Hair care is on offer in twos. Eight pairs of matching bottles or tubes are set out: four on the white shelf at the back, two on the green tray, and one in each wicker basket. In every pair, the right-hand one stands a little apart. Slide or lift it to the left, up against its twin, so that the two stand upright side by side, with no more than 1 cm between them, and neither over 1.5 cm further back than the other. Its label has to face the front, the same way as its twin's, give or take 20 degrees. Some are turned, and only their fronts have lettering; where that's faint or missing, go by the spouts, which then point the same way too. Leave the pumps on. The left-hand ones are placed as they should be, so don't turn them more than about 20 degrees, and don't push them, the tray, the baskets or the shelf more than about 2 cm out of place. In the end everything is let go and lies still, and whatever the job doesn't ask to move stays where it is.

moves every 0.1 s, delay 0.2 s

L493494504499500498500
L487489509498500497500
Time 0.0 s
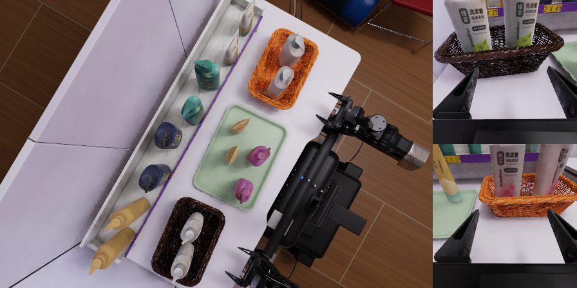C587 R598782301413498549549502587094 L513783159413503549549507587094

L476484517495500492493
L468481522494500489493
L461477525493500487479
L458475528492500487483
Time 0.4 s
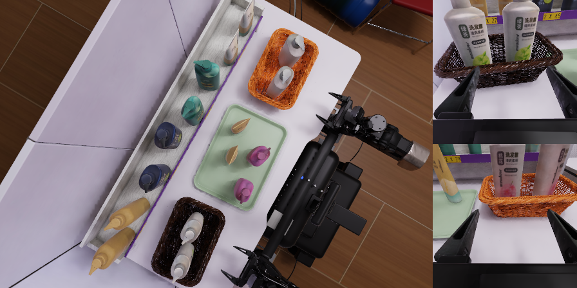C587 R598782301413498549549502587094 L509777162413504549549507587091

L459475528493501488485
L464478531495503488494
L474486524497503491500
L483494518498503494500
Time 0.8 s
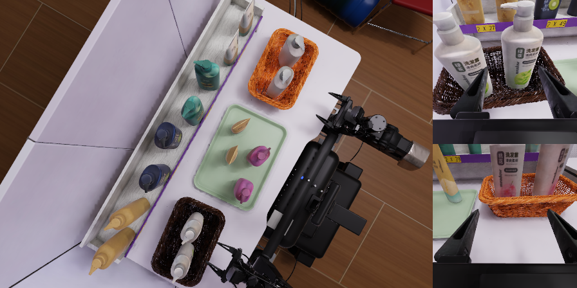C587 R598782301413498549549502587094 L494765172415520549551506586067

L490499512499502495500
L493500510499502496500
L495498509500502498500
L497499506
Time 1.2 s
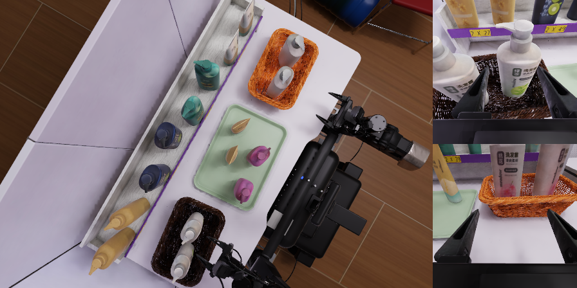C587 R598782301413498549549502587094 L488761177417527550552503585066

L497500506499502498500
L496499506
L495500507500502498500
L496501505
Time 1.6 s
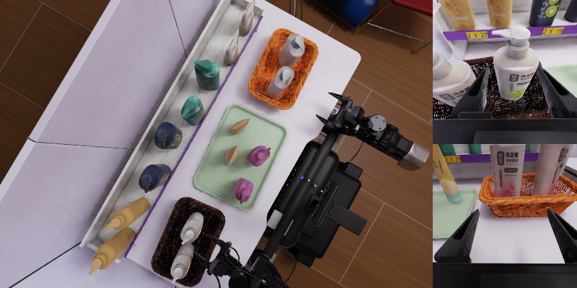C587 R598782301413498549549502587094 L486760180419529551554502584066

L497501503
hold
hold
hold
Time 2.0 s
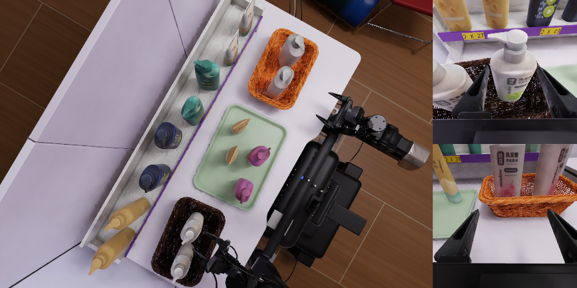C587 R598782301413498549549502587094 L485760182421530553556502583066

hold
L497500504500502498500
L493499508500505496500
L486501511499504497500
L482505511498502498500
L484508511498502498500
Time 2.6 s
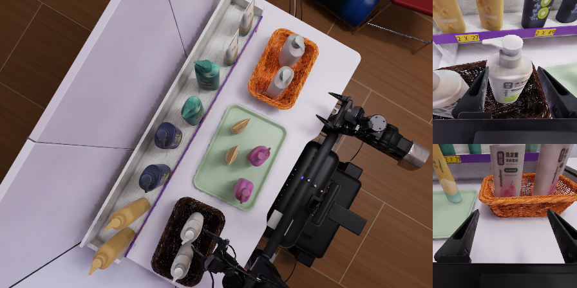C587 R598782301413498549549502587094 L483759184424531557560499580066

L486506509
L489504507499501499500
L493502505
L496502502499501500460
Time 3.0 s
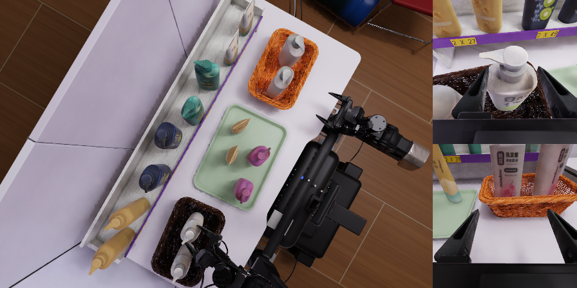C587 R598782301413498549549502587094 L478761188426533558561499579066

L498501500499500500460
L499500499500500500460
L500500500500500500465
L500500500500500500466
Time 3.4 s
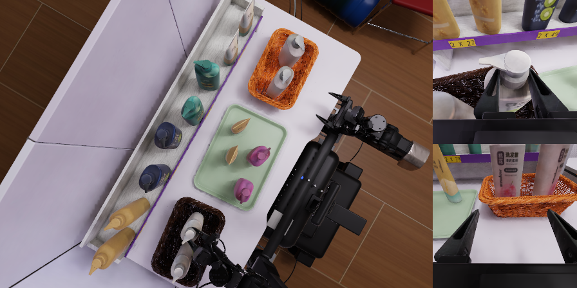C587 R598782301413498549549502587094 L477761189426534558562500578035

L500500500500500500466
L500495500
L500491500
L499488500
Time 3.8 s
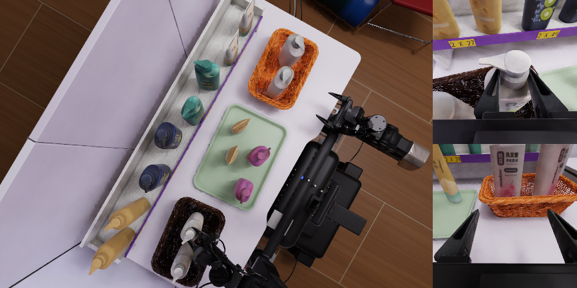C587 R598782301413498549549502587094 L477761189426534558562500578035

L499487500
L499487501501500503490
L498488501502500504490
L498488501502500504490
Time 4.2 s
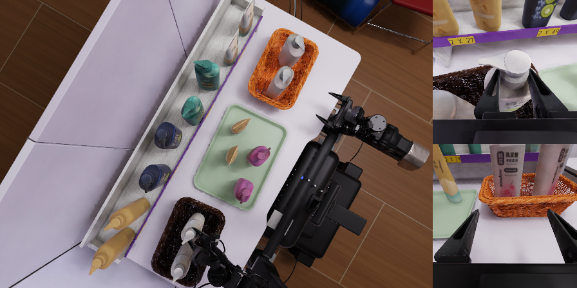C587 R598782301413498549549502587094 L477761189428538558562499578035

L498488501502500504490
L499488501502500504490
L499488501502500504490
L498488501502500504490
L498489500502500504490
L499491500502500503490
L500495500
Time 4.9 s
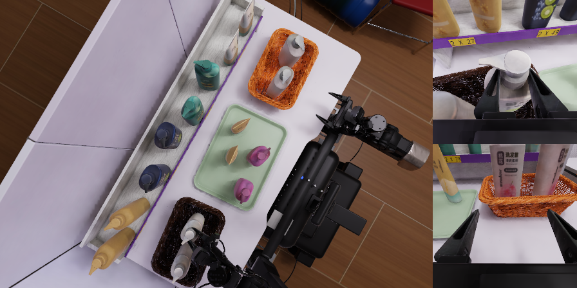C587 R598782301413498549549502587094 L476760189427537558562500578035

L500498500
hold
hold
hold
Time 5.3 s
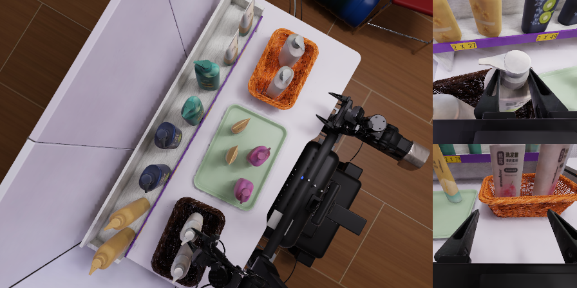C587 R598782301413498549549502587094 L476759189426535558562500578035

L501497491500496500490
L502494483500493499490
L504496477500491500490
L504498478501492501490
L503502481500493500490
L502506485500494499490
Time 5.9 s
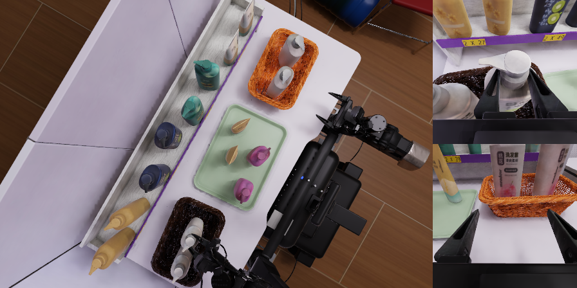C587 R598782301413498549549502587094 L477757183422535552556500583035

L502507488500495499490
L502506492500497499490
L500506494
L499507496
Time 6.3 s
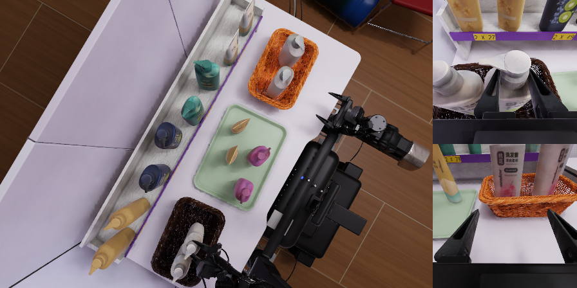C587 R598782301413498549549502587094 L478758178419534547550500587035

L499508498
L500509499
L500509500
L500509500
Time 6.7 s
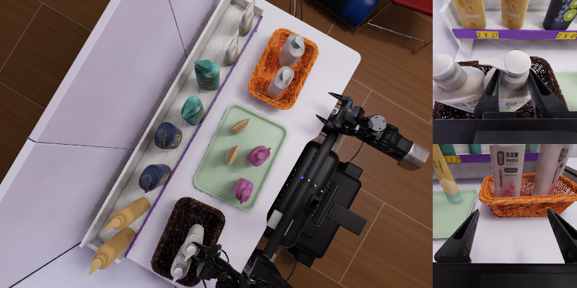C587 R598782301413498549549502587094 L478759177418534546548499588035

L501509500
L500506500500500499531
L500505500499500499531
L501506500499500498526
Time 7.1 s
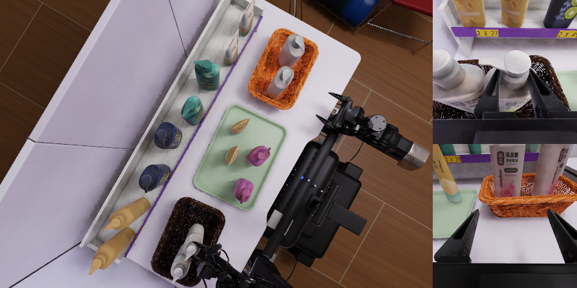C587 R598782301413498549549502587094 L478761177418534546548499587035

L502518499497500494507
L502519499497500494500
L502519499497500493500
L502515500498500495500
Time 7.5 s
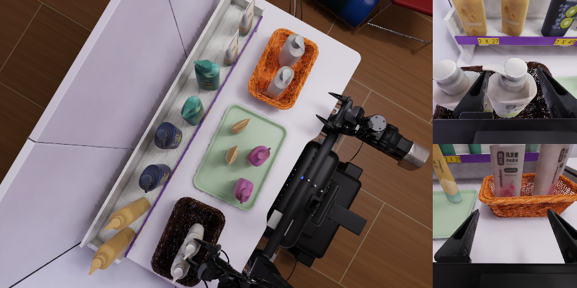C587 R598782301413498549549502587094 L477757177416529546548500587064

L501510500499500497500
L500506499
L500503499
L500502500
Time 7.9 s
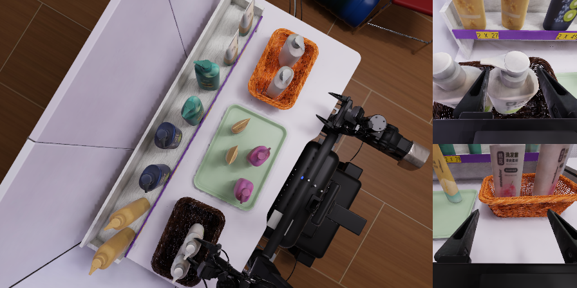C587 R598782301413498549549502587094 L478760177417532546548499587064

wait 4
L509499496
L517497492501499500500
L520489489503499501500
L519481488503499503500
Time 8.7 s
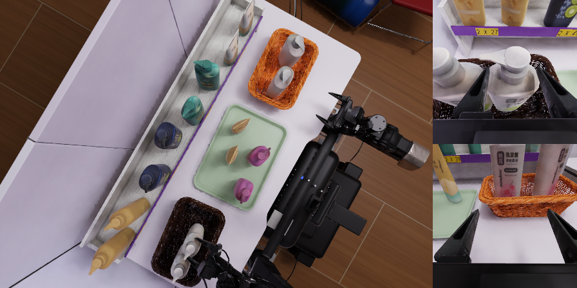C587 R598782301413498549549502587094 L479762176418534546548499588064

L507471492503499504500
L495461498503500506500
L479458508502501506500
L468461516502502505500
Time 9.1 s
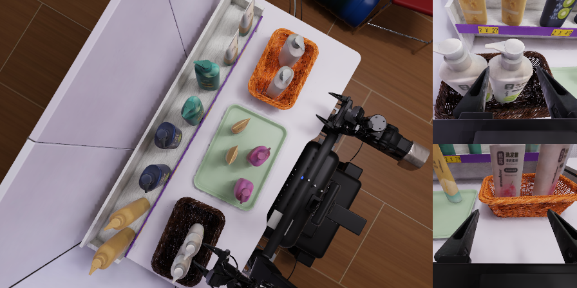C587 R598782301413498549549502587094 L484755173417532546548497588064

L460465523502504504500
L457469526502504503500
L455471527501504503500
L456471529502504504500
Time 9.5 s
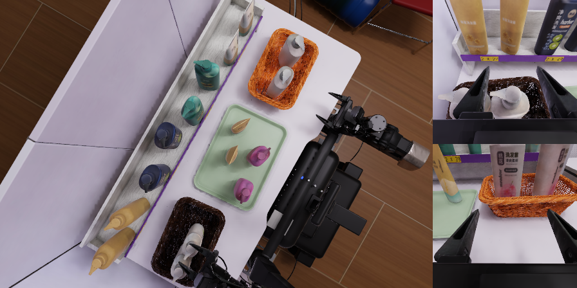C587 R598782301413498549549502587094 L473740178417524550551498586064

L456472529502504504500
L456472530502504503500
L457474528502504503500
L459477527502504503500
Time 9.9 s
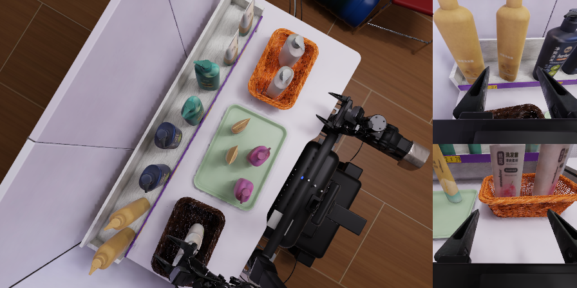C587 R598782301413498549549502587094 L457728188418517554555499583064

L469486521501503502500
L479493515
L487496510
L491495507
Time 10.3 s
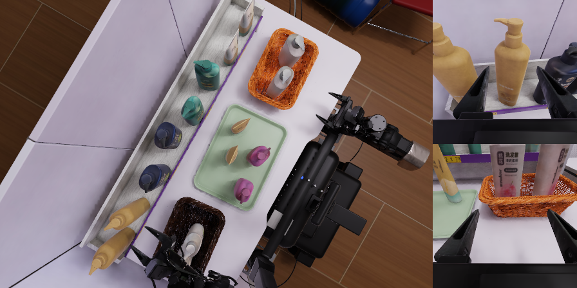C587 R598782301413498549549502587094 L444720197420513558559499581064

L493495506501501501500
L495496504
L495497504
L495496505
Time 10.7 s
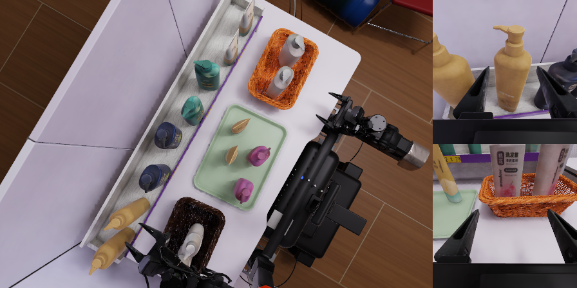C587 R598782301413498549549502587094 L441718199420513559559499581064

L494496505500501501500
L495498505
L497499503
hold
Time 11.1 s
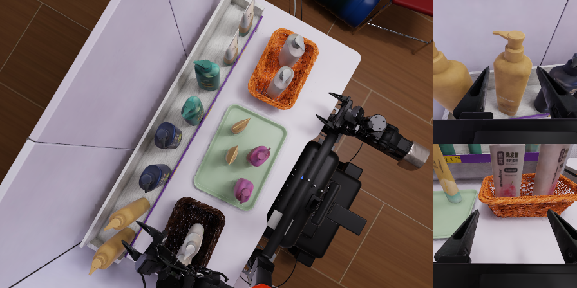C587 R598782301413498549549502587094 L439717200421512560560499580064

L501497500
L501497500
L501497500
L501498500
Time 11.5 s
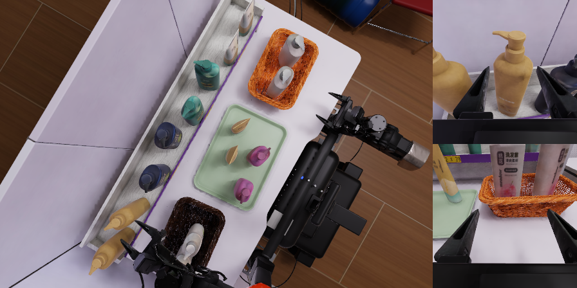C587 R598782301413498549549502587094 L438718201421512560560499580064

L501498500
hold
L495497507501502501500
L489495513501504501500
L482500517500503501500
L479508517
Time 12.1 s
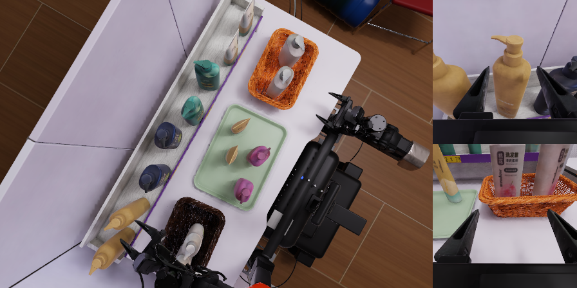C587 R598782301413498549549502587094 L438716201421511561561499579064

L483510513499501499500
L487509510
L489506508
L494504505500501500460
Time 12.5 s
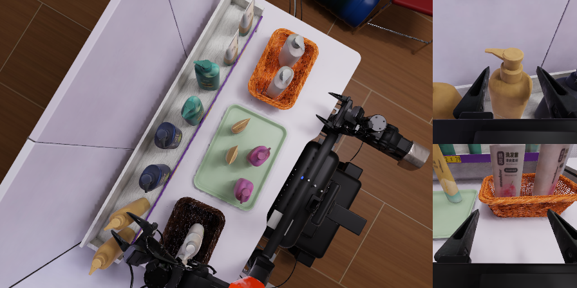C587 R598782301413498549549502587094 L432716207423510563564499577064

L496503502500500500460
L498502500499500500460
L499501499499500500468
L499502499500500500470
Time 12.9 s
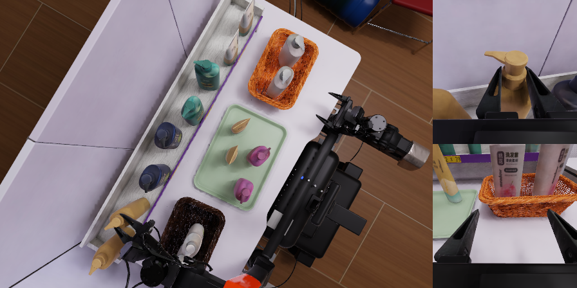C587 R598782301413498549549502587094 L430717209424510564564500577032

L499502499500500500470
L500500500500500500470
L500493500
L499487500
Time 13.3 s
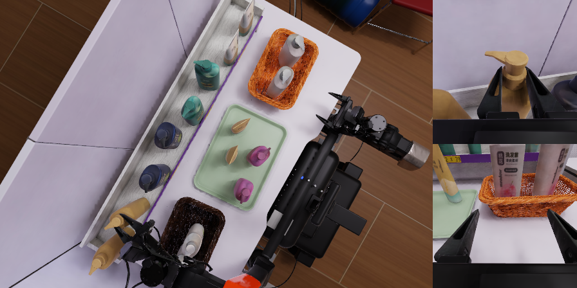C587 R598782301413498549549502587094 L430717209424510564564500577030

L499485500
L500483500
L502484499502500503490
L503484499502500504490
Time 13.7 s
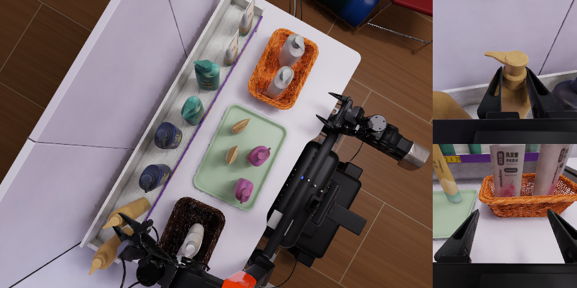C587 R598782301413498549549502587094 L429717210424514564564499577030

L504484498502500504490
L503484498502500504490
L504484498503500504490
L504484498503500504490
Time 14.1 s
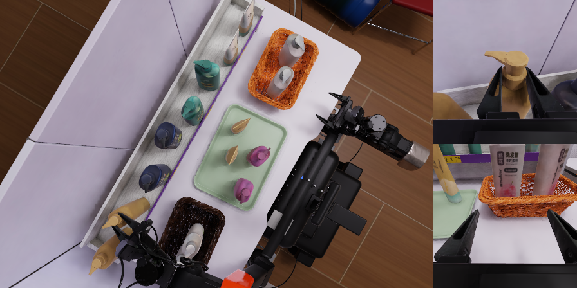C587 R598782301413498549549502587094 L429717210424515564564499576030

L504484498502500504490
L504485498502500504490
L503485498502500504490
L503488499502500503490
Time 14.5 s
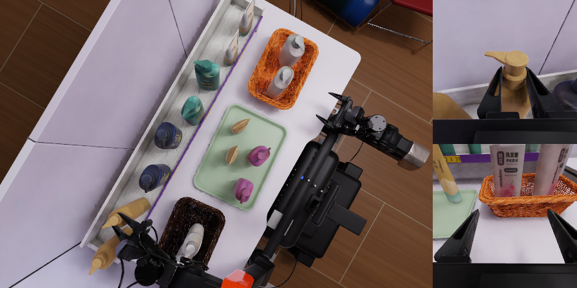C587 R598782301413498549549502587094 L429717210425515564565499576030

L503491499
L502494499
L501496499
hold
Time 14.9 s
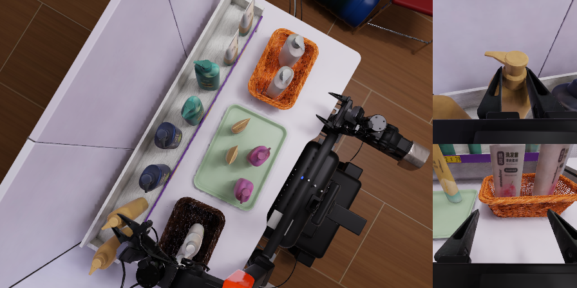C587 R598782301413498549549502587094 L429714210424512564565500576030

hold
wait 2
L498499497500496500490
L497498494500492500490
L495496487500486501490
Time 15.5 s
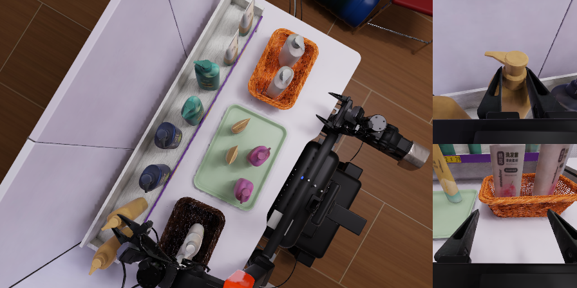C587 R598782301413498549549502587094 L429713209424511564565500576030

L496494485500483501490
L498497483500481500490
L499501483500481500490
L501505485500485500490
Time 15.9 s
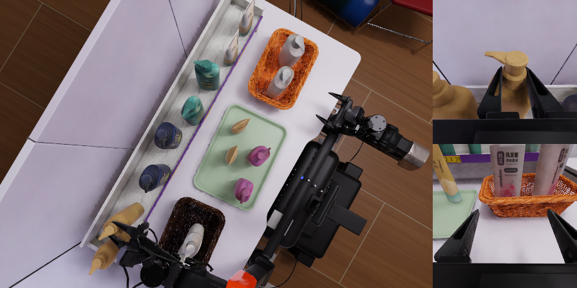C587 R598782301413498549549502587094 L426712203412511546546500589030

L501506487500488500490
L502505491500491500490
L502503494501493500490
L501506497501497500490
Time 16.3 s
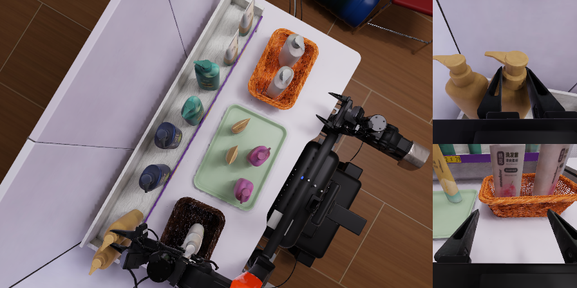C587 R598782301413498549549502587094 L426713198405510528529500596030

L500509497
L500510497
L500510498
L500508499
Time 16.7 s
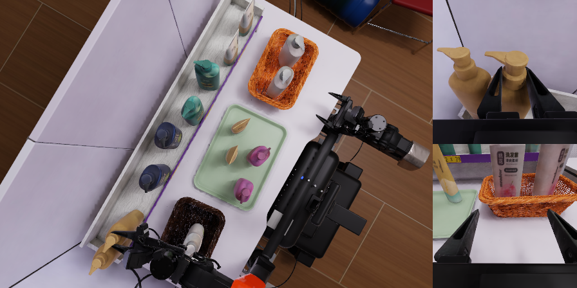C587 R598782301413498549549502587094 L427715196403510523523499597030

L500507500
L500507500
L500508500
L499508500499500499531
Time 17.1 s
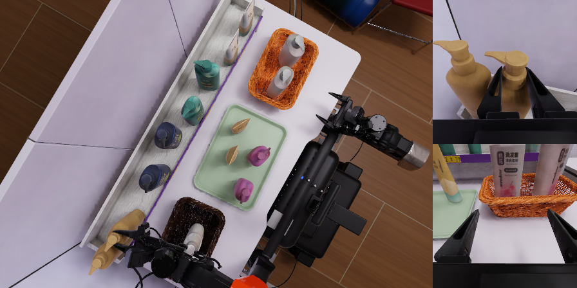C587 R598782301413498549549502587094 L427717196403509524524499597030

L499508500499500499531
L498508501499500498527
L499509501498500497507
L494527503495500493500
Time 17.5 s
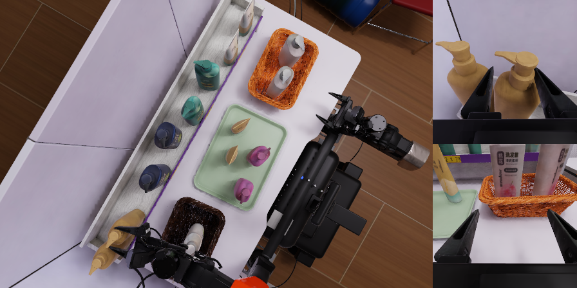C587 R598782301413498549549502587094 L428714195403505524524498597056

L491537505494500491500
L491531505495500492500
L495518503497500495500
L498506501
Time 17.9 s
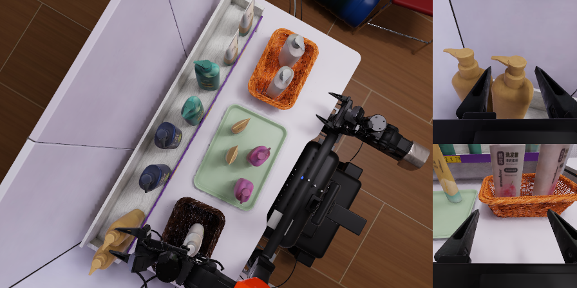C587 R598782301413498549549502587094 L428714195403505524524498597060

hold
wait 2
L511498498500501500500
L521496496501502501500
L530493504502504502500
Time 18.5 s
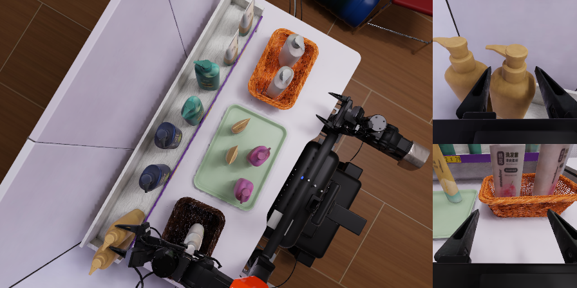C587 R598782301413498549549502587094 L427718196403509524524499597060

L535492514502505503500
L533497524501506502500
L528501529501506501500
L525503531501506501500
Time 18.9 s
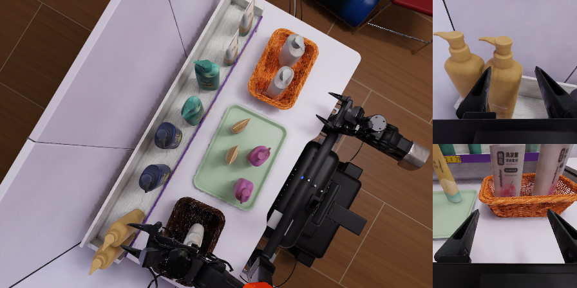C587 R598782301413498549549502587094 L437717198404507528528498596060

L517503522501505501500
L516504523501505501500
L519503527501505501500
L523505533501506501500
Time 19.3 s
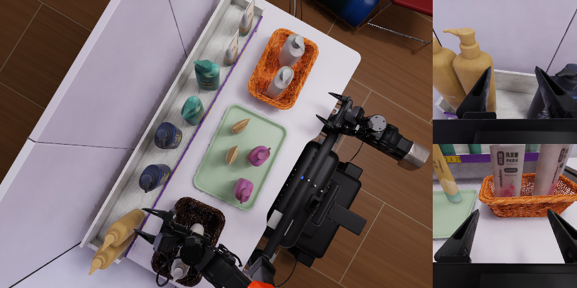C587 R598782301413498549549502587094 L445718208407506535535498594060

L516504524500504501500
L515507525500505500500
L516508530501505500500
L518510536501506500500
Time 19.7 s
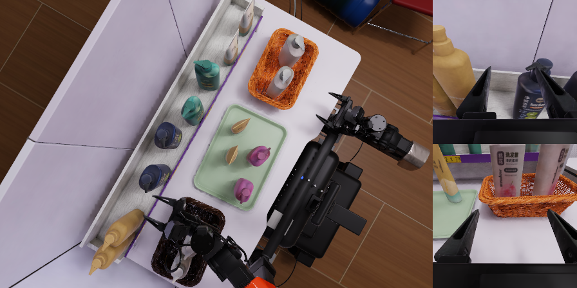C587 R598782301413498549549502587094 L452718218409503542541496591060

L513509527500504500500
L511510527499504500500
L512509531500505501500
L515510538501506501500
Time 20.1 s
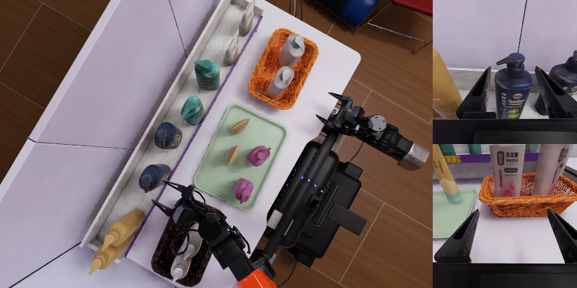C587 R598782301413498549549502587094 L458720229412502547547496588060

L511510528500504500500
L509509529500505500500
L508507532501505501500
L509507534501505501500
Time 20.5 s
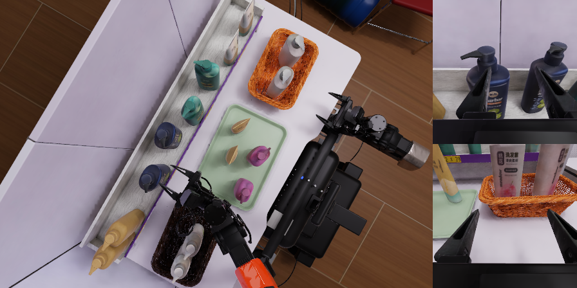C587 R598782301413498549549502587094 L463724241415501553553495585060

L506510527499504500500
L503508522499503500500
L501505519500503500500
L502503518
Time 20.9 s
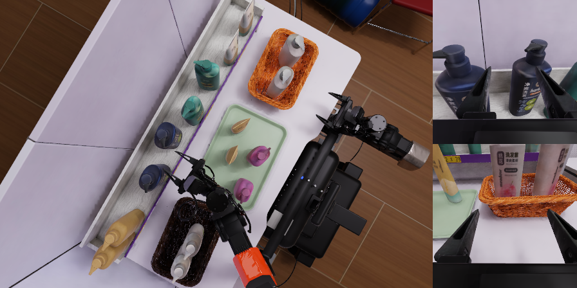C587 R598782301413498549549502587094 L465726251418500558558495581060

L501505516500502501500
L501504513
L501504510
L501502509
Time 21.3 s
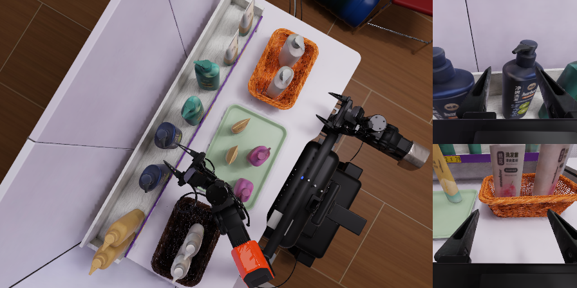C587 R598782301413498549549502587094 L465727256420499560560495580060

L500501508500501500500
L498502509
L498502509
L499502506
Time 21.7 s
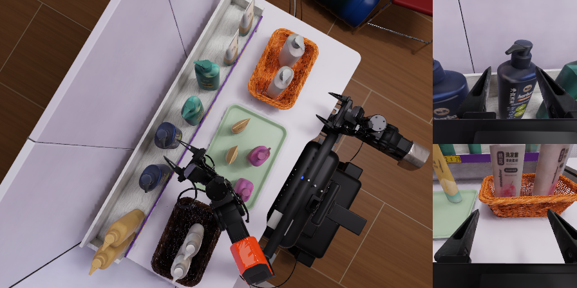C587 R598782301413498549549502587094 L465727259421498561561495579060

L500502503
hold
hold
hold
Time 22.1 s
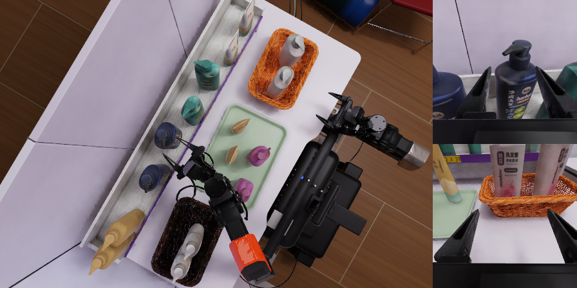C587 R598782301413498549549502587094 L465728261421499561561495579060

L499502507499503501500
L497503513499505501500
L489505518498503501500
L484506520
L485506516
L487508512497499500500
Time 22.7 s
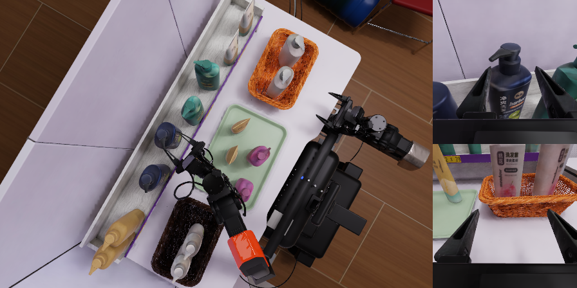C587 R598782301413498549549502587094 L464727266424498565565497576060

L489506509497499501500
L492502505499499501460
L495503502500500500460
L498502500499500499460
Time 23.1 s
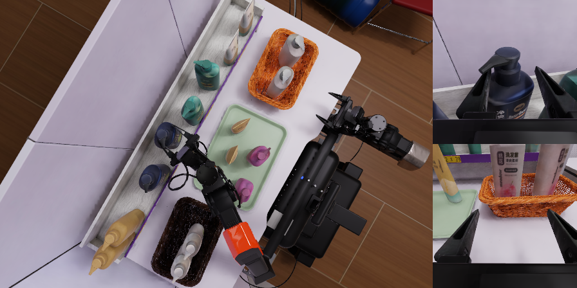C587 R598782301413498549549502587094 L461729271424499565565499576060

L499502500499500500466
L499502500499500500466
L498502500500500500466
L499493500
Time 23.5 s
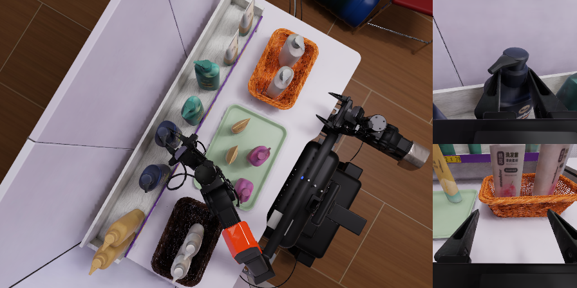C587 R598782301413498549549502587094 L460729271424499565565499576034

L499486501
L499484501
L500483499
L501483498
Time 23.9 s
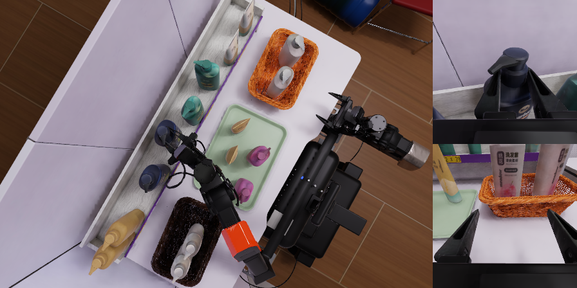C587 R598782301413498549549502587094 L459729272424501565565500576034

L501484496503500502490
L501484496504500502490
L501484495504499502490
L501483495504499502490
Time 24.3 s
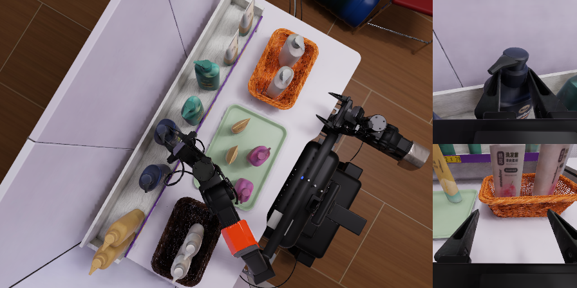C587 R598782301413498549549502587094 L459728273424504565565501576034

L501483496504500502490
L501484495504500502490
L501485495504499502490
L502486496503499501490
L502488496
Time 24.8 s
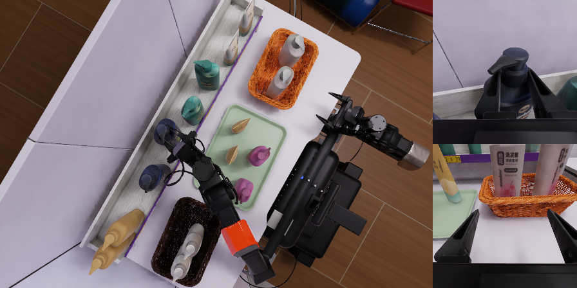C587 R598782301413498549549502587094 L459728273424503565565501576034

L501492498
L500497499
hold
hold
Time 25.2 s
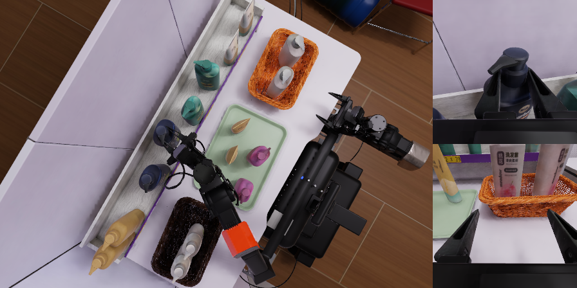C587 R598782301413498549549502587094 L459725271424501565565500576034

hold
hold
hold
hold
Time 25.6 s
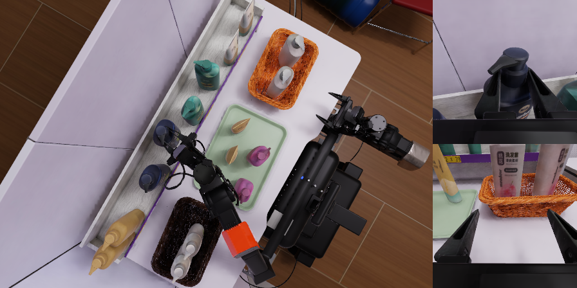C587 R598782301413498549549502587094 L459724271424501565565500576034

L500500490500504500490
L500497479500507500490
L499495466500509499490
L498488462502507500490
L500487468503505501490
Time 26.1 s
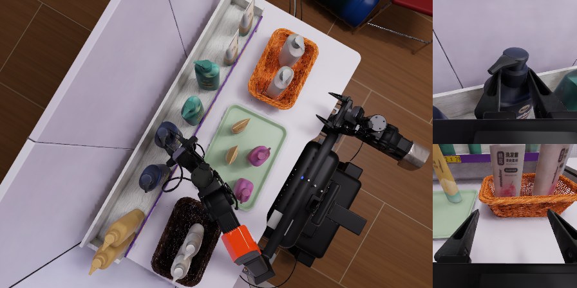C587 R598782301413498549549502587094 L460727270428503569569501572034

L501491476502505501490
L502498482501505500490
L501505488
L499507492
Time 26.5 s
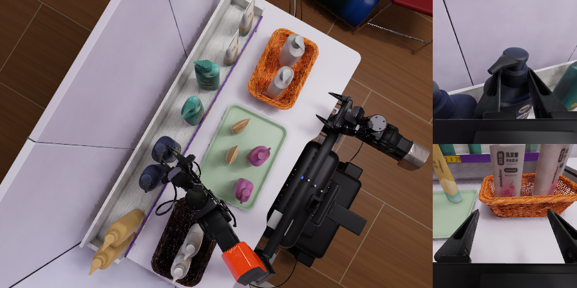C587 R598782301413498549549502587094 L459725258435502576576500565034

L500507496
L501507498
L501506499
L501505499
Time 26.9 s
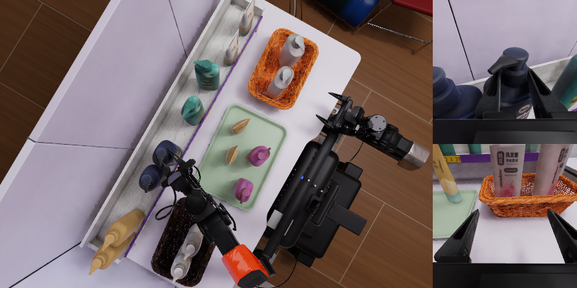C587 R598782301413498549549502587094 L459728256436502577577499564034

L501506499
L500508500
L500508500499500499531
L500508501499500499531
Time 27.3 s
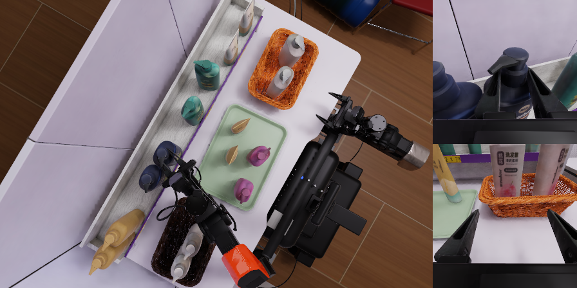C587 R598782301413498549549502587094 L459729256436500577577499564034

L500509501498501498526
L498521504495501496507
L497524505494500496500
L497527505494500496500
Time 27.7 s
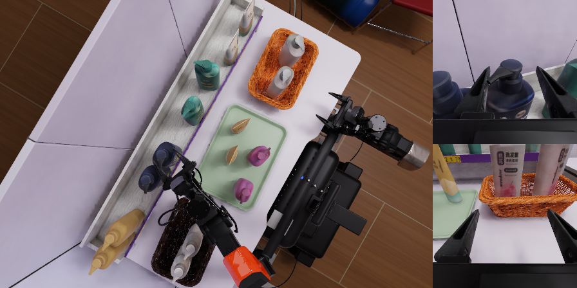C587 R598782301413498549549502587094 L460724254436494577577498564063

L497522505495501497500
L498516504497500497500
L498508501
L500503500
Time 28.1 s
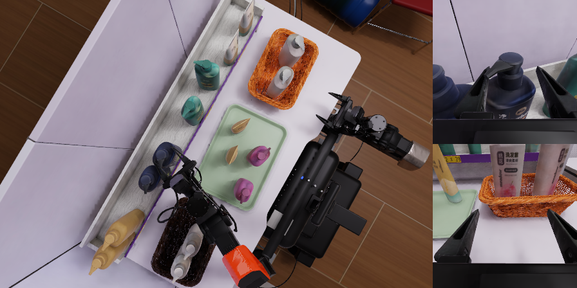C587 R598782301413498549549502587094 L460728255436499577577499564063

hold
hold
hold
hold
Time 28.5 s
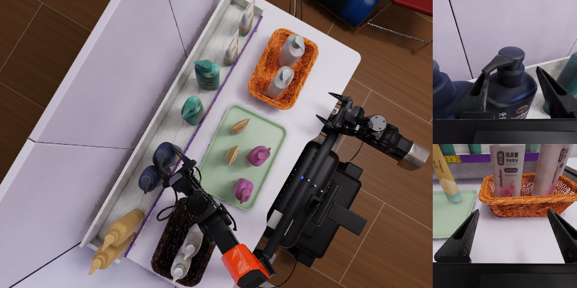C587 R598782301413498549549502587094 L459729256436500577577498564063

L505498492501501499500
L509496483502501498500
L518494475502501498500
L525491471
L533496478501502500500
L537501484500503500500
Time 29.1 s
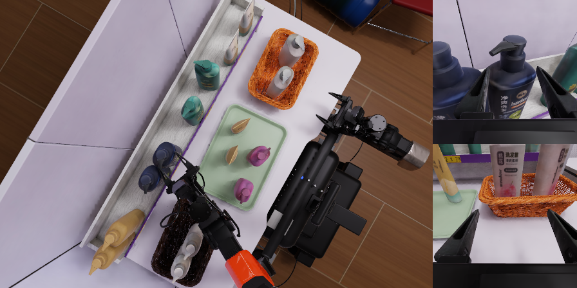C587 R598782301413498549549502587094 L462731251436502577577496564063

L536504491499503499500
L535507494499503499494
L536508497499503500494
L538512498499503500500
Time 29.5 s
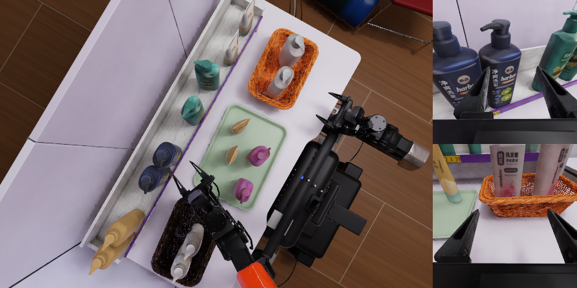C587 R598782301413498549549502587094 L475733244438504578578495562063

L539512498499504500500
L539513498498504500500
L538512498499504500500
L539512499499504500500
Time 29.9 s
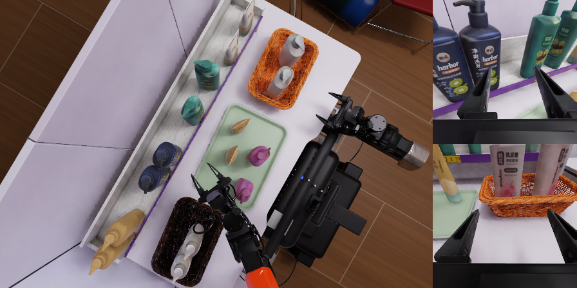C587 R598782301413498549549502587094 L488738243440506580580496560058

L539514498498504500500
L539514499498504500500
L538513499498504500500
L538513499498504500500
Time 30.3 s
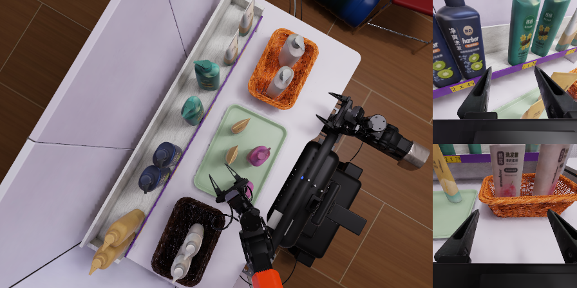C587 R598782301413498549549502587094 L502744243443509582582497558058

L538514498499504500500
L539515498499505499500
L539516499498505499500
L538515499498505500500
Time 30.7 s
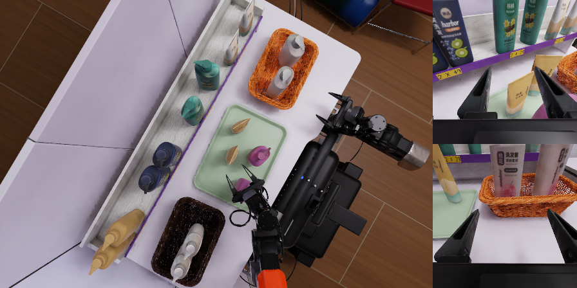C587 R598782301413498549549502587094 L516750242446511583584498555058

L537517501498505500500
L533519503497505499500
L528518504497504499500
L519512503498503500500
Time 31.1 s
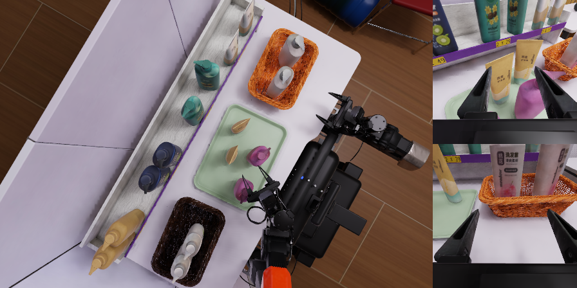C587 R598782301413498549549502587094 L529755242450513586586499550058

L514512504
L510512505499502500500
L510513505
L508511504
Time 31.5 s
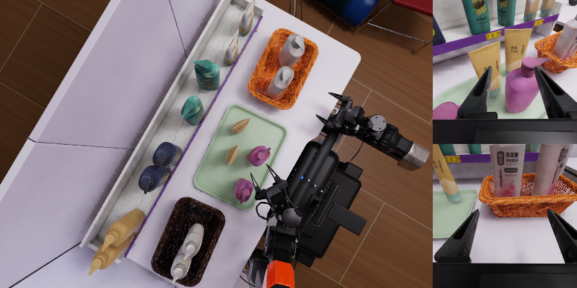C587 R598782301413498549549502587094 L536759243453515587588499548058

L507509503499502500500
L505507503
L505505503
L506506504
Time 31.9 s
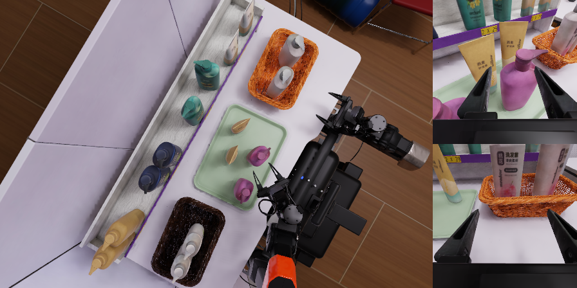C587 R598782301413498549549502587094 L538764244454516587588500547058

L506508504499502500500
L504507503
L503504502
L502501501
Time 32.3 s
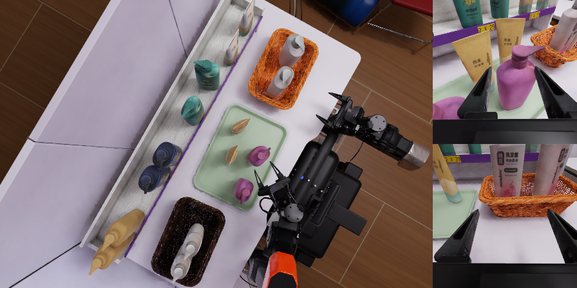C587 R598782301413498549549502587094 L540766245455516588589500546058

L502501501
L502501501
L502500501
hold
hold
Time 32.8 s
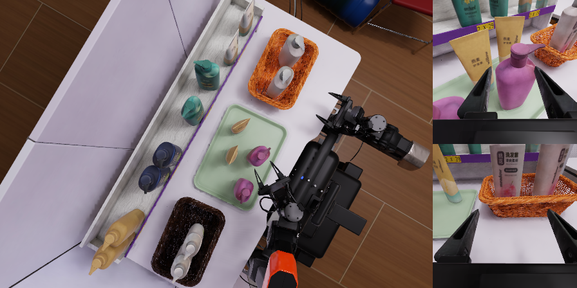C587 R598782301413498549549502587094 L540766245455517588589500545058

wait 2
L502504506
L504508512500501500500
L500508518
L494505520
L493501514
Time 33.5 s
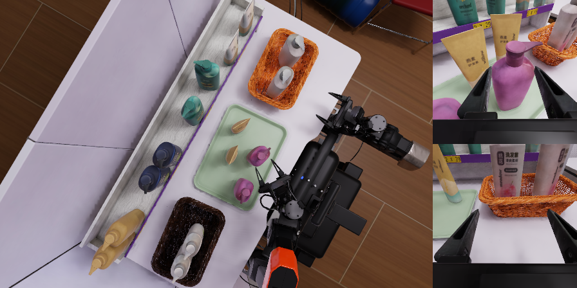C587 R598782301413498549549502587094 L541768248457517589590500544058

L492501511
L493500511
L493500508
L495500504500499500460
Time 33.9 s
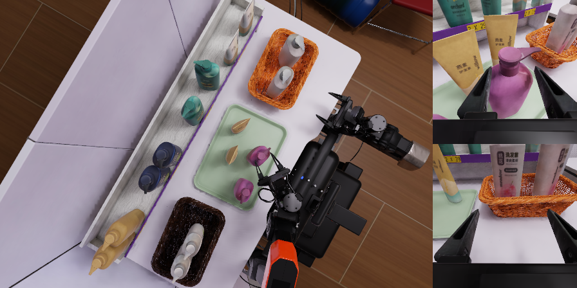C587 R598782301413498549549502587094 L540769253458517589590499543058

L497500501500499500460
L498499501500500500460
L499501500499500500474
L500501500499500500474
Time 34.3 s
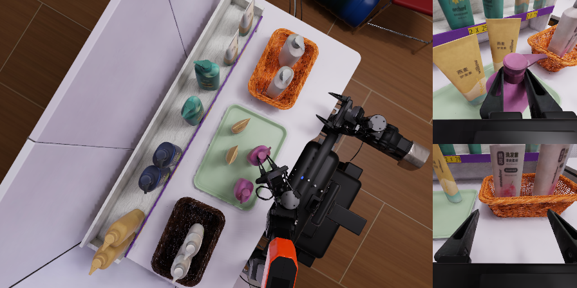C587 R598782301413498549549502587094 L539768255457516589590499544026

L500501500499500500474
L499495500
L499489500
L500487500
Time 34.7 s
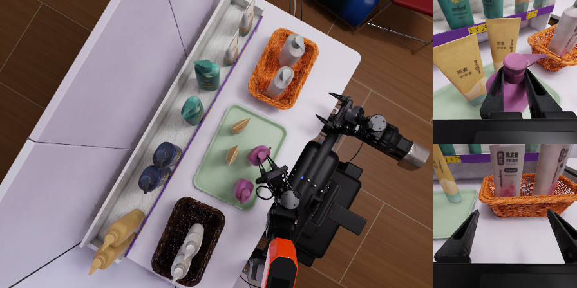C587 R598782301413498549549502587094 L539768255457517589590499544026

L499485500
L499486500503500500490
L499486500504500499490
L499486500505499499490
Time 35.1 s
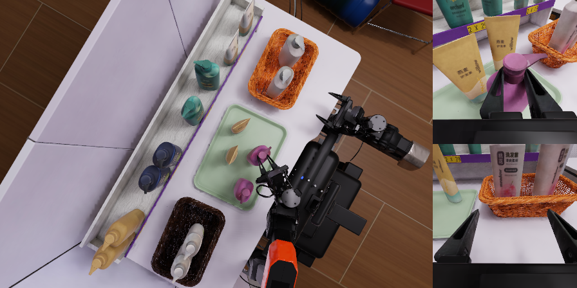C587 R598782301413498549549502587094 L539768255458521588590502543026

L499486500505499499490
L499486500505499499490
L499486500505499499490
L499487500504499499490
L498487500504499500490
L498489500504499500490
L499493500
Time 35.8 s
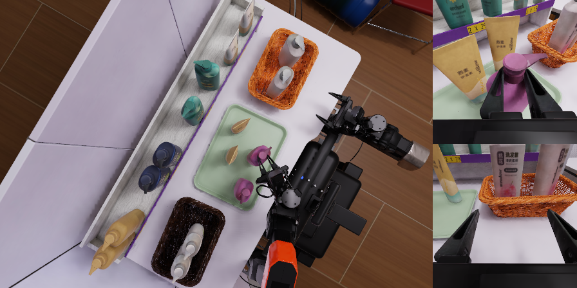C587 R598782301413498549549502587094 L539768255458521588590502543026

L500497500
hold
hold
hold
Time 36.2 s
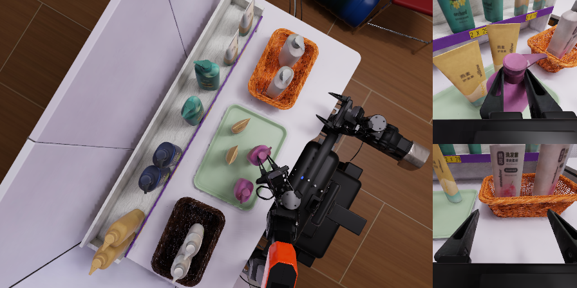C587 R598782301413498549549502587094 L539765255457518589590500544026

hold
L498494501500504500490
L495489502500508500490
L491476502500513499490
L487467501501516499490
L486454498502517499490
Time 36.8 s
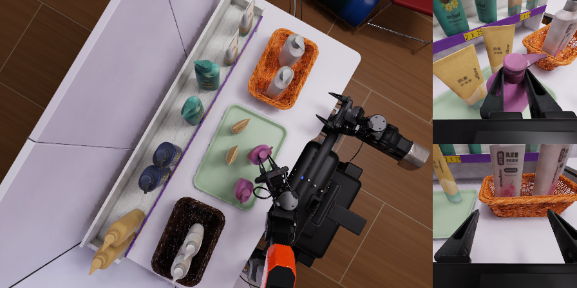C587 R598782301413498549549502587094 L539763256466520592594501535026

L486447496503517500490
L487441491503518500490
L487438488503519500490
L483438482503518500490
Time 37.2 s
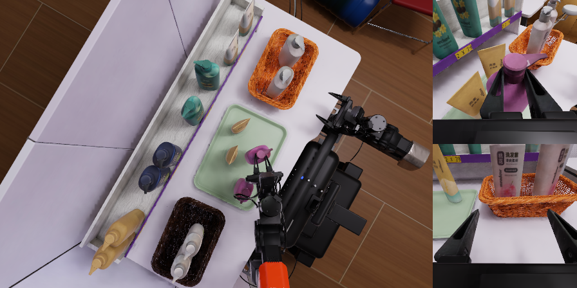C587 R598782301413498549549502587094 L536749255492521597600500509026

L481438479503518500490
L475446475502517500490
L471453473502516500490
L466474476500512500490
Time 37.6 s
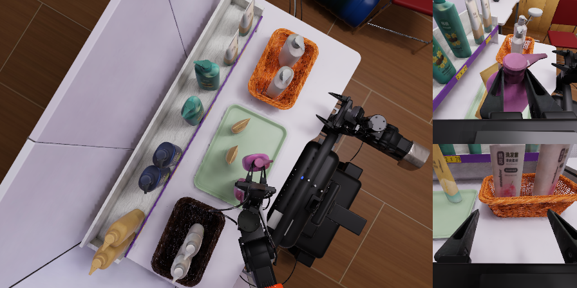C587 R598782301413498549549502587094 L531727248520520596598499479026

L464491480499510499490
L474504491497505498490
L476517496497504497490
L477526494498507498490
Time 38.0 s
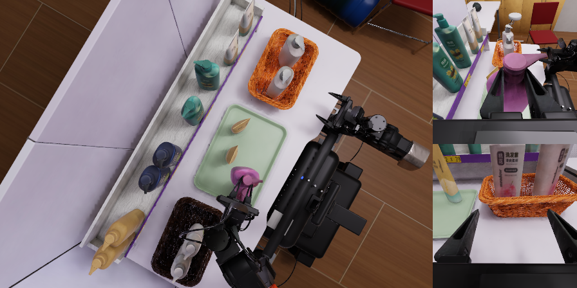C587 R598782301413498549549502587094 L521715237536518592593502463026

L481526495497506496490
L480533500496503496490
L486537501498506497490
L486542501497506496490
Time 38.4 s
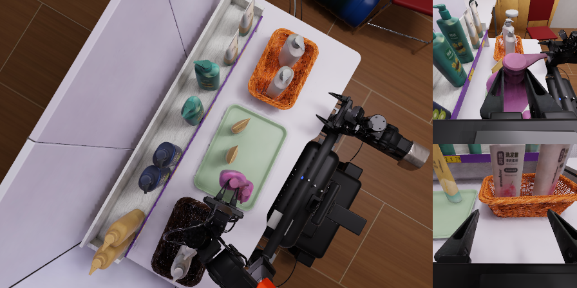C587 R598782301413498549549502587094 L513721235541518589591503458026

L489533501497504495490
L491533502497504495490
L494535503499506496490
L492542504498506496490
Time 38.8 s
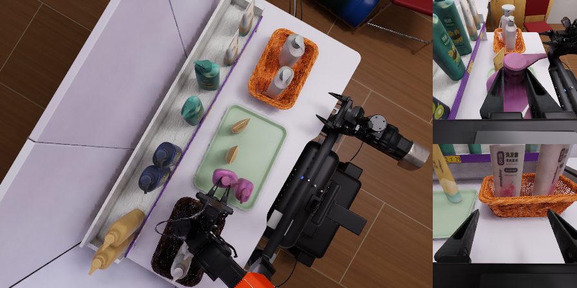C587 R598782301413498549549502587094 L508733236546519587588503453026

L494534503497504495490
L494534502496504494490
L494535502498505495490
L492540503498505494490
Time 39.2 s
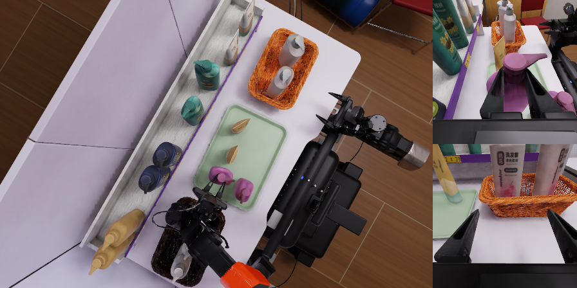C587 R598782301413498549549502587094 L505745237550520584586504448026

L492541503497505494490
L495535502497504493490
L496526502498503493490
L498520501499503495490
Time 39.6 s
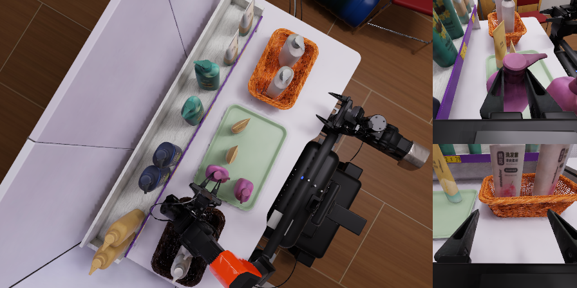C587 R598782301413498549549502587094 L502758238554521582583504444026

L500517500499503494490
L501511499499503494490
L502509498499502494490
L502508498500501494490
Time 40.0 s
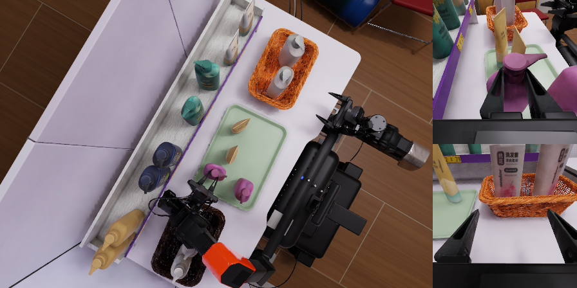C587 R598782301413498549549502587094 L500764239556522580582503443026

L503507498500501495490
L505508497499501494490
L505508497499501495490
L505506497499501495490
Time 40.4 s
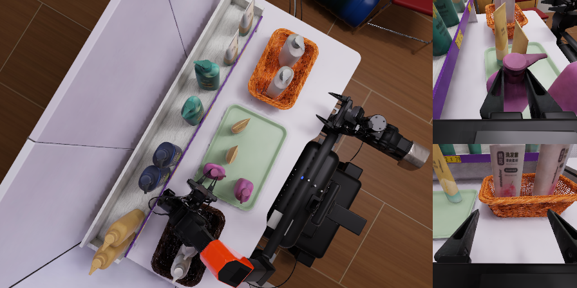C587 R598782301413498549549502587094 L500767240556522580581503442026

L505506497499501495490
L505507497499501495490
L504507497498501494532
L504507497498501494532
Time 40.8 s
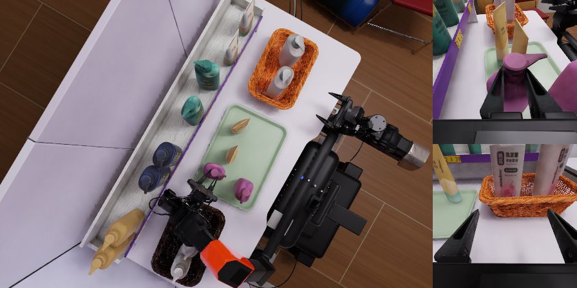C587 R598782301413498549549502587094 L500768239556521580581504442026

L503508498497501494527
L503511498496501494507
L503512498496500494500
L501511499496500496500
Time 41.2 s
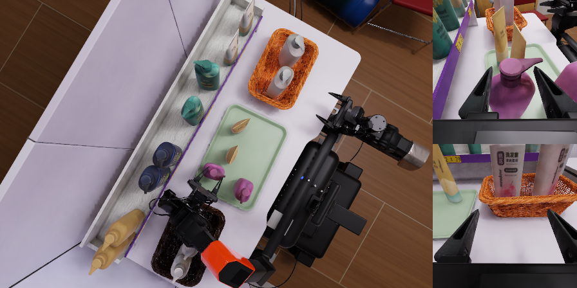C587 R598782301413498549549502587094 L500767239557519580581505441057

L501506499498500498500
L500503500
hold
hold
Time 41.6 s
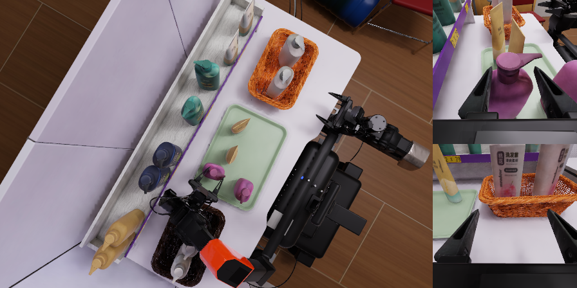C587 R598782301413498549549502587094 L501769239558519579581501441057

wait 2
L494498493498498501500
L488496486497495503500
L482493483495490504500
L480489484495488505500
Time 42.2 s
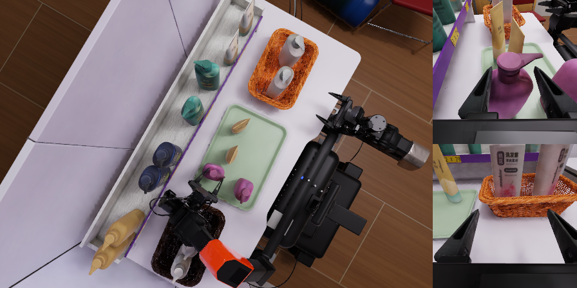C587 R598782301413498549549502587094 L500769237556520580582500442057

L481484489494485506500
L481483494493483507500
L484484497495482507500
L486485498495482505500
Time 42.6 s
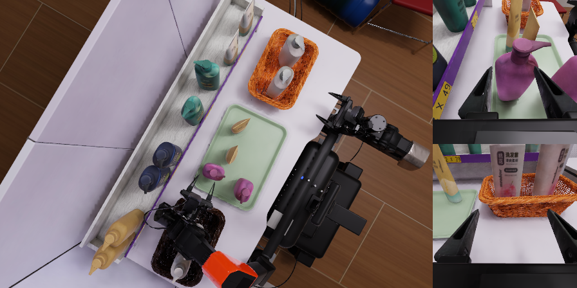C587 R598782301413498549549502587094 L491767233539532586591499459057

L490488499495482504500
L492489502495482504500
L495490505495482503500
L497490508495483502500
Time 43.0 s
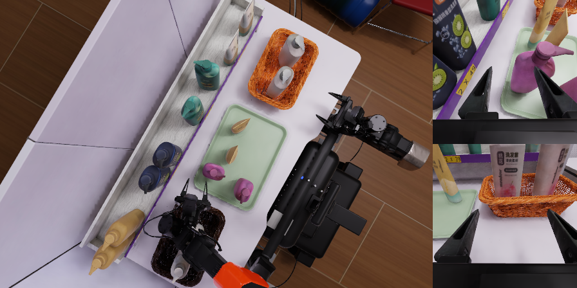C587 R598782301413498549549502587094 L484763232516541590598500483057

L499491509495483501500
L500492510494483501500
L502493511494483501500
L503493511495483500500
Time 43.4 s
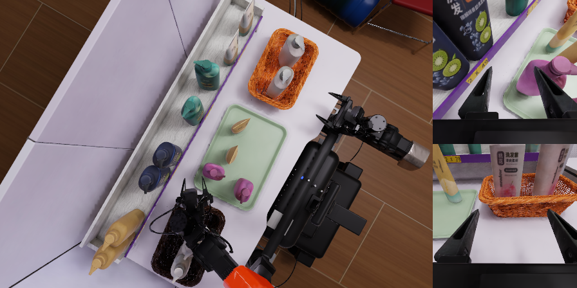C587 R598782301413498549549502587094 L481762235488551585599501514057

L505494511495483499500
L506495511495483499500
L507497513495484499500
L508501513495484498500
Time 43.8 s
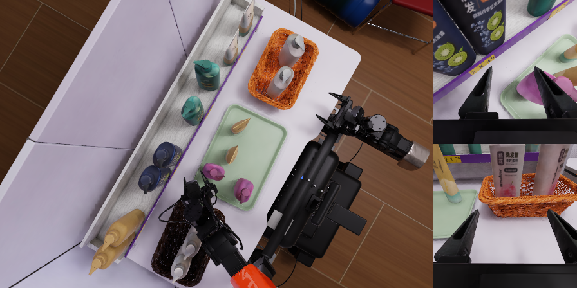C587 R598782301413498549549502587094 L480761237469558576593501538057

L509503512495483497500
L510503512494483496500
L511504512494484496500
L510504512495484496500
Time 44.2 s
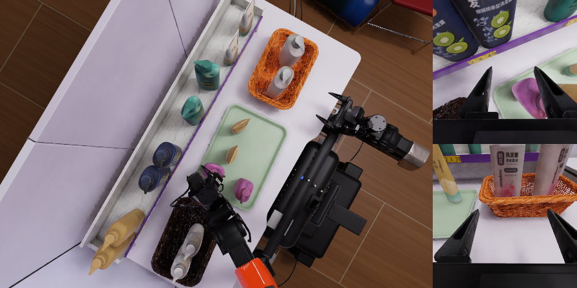C587 R598782301413498549549502587094 L482761240451565558577502564057

L510506510496484496500
L510507509496484496500
L511508505497489497500
L510509503498494498500
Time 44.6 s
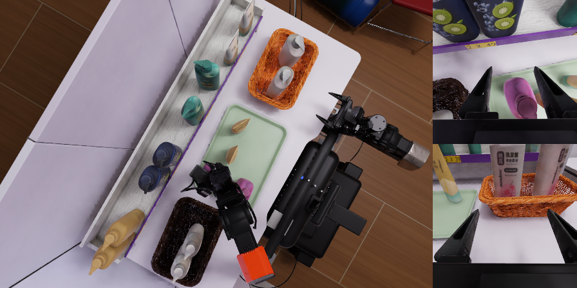C587 R598782301413498549549502587094 L485762242442571540558501582057

L509507499498495498500
L508504498499496499500
L506502500
L505502499500498500500
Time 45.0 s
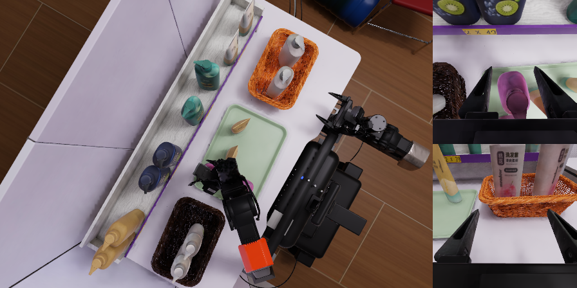C587 R598782301413498549549502587094 L488765242441574532549502587057

L506503498500497500500
L507503497500498500500
L506502498
L503498499
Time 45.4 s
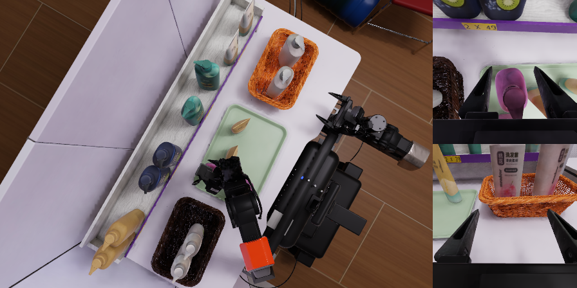C587 R598782301413498549549502587094 L490766242440574530545501589057

L501497500
L501498500
L501498500
L501498500
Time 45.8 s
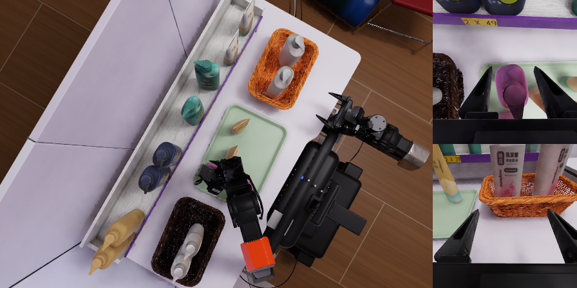C587 R598782301413498549549502587094 L491767241440575529545502589057

L501498500
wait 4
L497498501501496501500
L495496501501492502500
L500500500501492503500
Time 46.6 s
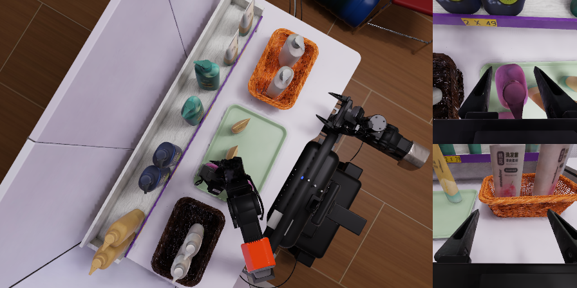C587 R598782301413498549549502587094 L491766241440574529545502589057

L505506498501492503500
L512511495501493503500
L515510495501495503500
L515508494501497502500
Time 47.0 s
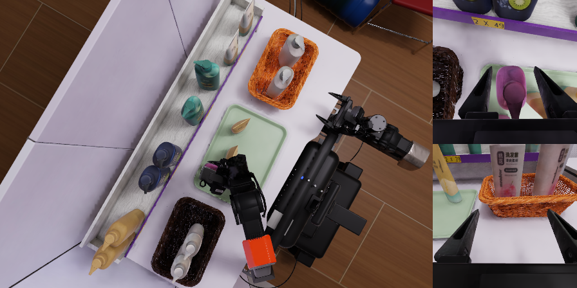C587 R598782301413498549549502587094 L491766240433570523532500595057

L510504496
L504502498500497502500
L501501499501494503500
L501503500501495504500
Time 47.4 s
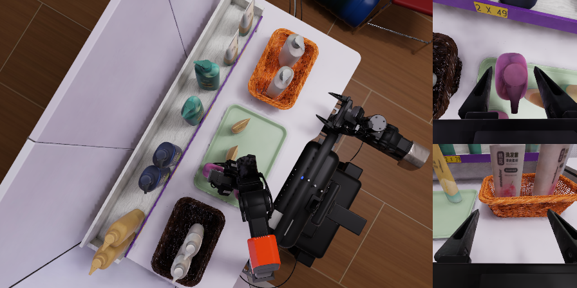C587 R598782301413498549549502587094 L495768239430568520527499596057

L501504502500497504500
L501503501499499502460
L501503501499500500460
L500502500499500500460
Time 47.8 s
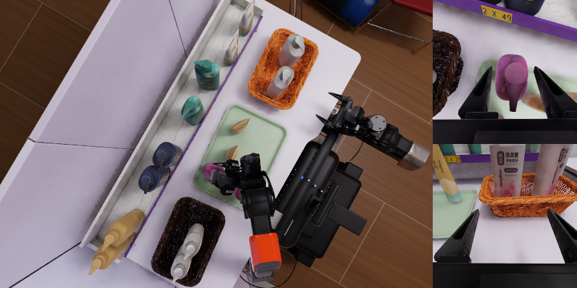C587 R598782301413498549549502587094 L496768238425564517521499598050

L500502500499500500473
L500502500499500500474
L500502500499500500474
L500497500
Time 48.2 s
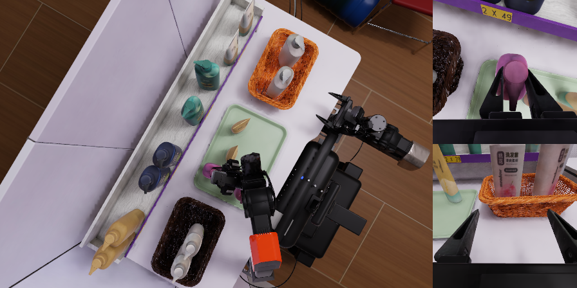C587 R598782301413498549549502587094 L496768239425564517521499598027

L499491500
L499489501
L499487501
L498488500
L498488500504500501490
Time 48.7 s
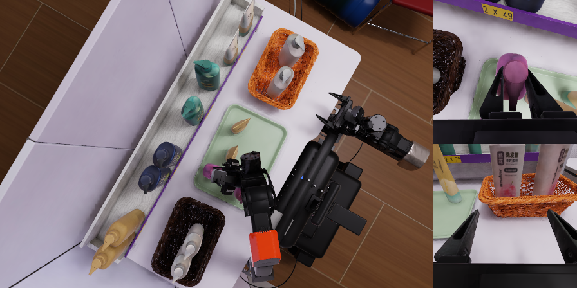C587 R598782301413498549549502587094 L496768238426565514521503598027

L498488500504500501490
L498488500504499501490
L498488500505499502490
L497488501505499502490
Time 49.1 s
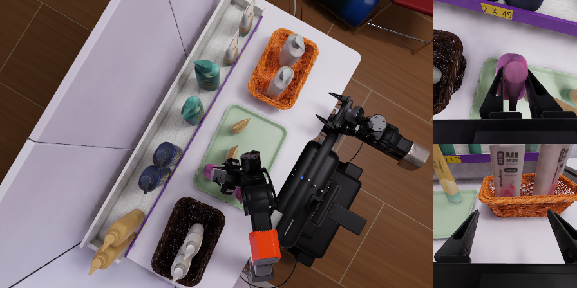C587 R598782301413498549549502587094 L496768238426566514522504598027

L498489499504499502490
L499491498
L499495500
L499498500
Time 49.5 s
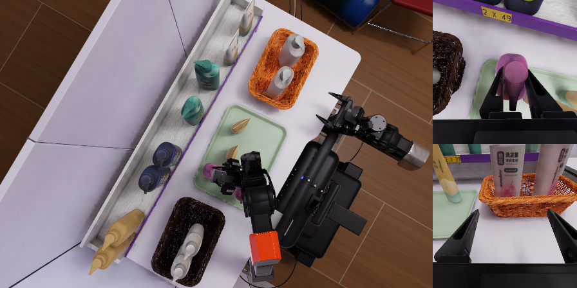C587 R598782301413498549549502587094 L496766239426565515521501598027

hold
hold
hold
hold
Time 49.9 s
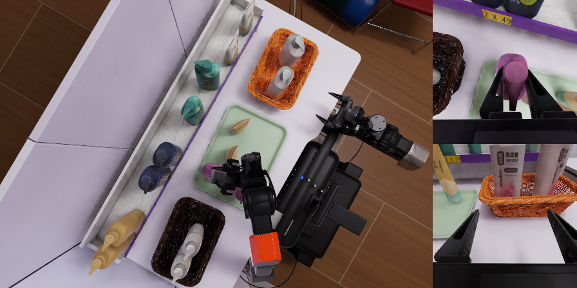C587 R598782301413498549549502587094 L496765239425564516521500598027

hold
L500498498500504500490
L500496496500508500490
L500490492501513499490
L499485488501517499490
L498482485502518499490
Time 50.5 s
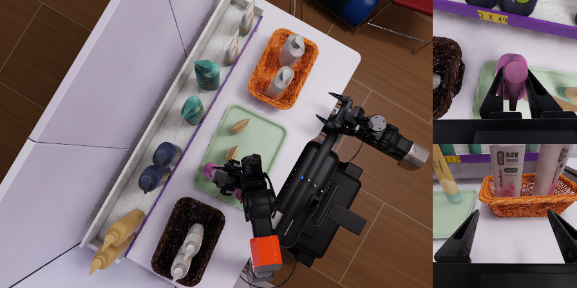C587 R598782301413498549549502587094 L496765239427565522530502595027

L499481484503519499490
L502481486503519499490
L504480487503519499490
L497482487504519499490
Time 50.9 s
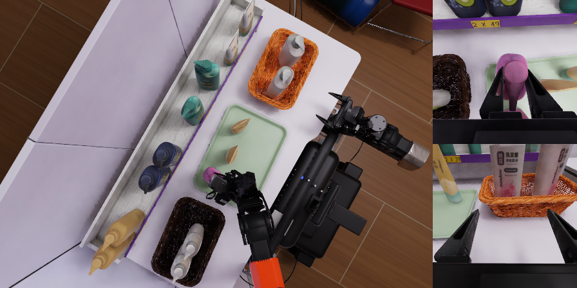C587 R598782301413498549549502587094 L497761234436566540555503584027

L488483486504519500490
L487485486503515500490
L493485490503513500490
L510485502503512499490
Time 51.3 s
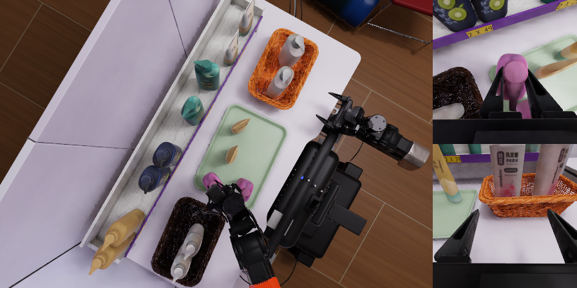C587 R598782301413498549549502587094 L495756229450566556575502566027

L523484510503510499490
L532483518503512499490
L535483521503513499490
L523488518503513499490
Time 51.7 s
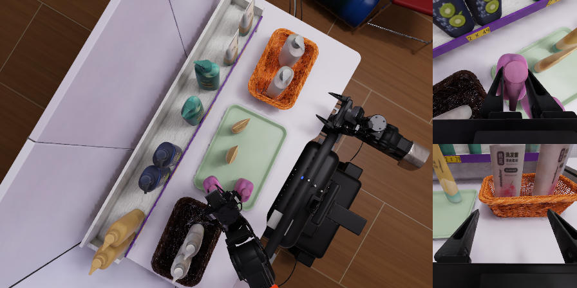C587 R598782301413498549549502587094 L498752228457566561583502556027

L511492514502514499490
L495496506501515499490
L483497500502516499490
L475498492502517499490
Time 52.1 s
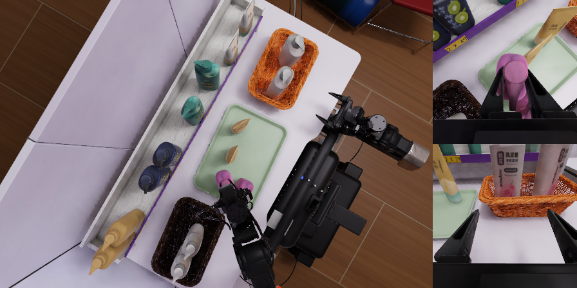C587 R598782301413498549549502587094 L507748232471566569592501538027

L473498486502519499490
L477498483502518499490
L481499483502517498490
L490499487501516497490
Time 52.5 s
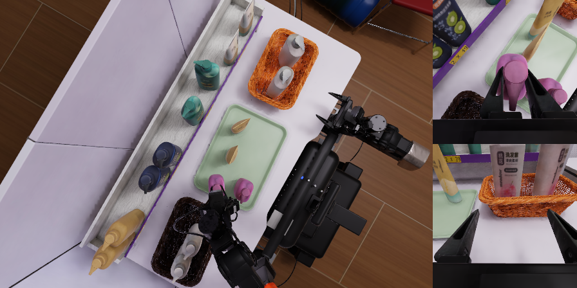C587 R598782301413498549549502587094 L500748228488566574599501515027

L495499492501515497490
L501499499502514498490
L505499503502513497490
L513498509502514497490
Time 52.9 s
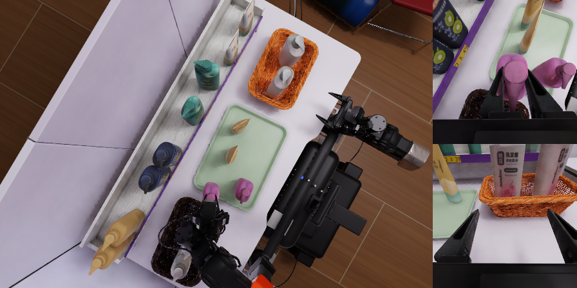C587 R598782301413498549549502587094 L496748221504567574600502493027

L517498514502515496490
L524498521502516497490
L531499527502516496490
L523500521502512496490
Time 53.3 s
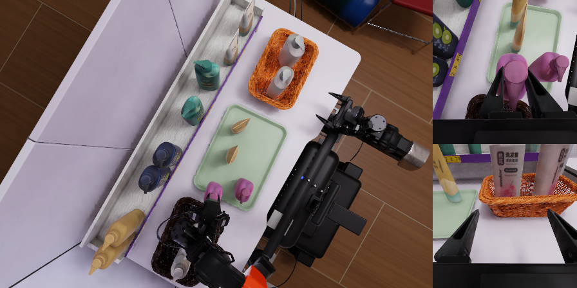C587 R598782301413498549549502587094 L500748222517567572597502475027

L524500521502510496490
L528500524502509497490
L531499526502510497490
L533499525502510497490
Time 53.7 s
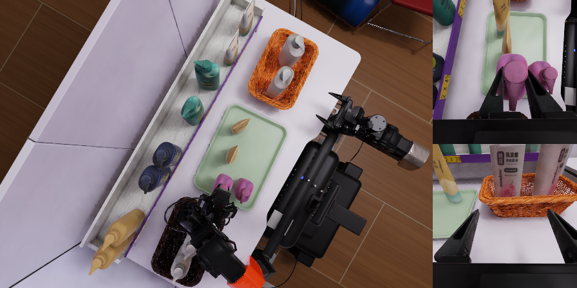C587 R598782301413498549549502587094 L508748230527567569593502462027

L531501525501508497490
L531502524501507497490
L532501524502506497490
L533502524502505498490
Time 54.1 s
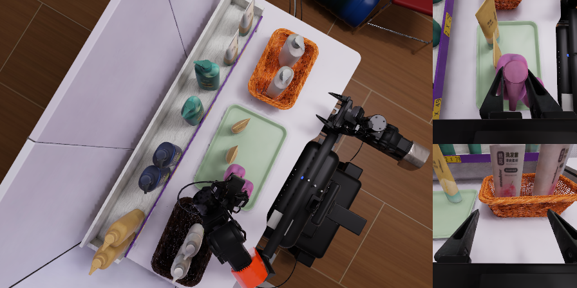C587 R598782301413498549549502587094 L518748238533567567589501454027

L536504524501505497490
L533502520501505497490
L532503521502504498490
L531507524501501498490
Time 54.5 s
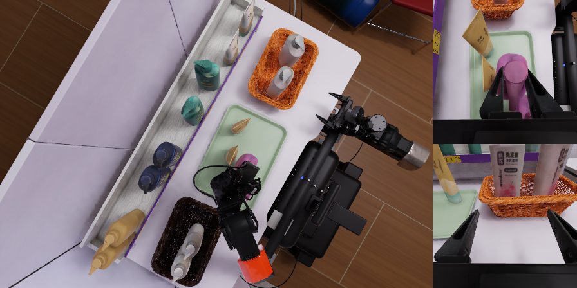C587 R598782301413498549549502587094 L529750247535567566587501452027

L535508525501501497490
L529504517501503497490
L527507518501501498490
L527510521501498498490
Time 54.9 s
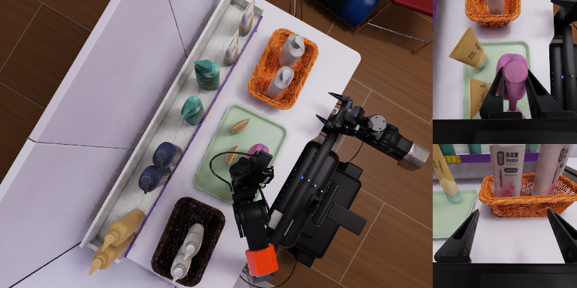C587 R598782301413498549549502587094 L538753256535566566588501453027

L529510522502499499490
L525506514501501497490
L518506512501499498490
L514507511501497498490
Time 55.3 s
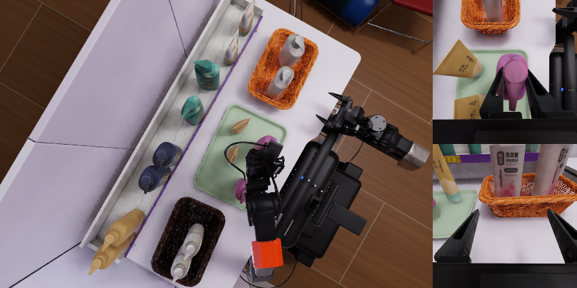C587 R598782301413498549549502587094 L546757263531566568590501457027

L513507511502498499490
L515504508501500498490
L512499505
L505498502502500498490
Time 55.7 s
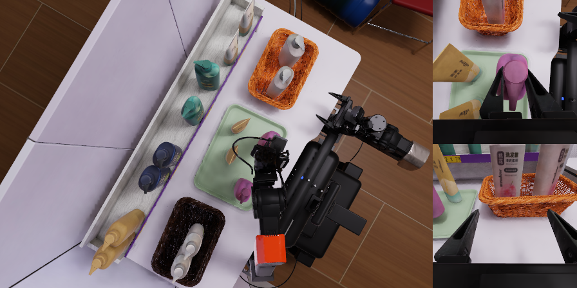C587 R598782301413498549549502587094 L549760266527567569593501463027

L500499501503500498490
L498499498502500498490
L498497496502500498490
L498496497503499498490
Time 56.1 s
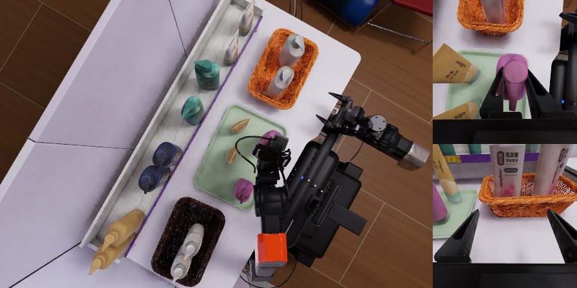C587 R598782301413498549549502587094 L550763267526567570593501464027

L499495499503500498490
L501494500502501498490
L503493501502502498490
L504493501502502498490
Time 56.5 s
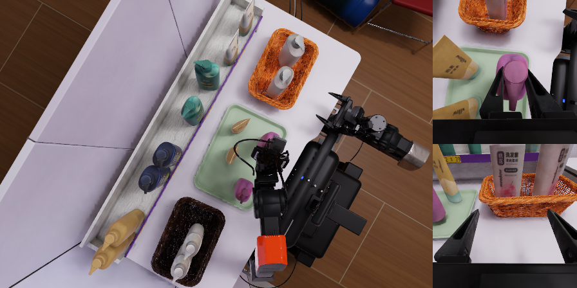C587 R598782301413498549549502587094 L549764266524567570594501466027

L504494502502502498490
L504494502502502498490
L503496501
L501498501
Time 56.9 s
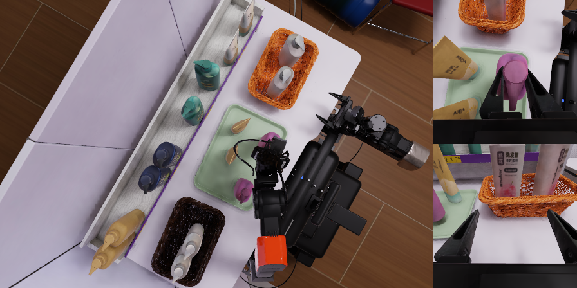C587 R598782301413498549549502587094 L549763266525566570594501466027

hold
hold
hold
L490500490
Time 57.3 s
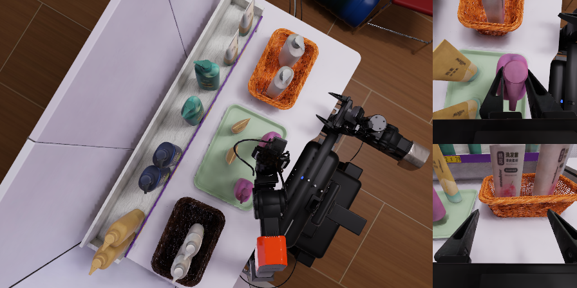C587 R598782301413498549549502587094 L550762266526566571594500465027

L479500479500499500490
L473499473
L476497469501496500490
L481496466502495500490
L485498465501495500490
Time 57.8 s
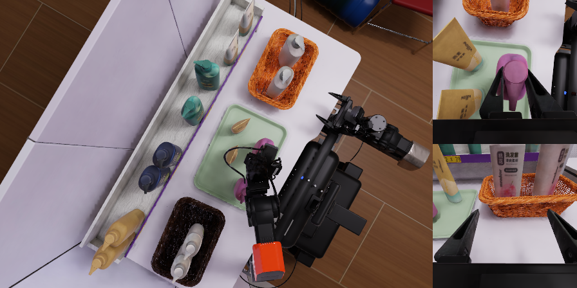C587 R598782301413498549549502587094 L542763259525566571594499467027

L490501468500494500490
L493503473501493500490
L496505477500493501490
L496505480500495501490
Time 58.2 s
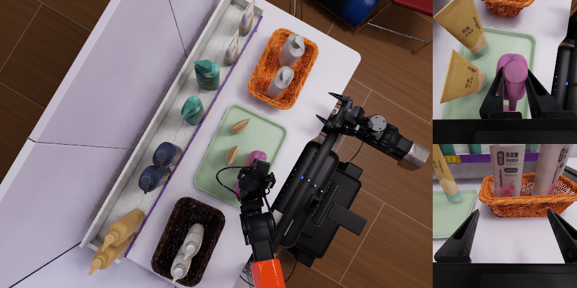C587 R598782301413498549549502587094 L537763249521565573596500472027

L496504485500496500490
L497502490
L497505494
L497507497
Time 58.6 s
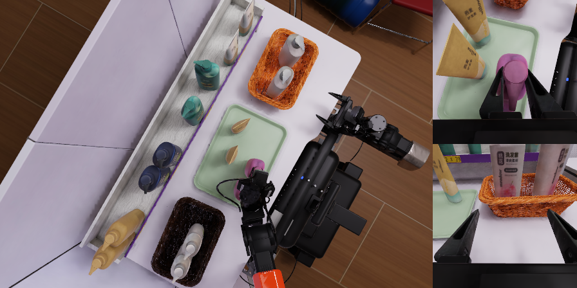C587 R598782301413498549549502587094 L536765241516565574598500479027

L498508498
L500509498
L500509499
L500507499
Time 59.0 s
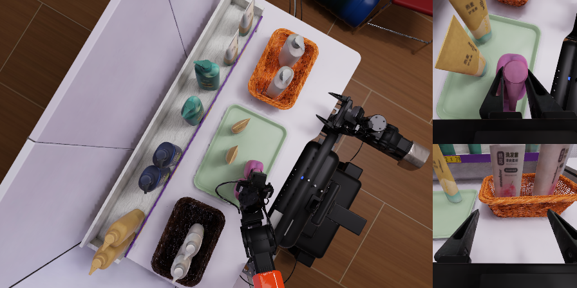C587 R598782301413498549549502587094 L535767241515565574598500481027

L500506499
L500506499
L500506499499500500532
L500506498499500500532
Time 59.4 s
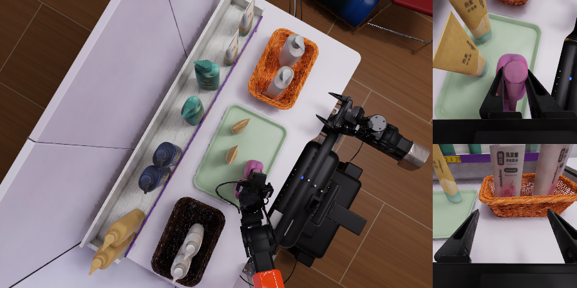C587 R598782301413498549549502587094 L535768241515565575598500481027

L500508497497500500526
L500515495494500499506
L500517496494499499500
L500518496494499499500
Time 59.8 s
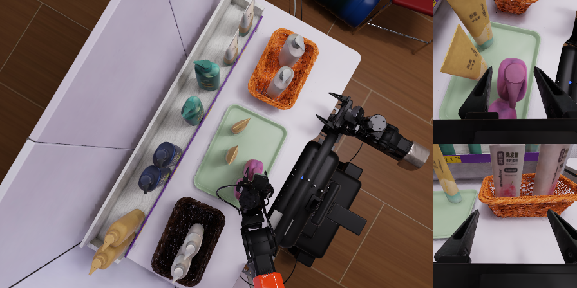C587 R598782301413498549549502587094 L535765241515560578598502480057

L500514497495500500500
L500510498496500500500
L500505499
hold
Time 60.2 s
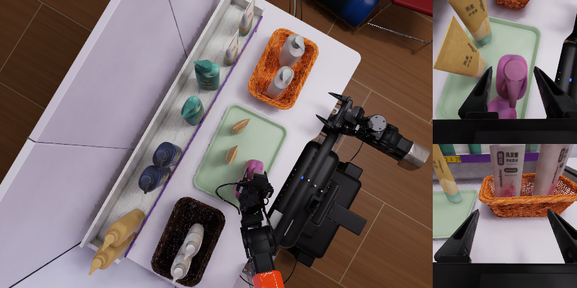C587 R598782301413498549549502587094 L535768241515563576598500480057

hold
hold
L499496491499502501500
L497491482498504502500
L495481482500505501500
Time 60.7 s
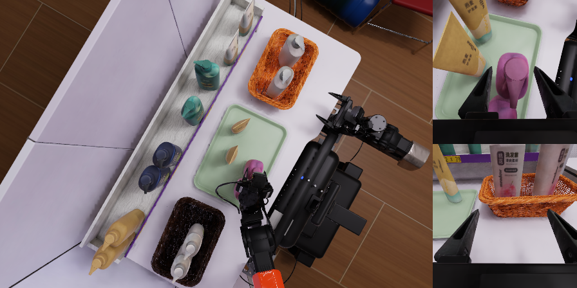C587 R598782301413498549549502587094 L535769240515565575598501480057

L494473488502504501500
L492472503503503500505
L491474515503502499505
L487484529503501499509
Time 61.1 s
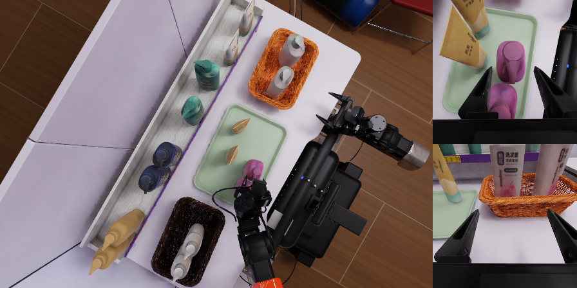C587 R598782301413498549549502587094 L534764234518567572596502474058

L485495535502502499507
L485502535
L485506535501501498500
L485506536
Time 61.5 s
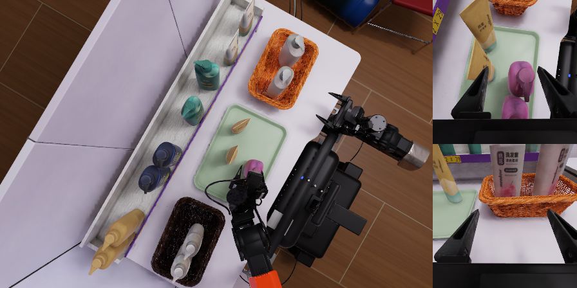C587 R598782301413498549549502587094 L529757244520563575596503472067

L484508537502501498500
L489507526
L489509526
L489506529502501499500
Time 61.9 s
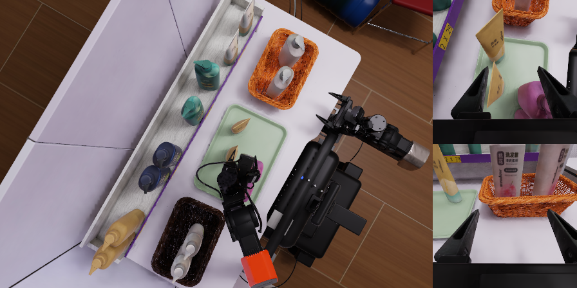C587 R598782301413498549549502587094 L524759256523561576596501471067

L488506531503501499500
L491510522
L494509518
L496506516501501499500
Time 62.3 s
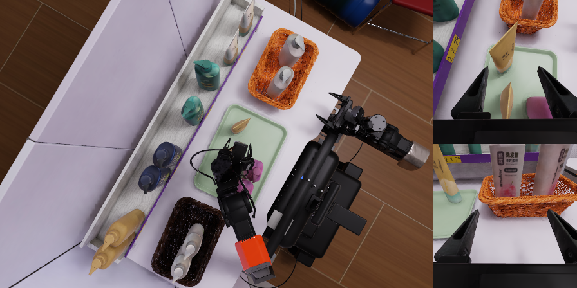C587 R598782301413498549549502587094 L520760266523559577595501470067

L497503516
L498505513
L499504511
L500503508
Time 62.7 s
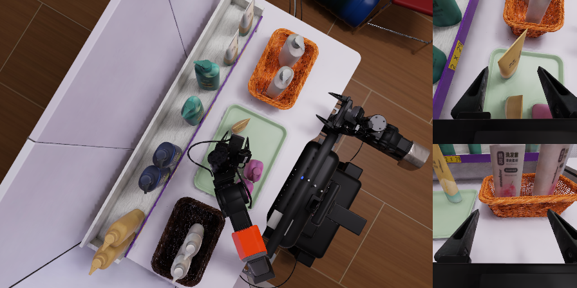C587 R598782301413498549549502587094 L519762271524559577595501470067

L501502507501501499500
L502503507
L502503507
L502502507
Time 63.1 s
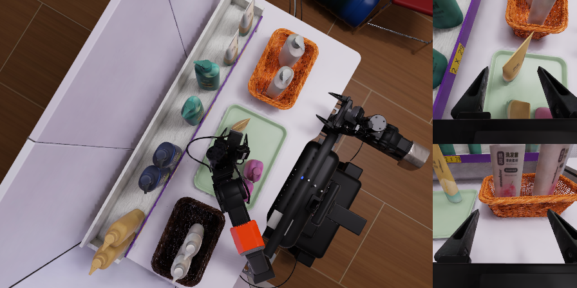C587 R598782301413498549549502587094 L518764274524559577595501469067

L503501504
L503499502
L502498501
L501499501
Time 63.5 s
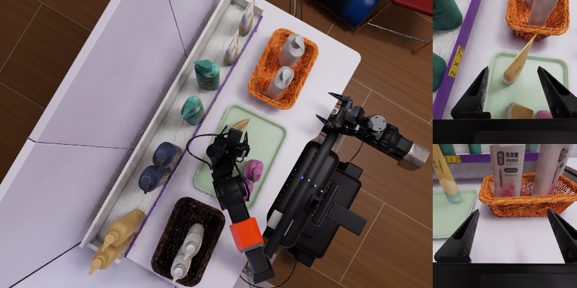C587 R598782301413498549549502587094 L518765276525558577595501469067

hold
hold
L507502505
L512505511501501499500
L513513513
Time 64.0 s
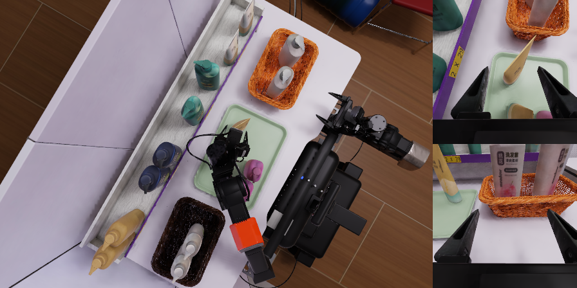C587 R598782301413498549549502587094 L518764277525558578595501469067

L509520512500502500500
L506519508
L504514506499502500500
L504511506
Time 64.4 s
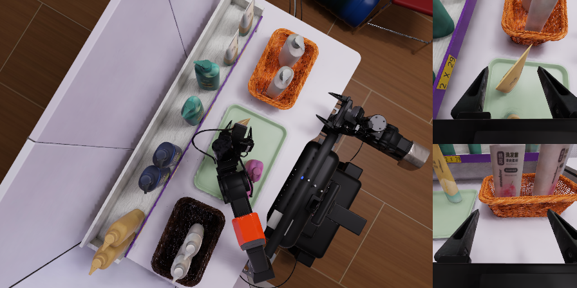C587 R598782301413498549549502587094 L522768281527556578595500468067

L502508504
L502508502499501500460
L501507500499501500460
L501506500499501500460
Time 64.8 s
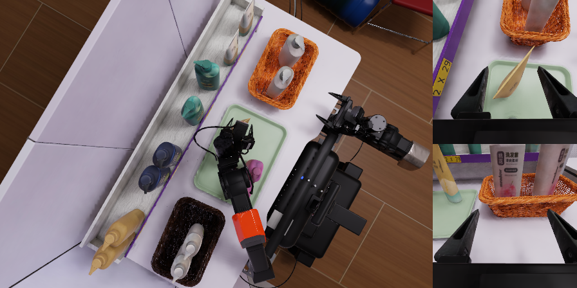C587 R598782301413498549549502587094 L523770283527556578594501467067

L501506499498500500465
L500505499498500500477
L500505499499500499492
L500505500499500499495
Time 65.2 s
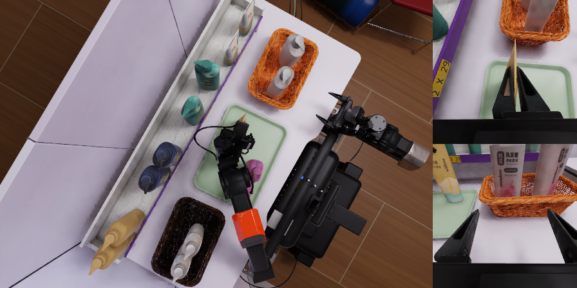C587 R598782301413498549549502587094 L523770283528556578594501466007

L499504500499500500495
L499504500498500500495
L499498500
L499492500
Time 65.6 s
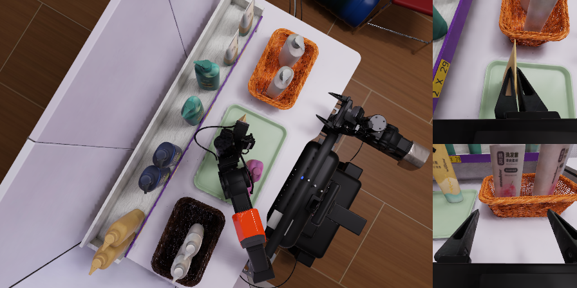C587 R598782301413498549549502587094 L524770283528556578594501466005

L500489500
L499487501
L499487501
L499489501503500501496
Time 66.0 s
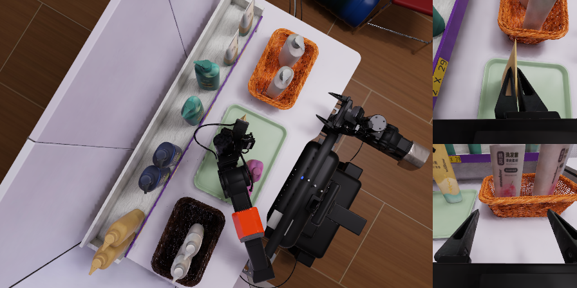C587 R598782301413498549549502587094 L524770283529559576594499466005

L499489501504500501496
L499488501504500501496
L500488501504500501496
L500488501504500501496
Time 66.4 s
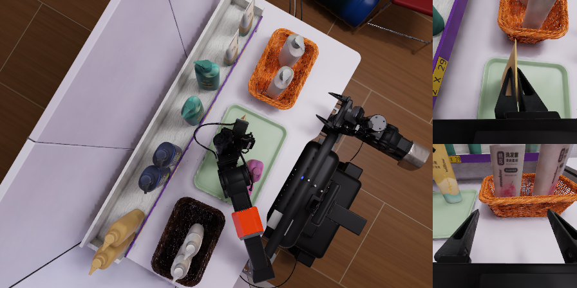C587 R598782301413498549549502587094 L524770283529559575594498466005

L499489501503500501496
L499490500
L500492501
L500493501
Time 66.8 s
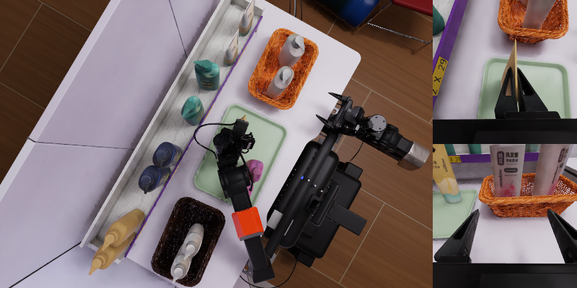C587 R598782301413498549549502587094 L524770283528559575594498466005

L500494500
L500495499
L500496500
L500497500
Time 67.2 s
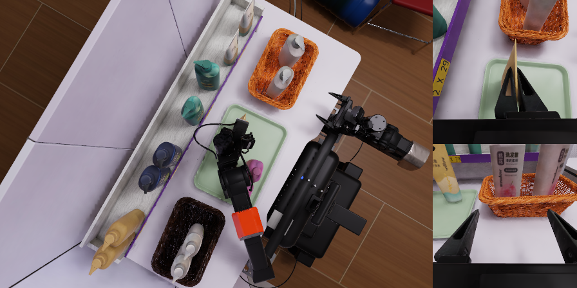C587 R598782301413498549549502587094 L523769283528558576594499466005

hold
hold
L500502500
hold
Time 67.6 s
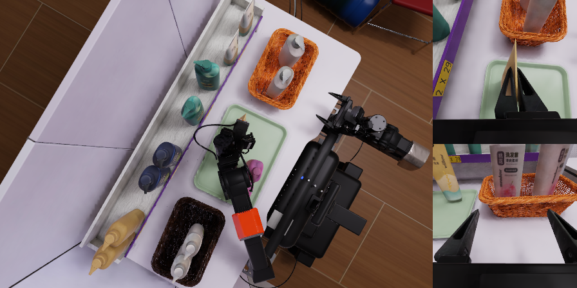C587 R598782301413498549549502587094 L523768283528558577594500466005

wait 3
L508497499500501499496
L515495498500502499496
L522496496500504499496
L524497495501504499496
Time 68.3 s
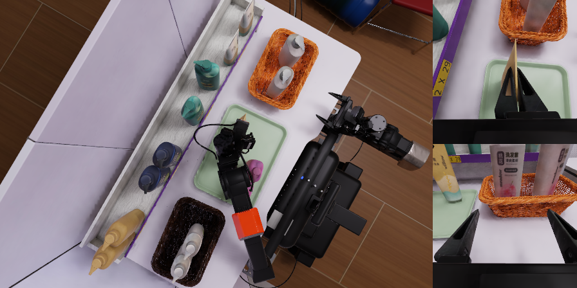C587 R598782301413498549549502587094 L524768283528558576594500465005

L517497496
L512498495
L509500497501501500496
L507505497
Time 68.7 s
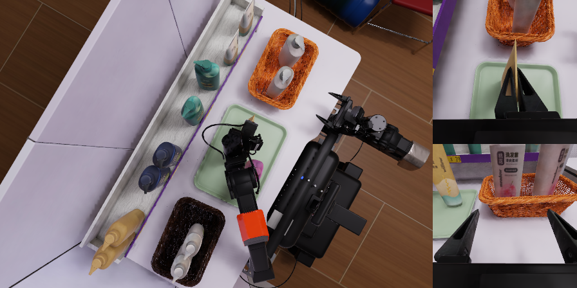C587 R598782301413498549549502587094 L531769282532558575592499462005

L504506498
L502506498
L501505499
L501507499
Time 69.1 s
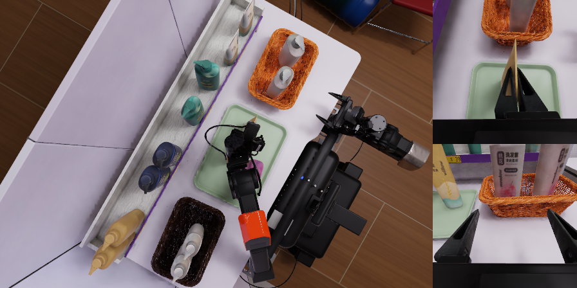C587 R598782301413498549549502587094 L533770281533557575592499461005

L501508499
L501509499
L501510499
L501509499498500499535
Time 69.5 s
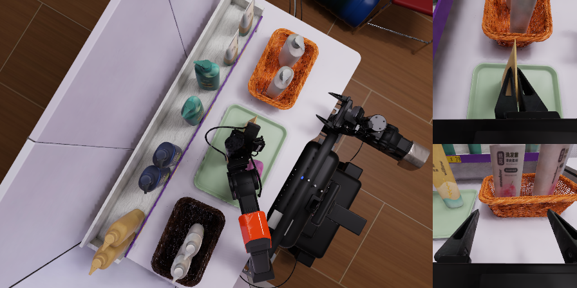C587 R598782301413498549549502587094 L533770281532556577592500461005

L501509499497500499535
L501510499497500499525
L501511499497500499506
L501510499497500499500
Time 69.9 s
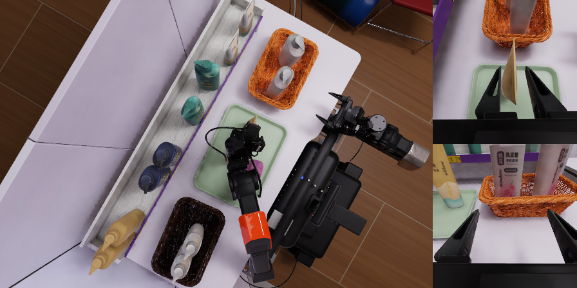C587 R598782301413498549549502587094 L533770281533555577592501461033

L500510498496500499500
L500509499497500500500
L500507500
L500504500
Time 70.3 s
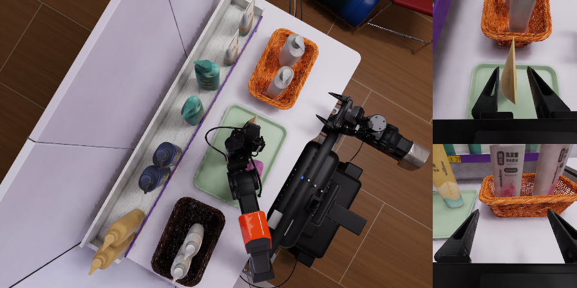C587 R598782301413498549549502587094 L533771281533556576592500460038

hold
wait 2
L499490501501499499500
L498479501502498499500
L499467503504494499507
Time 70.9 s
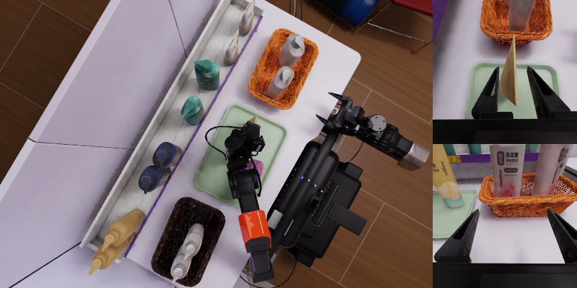C587 R598782301413498549549502587094 L533772281533556576592499460038

L499461503505492499507
L508468499507490500522
L514477496508487500519
L523488488507485500531
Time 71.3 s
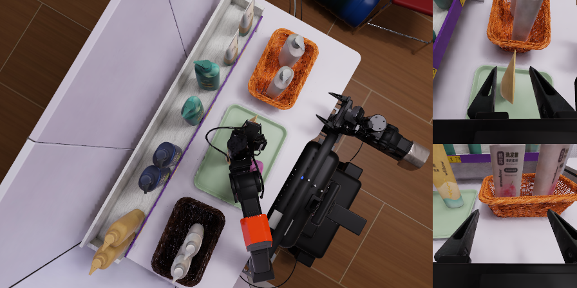C587 R598782301413498549549502587094 L533763282527553580595498470048

L526491486508484501522
L527495485508483501512
L527497486508484501500
L522506489507484501500
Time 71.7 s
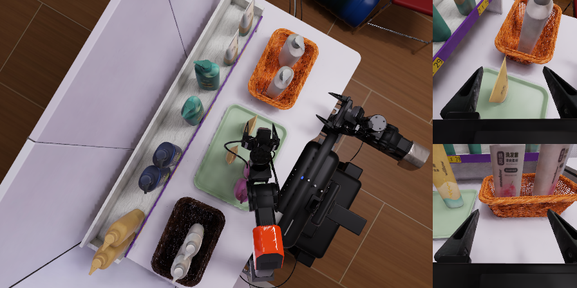C587 R598782301413498549549502587094 L539760280505546589600501494082

L518514491506483501500
L511524495505482501500
L508531498504483501500
L504536501503483502500
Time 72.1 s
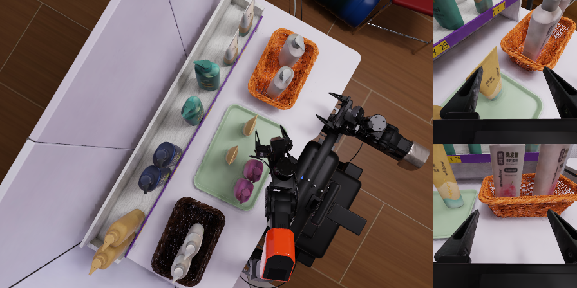C587 R598782301413498549549502587094 L545762277480536591598501521083

L504539501503482502500
L504538501502482501500
L505537500500482501500
L504532500500482501500
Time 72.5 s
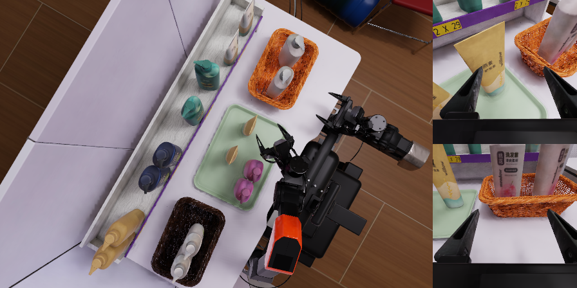C587 R598782301413498549549502587094 L545772277458530586590500544083

L505528500500482500500
L505525499499482499500
L505523499498482499500
L502521500498482499500
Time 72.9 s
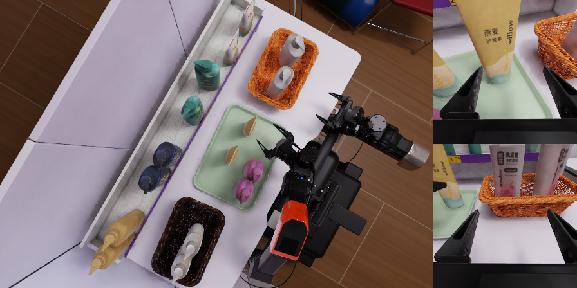C587 R598782301413498549549502587094 L545785275433530569572500570083

L499520502498483500500
L499514503498491501500
L497512505499495501500
L493508503500494500500
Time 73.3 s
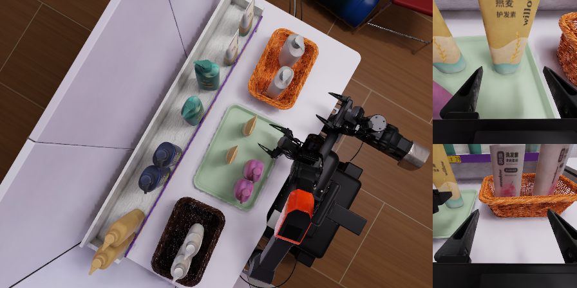C587 R598782301413498549549502587094 L545792274420532550553499585083

L492505504500494499500
L493506504500495500500
L491505504500496500500
L491504504
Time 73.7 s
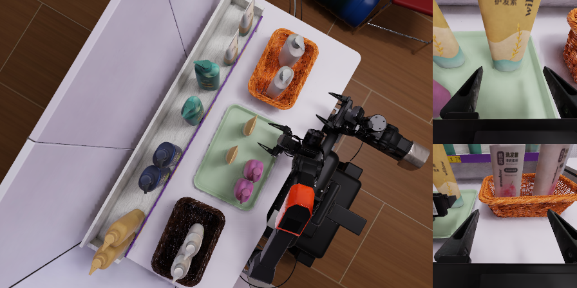C587 R598782301413498549549502587094 L544795275417532545547500588083

L492502504500497499500
L492501503
L495501503
L497501501
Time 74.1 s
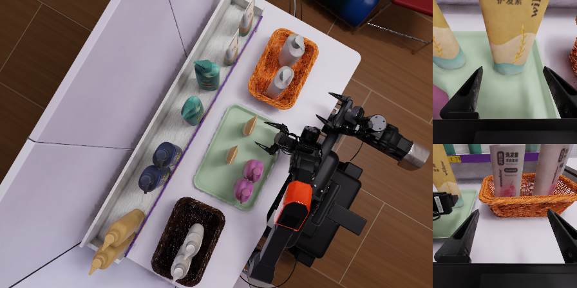C587 R598782301413498549549502587094 L541796276415532542544500590083

hold
hold
L495499502500498500500
L491498503500495500500
L482499508501496500500
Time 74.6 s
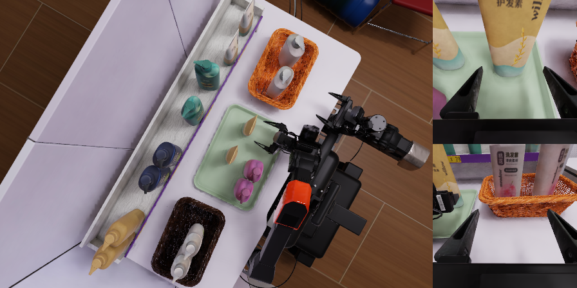C587 R598782301413498549549502587094 L540796277415532541543500590083

L477502511
L475503508500498500500
L479499506
L485498507
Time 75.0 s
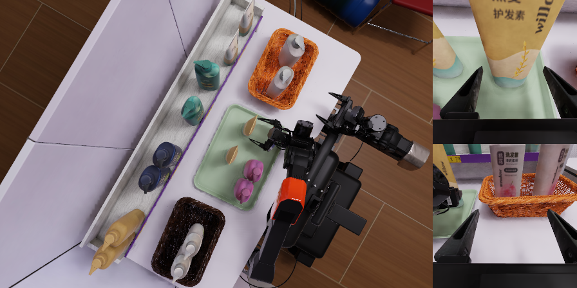C587 R598782301413498549549502587094 L535797279413532538540500592083

L490498504
L495499501501499499460
L499498500501499499460
L500498501501500500460
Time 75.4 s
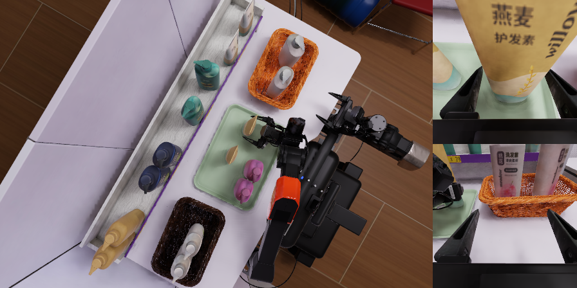C587 R598782301413498549549502587094 L529797281413532536538500592076

L500498501501500500460
L500498501501500500460
L500498500500500500460
L500499500500500500460
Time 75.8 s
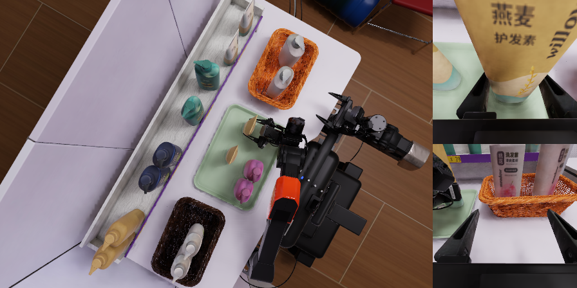C587 R598782301413498549549502587094 L529797282413532536538500592060

L500493500
L500487501
L500484501
L499483502
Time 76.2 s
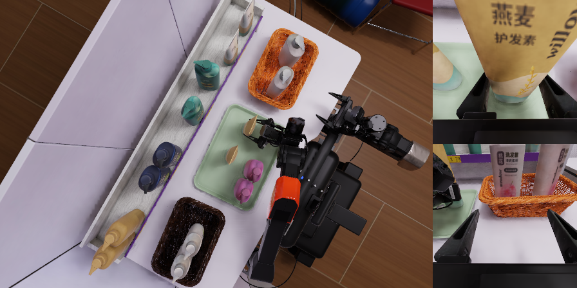C587 R598782301413498549549502587094 L529797281413533536539502592060

L499488501
L499492501
L499493500
L499493500
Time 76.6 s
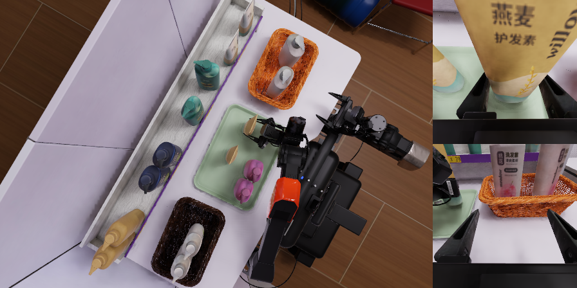C587 R598782301413498549549502587094 L529794282413533536539502592060

L499493500
L499493500
L500493500
L500495500
L500497500
hold
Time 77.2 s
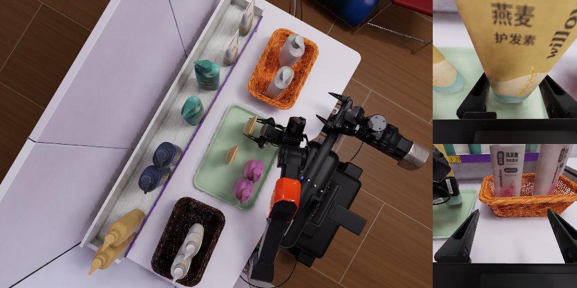C587 R598782301413498549549502587094 L528793282413533536539501592060

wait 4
L494497493500498500490
L488494487499497500490
L489493488
L489496489500497500490
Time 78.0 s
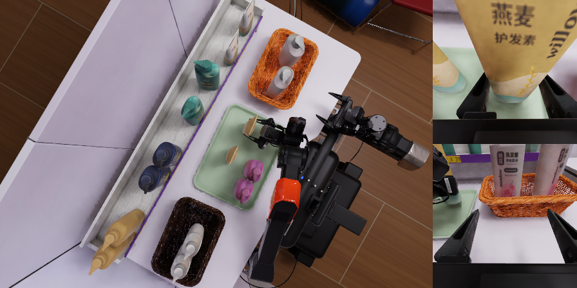C587 R598782301413498549549502587094 L528793280412533535537501593060

L491500490501497500490
L491503489499497500490
L491502490
L492501492
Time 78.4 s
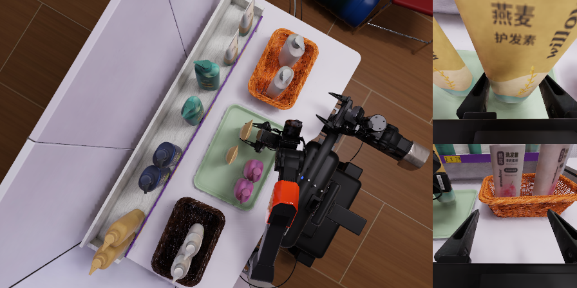C587 R598782301413498549549502587094 L524792276411533532534500594059

L495500495500499500490
L496501495
L496503495499498500490
L494504494
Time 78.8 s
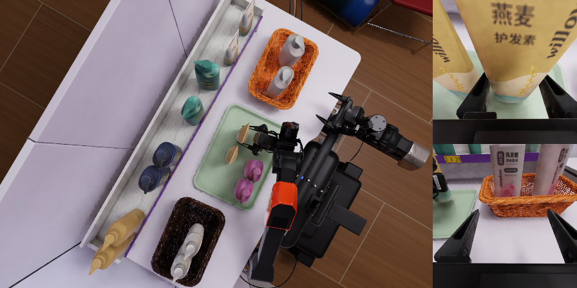C587 R598782301413498549549502587094 L522792274411533530532501595059

L495504496
L496503497
L498502498
hold
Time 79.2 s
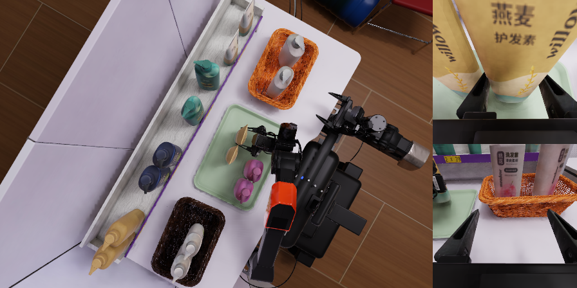C587 R598782301413498549549502587094 L520793272410533529530500595059

hold
hold
hold
hold
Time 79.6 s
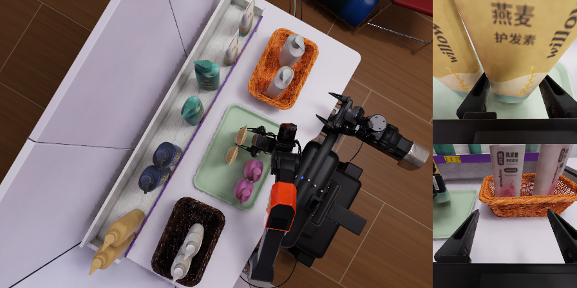C587 R598782301413498549549502587094 L520793272410533529530501595059

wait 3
L499504498
L498507497500501499490
L498506497
L499505498
L500504500
L500505500
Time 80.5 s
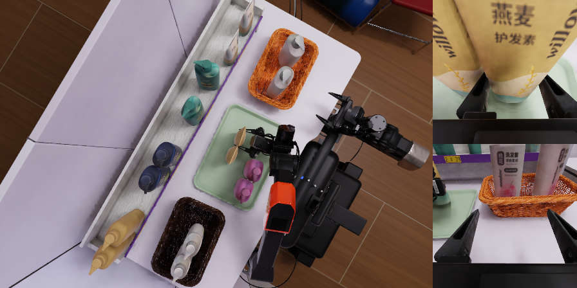C587 R598782301413498549549502587094 L519795271410534529531501595059

L501505500
L500506500
L501505500499501500514
L501504501499501500507
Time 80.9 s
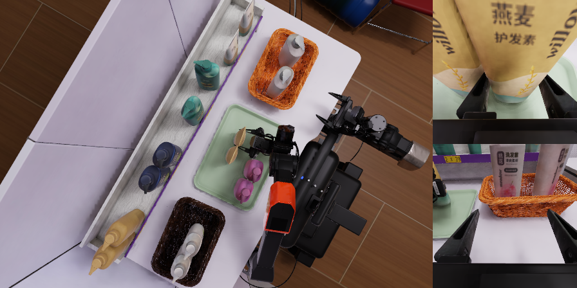C587 R598782301413498549549502587094 L519796271410534529531500595059

L501502501500500500509
L501504501
L501506501
L501507500
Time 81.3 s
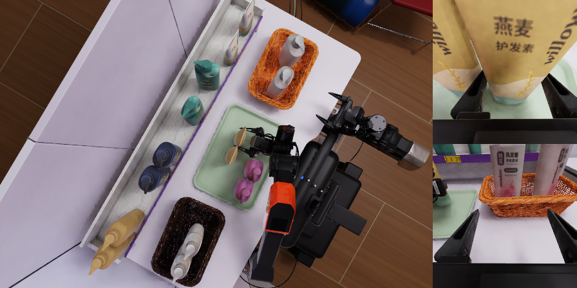C587 R598782301413498549549502587094 L519796271410533530532499595068

L501507500
L501507500
L501507500
L501506500
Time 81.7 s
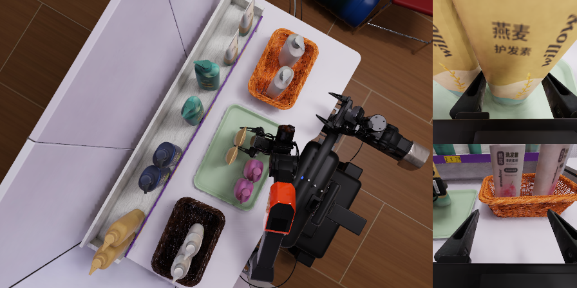C587 R598782301413498549549502587094 L519795272410533530531499595069

L501504500
L501502500
hold
hold
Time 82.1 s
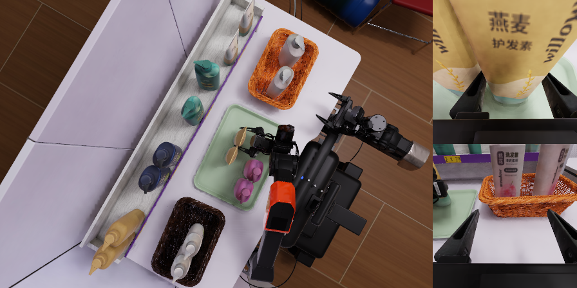C587 R598782301413498549549502587094 L519797271410533529531501595069

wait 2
R503493498498500497500 L507499498
R507486496496500493500 L515499496500499500500
R507473497494500490493 L519499494499498501500
R504467498493500488493 L523500495
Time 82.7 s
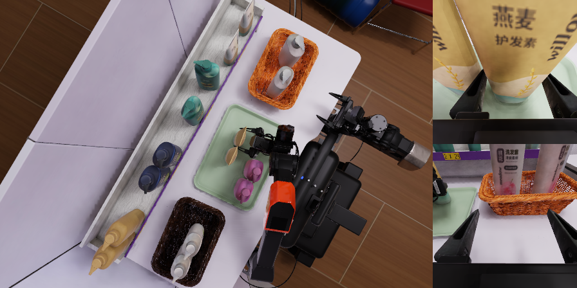C587 R598782301413501549549502587094 L519797271410533529531500595069

R491468505493500487481 L520501497
R480472511493500487484 L517500499
R480482511494500489491 L511498500
R476488513494500489491 L513495504500502500500
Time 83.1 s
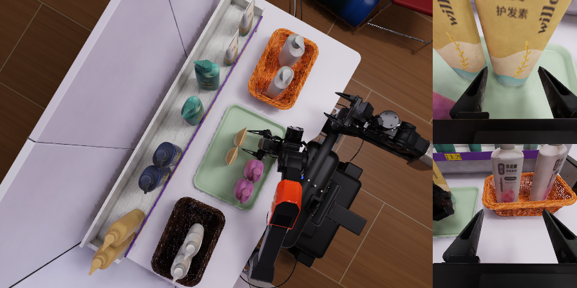C587 R599768301414516549549502587077 L527797268410534527529501596069

R472490515494500489492 L517492506500504500500
R467490518493500488500 L521490507501505500500
R475494514495500491500 L515493505501504501500
R475494514495500491500 L516492506500505501500
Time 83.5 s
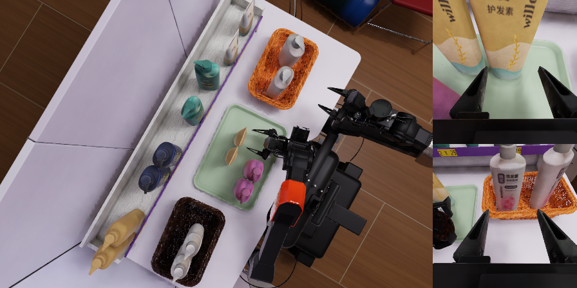C587 R590762306417530547550502587065 L532795270411534529531501595069

R472491516494500490500 L521488508500506500500
R474492514495500491500 L519488507501505500500
R481498517495505492500 L517490507501505500500
R487499520495509493500 L513493505500504500500
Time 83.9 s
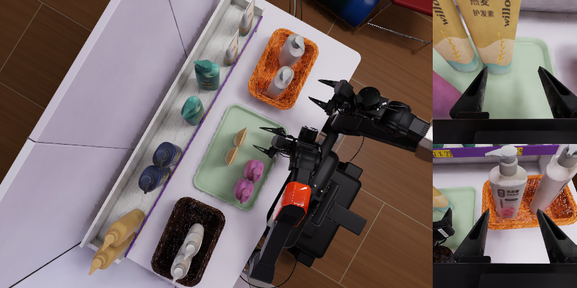C587 R580757311421541545550502587065 L539791272413533535538501593069

R490496525496514494500 L508496504
R493497528496518494500 L505498502
R494499526495518494500 L502501501
R494499526495519495500
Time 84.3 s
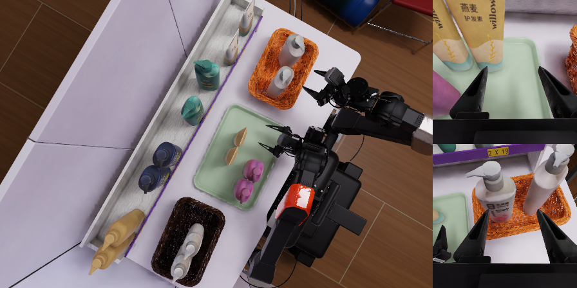C587 R577756320432550554564502577065 L543789274414533539541500591069

R494500526496519495500
R492500526496519495500
R491501525495518496500
R490503522496514496500
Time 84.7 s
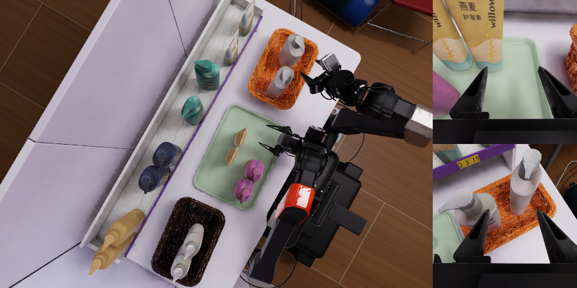C587 R576754330452556567583503556065 L543789274414533539541500591069

R493504517497510496500
R495504514497508497500
R496503512498507498500
R496503511499507499500
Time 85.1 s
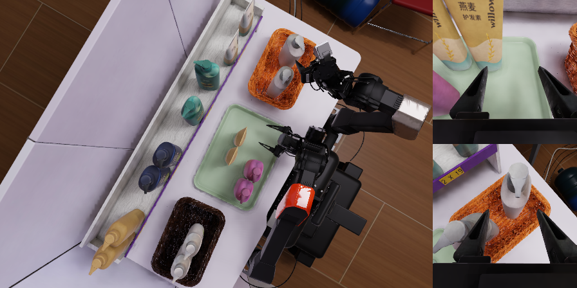C587 R574754337466561572591503541065 L543789274414533539542500591069

R497503509499506499500
R498503506499503499500
R498503506499503499500
R498503507499504499500
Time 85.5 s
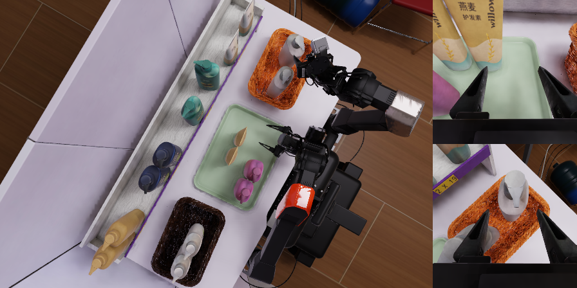C587 R573755340472562573594503534065 L543789274414533539542500591069

R498503508499504499500
R499502506
R500501503
hold
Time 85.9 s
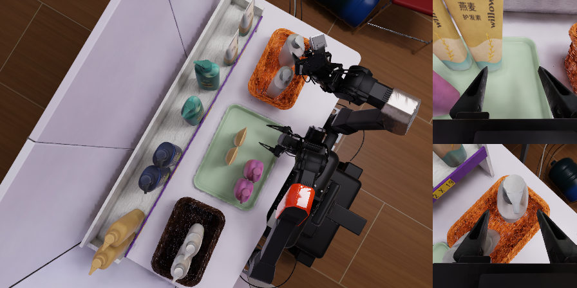C587 R572756342476563573596502530065 L543789274414533539542500591069

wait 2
R498503506499503499500
R496506511498507499500
R494512517499506499500
R494515519500504498500
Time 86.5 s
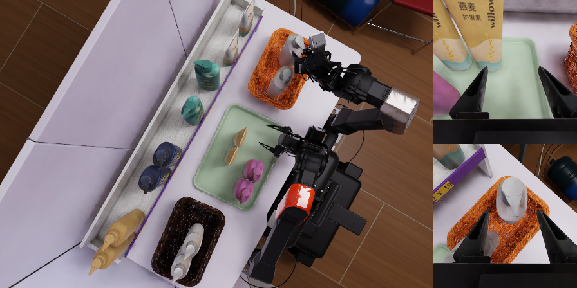C587 R572756344478564574596503526065 L543789274414533539542500591069

R497515517500503498500
R498510510
R498508508
R498506508
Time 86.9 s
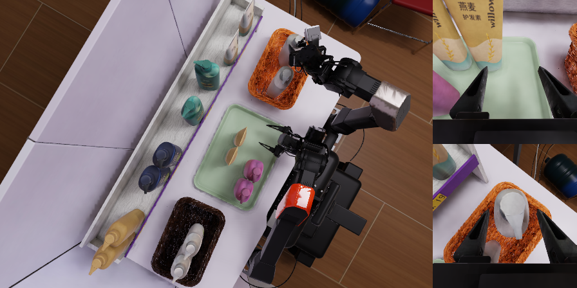C587 R570760350483564575598502521065 L543789274414533539542500591069

R499507507
R499505503500500499460
R499503500500500499460
R499502500500500500460
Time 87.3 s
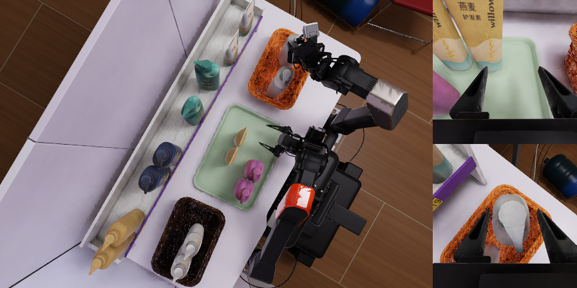C587 R570762353484564575598501520058 L543789274414533539542500591069

R500501500500500500466
R500501500500500500466
R500501500500500500467
R500496500
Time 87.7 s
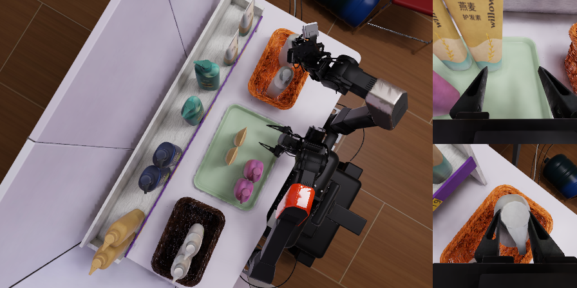C587 R570762353484564575598501520034 L543789274414533539542500591069

R500492500
R500490500
R499489500
R499489501
R499490502
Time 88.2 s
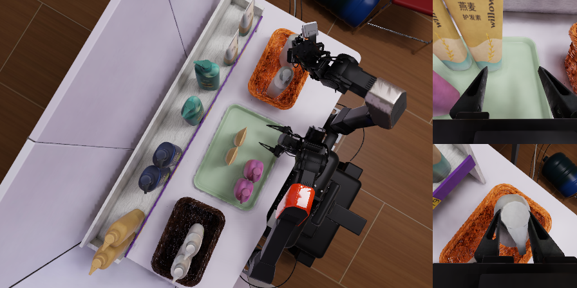C587 R570762353486566574598499520034 L543789274414533539542500591069

R498491502502500502490
R498490501502500503490
R498490501502500503490
R499490501502500503490
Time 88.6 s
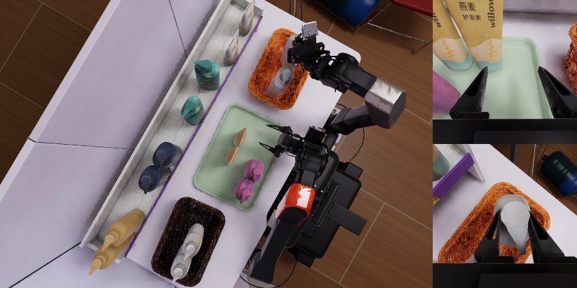C587 R570762353487567573598498520034 L543789274414533539542500591069

R499491502503500503490
R499492501502500502490
R500494500
R500497500
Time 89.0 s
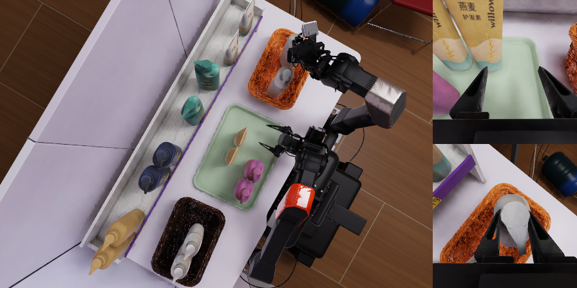C587 R570761353486566573598499520034 L543789274414533539542500591069

R500498501
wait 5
R501499498501503501490
R503498497501506501490
R505498493500510500490
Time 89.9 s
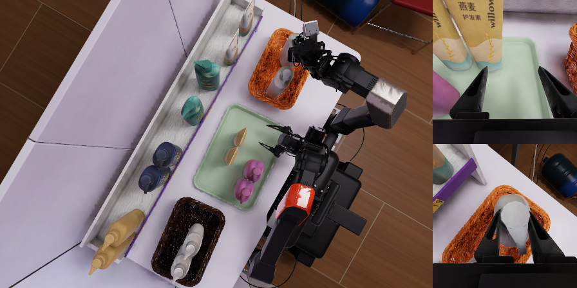C587 R570759353486565575598500519034 L543789274414533539542500591069

R507498491499514499490
R505502491499514499490
R504506492499513498490
R504508493499511497490
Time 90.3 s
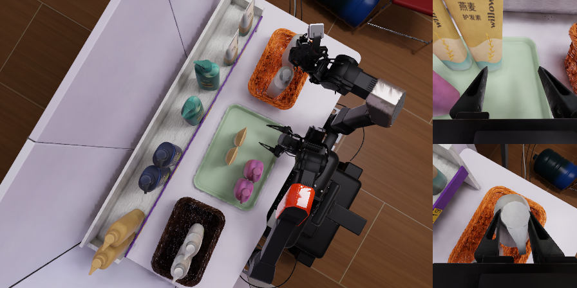C587 R573757351495564577600502504034 L543789274414533539542500591069

R504508494499509497490
R503508496499507497490
R503507497499505497490
R502508499499502497490
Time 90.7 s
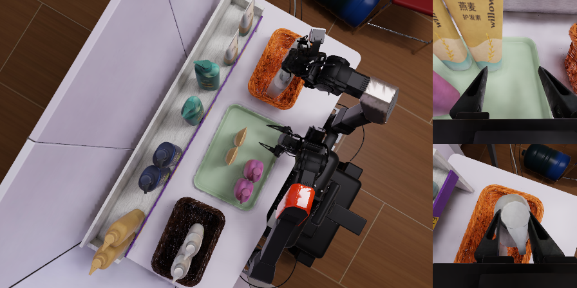C587 R574758348508564577599503487034 L543789274414533539542500591069

R501510499
R502510499
R503509499499500497490
R503509499
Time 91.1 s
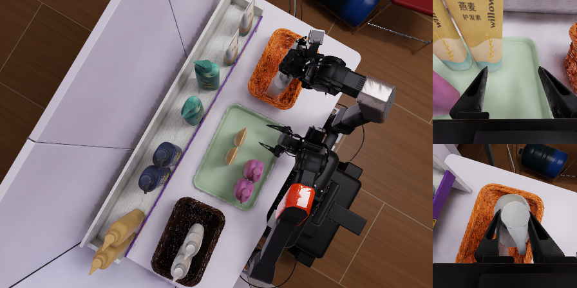C587 R574760348511564576599503484034 L543789274414533539542500591069

R503508499
R503507498
R503507499499500497532
R503507499499500497532
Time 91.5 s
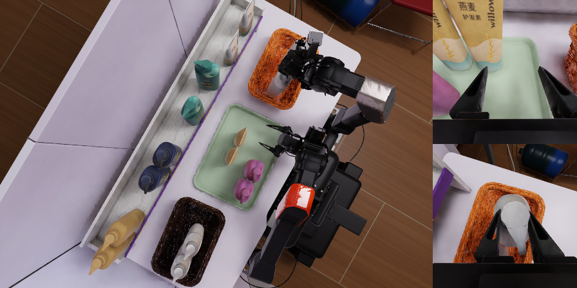C587 R574762348510564576599503484034 L543789274414533539542500591069

R503508498498500497527
R503510497497500496507
R503511497497500495500
R503512497496500495500
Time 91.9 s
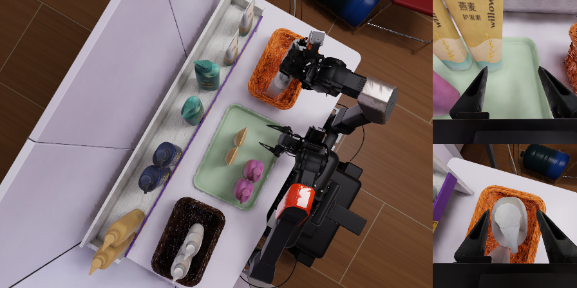C587 R574760348509562578598506483064 L543789274414533539542500591069

R502509497497500496500
R500507499498500498500
R500504499
R500502499
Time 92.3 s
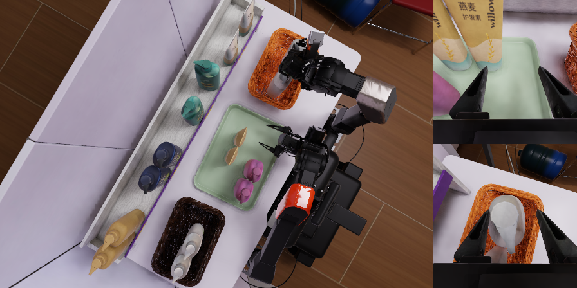C587 R575762348511563577598503483064 L543789274414533539542500591069

hold
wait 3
R500499500499496500500
R499498501497493500500
R499495502497488501500
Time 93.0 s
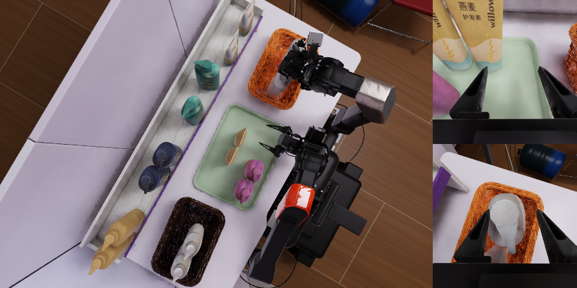C587 R575763347511564576599501485064 L543789274414533539542500591069

R500492503497484502500
R501493501499483502500
R502493500502484502500
R502496498504486502500
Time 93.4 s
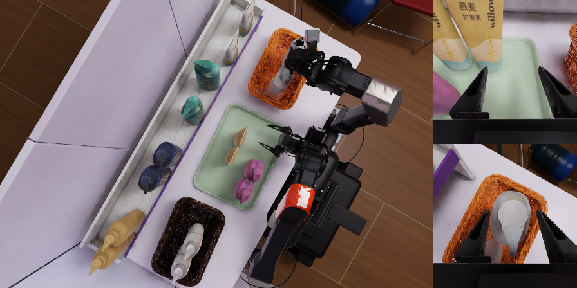C587 R573763348499568573600499502064 L543789274414533539542500591069

R503496497504489502500
R504497497503493502500
R503497499503495502500
R503498500502497501460
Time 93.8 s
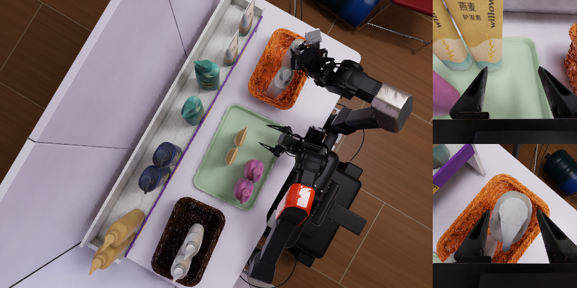C587 R572762347483566573597500524064 L543789274414533539542500591069

R502498500501500500460
R502498500501500500460
R502499500501500500466
R502498501501501500466
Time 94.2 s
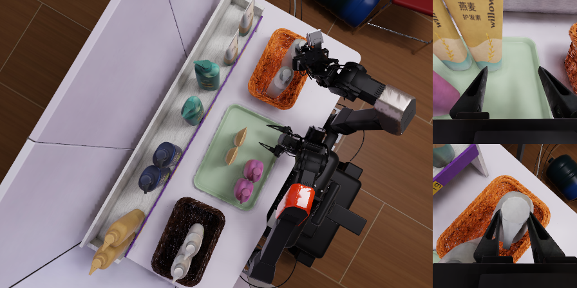C587 R572762347479565573596501527035 L543789274414533539542500591069

R501499500500500500466
R501494500
R501490500
R500489501
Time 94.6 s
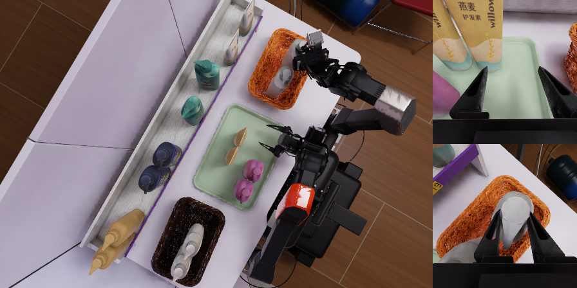C587 R573762347479565573596501527034 L543789274414533539542500591069

R498487503
R496488503503501503490
R496488503503501504490
R496489504503501504490
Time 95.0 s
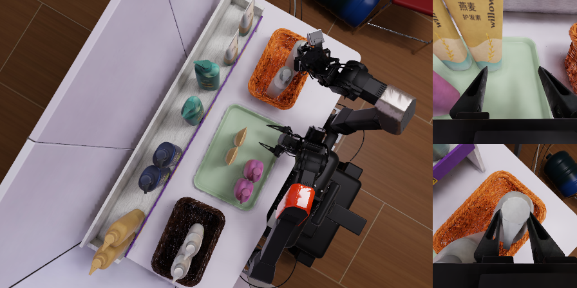C587 R574762346481568571596498527034 L543789274414533539542500591069

R496488503503500504490
R496489503503500504490
R496489503503500504490
R497490503503500503490
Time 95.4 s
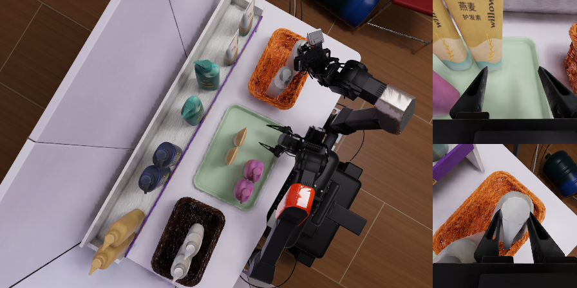C587 R574762346482568571596497527034 L543789274414533539542500591069

R499493501502500502490
R500496501
R501498501
R500499500
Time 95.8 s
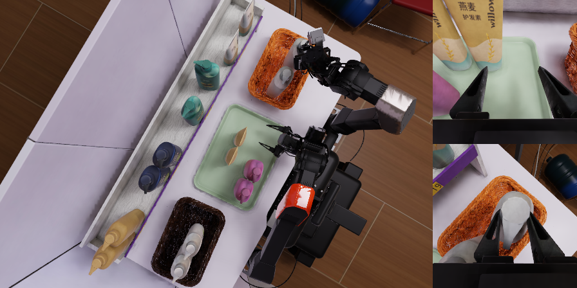C587 R573759347480566573596500527034 L543789274414533539542500591069

hold
hold
hold
hold
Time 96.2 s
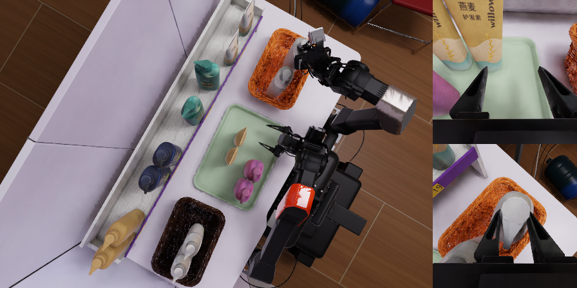C587 R573759347480565573596500527034 L543789274414533539542500591069

R500500500500504500490
R500499501500509500490
R499499502499514500490
R497501502499517499490
R497504502499515498490
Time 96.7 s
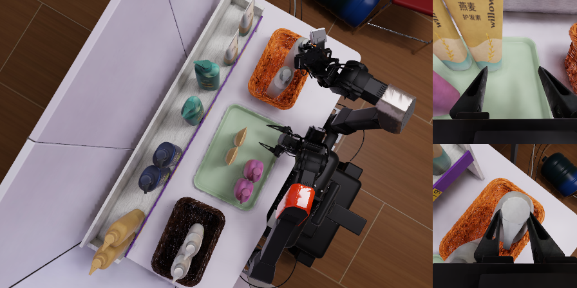C587 R574758347486564575598501517034 L543789274414533539542500591069

R496507502499513497490
R498506501499510497490
R498505501499507497490
R499507501499503498490
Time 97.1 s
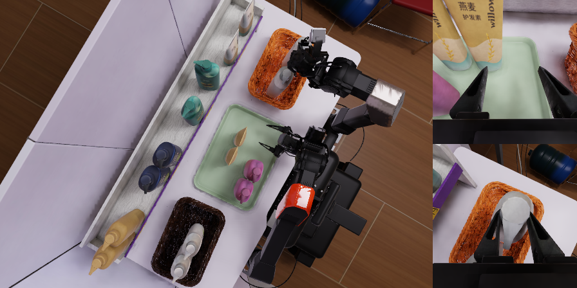C587 R574758347501565576600502496034 L543789274414533539542500591069

R500509501
R501509500
R503508500
R502507500
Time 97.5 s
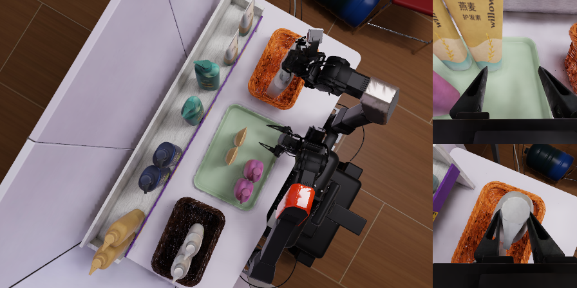C587 R573760348505565576600502492034 L543789274414533539542500591069

R502506500
R503506500
R503504500500500499531
R502503499500500498531
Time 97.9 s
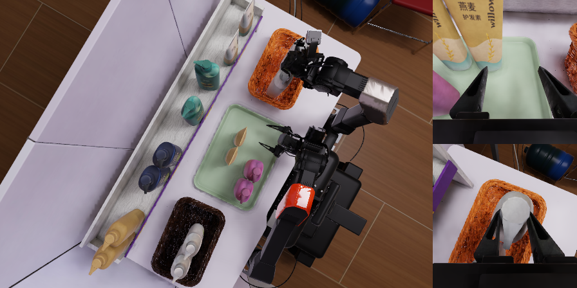C587 R573762348505565576600501492034 L543789274414533539542500591069

R502504499499500498527
R502509498497500496508
R502511497496500496500
R502511498496500496500
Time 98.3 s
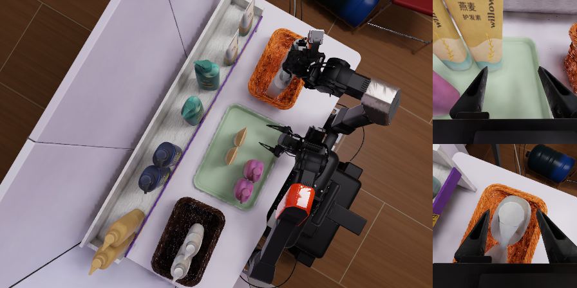C587 R573760348504563578600505492064 L543789274414533539542500591069

R501508499497500497500
R500506499498500498500
R500504499
R500502499
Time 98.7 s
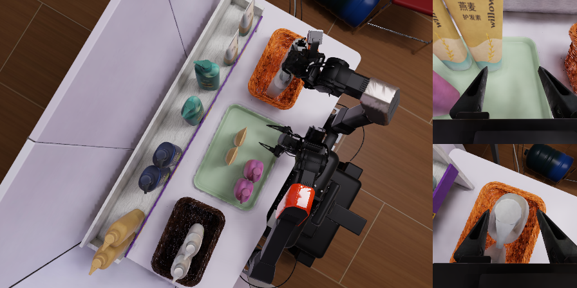C587 R574761348505564577600503492065 L543789274414533539542500591069

hold
hold
hold
hold
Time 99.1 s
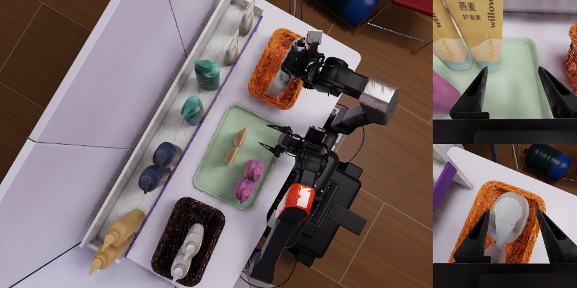C587 R574762348506565576600502491065 L543789274414533539542500591069

R501500500497498500500
R501499501493497500500
R502497503491497500500
R501497504491496501500
R500499503493497500500
R500499502495498500500
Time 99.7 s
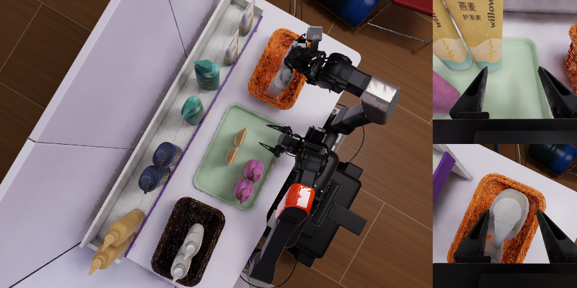C587 R574762348502572569600501497065 L543789274414533539542500591069

R499500502497499500460
R500500502500500500460
R500499501500500500460
R501499500500500499466
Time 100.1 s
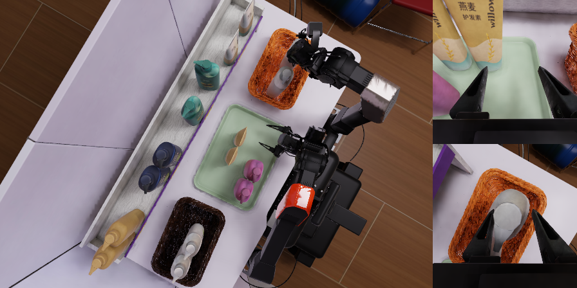C587 R573762348500577564600501499043 L543789274414533539542500591069

R502500500500500499466
R502500500500500499466
R501495500
R501490500
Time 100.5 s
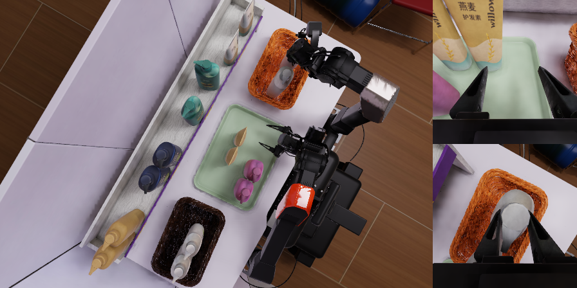C587 R573762348499577564600501499034 L543789274414533539542500591069

R501489501
R498488502
R497489503503500503490
R496490503503500504490
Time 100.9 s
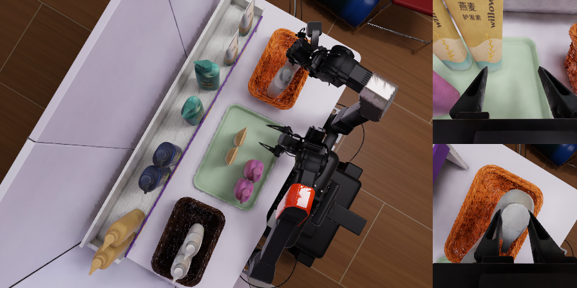C587 R575762347503579562600497499034 L543789274414533539542500591069

R497491503503500504490
R497491503504500504490
R498490503504501504490
R498490503504501503490
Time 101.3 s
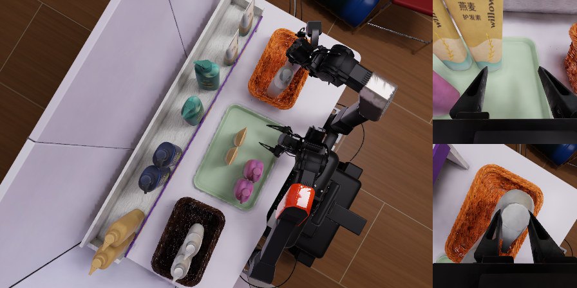C587 R574761347503579561600497500034 L543789274414533539542500591069

R500491502503500503490
R500494501
R499497500
hold
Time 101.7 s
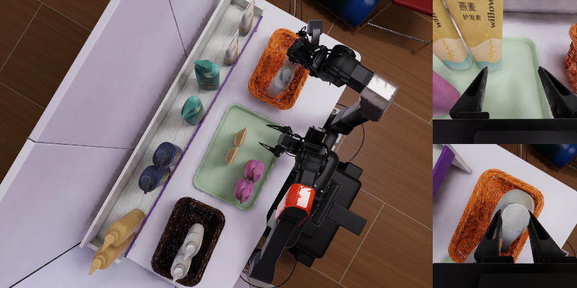C587 R574759348501577563600499499034 L543789274414533539542500591069

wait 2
R495499493
R491497487
R492498489
R494502492
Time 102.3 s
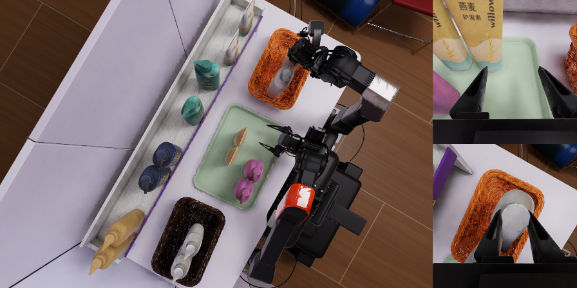C587 R573758347500577564600501499034 L543789274414533539542500591069

R495504493
R496505492499500498490
R497507495
R499508498
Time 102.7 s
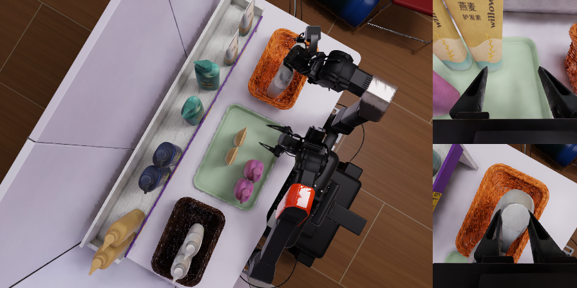C587 R571758343499577564600501499034 L543789274414533539542500591069

R499507499
R501507499
R501507500
R502506500
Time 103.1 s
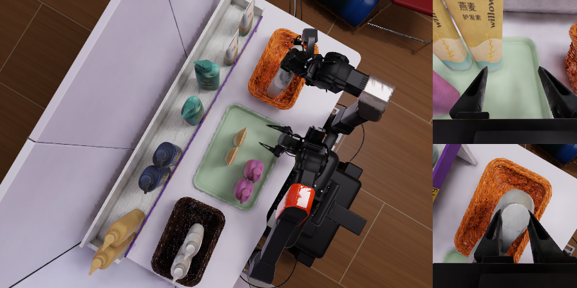C587 R570761342500578563600500500034 L543789274414533539542500591069

R502504499
R501504499500500499532
R501504500500500499532
R502505499499500498527
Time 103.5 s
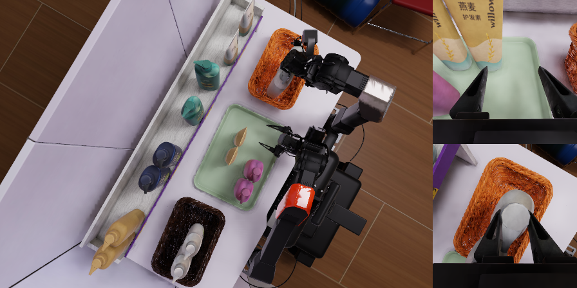C587 R570762342499577564600501499036 L543789274414533539542500591069

R502507498498500497507
R502508498497500496500
R501507498498500497500
R500506499
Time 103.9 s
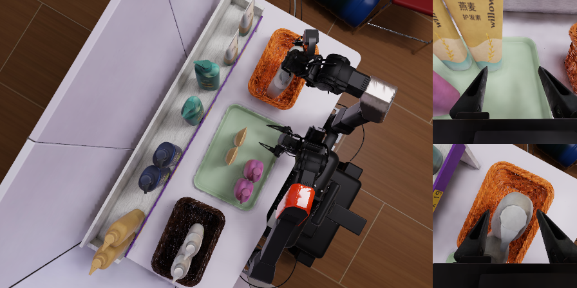C587 R569760342498576565600504499065 L543789274414533539542500591069

R500503500
hold
hold
hold
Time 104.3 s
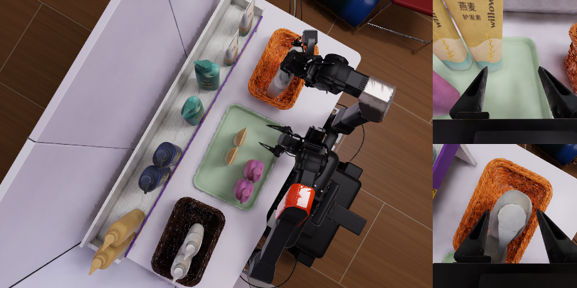C587 R570762342500577564600501499065 L543789274414533539542500591069

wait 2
R499494504500496499500
R498489508501493498500
R495481513503489497492
R492476516503485495492
R489478513503483496471
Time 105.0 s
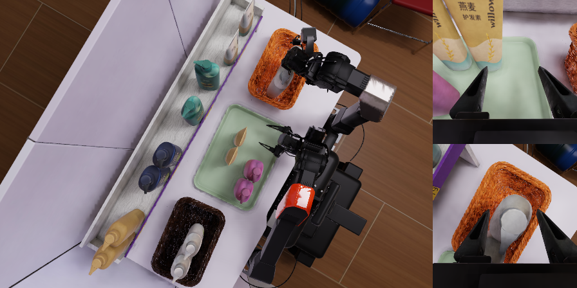C587 R569759344497576565600497508063 L543789274414533539542500591069

R487484509504482496475
R485491502504482495463
R482495499504482496475
R480499495504481496482
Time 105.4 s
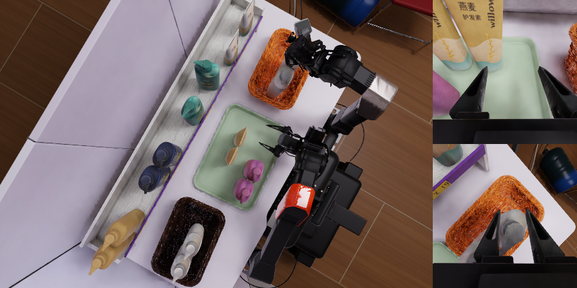C587 R565752348487574566594488532029 L543789274414533539542500591069

R479502492505481496494
R480504490505481496500
R481502489505481496500
R482501490505481496500
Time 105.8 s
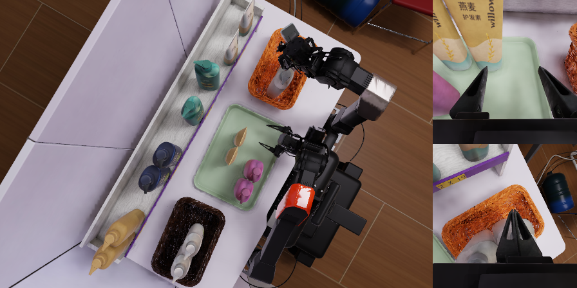C587 R557752347475571566581478554001 L543789274414533539542500591069

R482501491505481497500
R482502492505481497500
R482502492505481497500
R482501492505482497500
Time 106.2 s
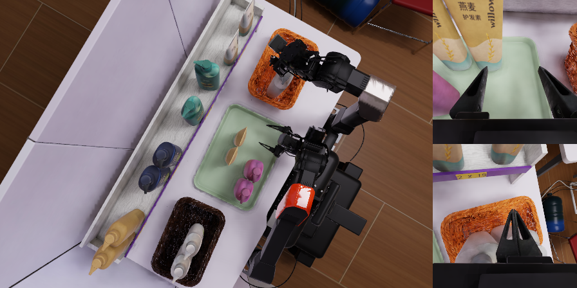C587 R549754343462569562562469572001 L543789274414533539542500591069

R482502493506482497500
R482503493506481498500
R483504493505481497500
R484504493506481497500
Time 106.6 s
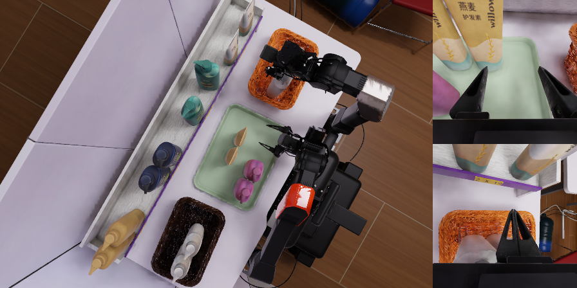C587 R542754341451566556542461582001 L543789274414533539542500591069

R483504493506482498500
R484506492506482498500
R484506491507481498500
R484507491507481498500
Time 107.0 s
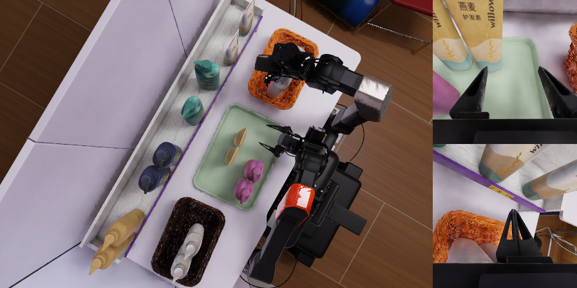C587 R534755337437563545513451586001 L543789274414533539542500591069

R484507491507482499500
R485508490507482499500
R486508490507482499500
R486508489507482499500
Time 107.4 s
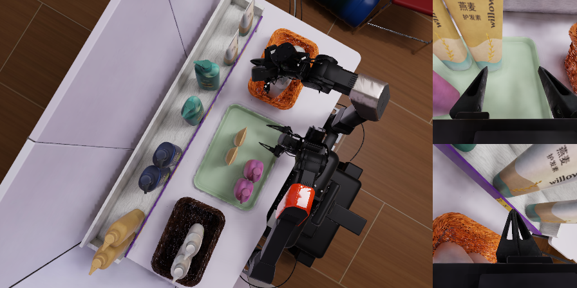C587 R528757333428561534489442581001 L543789274414533539542500591069

R486508489507482500500
R487508489507482500500
R487507490507482500500
R487507489508482500500
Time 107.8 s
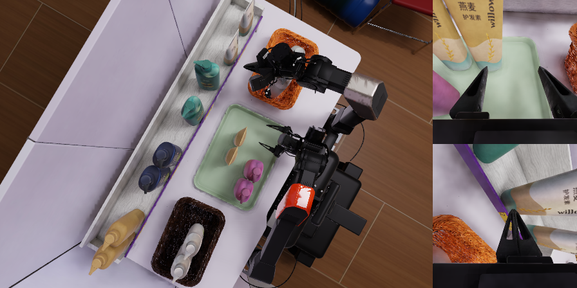C587 R523759330422558522471435570001 L543789274414533539542500591069

R486507489508482501500
R487506489507482502500
R488507488507482502500
R488507489507482502500
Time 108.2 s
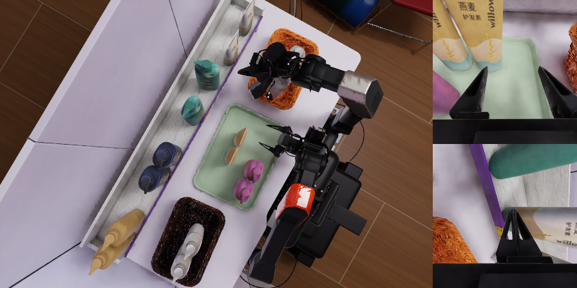C587 R517762324417555506454426549001 L543789274414533539542500591069

R488507489507482502500
R488507490507482502500
R488506490507482503500
R488506490507482504500
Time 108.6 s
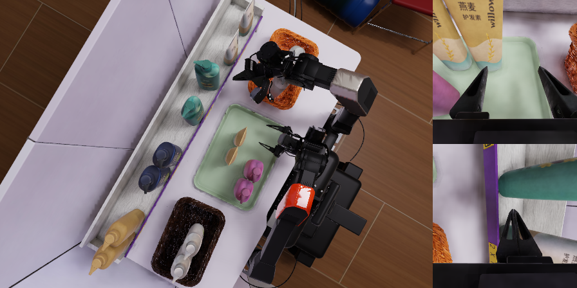C587 R513764319416553489446420527001 L543789274414533539542500591069

R489507489507482504500
R489508489507483505500
R489509490506483506500
R493507495503490503500
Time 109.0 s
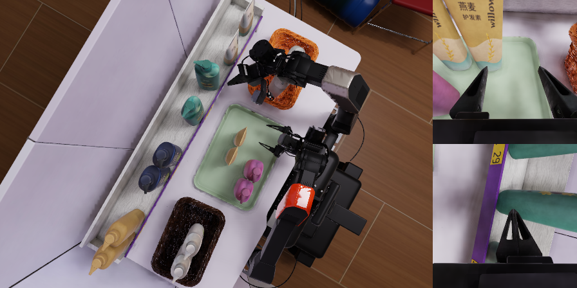C587 R509766315418550473447415504001 L543789274414533539542500591069

R493507497502493503500
R494505495503491505500
R494506495503491505500
R495506497502494503500
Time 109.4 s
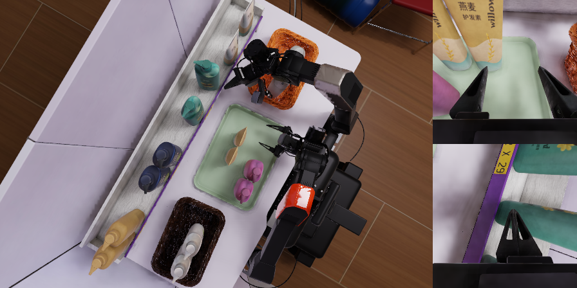C587 R506768312420547463453412491001 L543789274414533539542500591069

R495506498502495503500
R494505498502495503500
R494505498501494504500
R495505498501495503500
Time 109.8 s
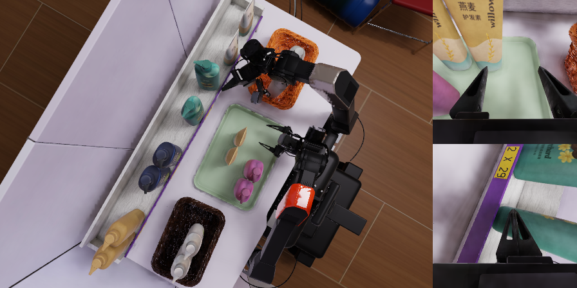C587 R504770311421544457459410484001 L543789274414533539542500591069

R497503500
hold
hold
hold
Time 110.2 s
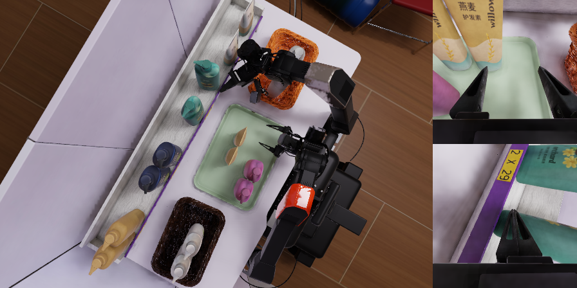C587 R503772310422543454462410481001 L543789274414533539542500591069

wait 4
R498501499500499501500
R496502499501497502500
R497503500
R498503500
hold
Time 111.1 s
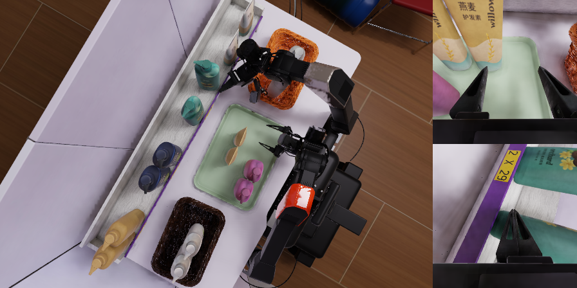C587 R502771310422541453465409479001 L543789274414533539542500591069

hold
hold
R497500504500502500500
R495499508500504500500
R495499509500505500500
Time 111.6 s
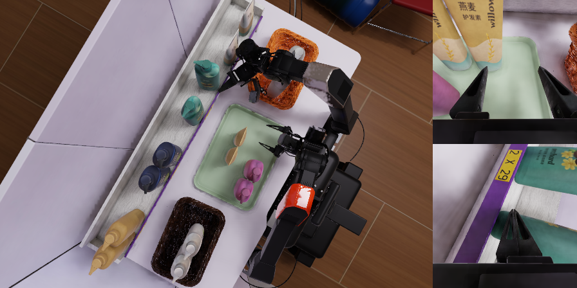C587 R502772310422541452465409479001 L543789274414533539542500591069

R496500508500506500500
R498501507500506500500
R499500508501506500500
R500500510502507500500
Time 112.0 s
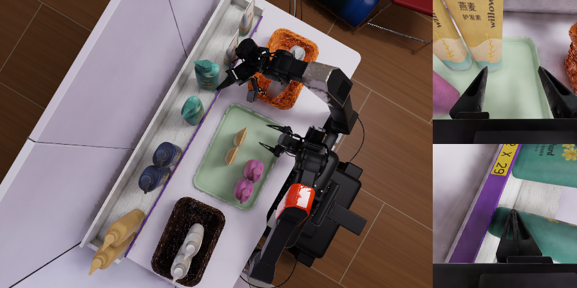C587 R500771311420540455464408481001 L543789274414533539542500591069

R500500511502508500500
R500500511501508500500
R499499511501508500500
R499499511501508500500
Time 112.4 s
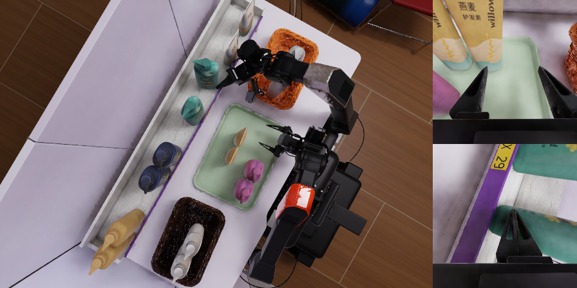C587 R500771313417540461463409484001 L543789274414533539542500591069

R499499511501508500500
R499499511501507500500
R499500512501507500500
R498500512501508500500
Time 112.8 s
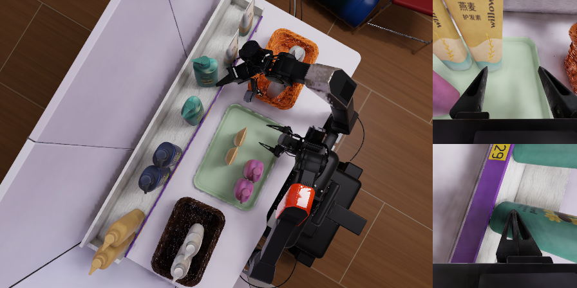C587 R499771315415541467462409487001 L543789274414533539542500591069

R498500513501508500500
R497499513502508500500
R497499513501508500500
R496499512501507501500
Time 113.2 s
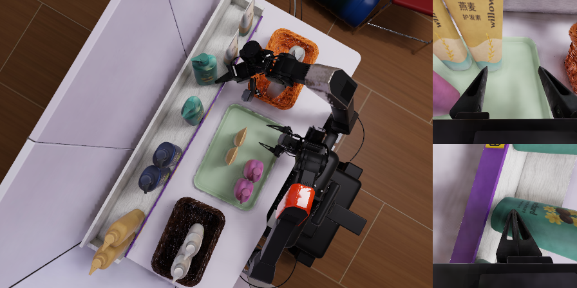C587 R498771318412541474460409490001 L543789274414533539542500591069

R496500511501506501500
R497501510501505500500
R497502509501504500500
R497502507501503499500
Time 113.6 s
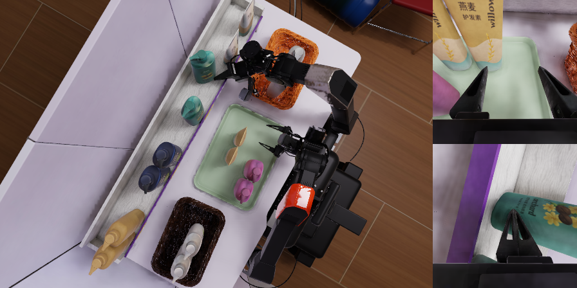C587 R497771321411540480460409492001 L543789274414533539542500591069

R498502506
R502502505
R505502503
R507501502
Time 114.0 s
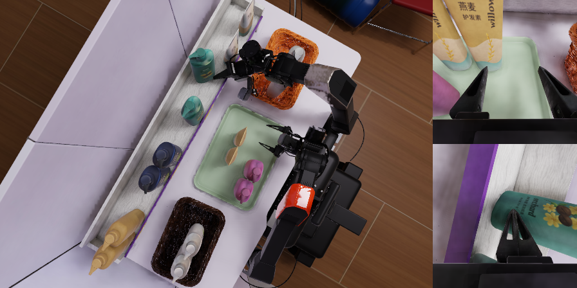C587 R497771322411541481460409492001 L543789274414533539542500591069

R505500503
R503498502
R501498502
R501498502
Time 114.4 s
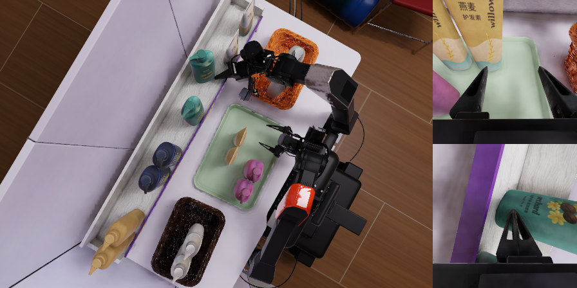C587 R498772322411542482459409493001 L543789274414533539542500591069

R501498501
R501499501
R501499501
hold
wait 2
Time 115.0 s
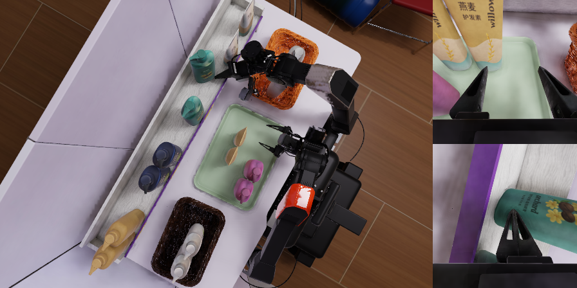C587 R498771322411541483459409492001 L543789274414533539542500591069

hold
R503492499496502500500
R505485497493503500500
R510473495488504500515
R512465494484505501515
R512461495483506503535
R512462496483507504528
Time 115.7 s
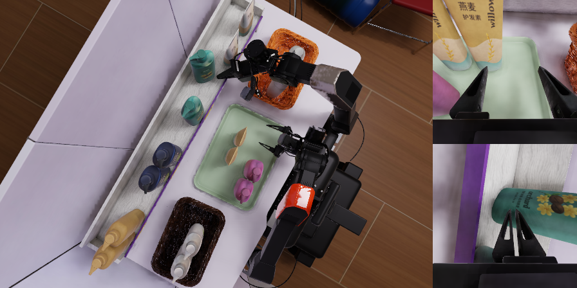C587 R501766322410541483458410508011 L543789274414533539542500591069

R509465498483507504527
R506466499483507504514
R503466500483507504507
R502467501483506503500
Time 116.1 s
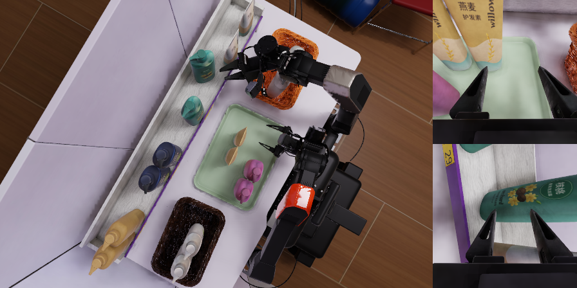C587 R504753321407533484463414535050 L543789274414533539542500591069

R501468502482506504500
R500468503482506504500
R498470502482505504500
R496469503482504504500
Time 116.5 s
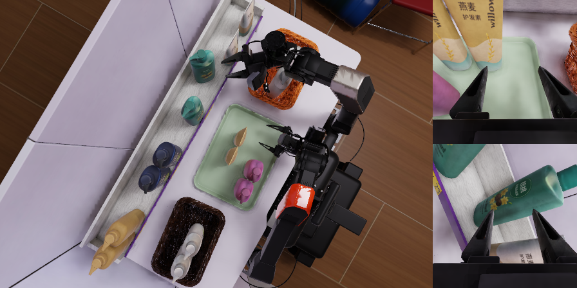C587 R505741322404525486472426560053 L543789274414533539542500591069

R491473504482504503500
R487475505481504503500
R483480505481503503500
R481482505481502503500
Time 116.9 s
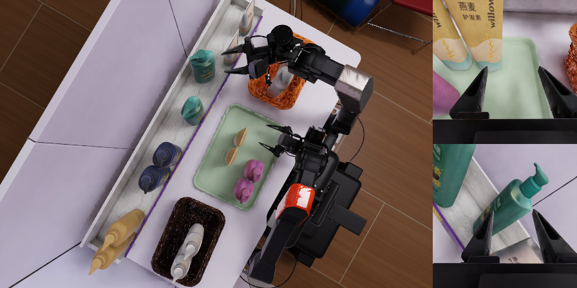C587 R504730323402517488480440578053 L543789274414533539542500591069

R479483505481502502500
R478483505481502502500
R477485503481501502500
R477489503482501502500
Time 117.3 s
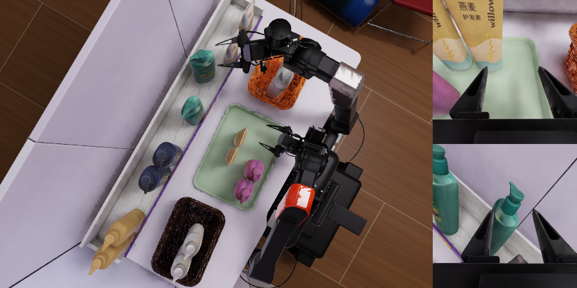C587 R498718326401508490488467594053 L543789274414533539542500591069

R480498502487501501500
R484504502492500500500
R488506501493500500500
R490503500494500500500
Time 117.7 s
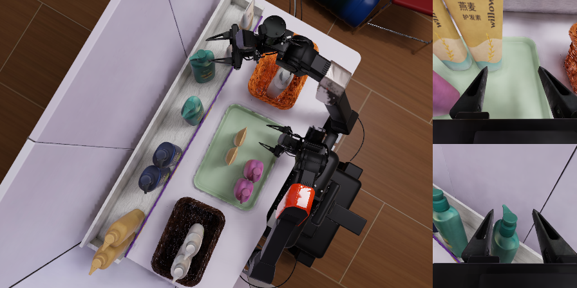C587 R492712327400502491490487599053 L543789274414533539542500591069

R491504498495499500500
R491504499495499501500
R493506500497499500500
R496506499
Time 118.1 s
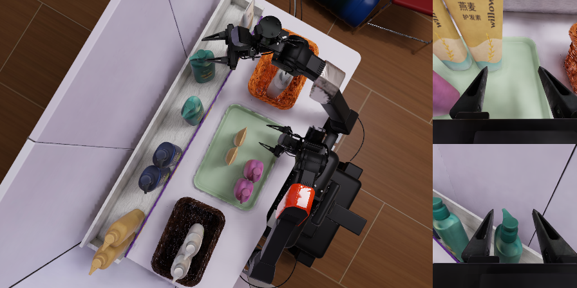C587 R489712328400500491491495599053 L543789274414533539542500591069

R497504498
R498502498
R499502498
R499502498
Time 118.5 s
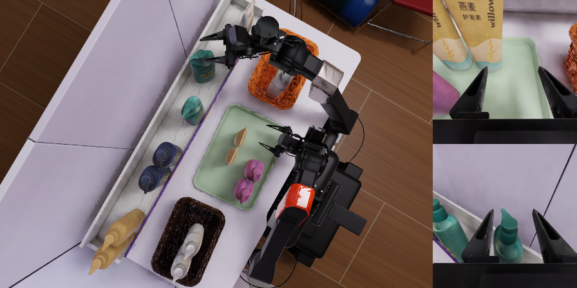C587 R488714328400500491491497600053 L543789274414533539542500591069

R499502498
hold
hold
hold
hold
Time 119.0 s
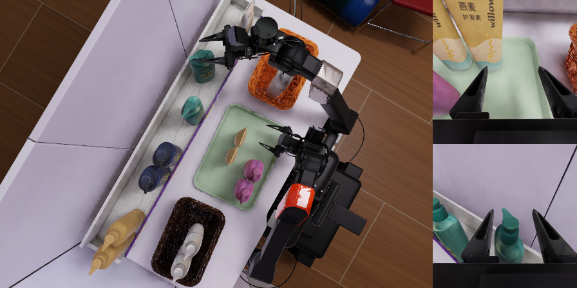C587 R488714328400501490490497599053 L543789274414533539542500591069

R498505498498498500500
R496511497496497500500
R497521498497498499500
R499523498
R502513498
R503506498
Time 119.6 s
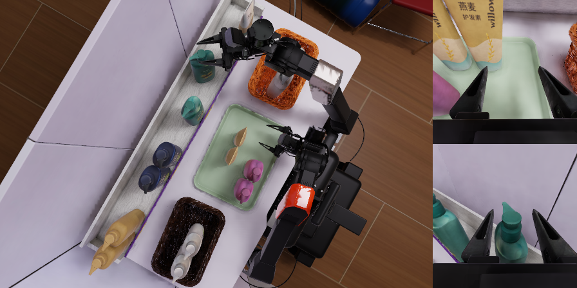C587 R486720327401500488488500599053 L543789274414533539542500591069

R503506499
R502505499500499500460
R501502499500500500460
R501499500500500500460
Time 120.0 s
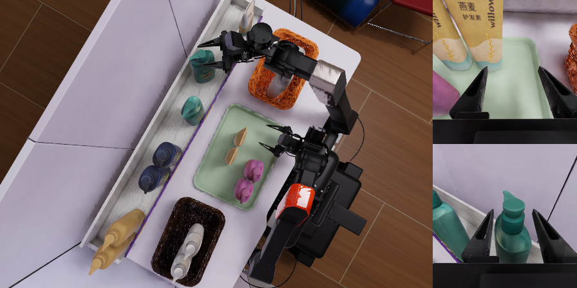C587 R486724327401500487487500599047 L543789274414533539542500591069

R501499500500500500471
R501499500500500500471
R501499501500500500471
R501492501
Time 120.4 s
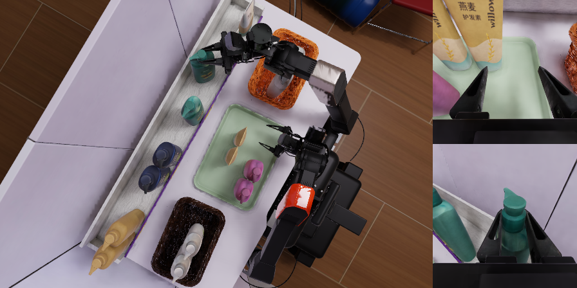C587 R486725327401500487487500599030 L543789274414533539542500591069

R500484500
R500481500
R501479499501500503490
R503479498502500504490
R504480498502500505490
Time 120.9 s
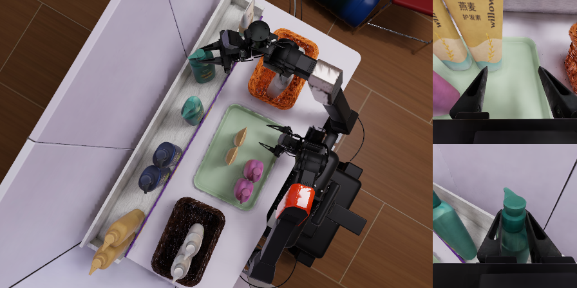C587 R485725327401505487487503599030 L543789274414533539542500591069

R505480498502500506490
R505480498502500506490
R506480498502500505490
R506480497502500505490
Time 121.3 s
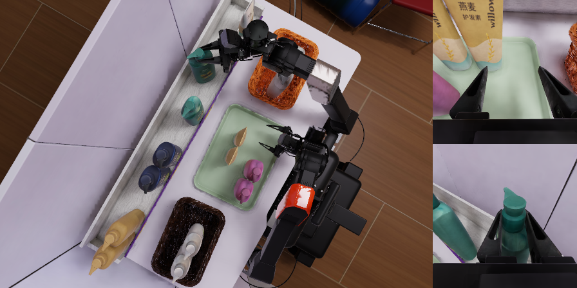C587 R485725328401505487487503599030 L543789274414533539542500591069

R505480497502500505490
R505481498503500505490
R505484498502500504490
R503490498501500503490
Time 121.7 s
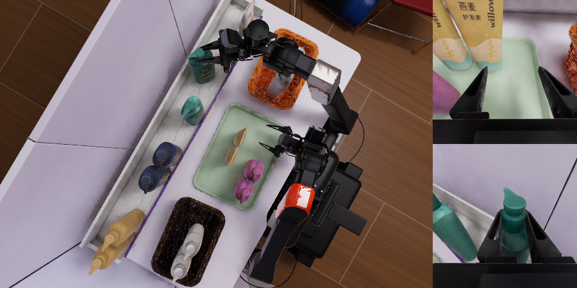C587 R485723327401504487487503599030 L543789274414533539542500591069

R501495499
hold
R499502501
R499502501
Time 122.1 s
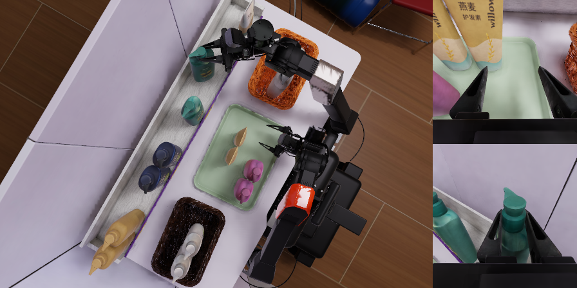C587 R486719327401501487487501599030 L543789274414533539542500591069

hold
R499502500
hold
R501500496500496500490
R503499492500493501490
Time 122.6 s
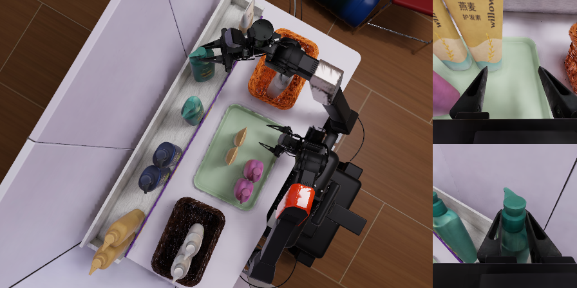C587 R486719327401501487487501599030 L543789274414533539542500591069

R505498485501487502490
R507498480501483502490
R508498478500481501490
R506500480500483501490
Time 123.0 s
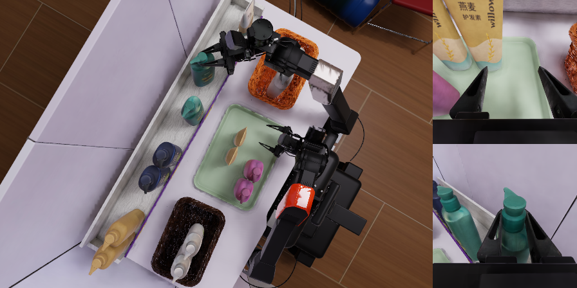C587 R487719321404499473473501596030 L543789274414533539542500591069

R503503489500489500490
R501506491500491499490
R502507491500490499490
R502507490499490499490
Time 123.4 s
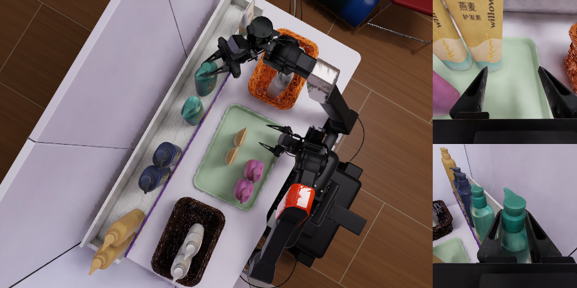C587 R490718314412497453453500588030 L543789274414533539542500591069

R500507493499493499490
R500507494499494499490
R501506494499493500490
R501506494499492500490
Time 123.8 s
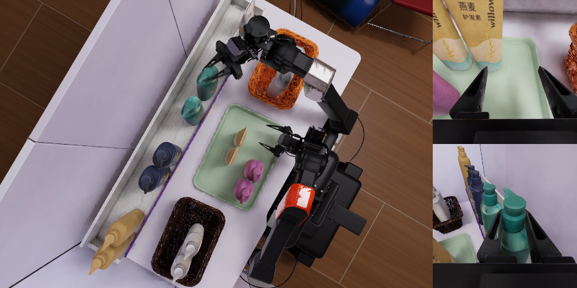C587 R491719310418497443443499582030 L543789274414533539542500591069

R499507496499495499490
R498508498499496498490
R498507498499496499490
R499506499499497499490
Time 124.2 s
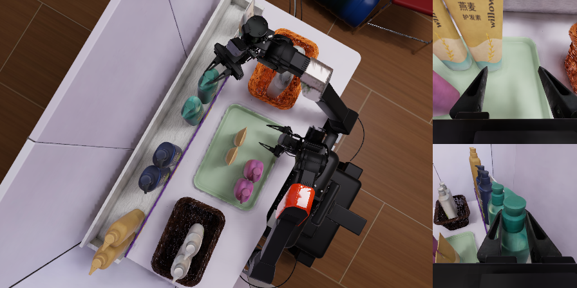C587 R492719308423495436436498577030 L543789274414533539542500591069

R498506501
R498506501
R499505500
R499505500
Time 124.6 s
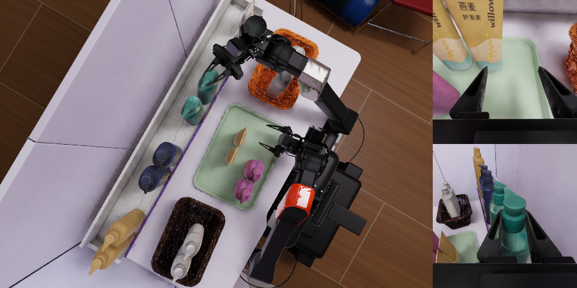C587 R492719308425495434434498575030 L543789274414533539542500591069

R499503500
hold
hold
hold
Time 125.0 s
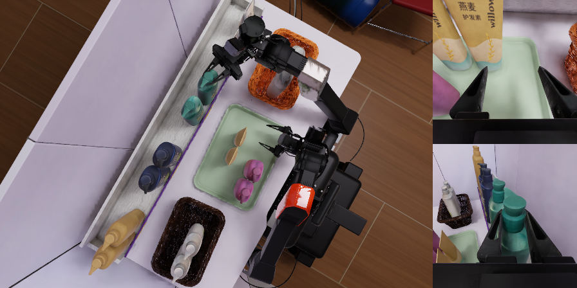C587 R492721308425495434433500575030 L543789274414533539542500591069

hold
R499504498
R499507496500501500490
R500505495
R502501496
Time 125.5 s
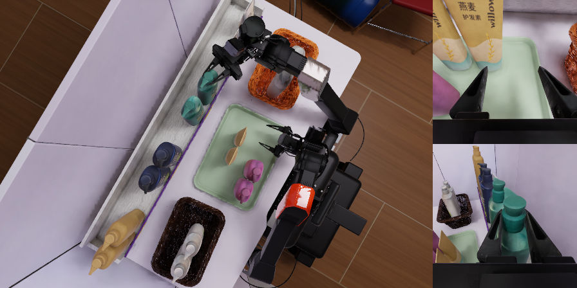C587 R491722308425495434434500575030 L543789274414533539542500591069

R503499497
R502501498
R501502499
R501504499
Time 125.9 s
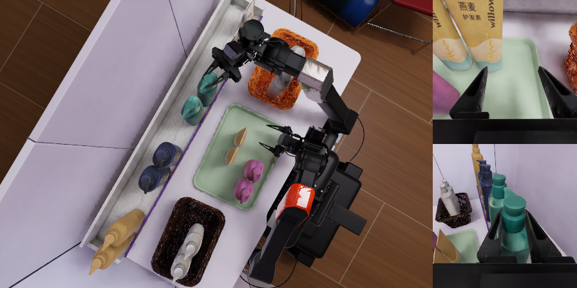C587 R491724307425495434434500575030 L543789274414533539542500591069

R500504499500501500525
R499504500499501499525
R498504500499500498521
R494515502497500495500
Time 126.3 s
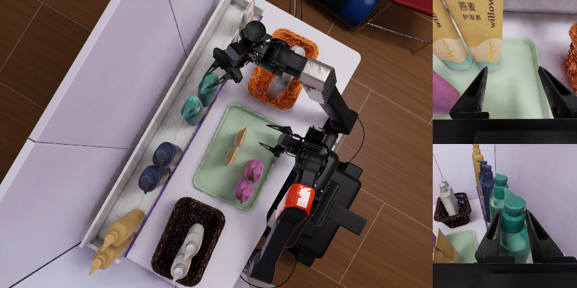C587 R492724307425494434434497575033 L543789274414533539542500591069

R492521503497500493500
R491523504497500493500
R493517503497500495500
R496510502498500497500
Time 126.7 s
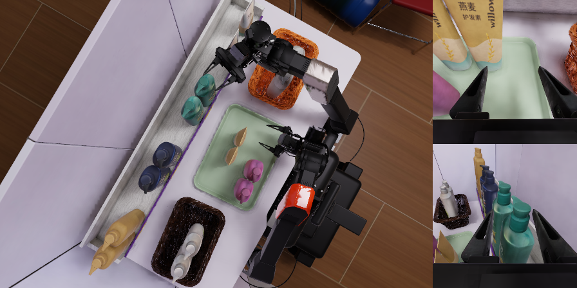C587 R494720306425493434435493575054 L543789274414533539542500591069

R498505501
hold
hold
hold
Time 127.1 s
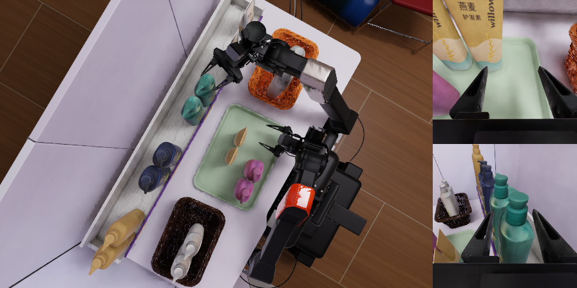C587 R492724306425494434434498575054 L543789274414533539542500591069

hold
R507497507
R513494514500502500500
R520491522501504500500
R524487524501506500500
R522488522502510498500
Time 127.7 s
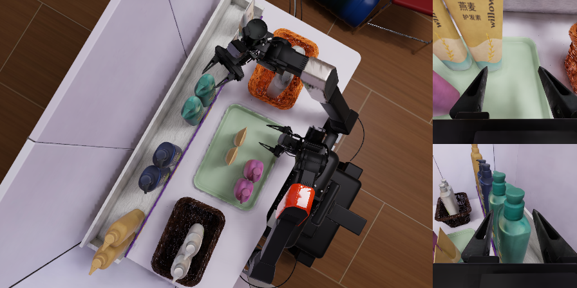C587 R493724308424495435435499576054 L543789274414533539542500591069

R519493519504513497500
R516496518504516495475
R516497518503518494475
R516498518503519494464
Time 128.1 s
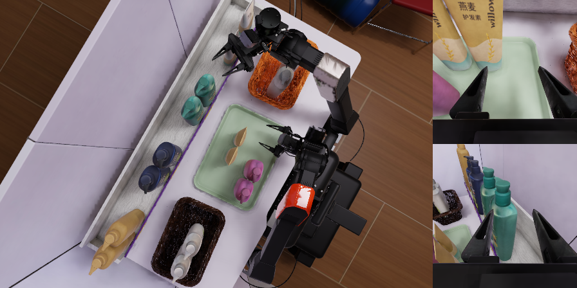C587 R500723319415500447447498585049 L543789274414533539542500591069

R517498517503518494476
R517498516502518494487
R517499517502518494500
R518500516502518494500
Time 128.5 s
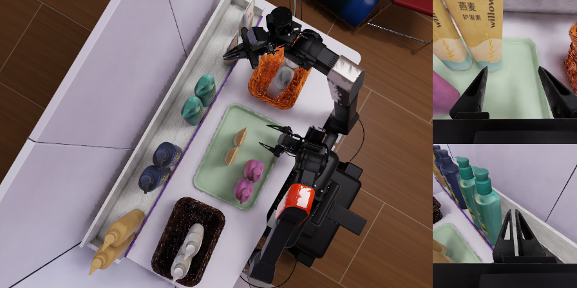C587 R505724326405511471471499596005 L543789274414533539542500591069

R518501517501518493500
R518502516501518493500
R518503518500518493500
R519507517499518493500
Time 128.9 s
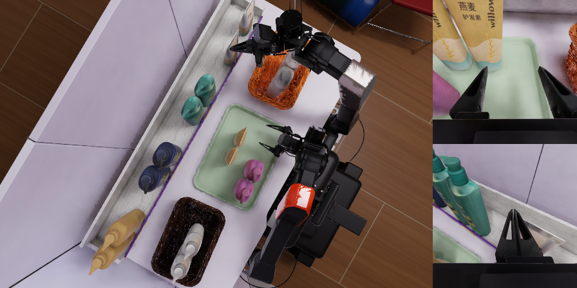C587 R510726334402521497496499600002 L543789274414533539542500591069

R519510517499518493500
R520517517498517492500
R520522517497517492500
R516529516497515492500
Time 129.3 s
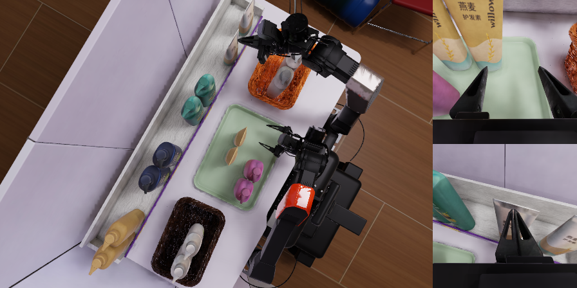C587 R517731342407531521522499598002 L543789274414533539542500591069

R512532514497513493500
R509531513497511494500
R505532512497509495500
R502533512497509496500
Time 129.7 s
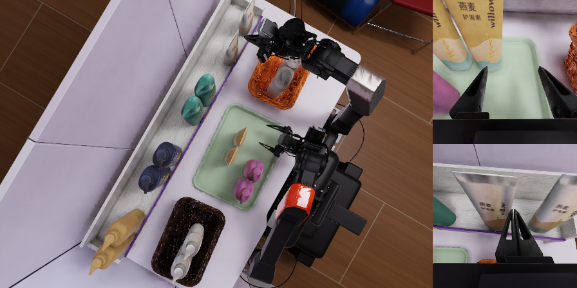C587 R522743349418542538542499591002 L543789274414533539542500591069

R500537513497509496500
R499528508498505497500
R499529507498505497500
R500530509498506498500
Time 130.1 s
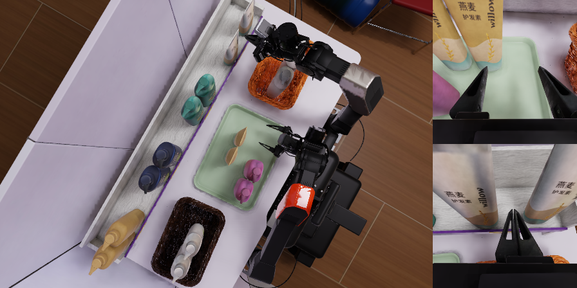C587 R523754353425547546552500585002 L543789274414533539542500591069

R500531509498505497500
R500526507498504497500
R501520506499504499500
R503516506499504500500
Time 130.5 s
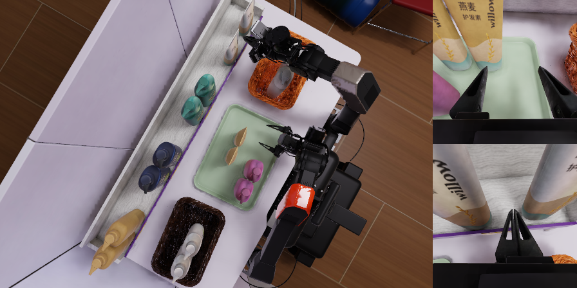C587 R523764356429550550558500582002 L543789274414533539542500591069

R503516506499503500500
R503514505
R503512505500502499500
R502508504
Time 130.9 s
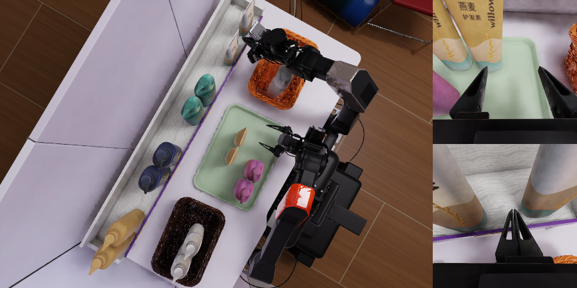C587 R523770358431550552560500580002 L543789274414533539542500591069

R502507504500502500500
R503508504500503501500
R505509504500503500500
R504508503
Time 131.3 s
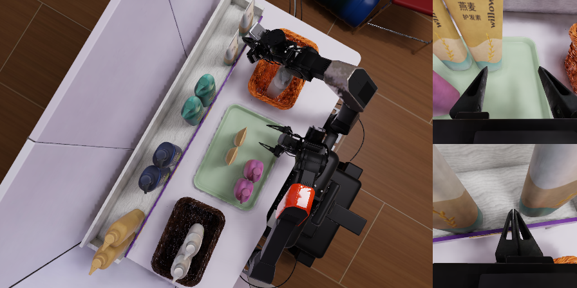C587 R523772359432550553562500579002 L543789274414533539542500591069

R503504503
R502503502
R502502502
R502501502
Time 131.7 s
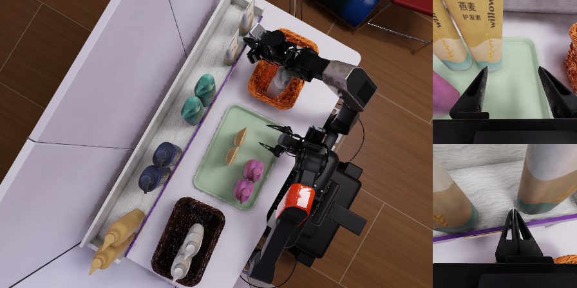C587 R524774359433550554563500578002 L543789274414533539542500591069

R501501502
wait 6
R503499500500502500500
R506499501500503500500
R504499502500503501500
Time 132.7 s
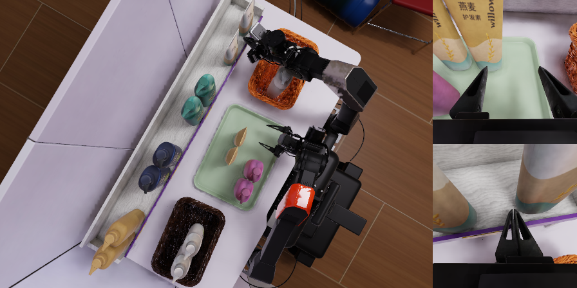C587 R524775360433550555563500577002 L543789274414533539542500591069

R501498504500504501500
R498497508500504501500
R495498510500503500500
R492500512500503500500
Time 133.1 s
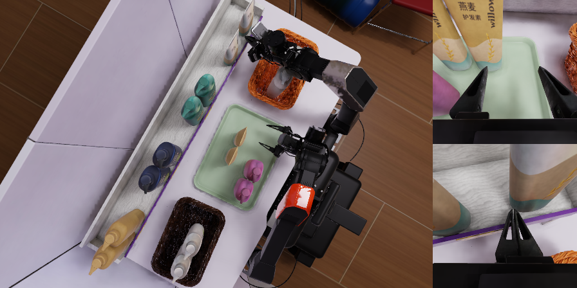C587 R526775362436550558568500574002 L543789274414533539542500591069

R491502513500504500500
R494502509
R495502508500502500500
R496501508500502500500
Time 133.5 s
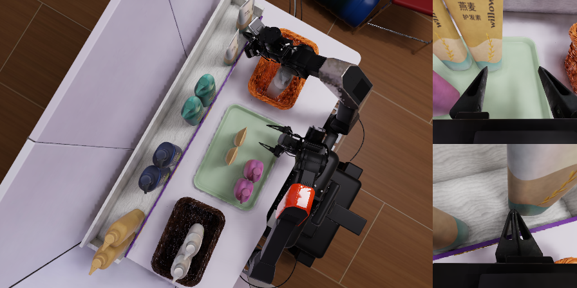C587 R523774365438550561570500571002 L543789274414533539542500591069

R497502507
R498502506500503500500
R499501506500503500500
R499501504
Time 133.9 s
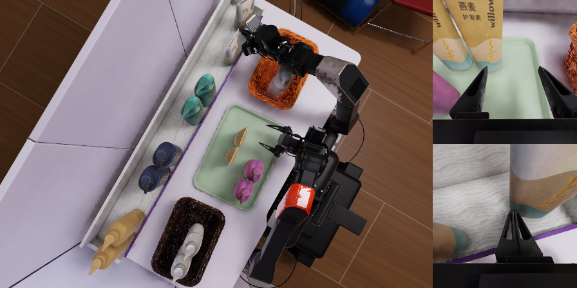C587 R521774367439549562571501570002 L543789274414533539542500591069

R500501503
R500501499
R500501496
R500501494
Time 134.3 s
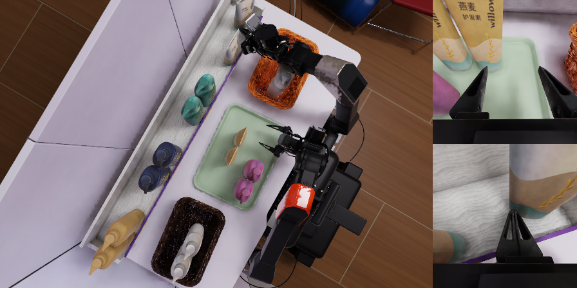C587 R521774368440549563573501569002 L543789274414533539542500591069

R501500495
R500499497
R499497498
R499497498
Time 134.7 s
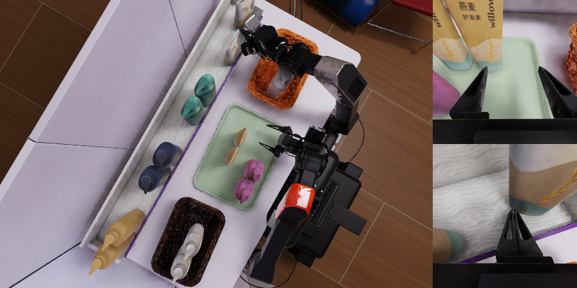C587 R522776368441551563573500568002 L543789274414533539542500591069

R499497498
R499497498
R500497499
hold
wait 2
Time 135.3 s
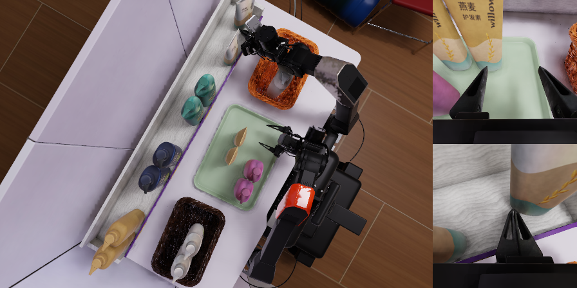C587 R522775367441550563573500568002 L543789274414533539542500591069

hold
R501493492
R503485485500498500500
R505475480
R508470480500498500500
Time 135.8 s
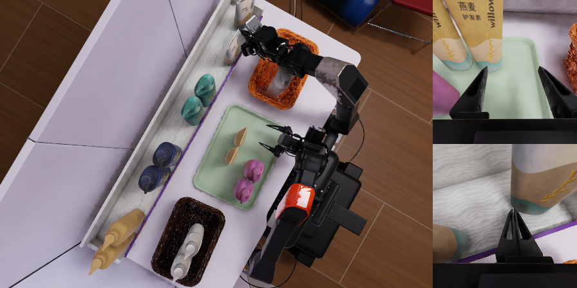C587 R522774366441550563573500568002 L543789274414533539542500591069

R515473489501501500500
R523478499501504500500
R521490507501505500518
R516497514502506501518
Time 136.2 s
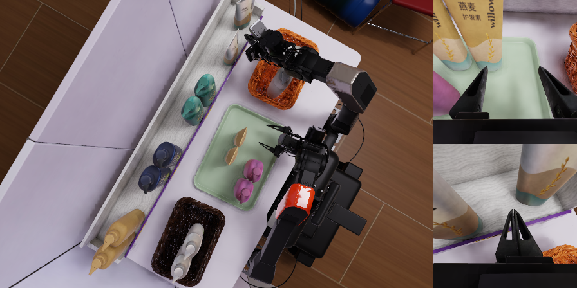C587 R526765359441551562572500569002 L543789274414533539542500591069

R501507522504508502540
R490515528504509503540
R487518522502506502540
R486518521501505501532
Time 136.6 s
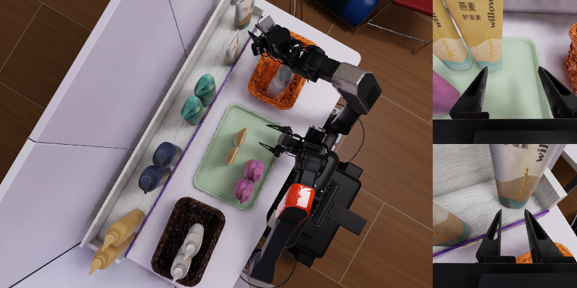C587 R530762364445547569578499563031 L543789274414533539542500591069

R485512521501505501519
R485508521502505502507
R491509513
R493509510500502499500
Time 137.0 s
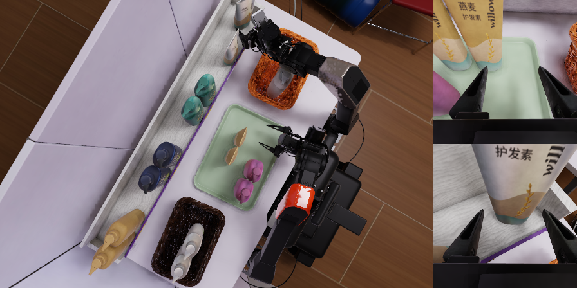C587 R524766373449542575583501556081 L543789274414533539542500591069

R494505510501503500500
R495503509
R497505505500501500460
R499504503499500499460
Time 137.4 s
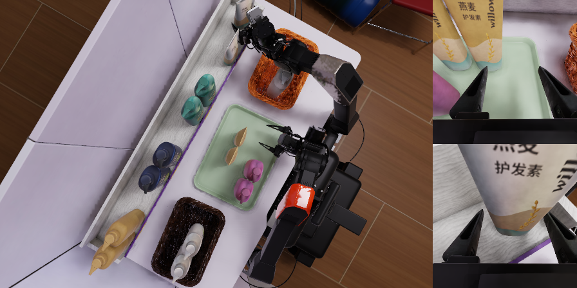C587 R522768376451540577585500553081 L543789274414533539542500591069

R499502502499500500460
R498501501500500500460
R498502500500500500460
R499502501500500500460
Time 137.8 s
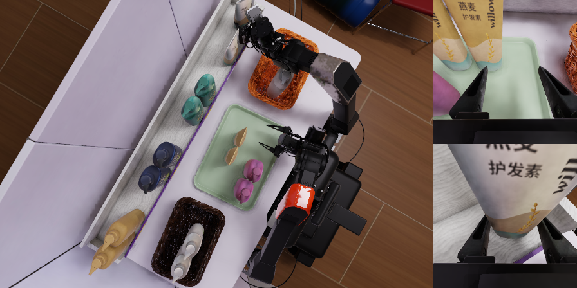C587 R522768377453541578585500552059 L543789274414533539542500591069

R499502501500500500460
R499496501
R499490500
R499487500
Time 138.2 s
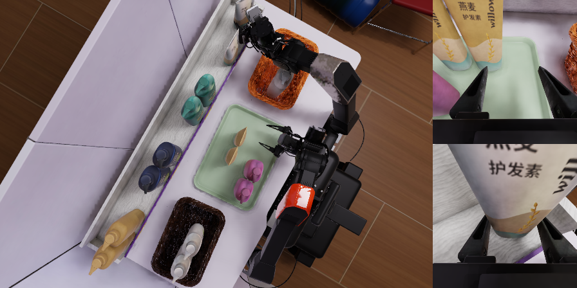C587 R522768377453541578585500552058 L543789274414533539542500591069

R500486500
R500487500
R500487500
R500487500502500503490
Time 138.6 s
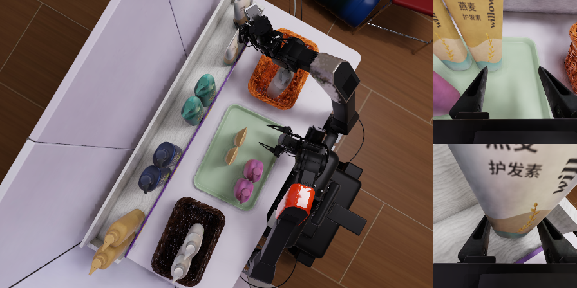C587 R521768378454544577585499552058 L543789274414533539542500591069

R500487500502500503490
R500487500502500503490
R500487500502500503490
R500488500502500503490
R500488500502500502490
R500490500
R500493500
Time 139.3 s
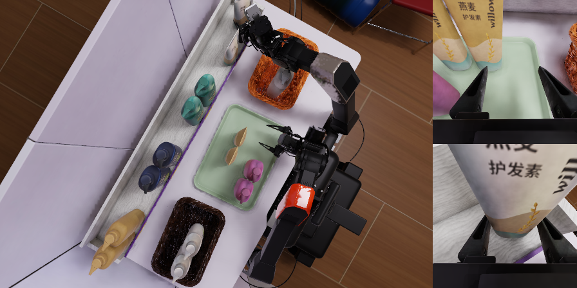C587 R521768378454543577585499552058 L543789274414533539542500591069

R500498500
hold
hold
hold
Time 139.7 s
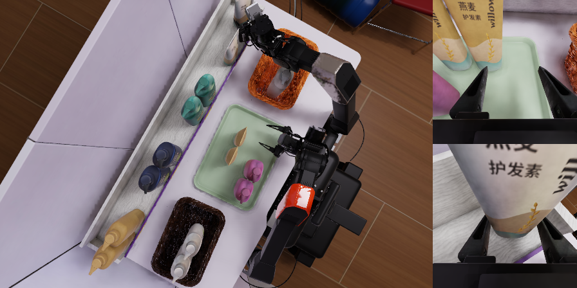C587 R521765378453542578585500552058 L543789274414533539542500591069

R506496495500497500490
R512491490500495500490
R512487483501492501490
R509484480501490502490
R502491477501487502490
R498497479501487501490
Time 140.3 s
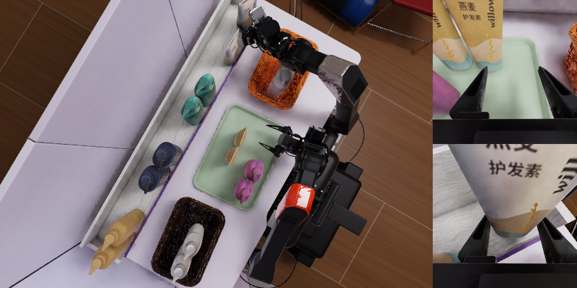C587 R524763373446542573580500560058 L543789274414533539542500591069

R498502483500490500490
R498504488500492500490
R497505491500493500490
R497505492500495500490
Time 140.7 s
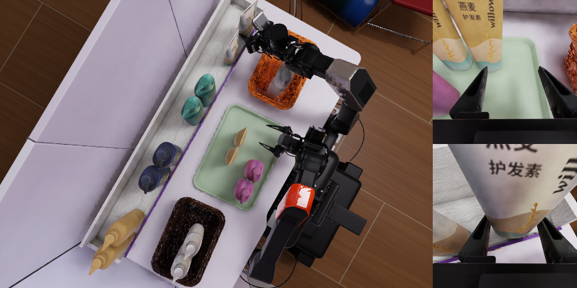C587 R523763365435541563570500572058 L543789274414533539542500591069

R498505493500496500490
R499504495500496500490
R498504495501496500490
R498505495501496500490
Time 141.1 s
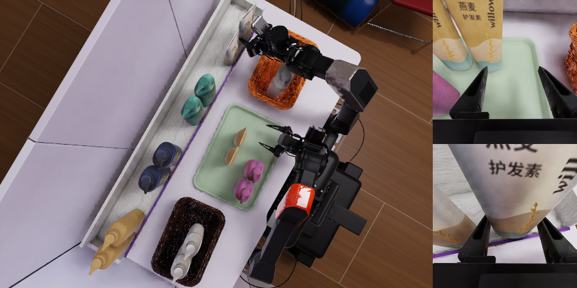C587 R522764363430541559565500576058 L543789274414533539542500591069

R498505496500497500490
R499503498
hold
hold
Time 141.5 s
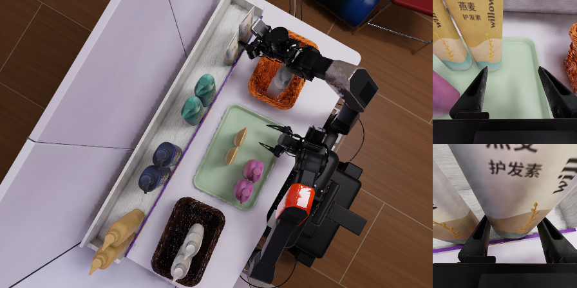C587 R522765361428541556561500579058 L543789274414533539542500591069

hold
R499504497500498500490
R498506495500496500490
R499509496
R501511498
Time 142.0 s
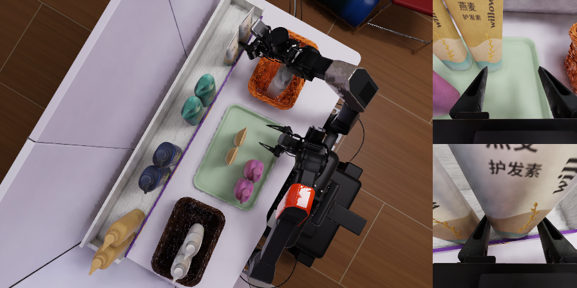C587 R521766361427540555560500580058 L543789274414533539542500591069

R501512499
R501513499
R502514499498500498490
R502514500498501497514
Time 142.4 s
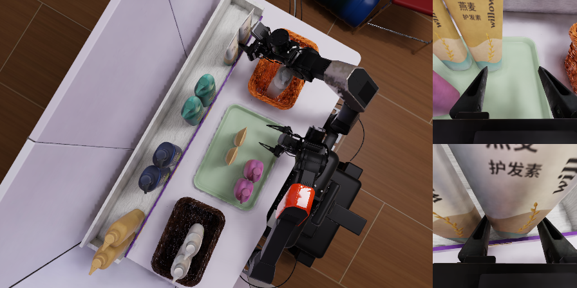C587 R521766360425538554558500581058 L543789274414533539542500591069

R502513500498501497506
R502512501498501497509
R503512501497502497500
R503515500497502496500
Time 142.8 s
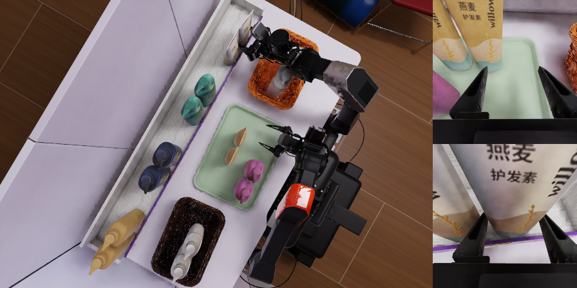C587 R521766360425537554558500581066 L543789274414533539542500591069

R502515500497501496500
R502515500497501496500
R502515500497501496500
R502513500498501496500
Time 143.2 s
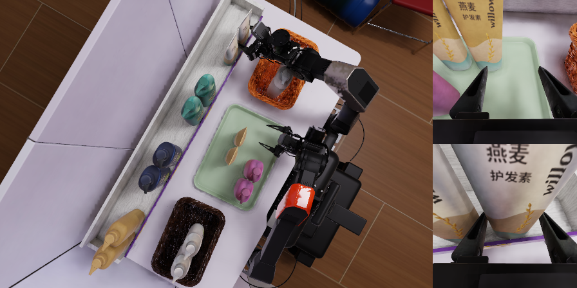C587 R521766360425536555559500581068 L543789274414533539542500591069

R501510501499500497500
R500507501
R500504500
hold
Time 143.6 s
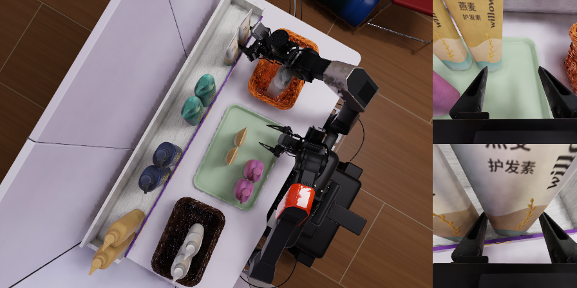C587 R521768360426539555560500580068 L543789274414533539542500591069

hold
hold
R504494495
R509489491500499500500
R512482487500498501500
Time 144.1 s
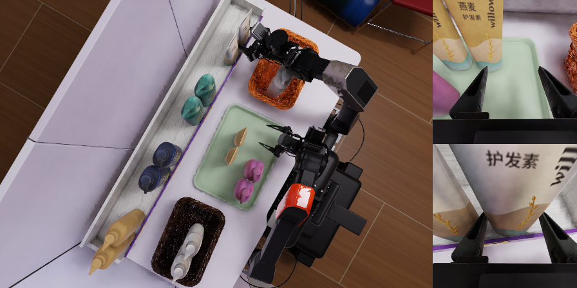C587 R521769360426540555560500580068 L543789274414533539542500591069

R513476485500497502500
R514472486
R515469488501500500500
R518465488
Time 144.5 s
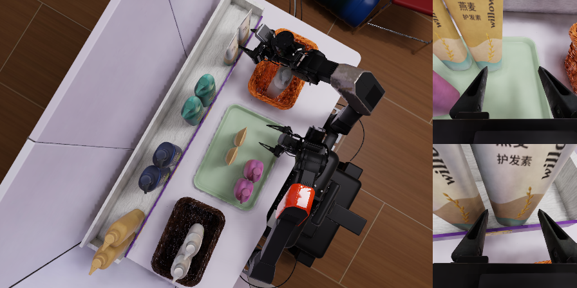C587 R525765357426541553558500581068 L543789274414533539542500591069

R521462486502502502500
R519468488502502503500
R515474490501501503500
R507485494
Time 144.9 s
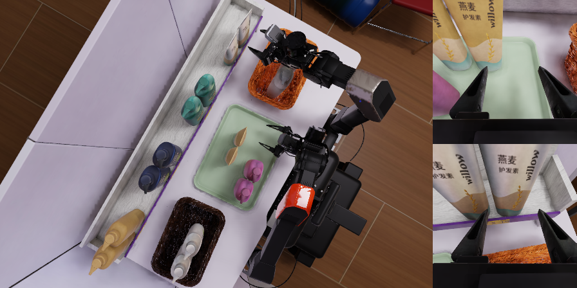C587 R532755352427542554559499581068 L543789274414533539542500591069

R503493497
R500497499
R500498499
R500498499
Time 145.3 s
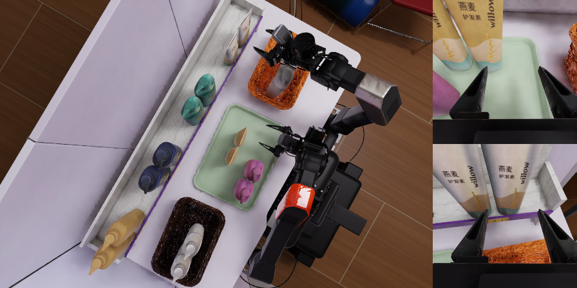C587 R535750350426540555559500580068 L543789274414533539542500591069

hold
hold
hold
hold
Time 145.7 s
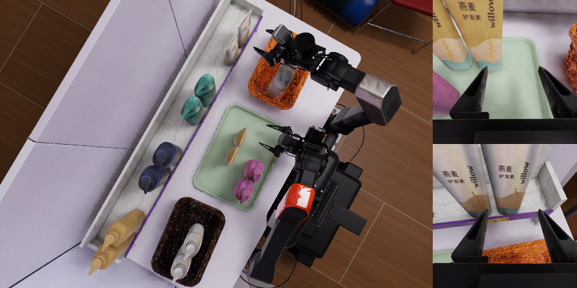C587 R535750350426540555560500580068 L543789274414533539542500591069

hold
hold
hold
hold
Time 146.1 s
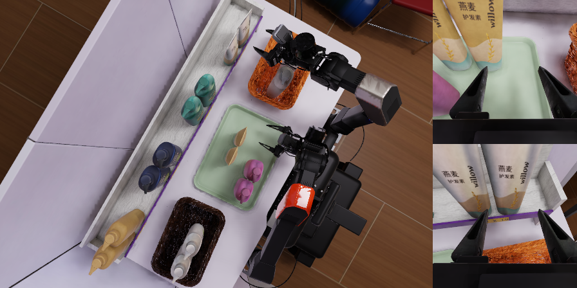C587 R535750350426540555560500580068 L543789274414533539542500591069

hold
hold
hold
hold
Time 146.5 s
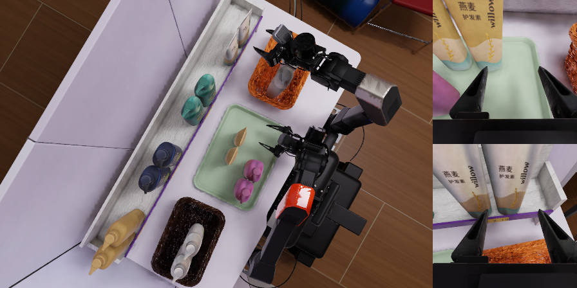C587 R535750350426540554560500580068 L543789274414533539542500591069

done
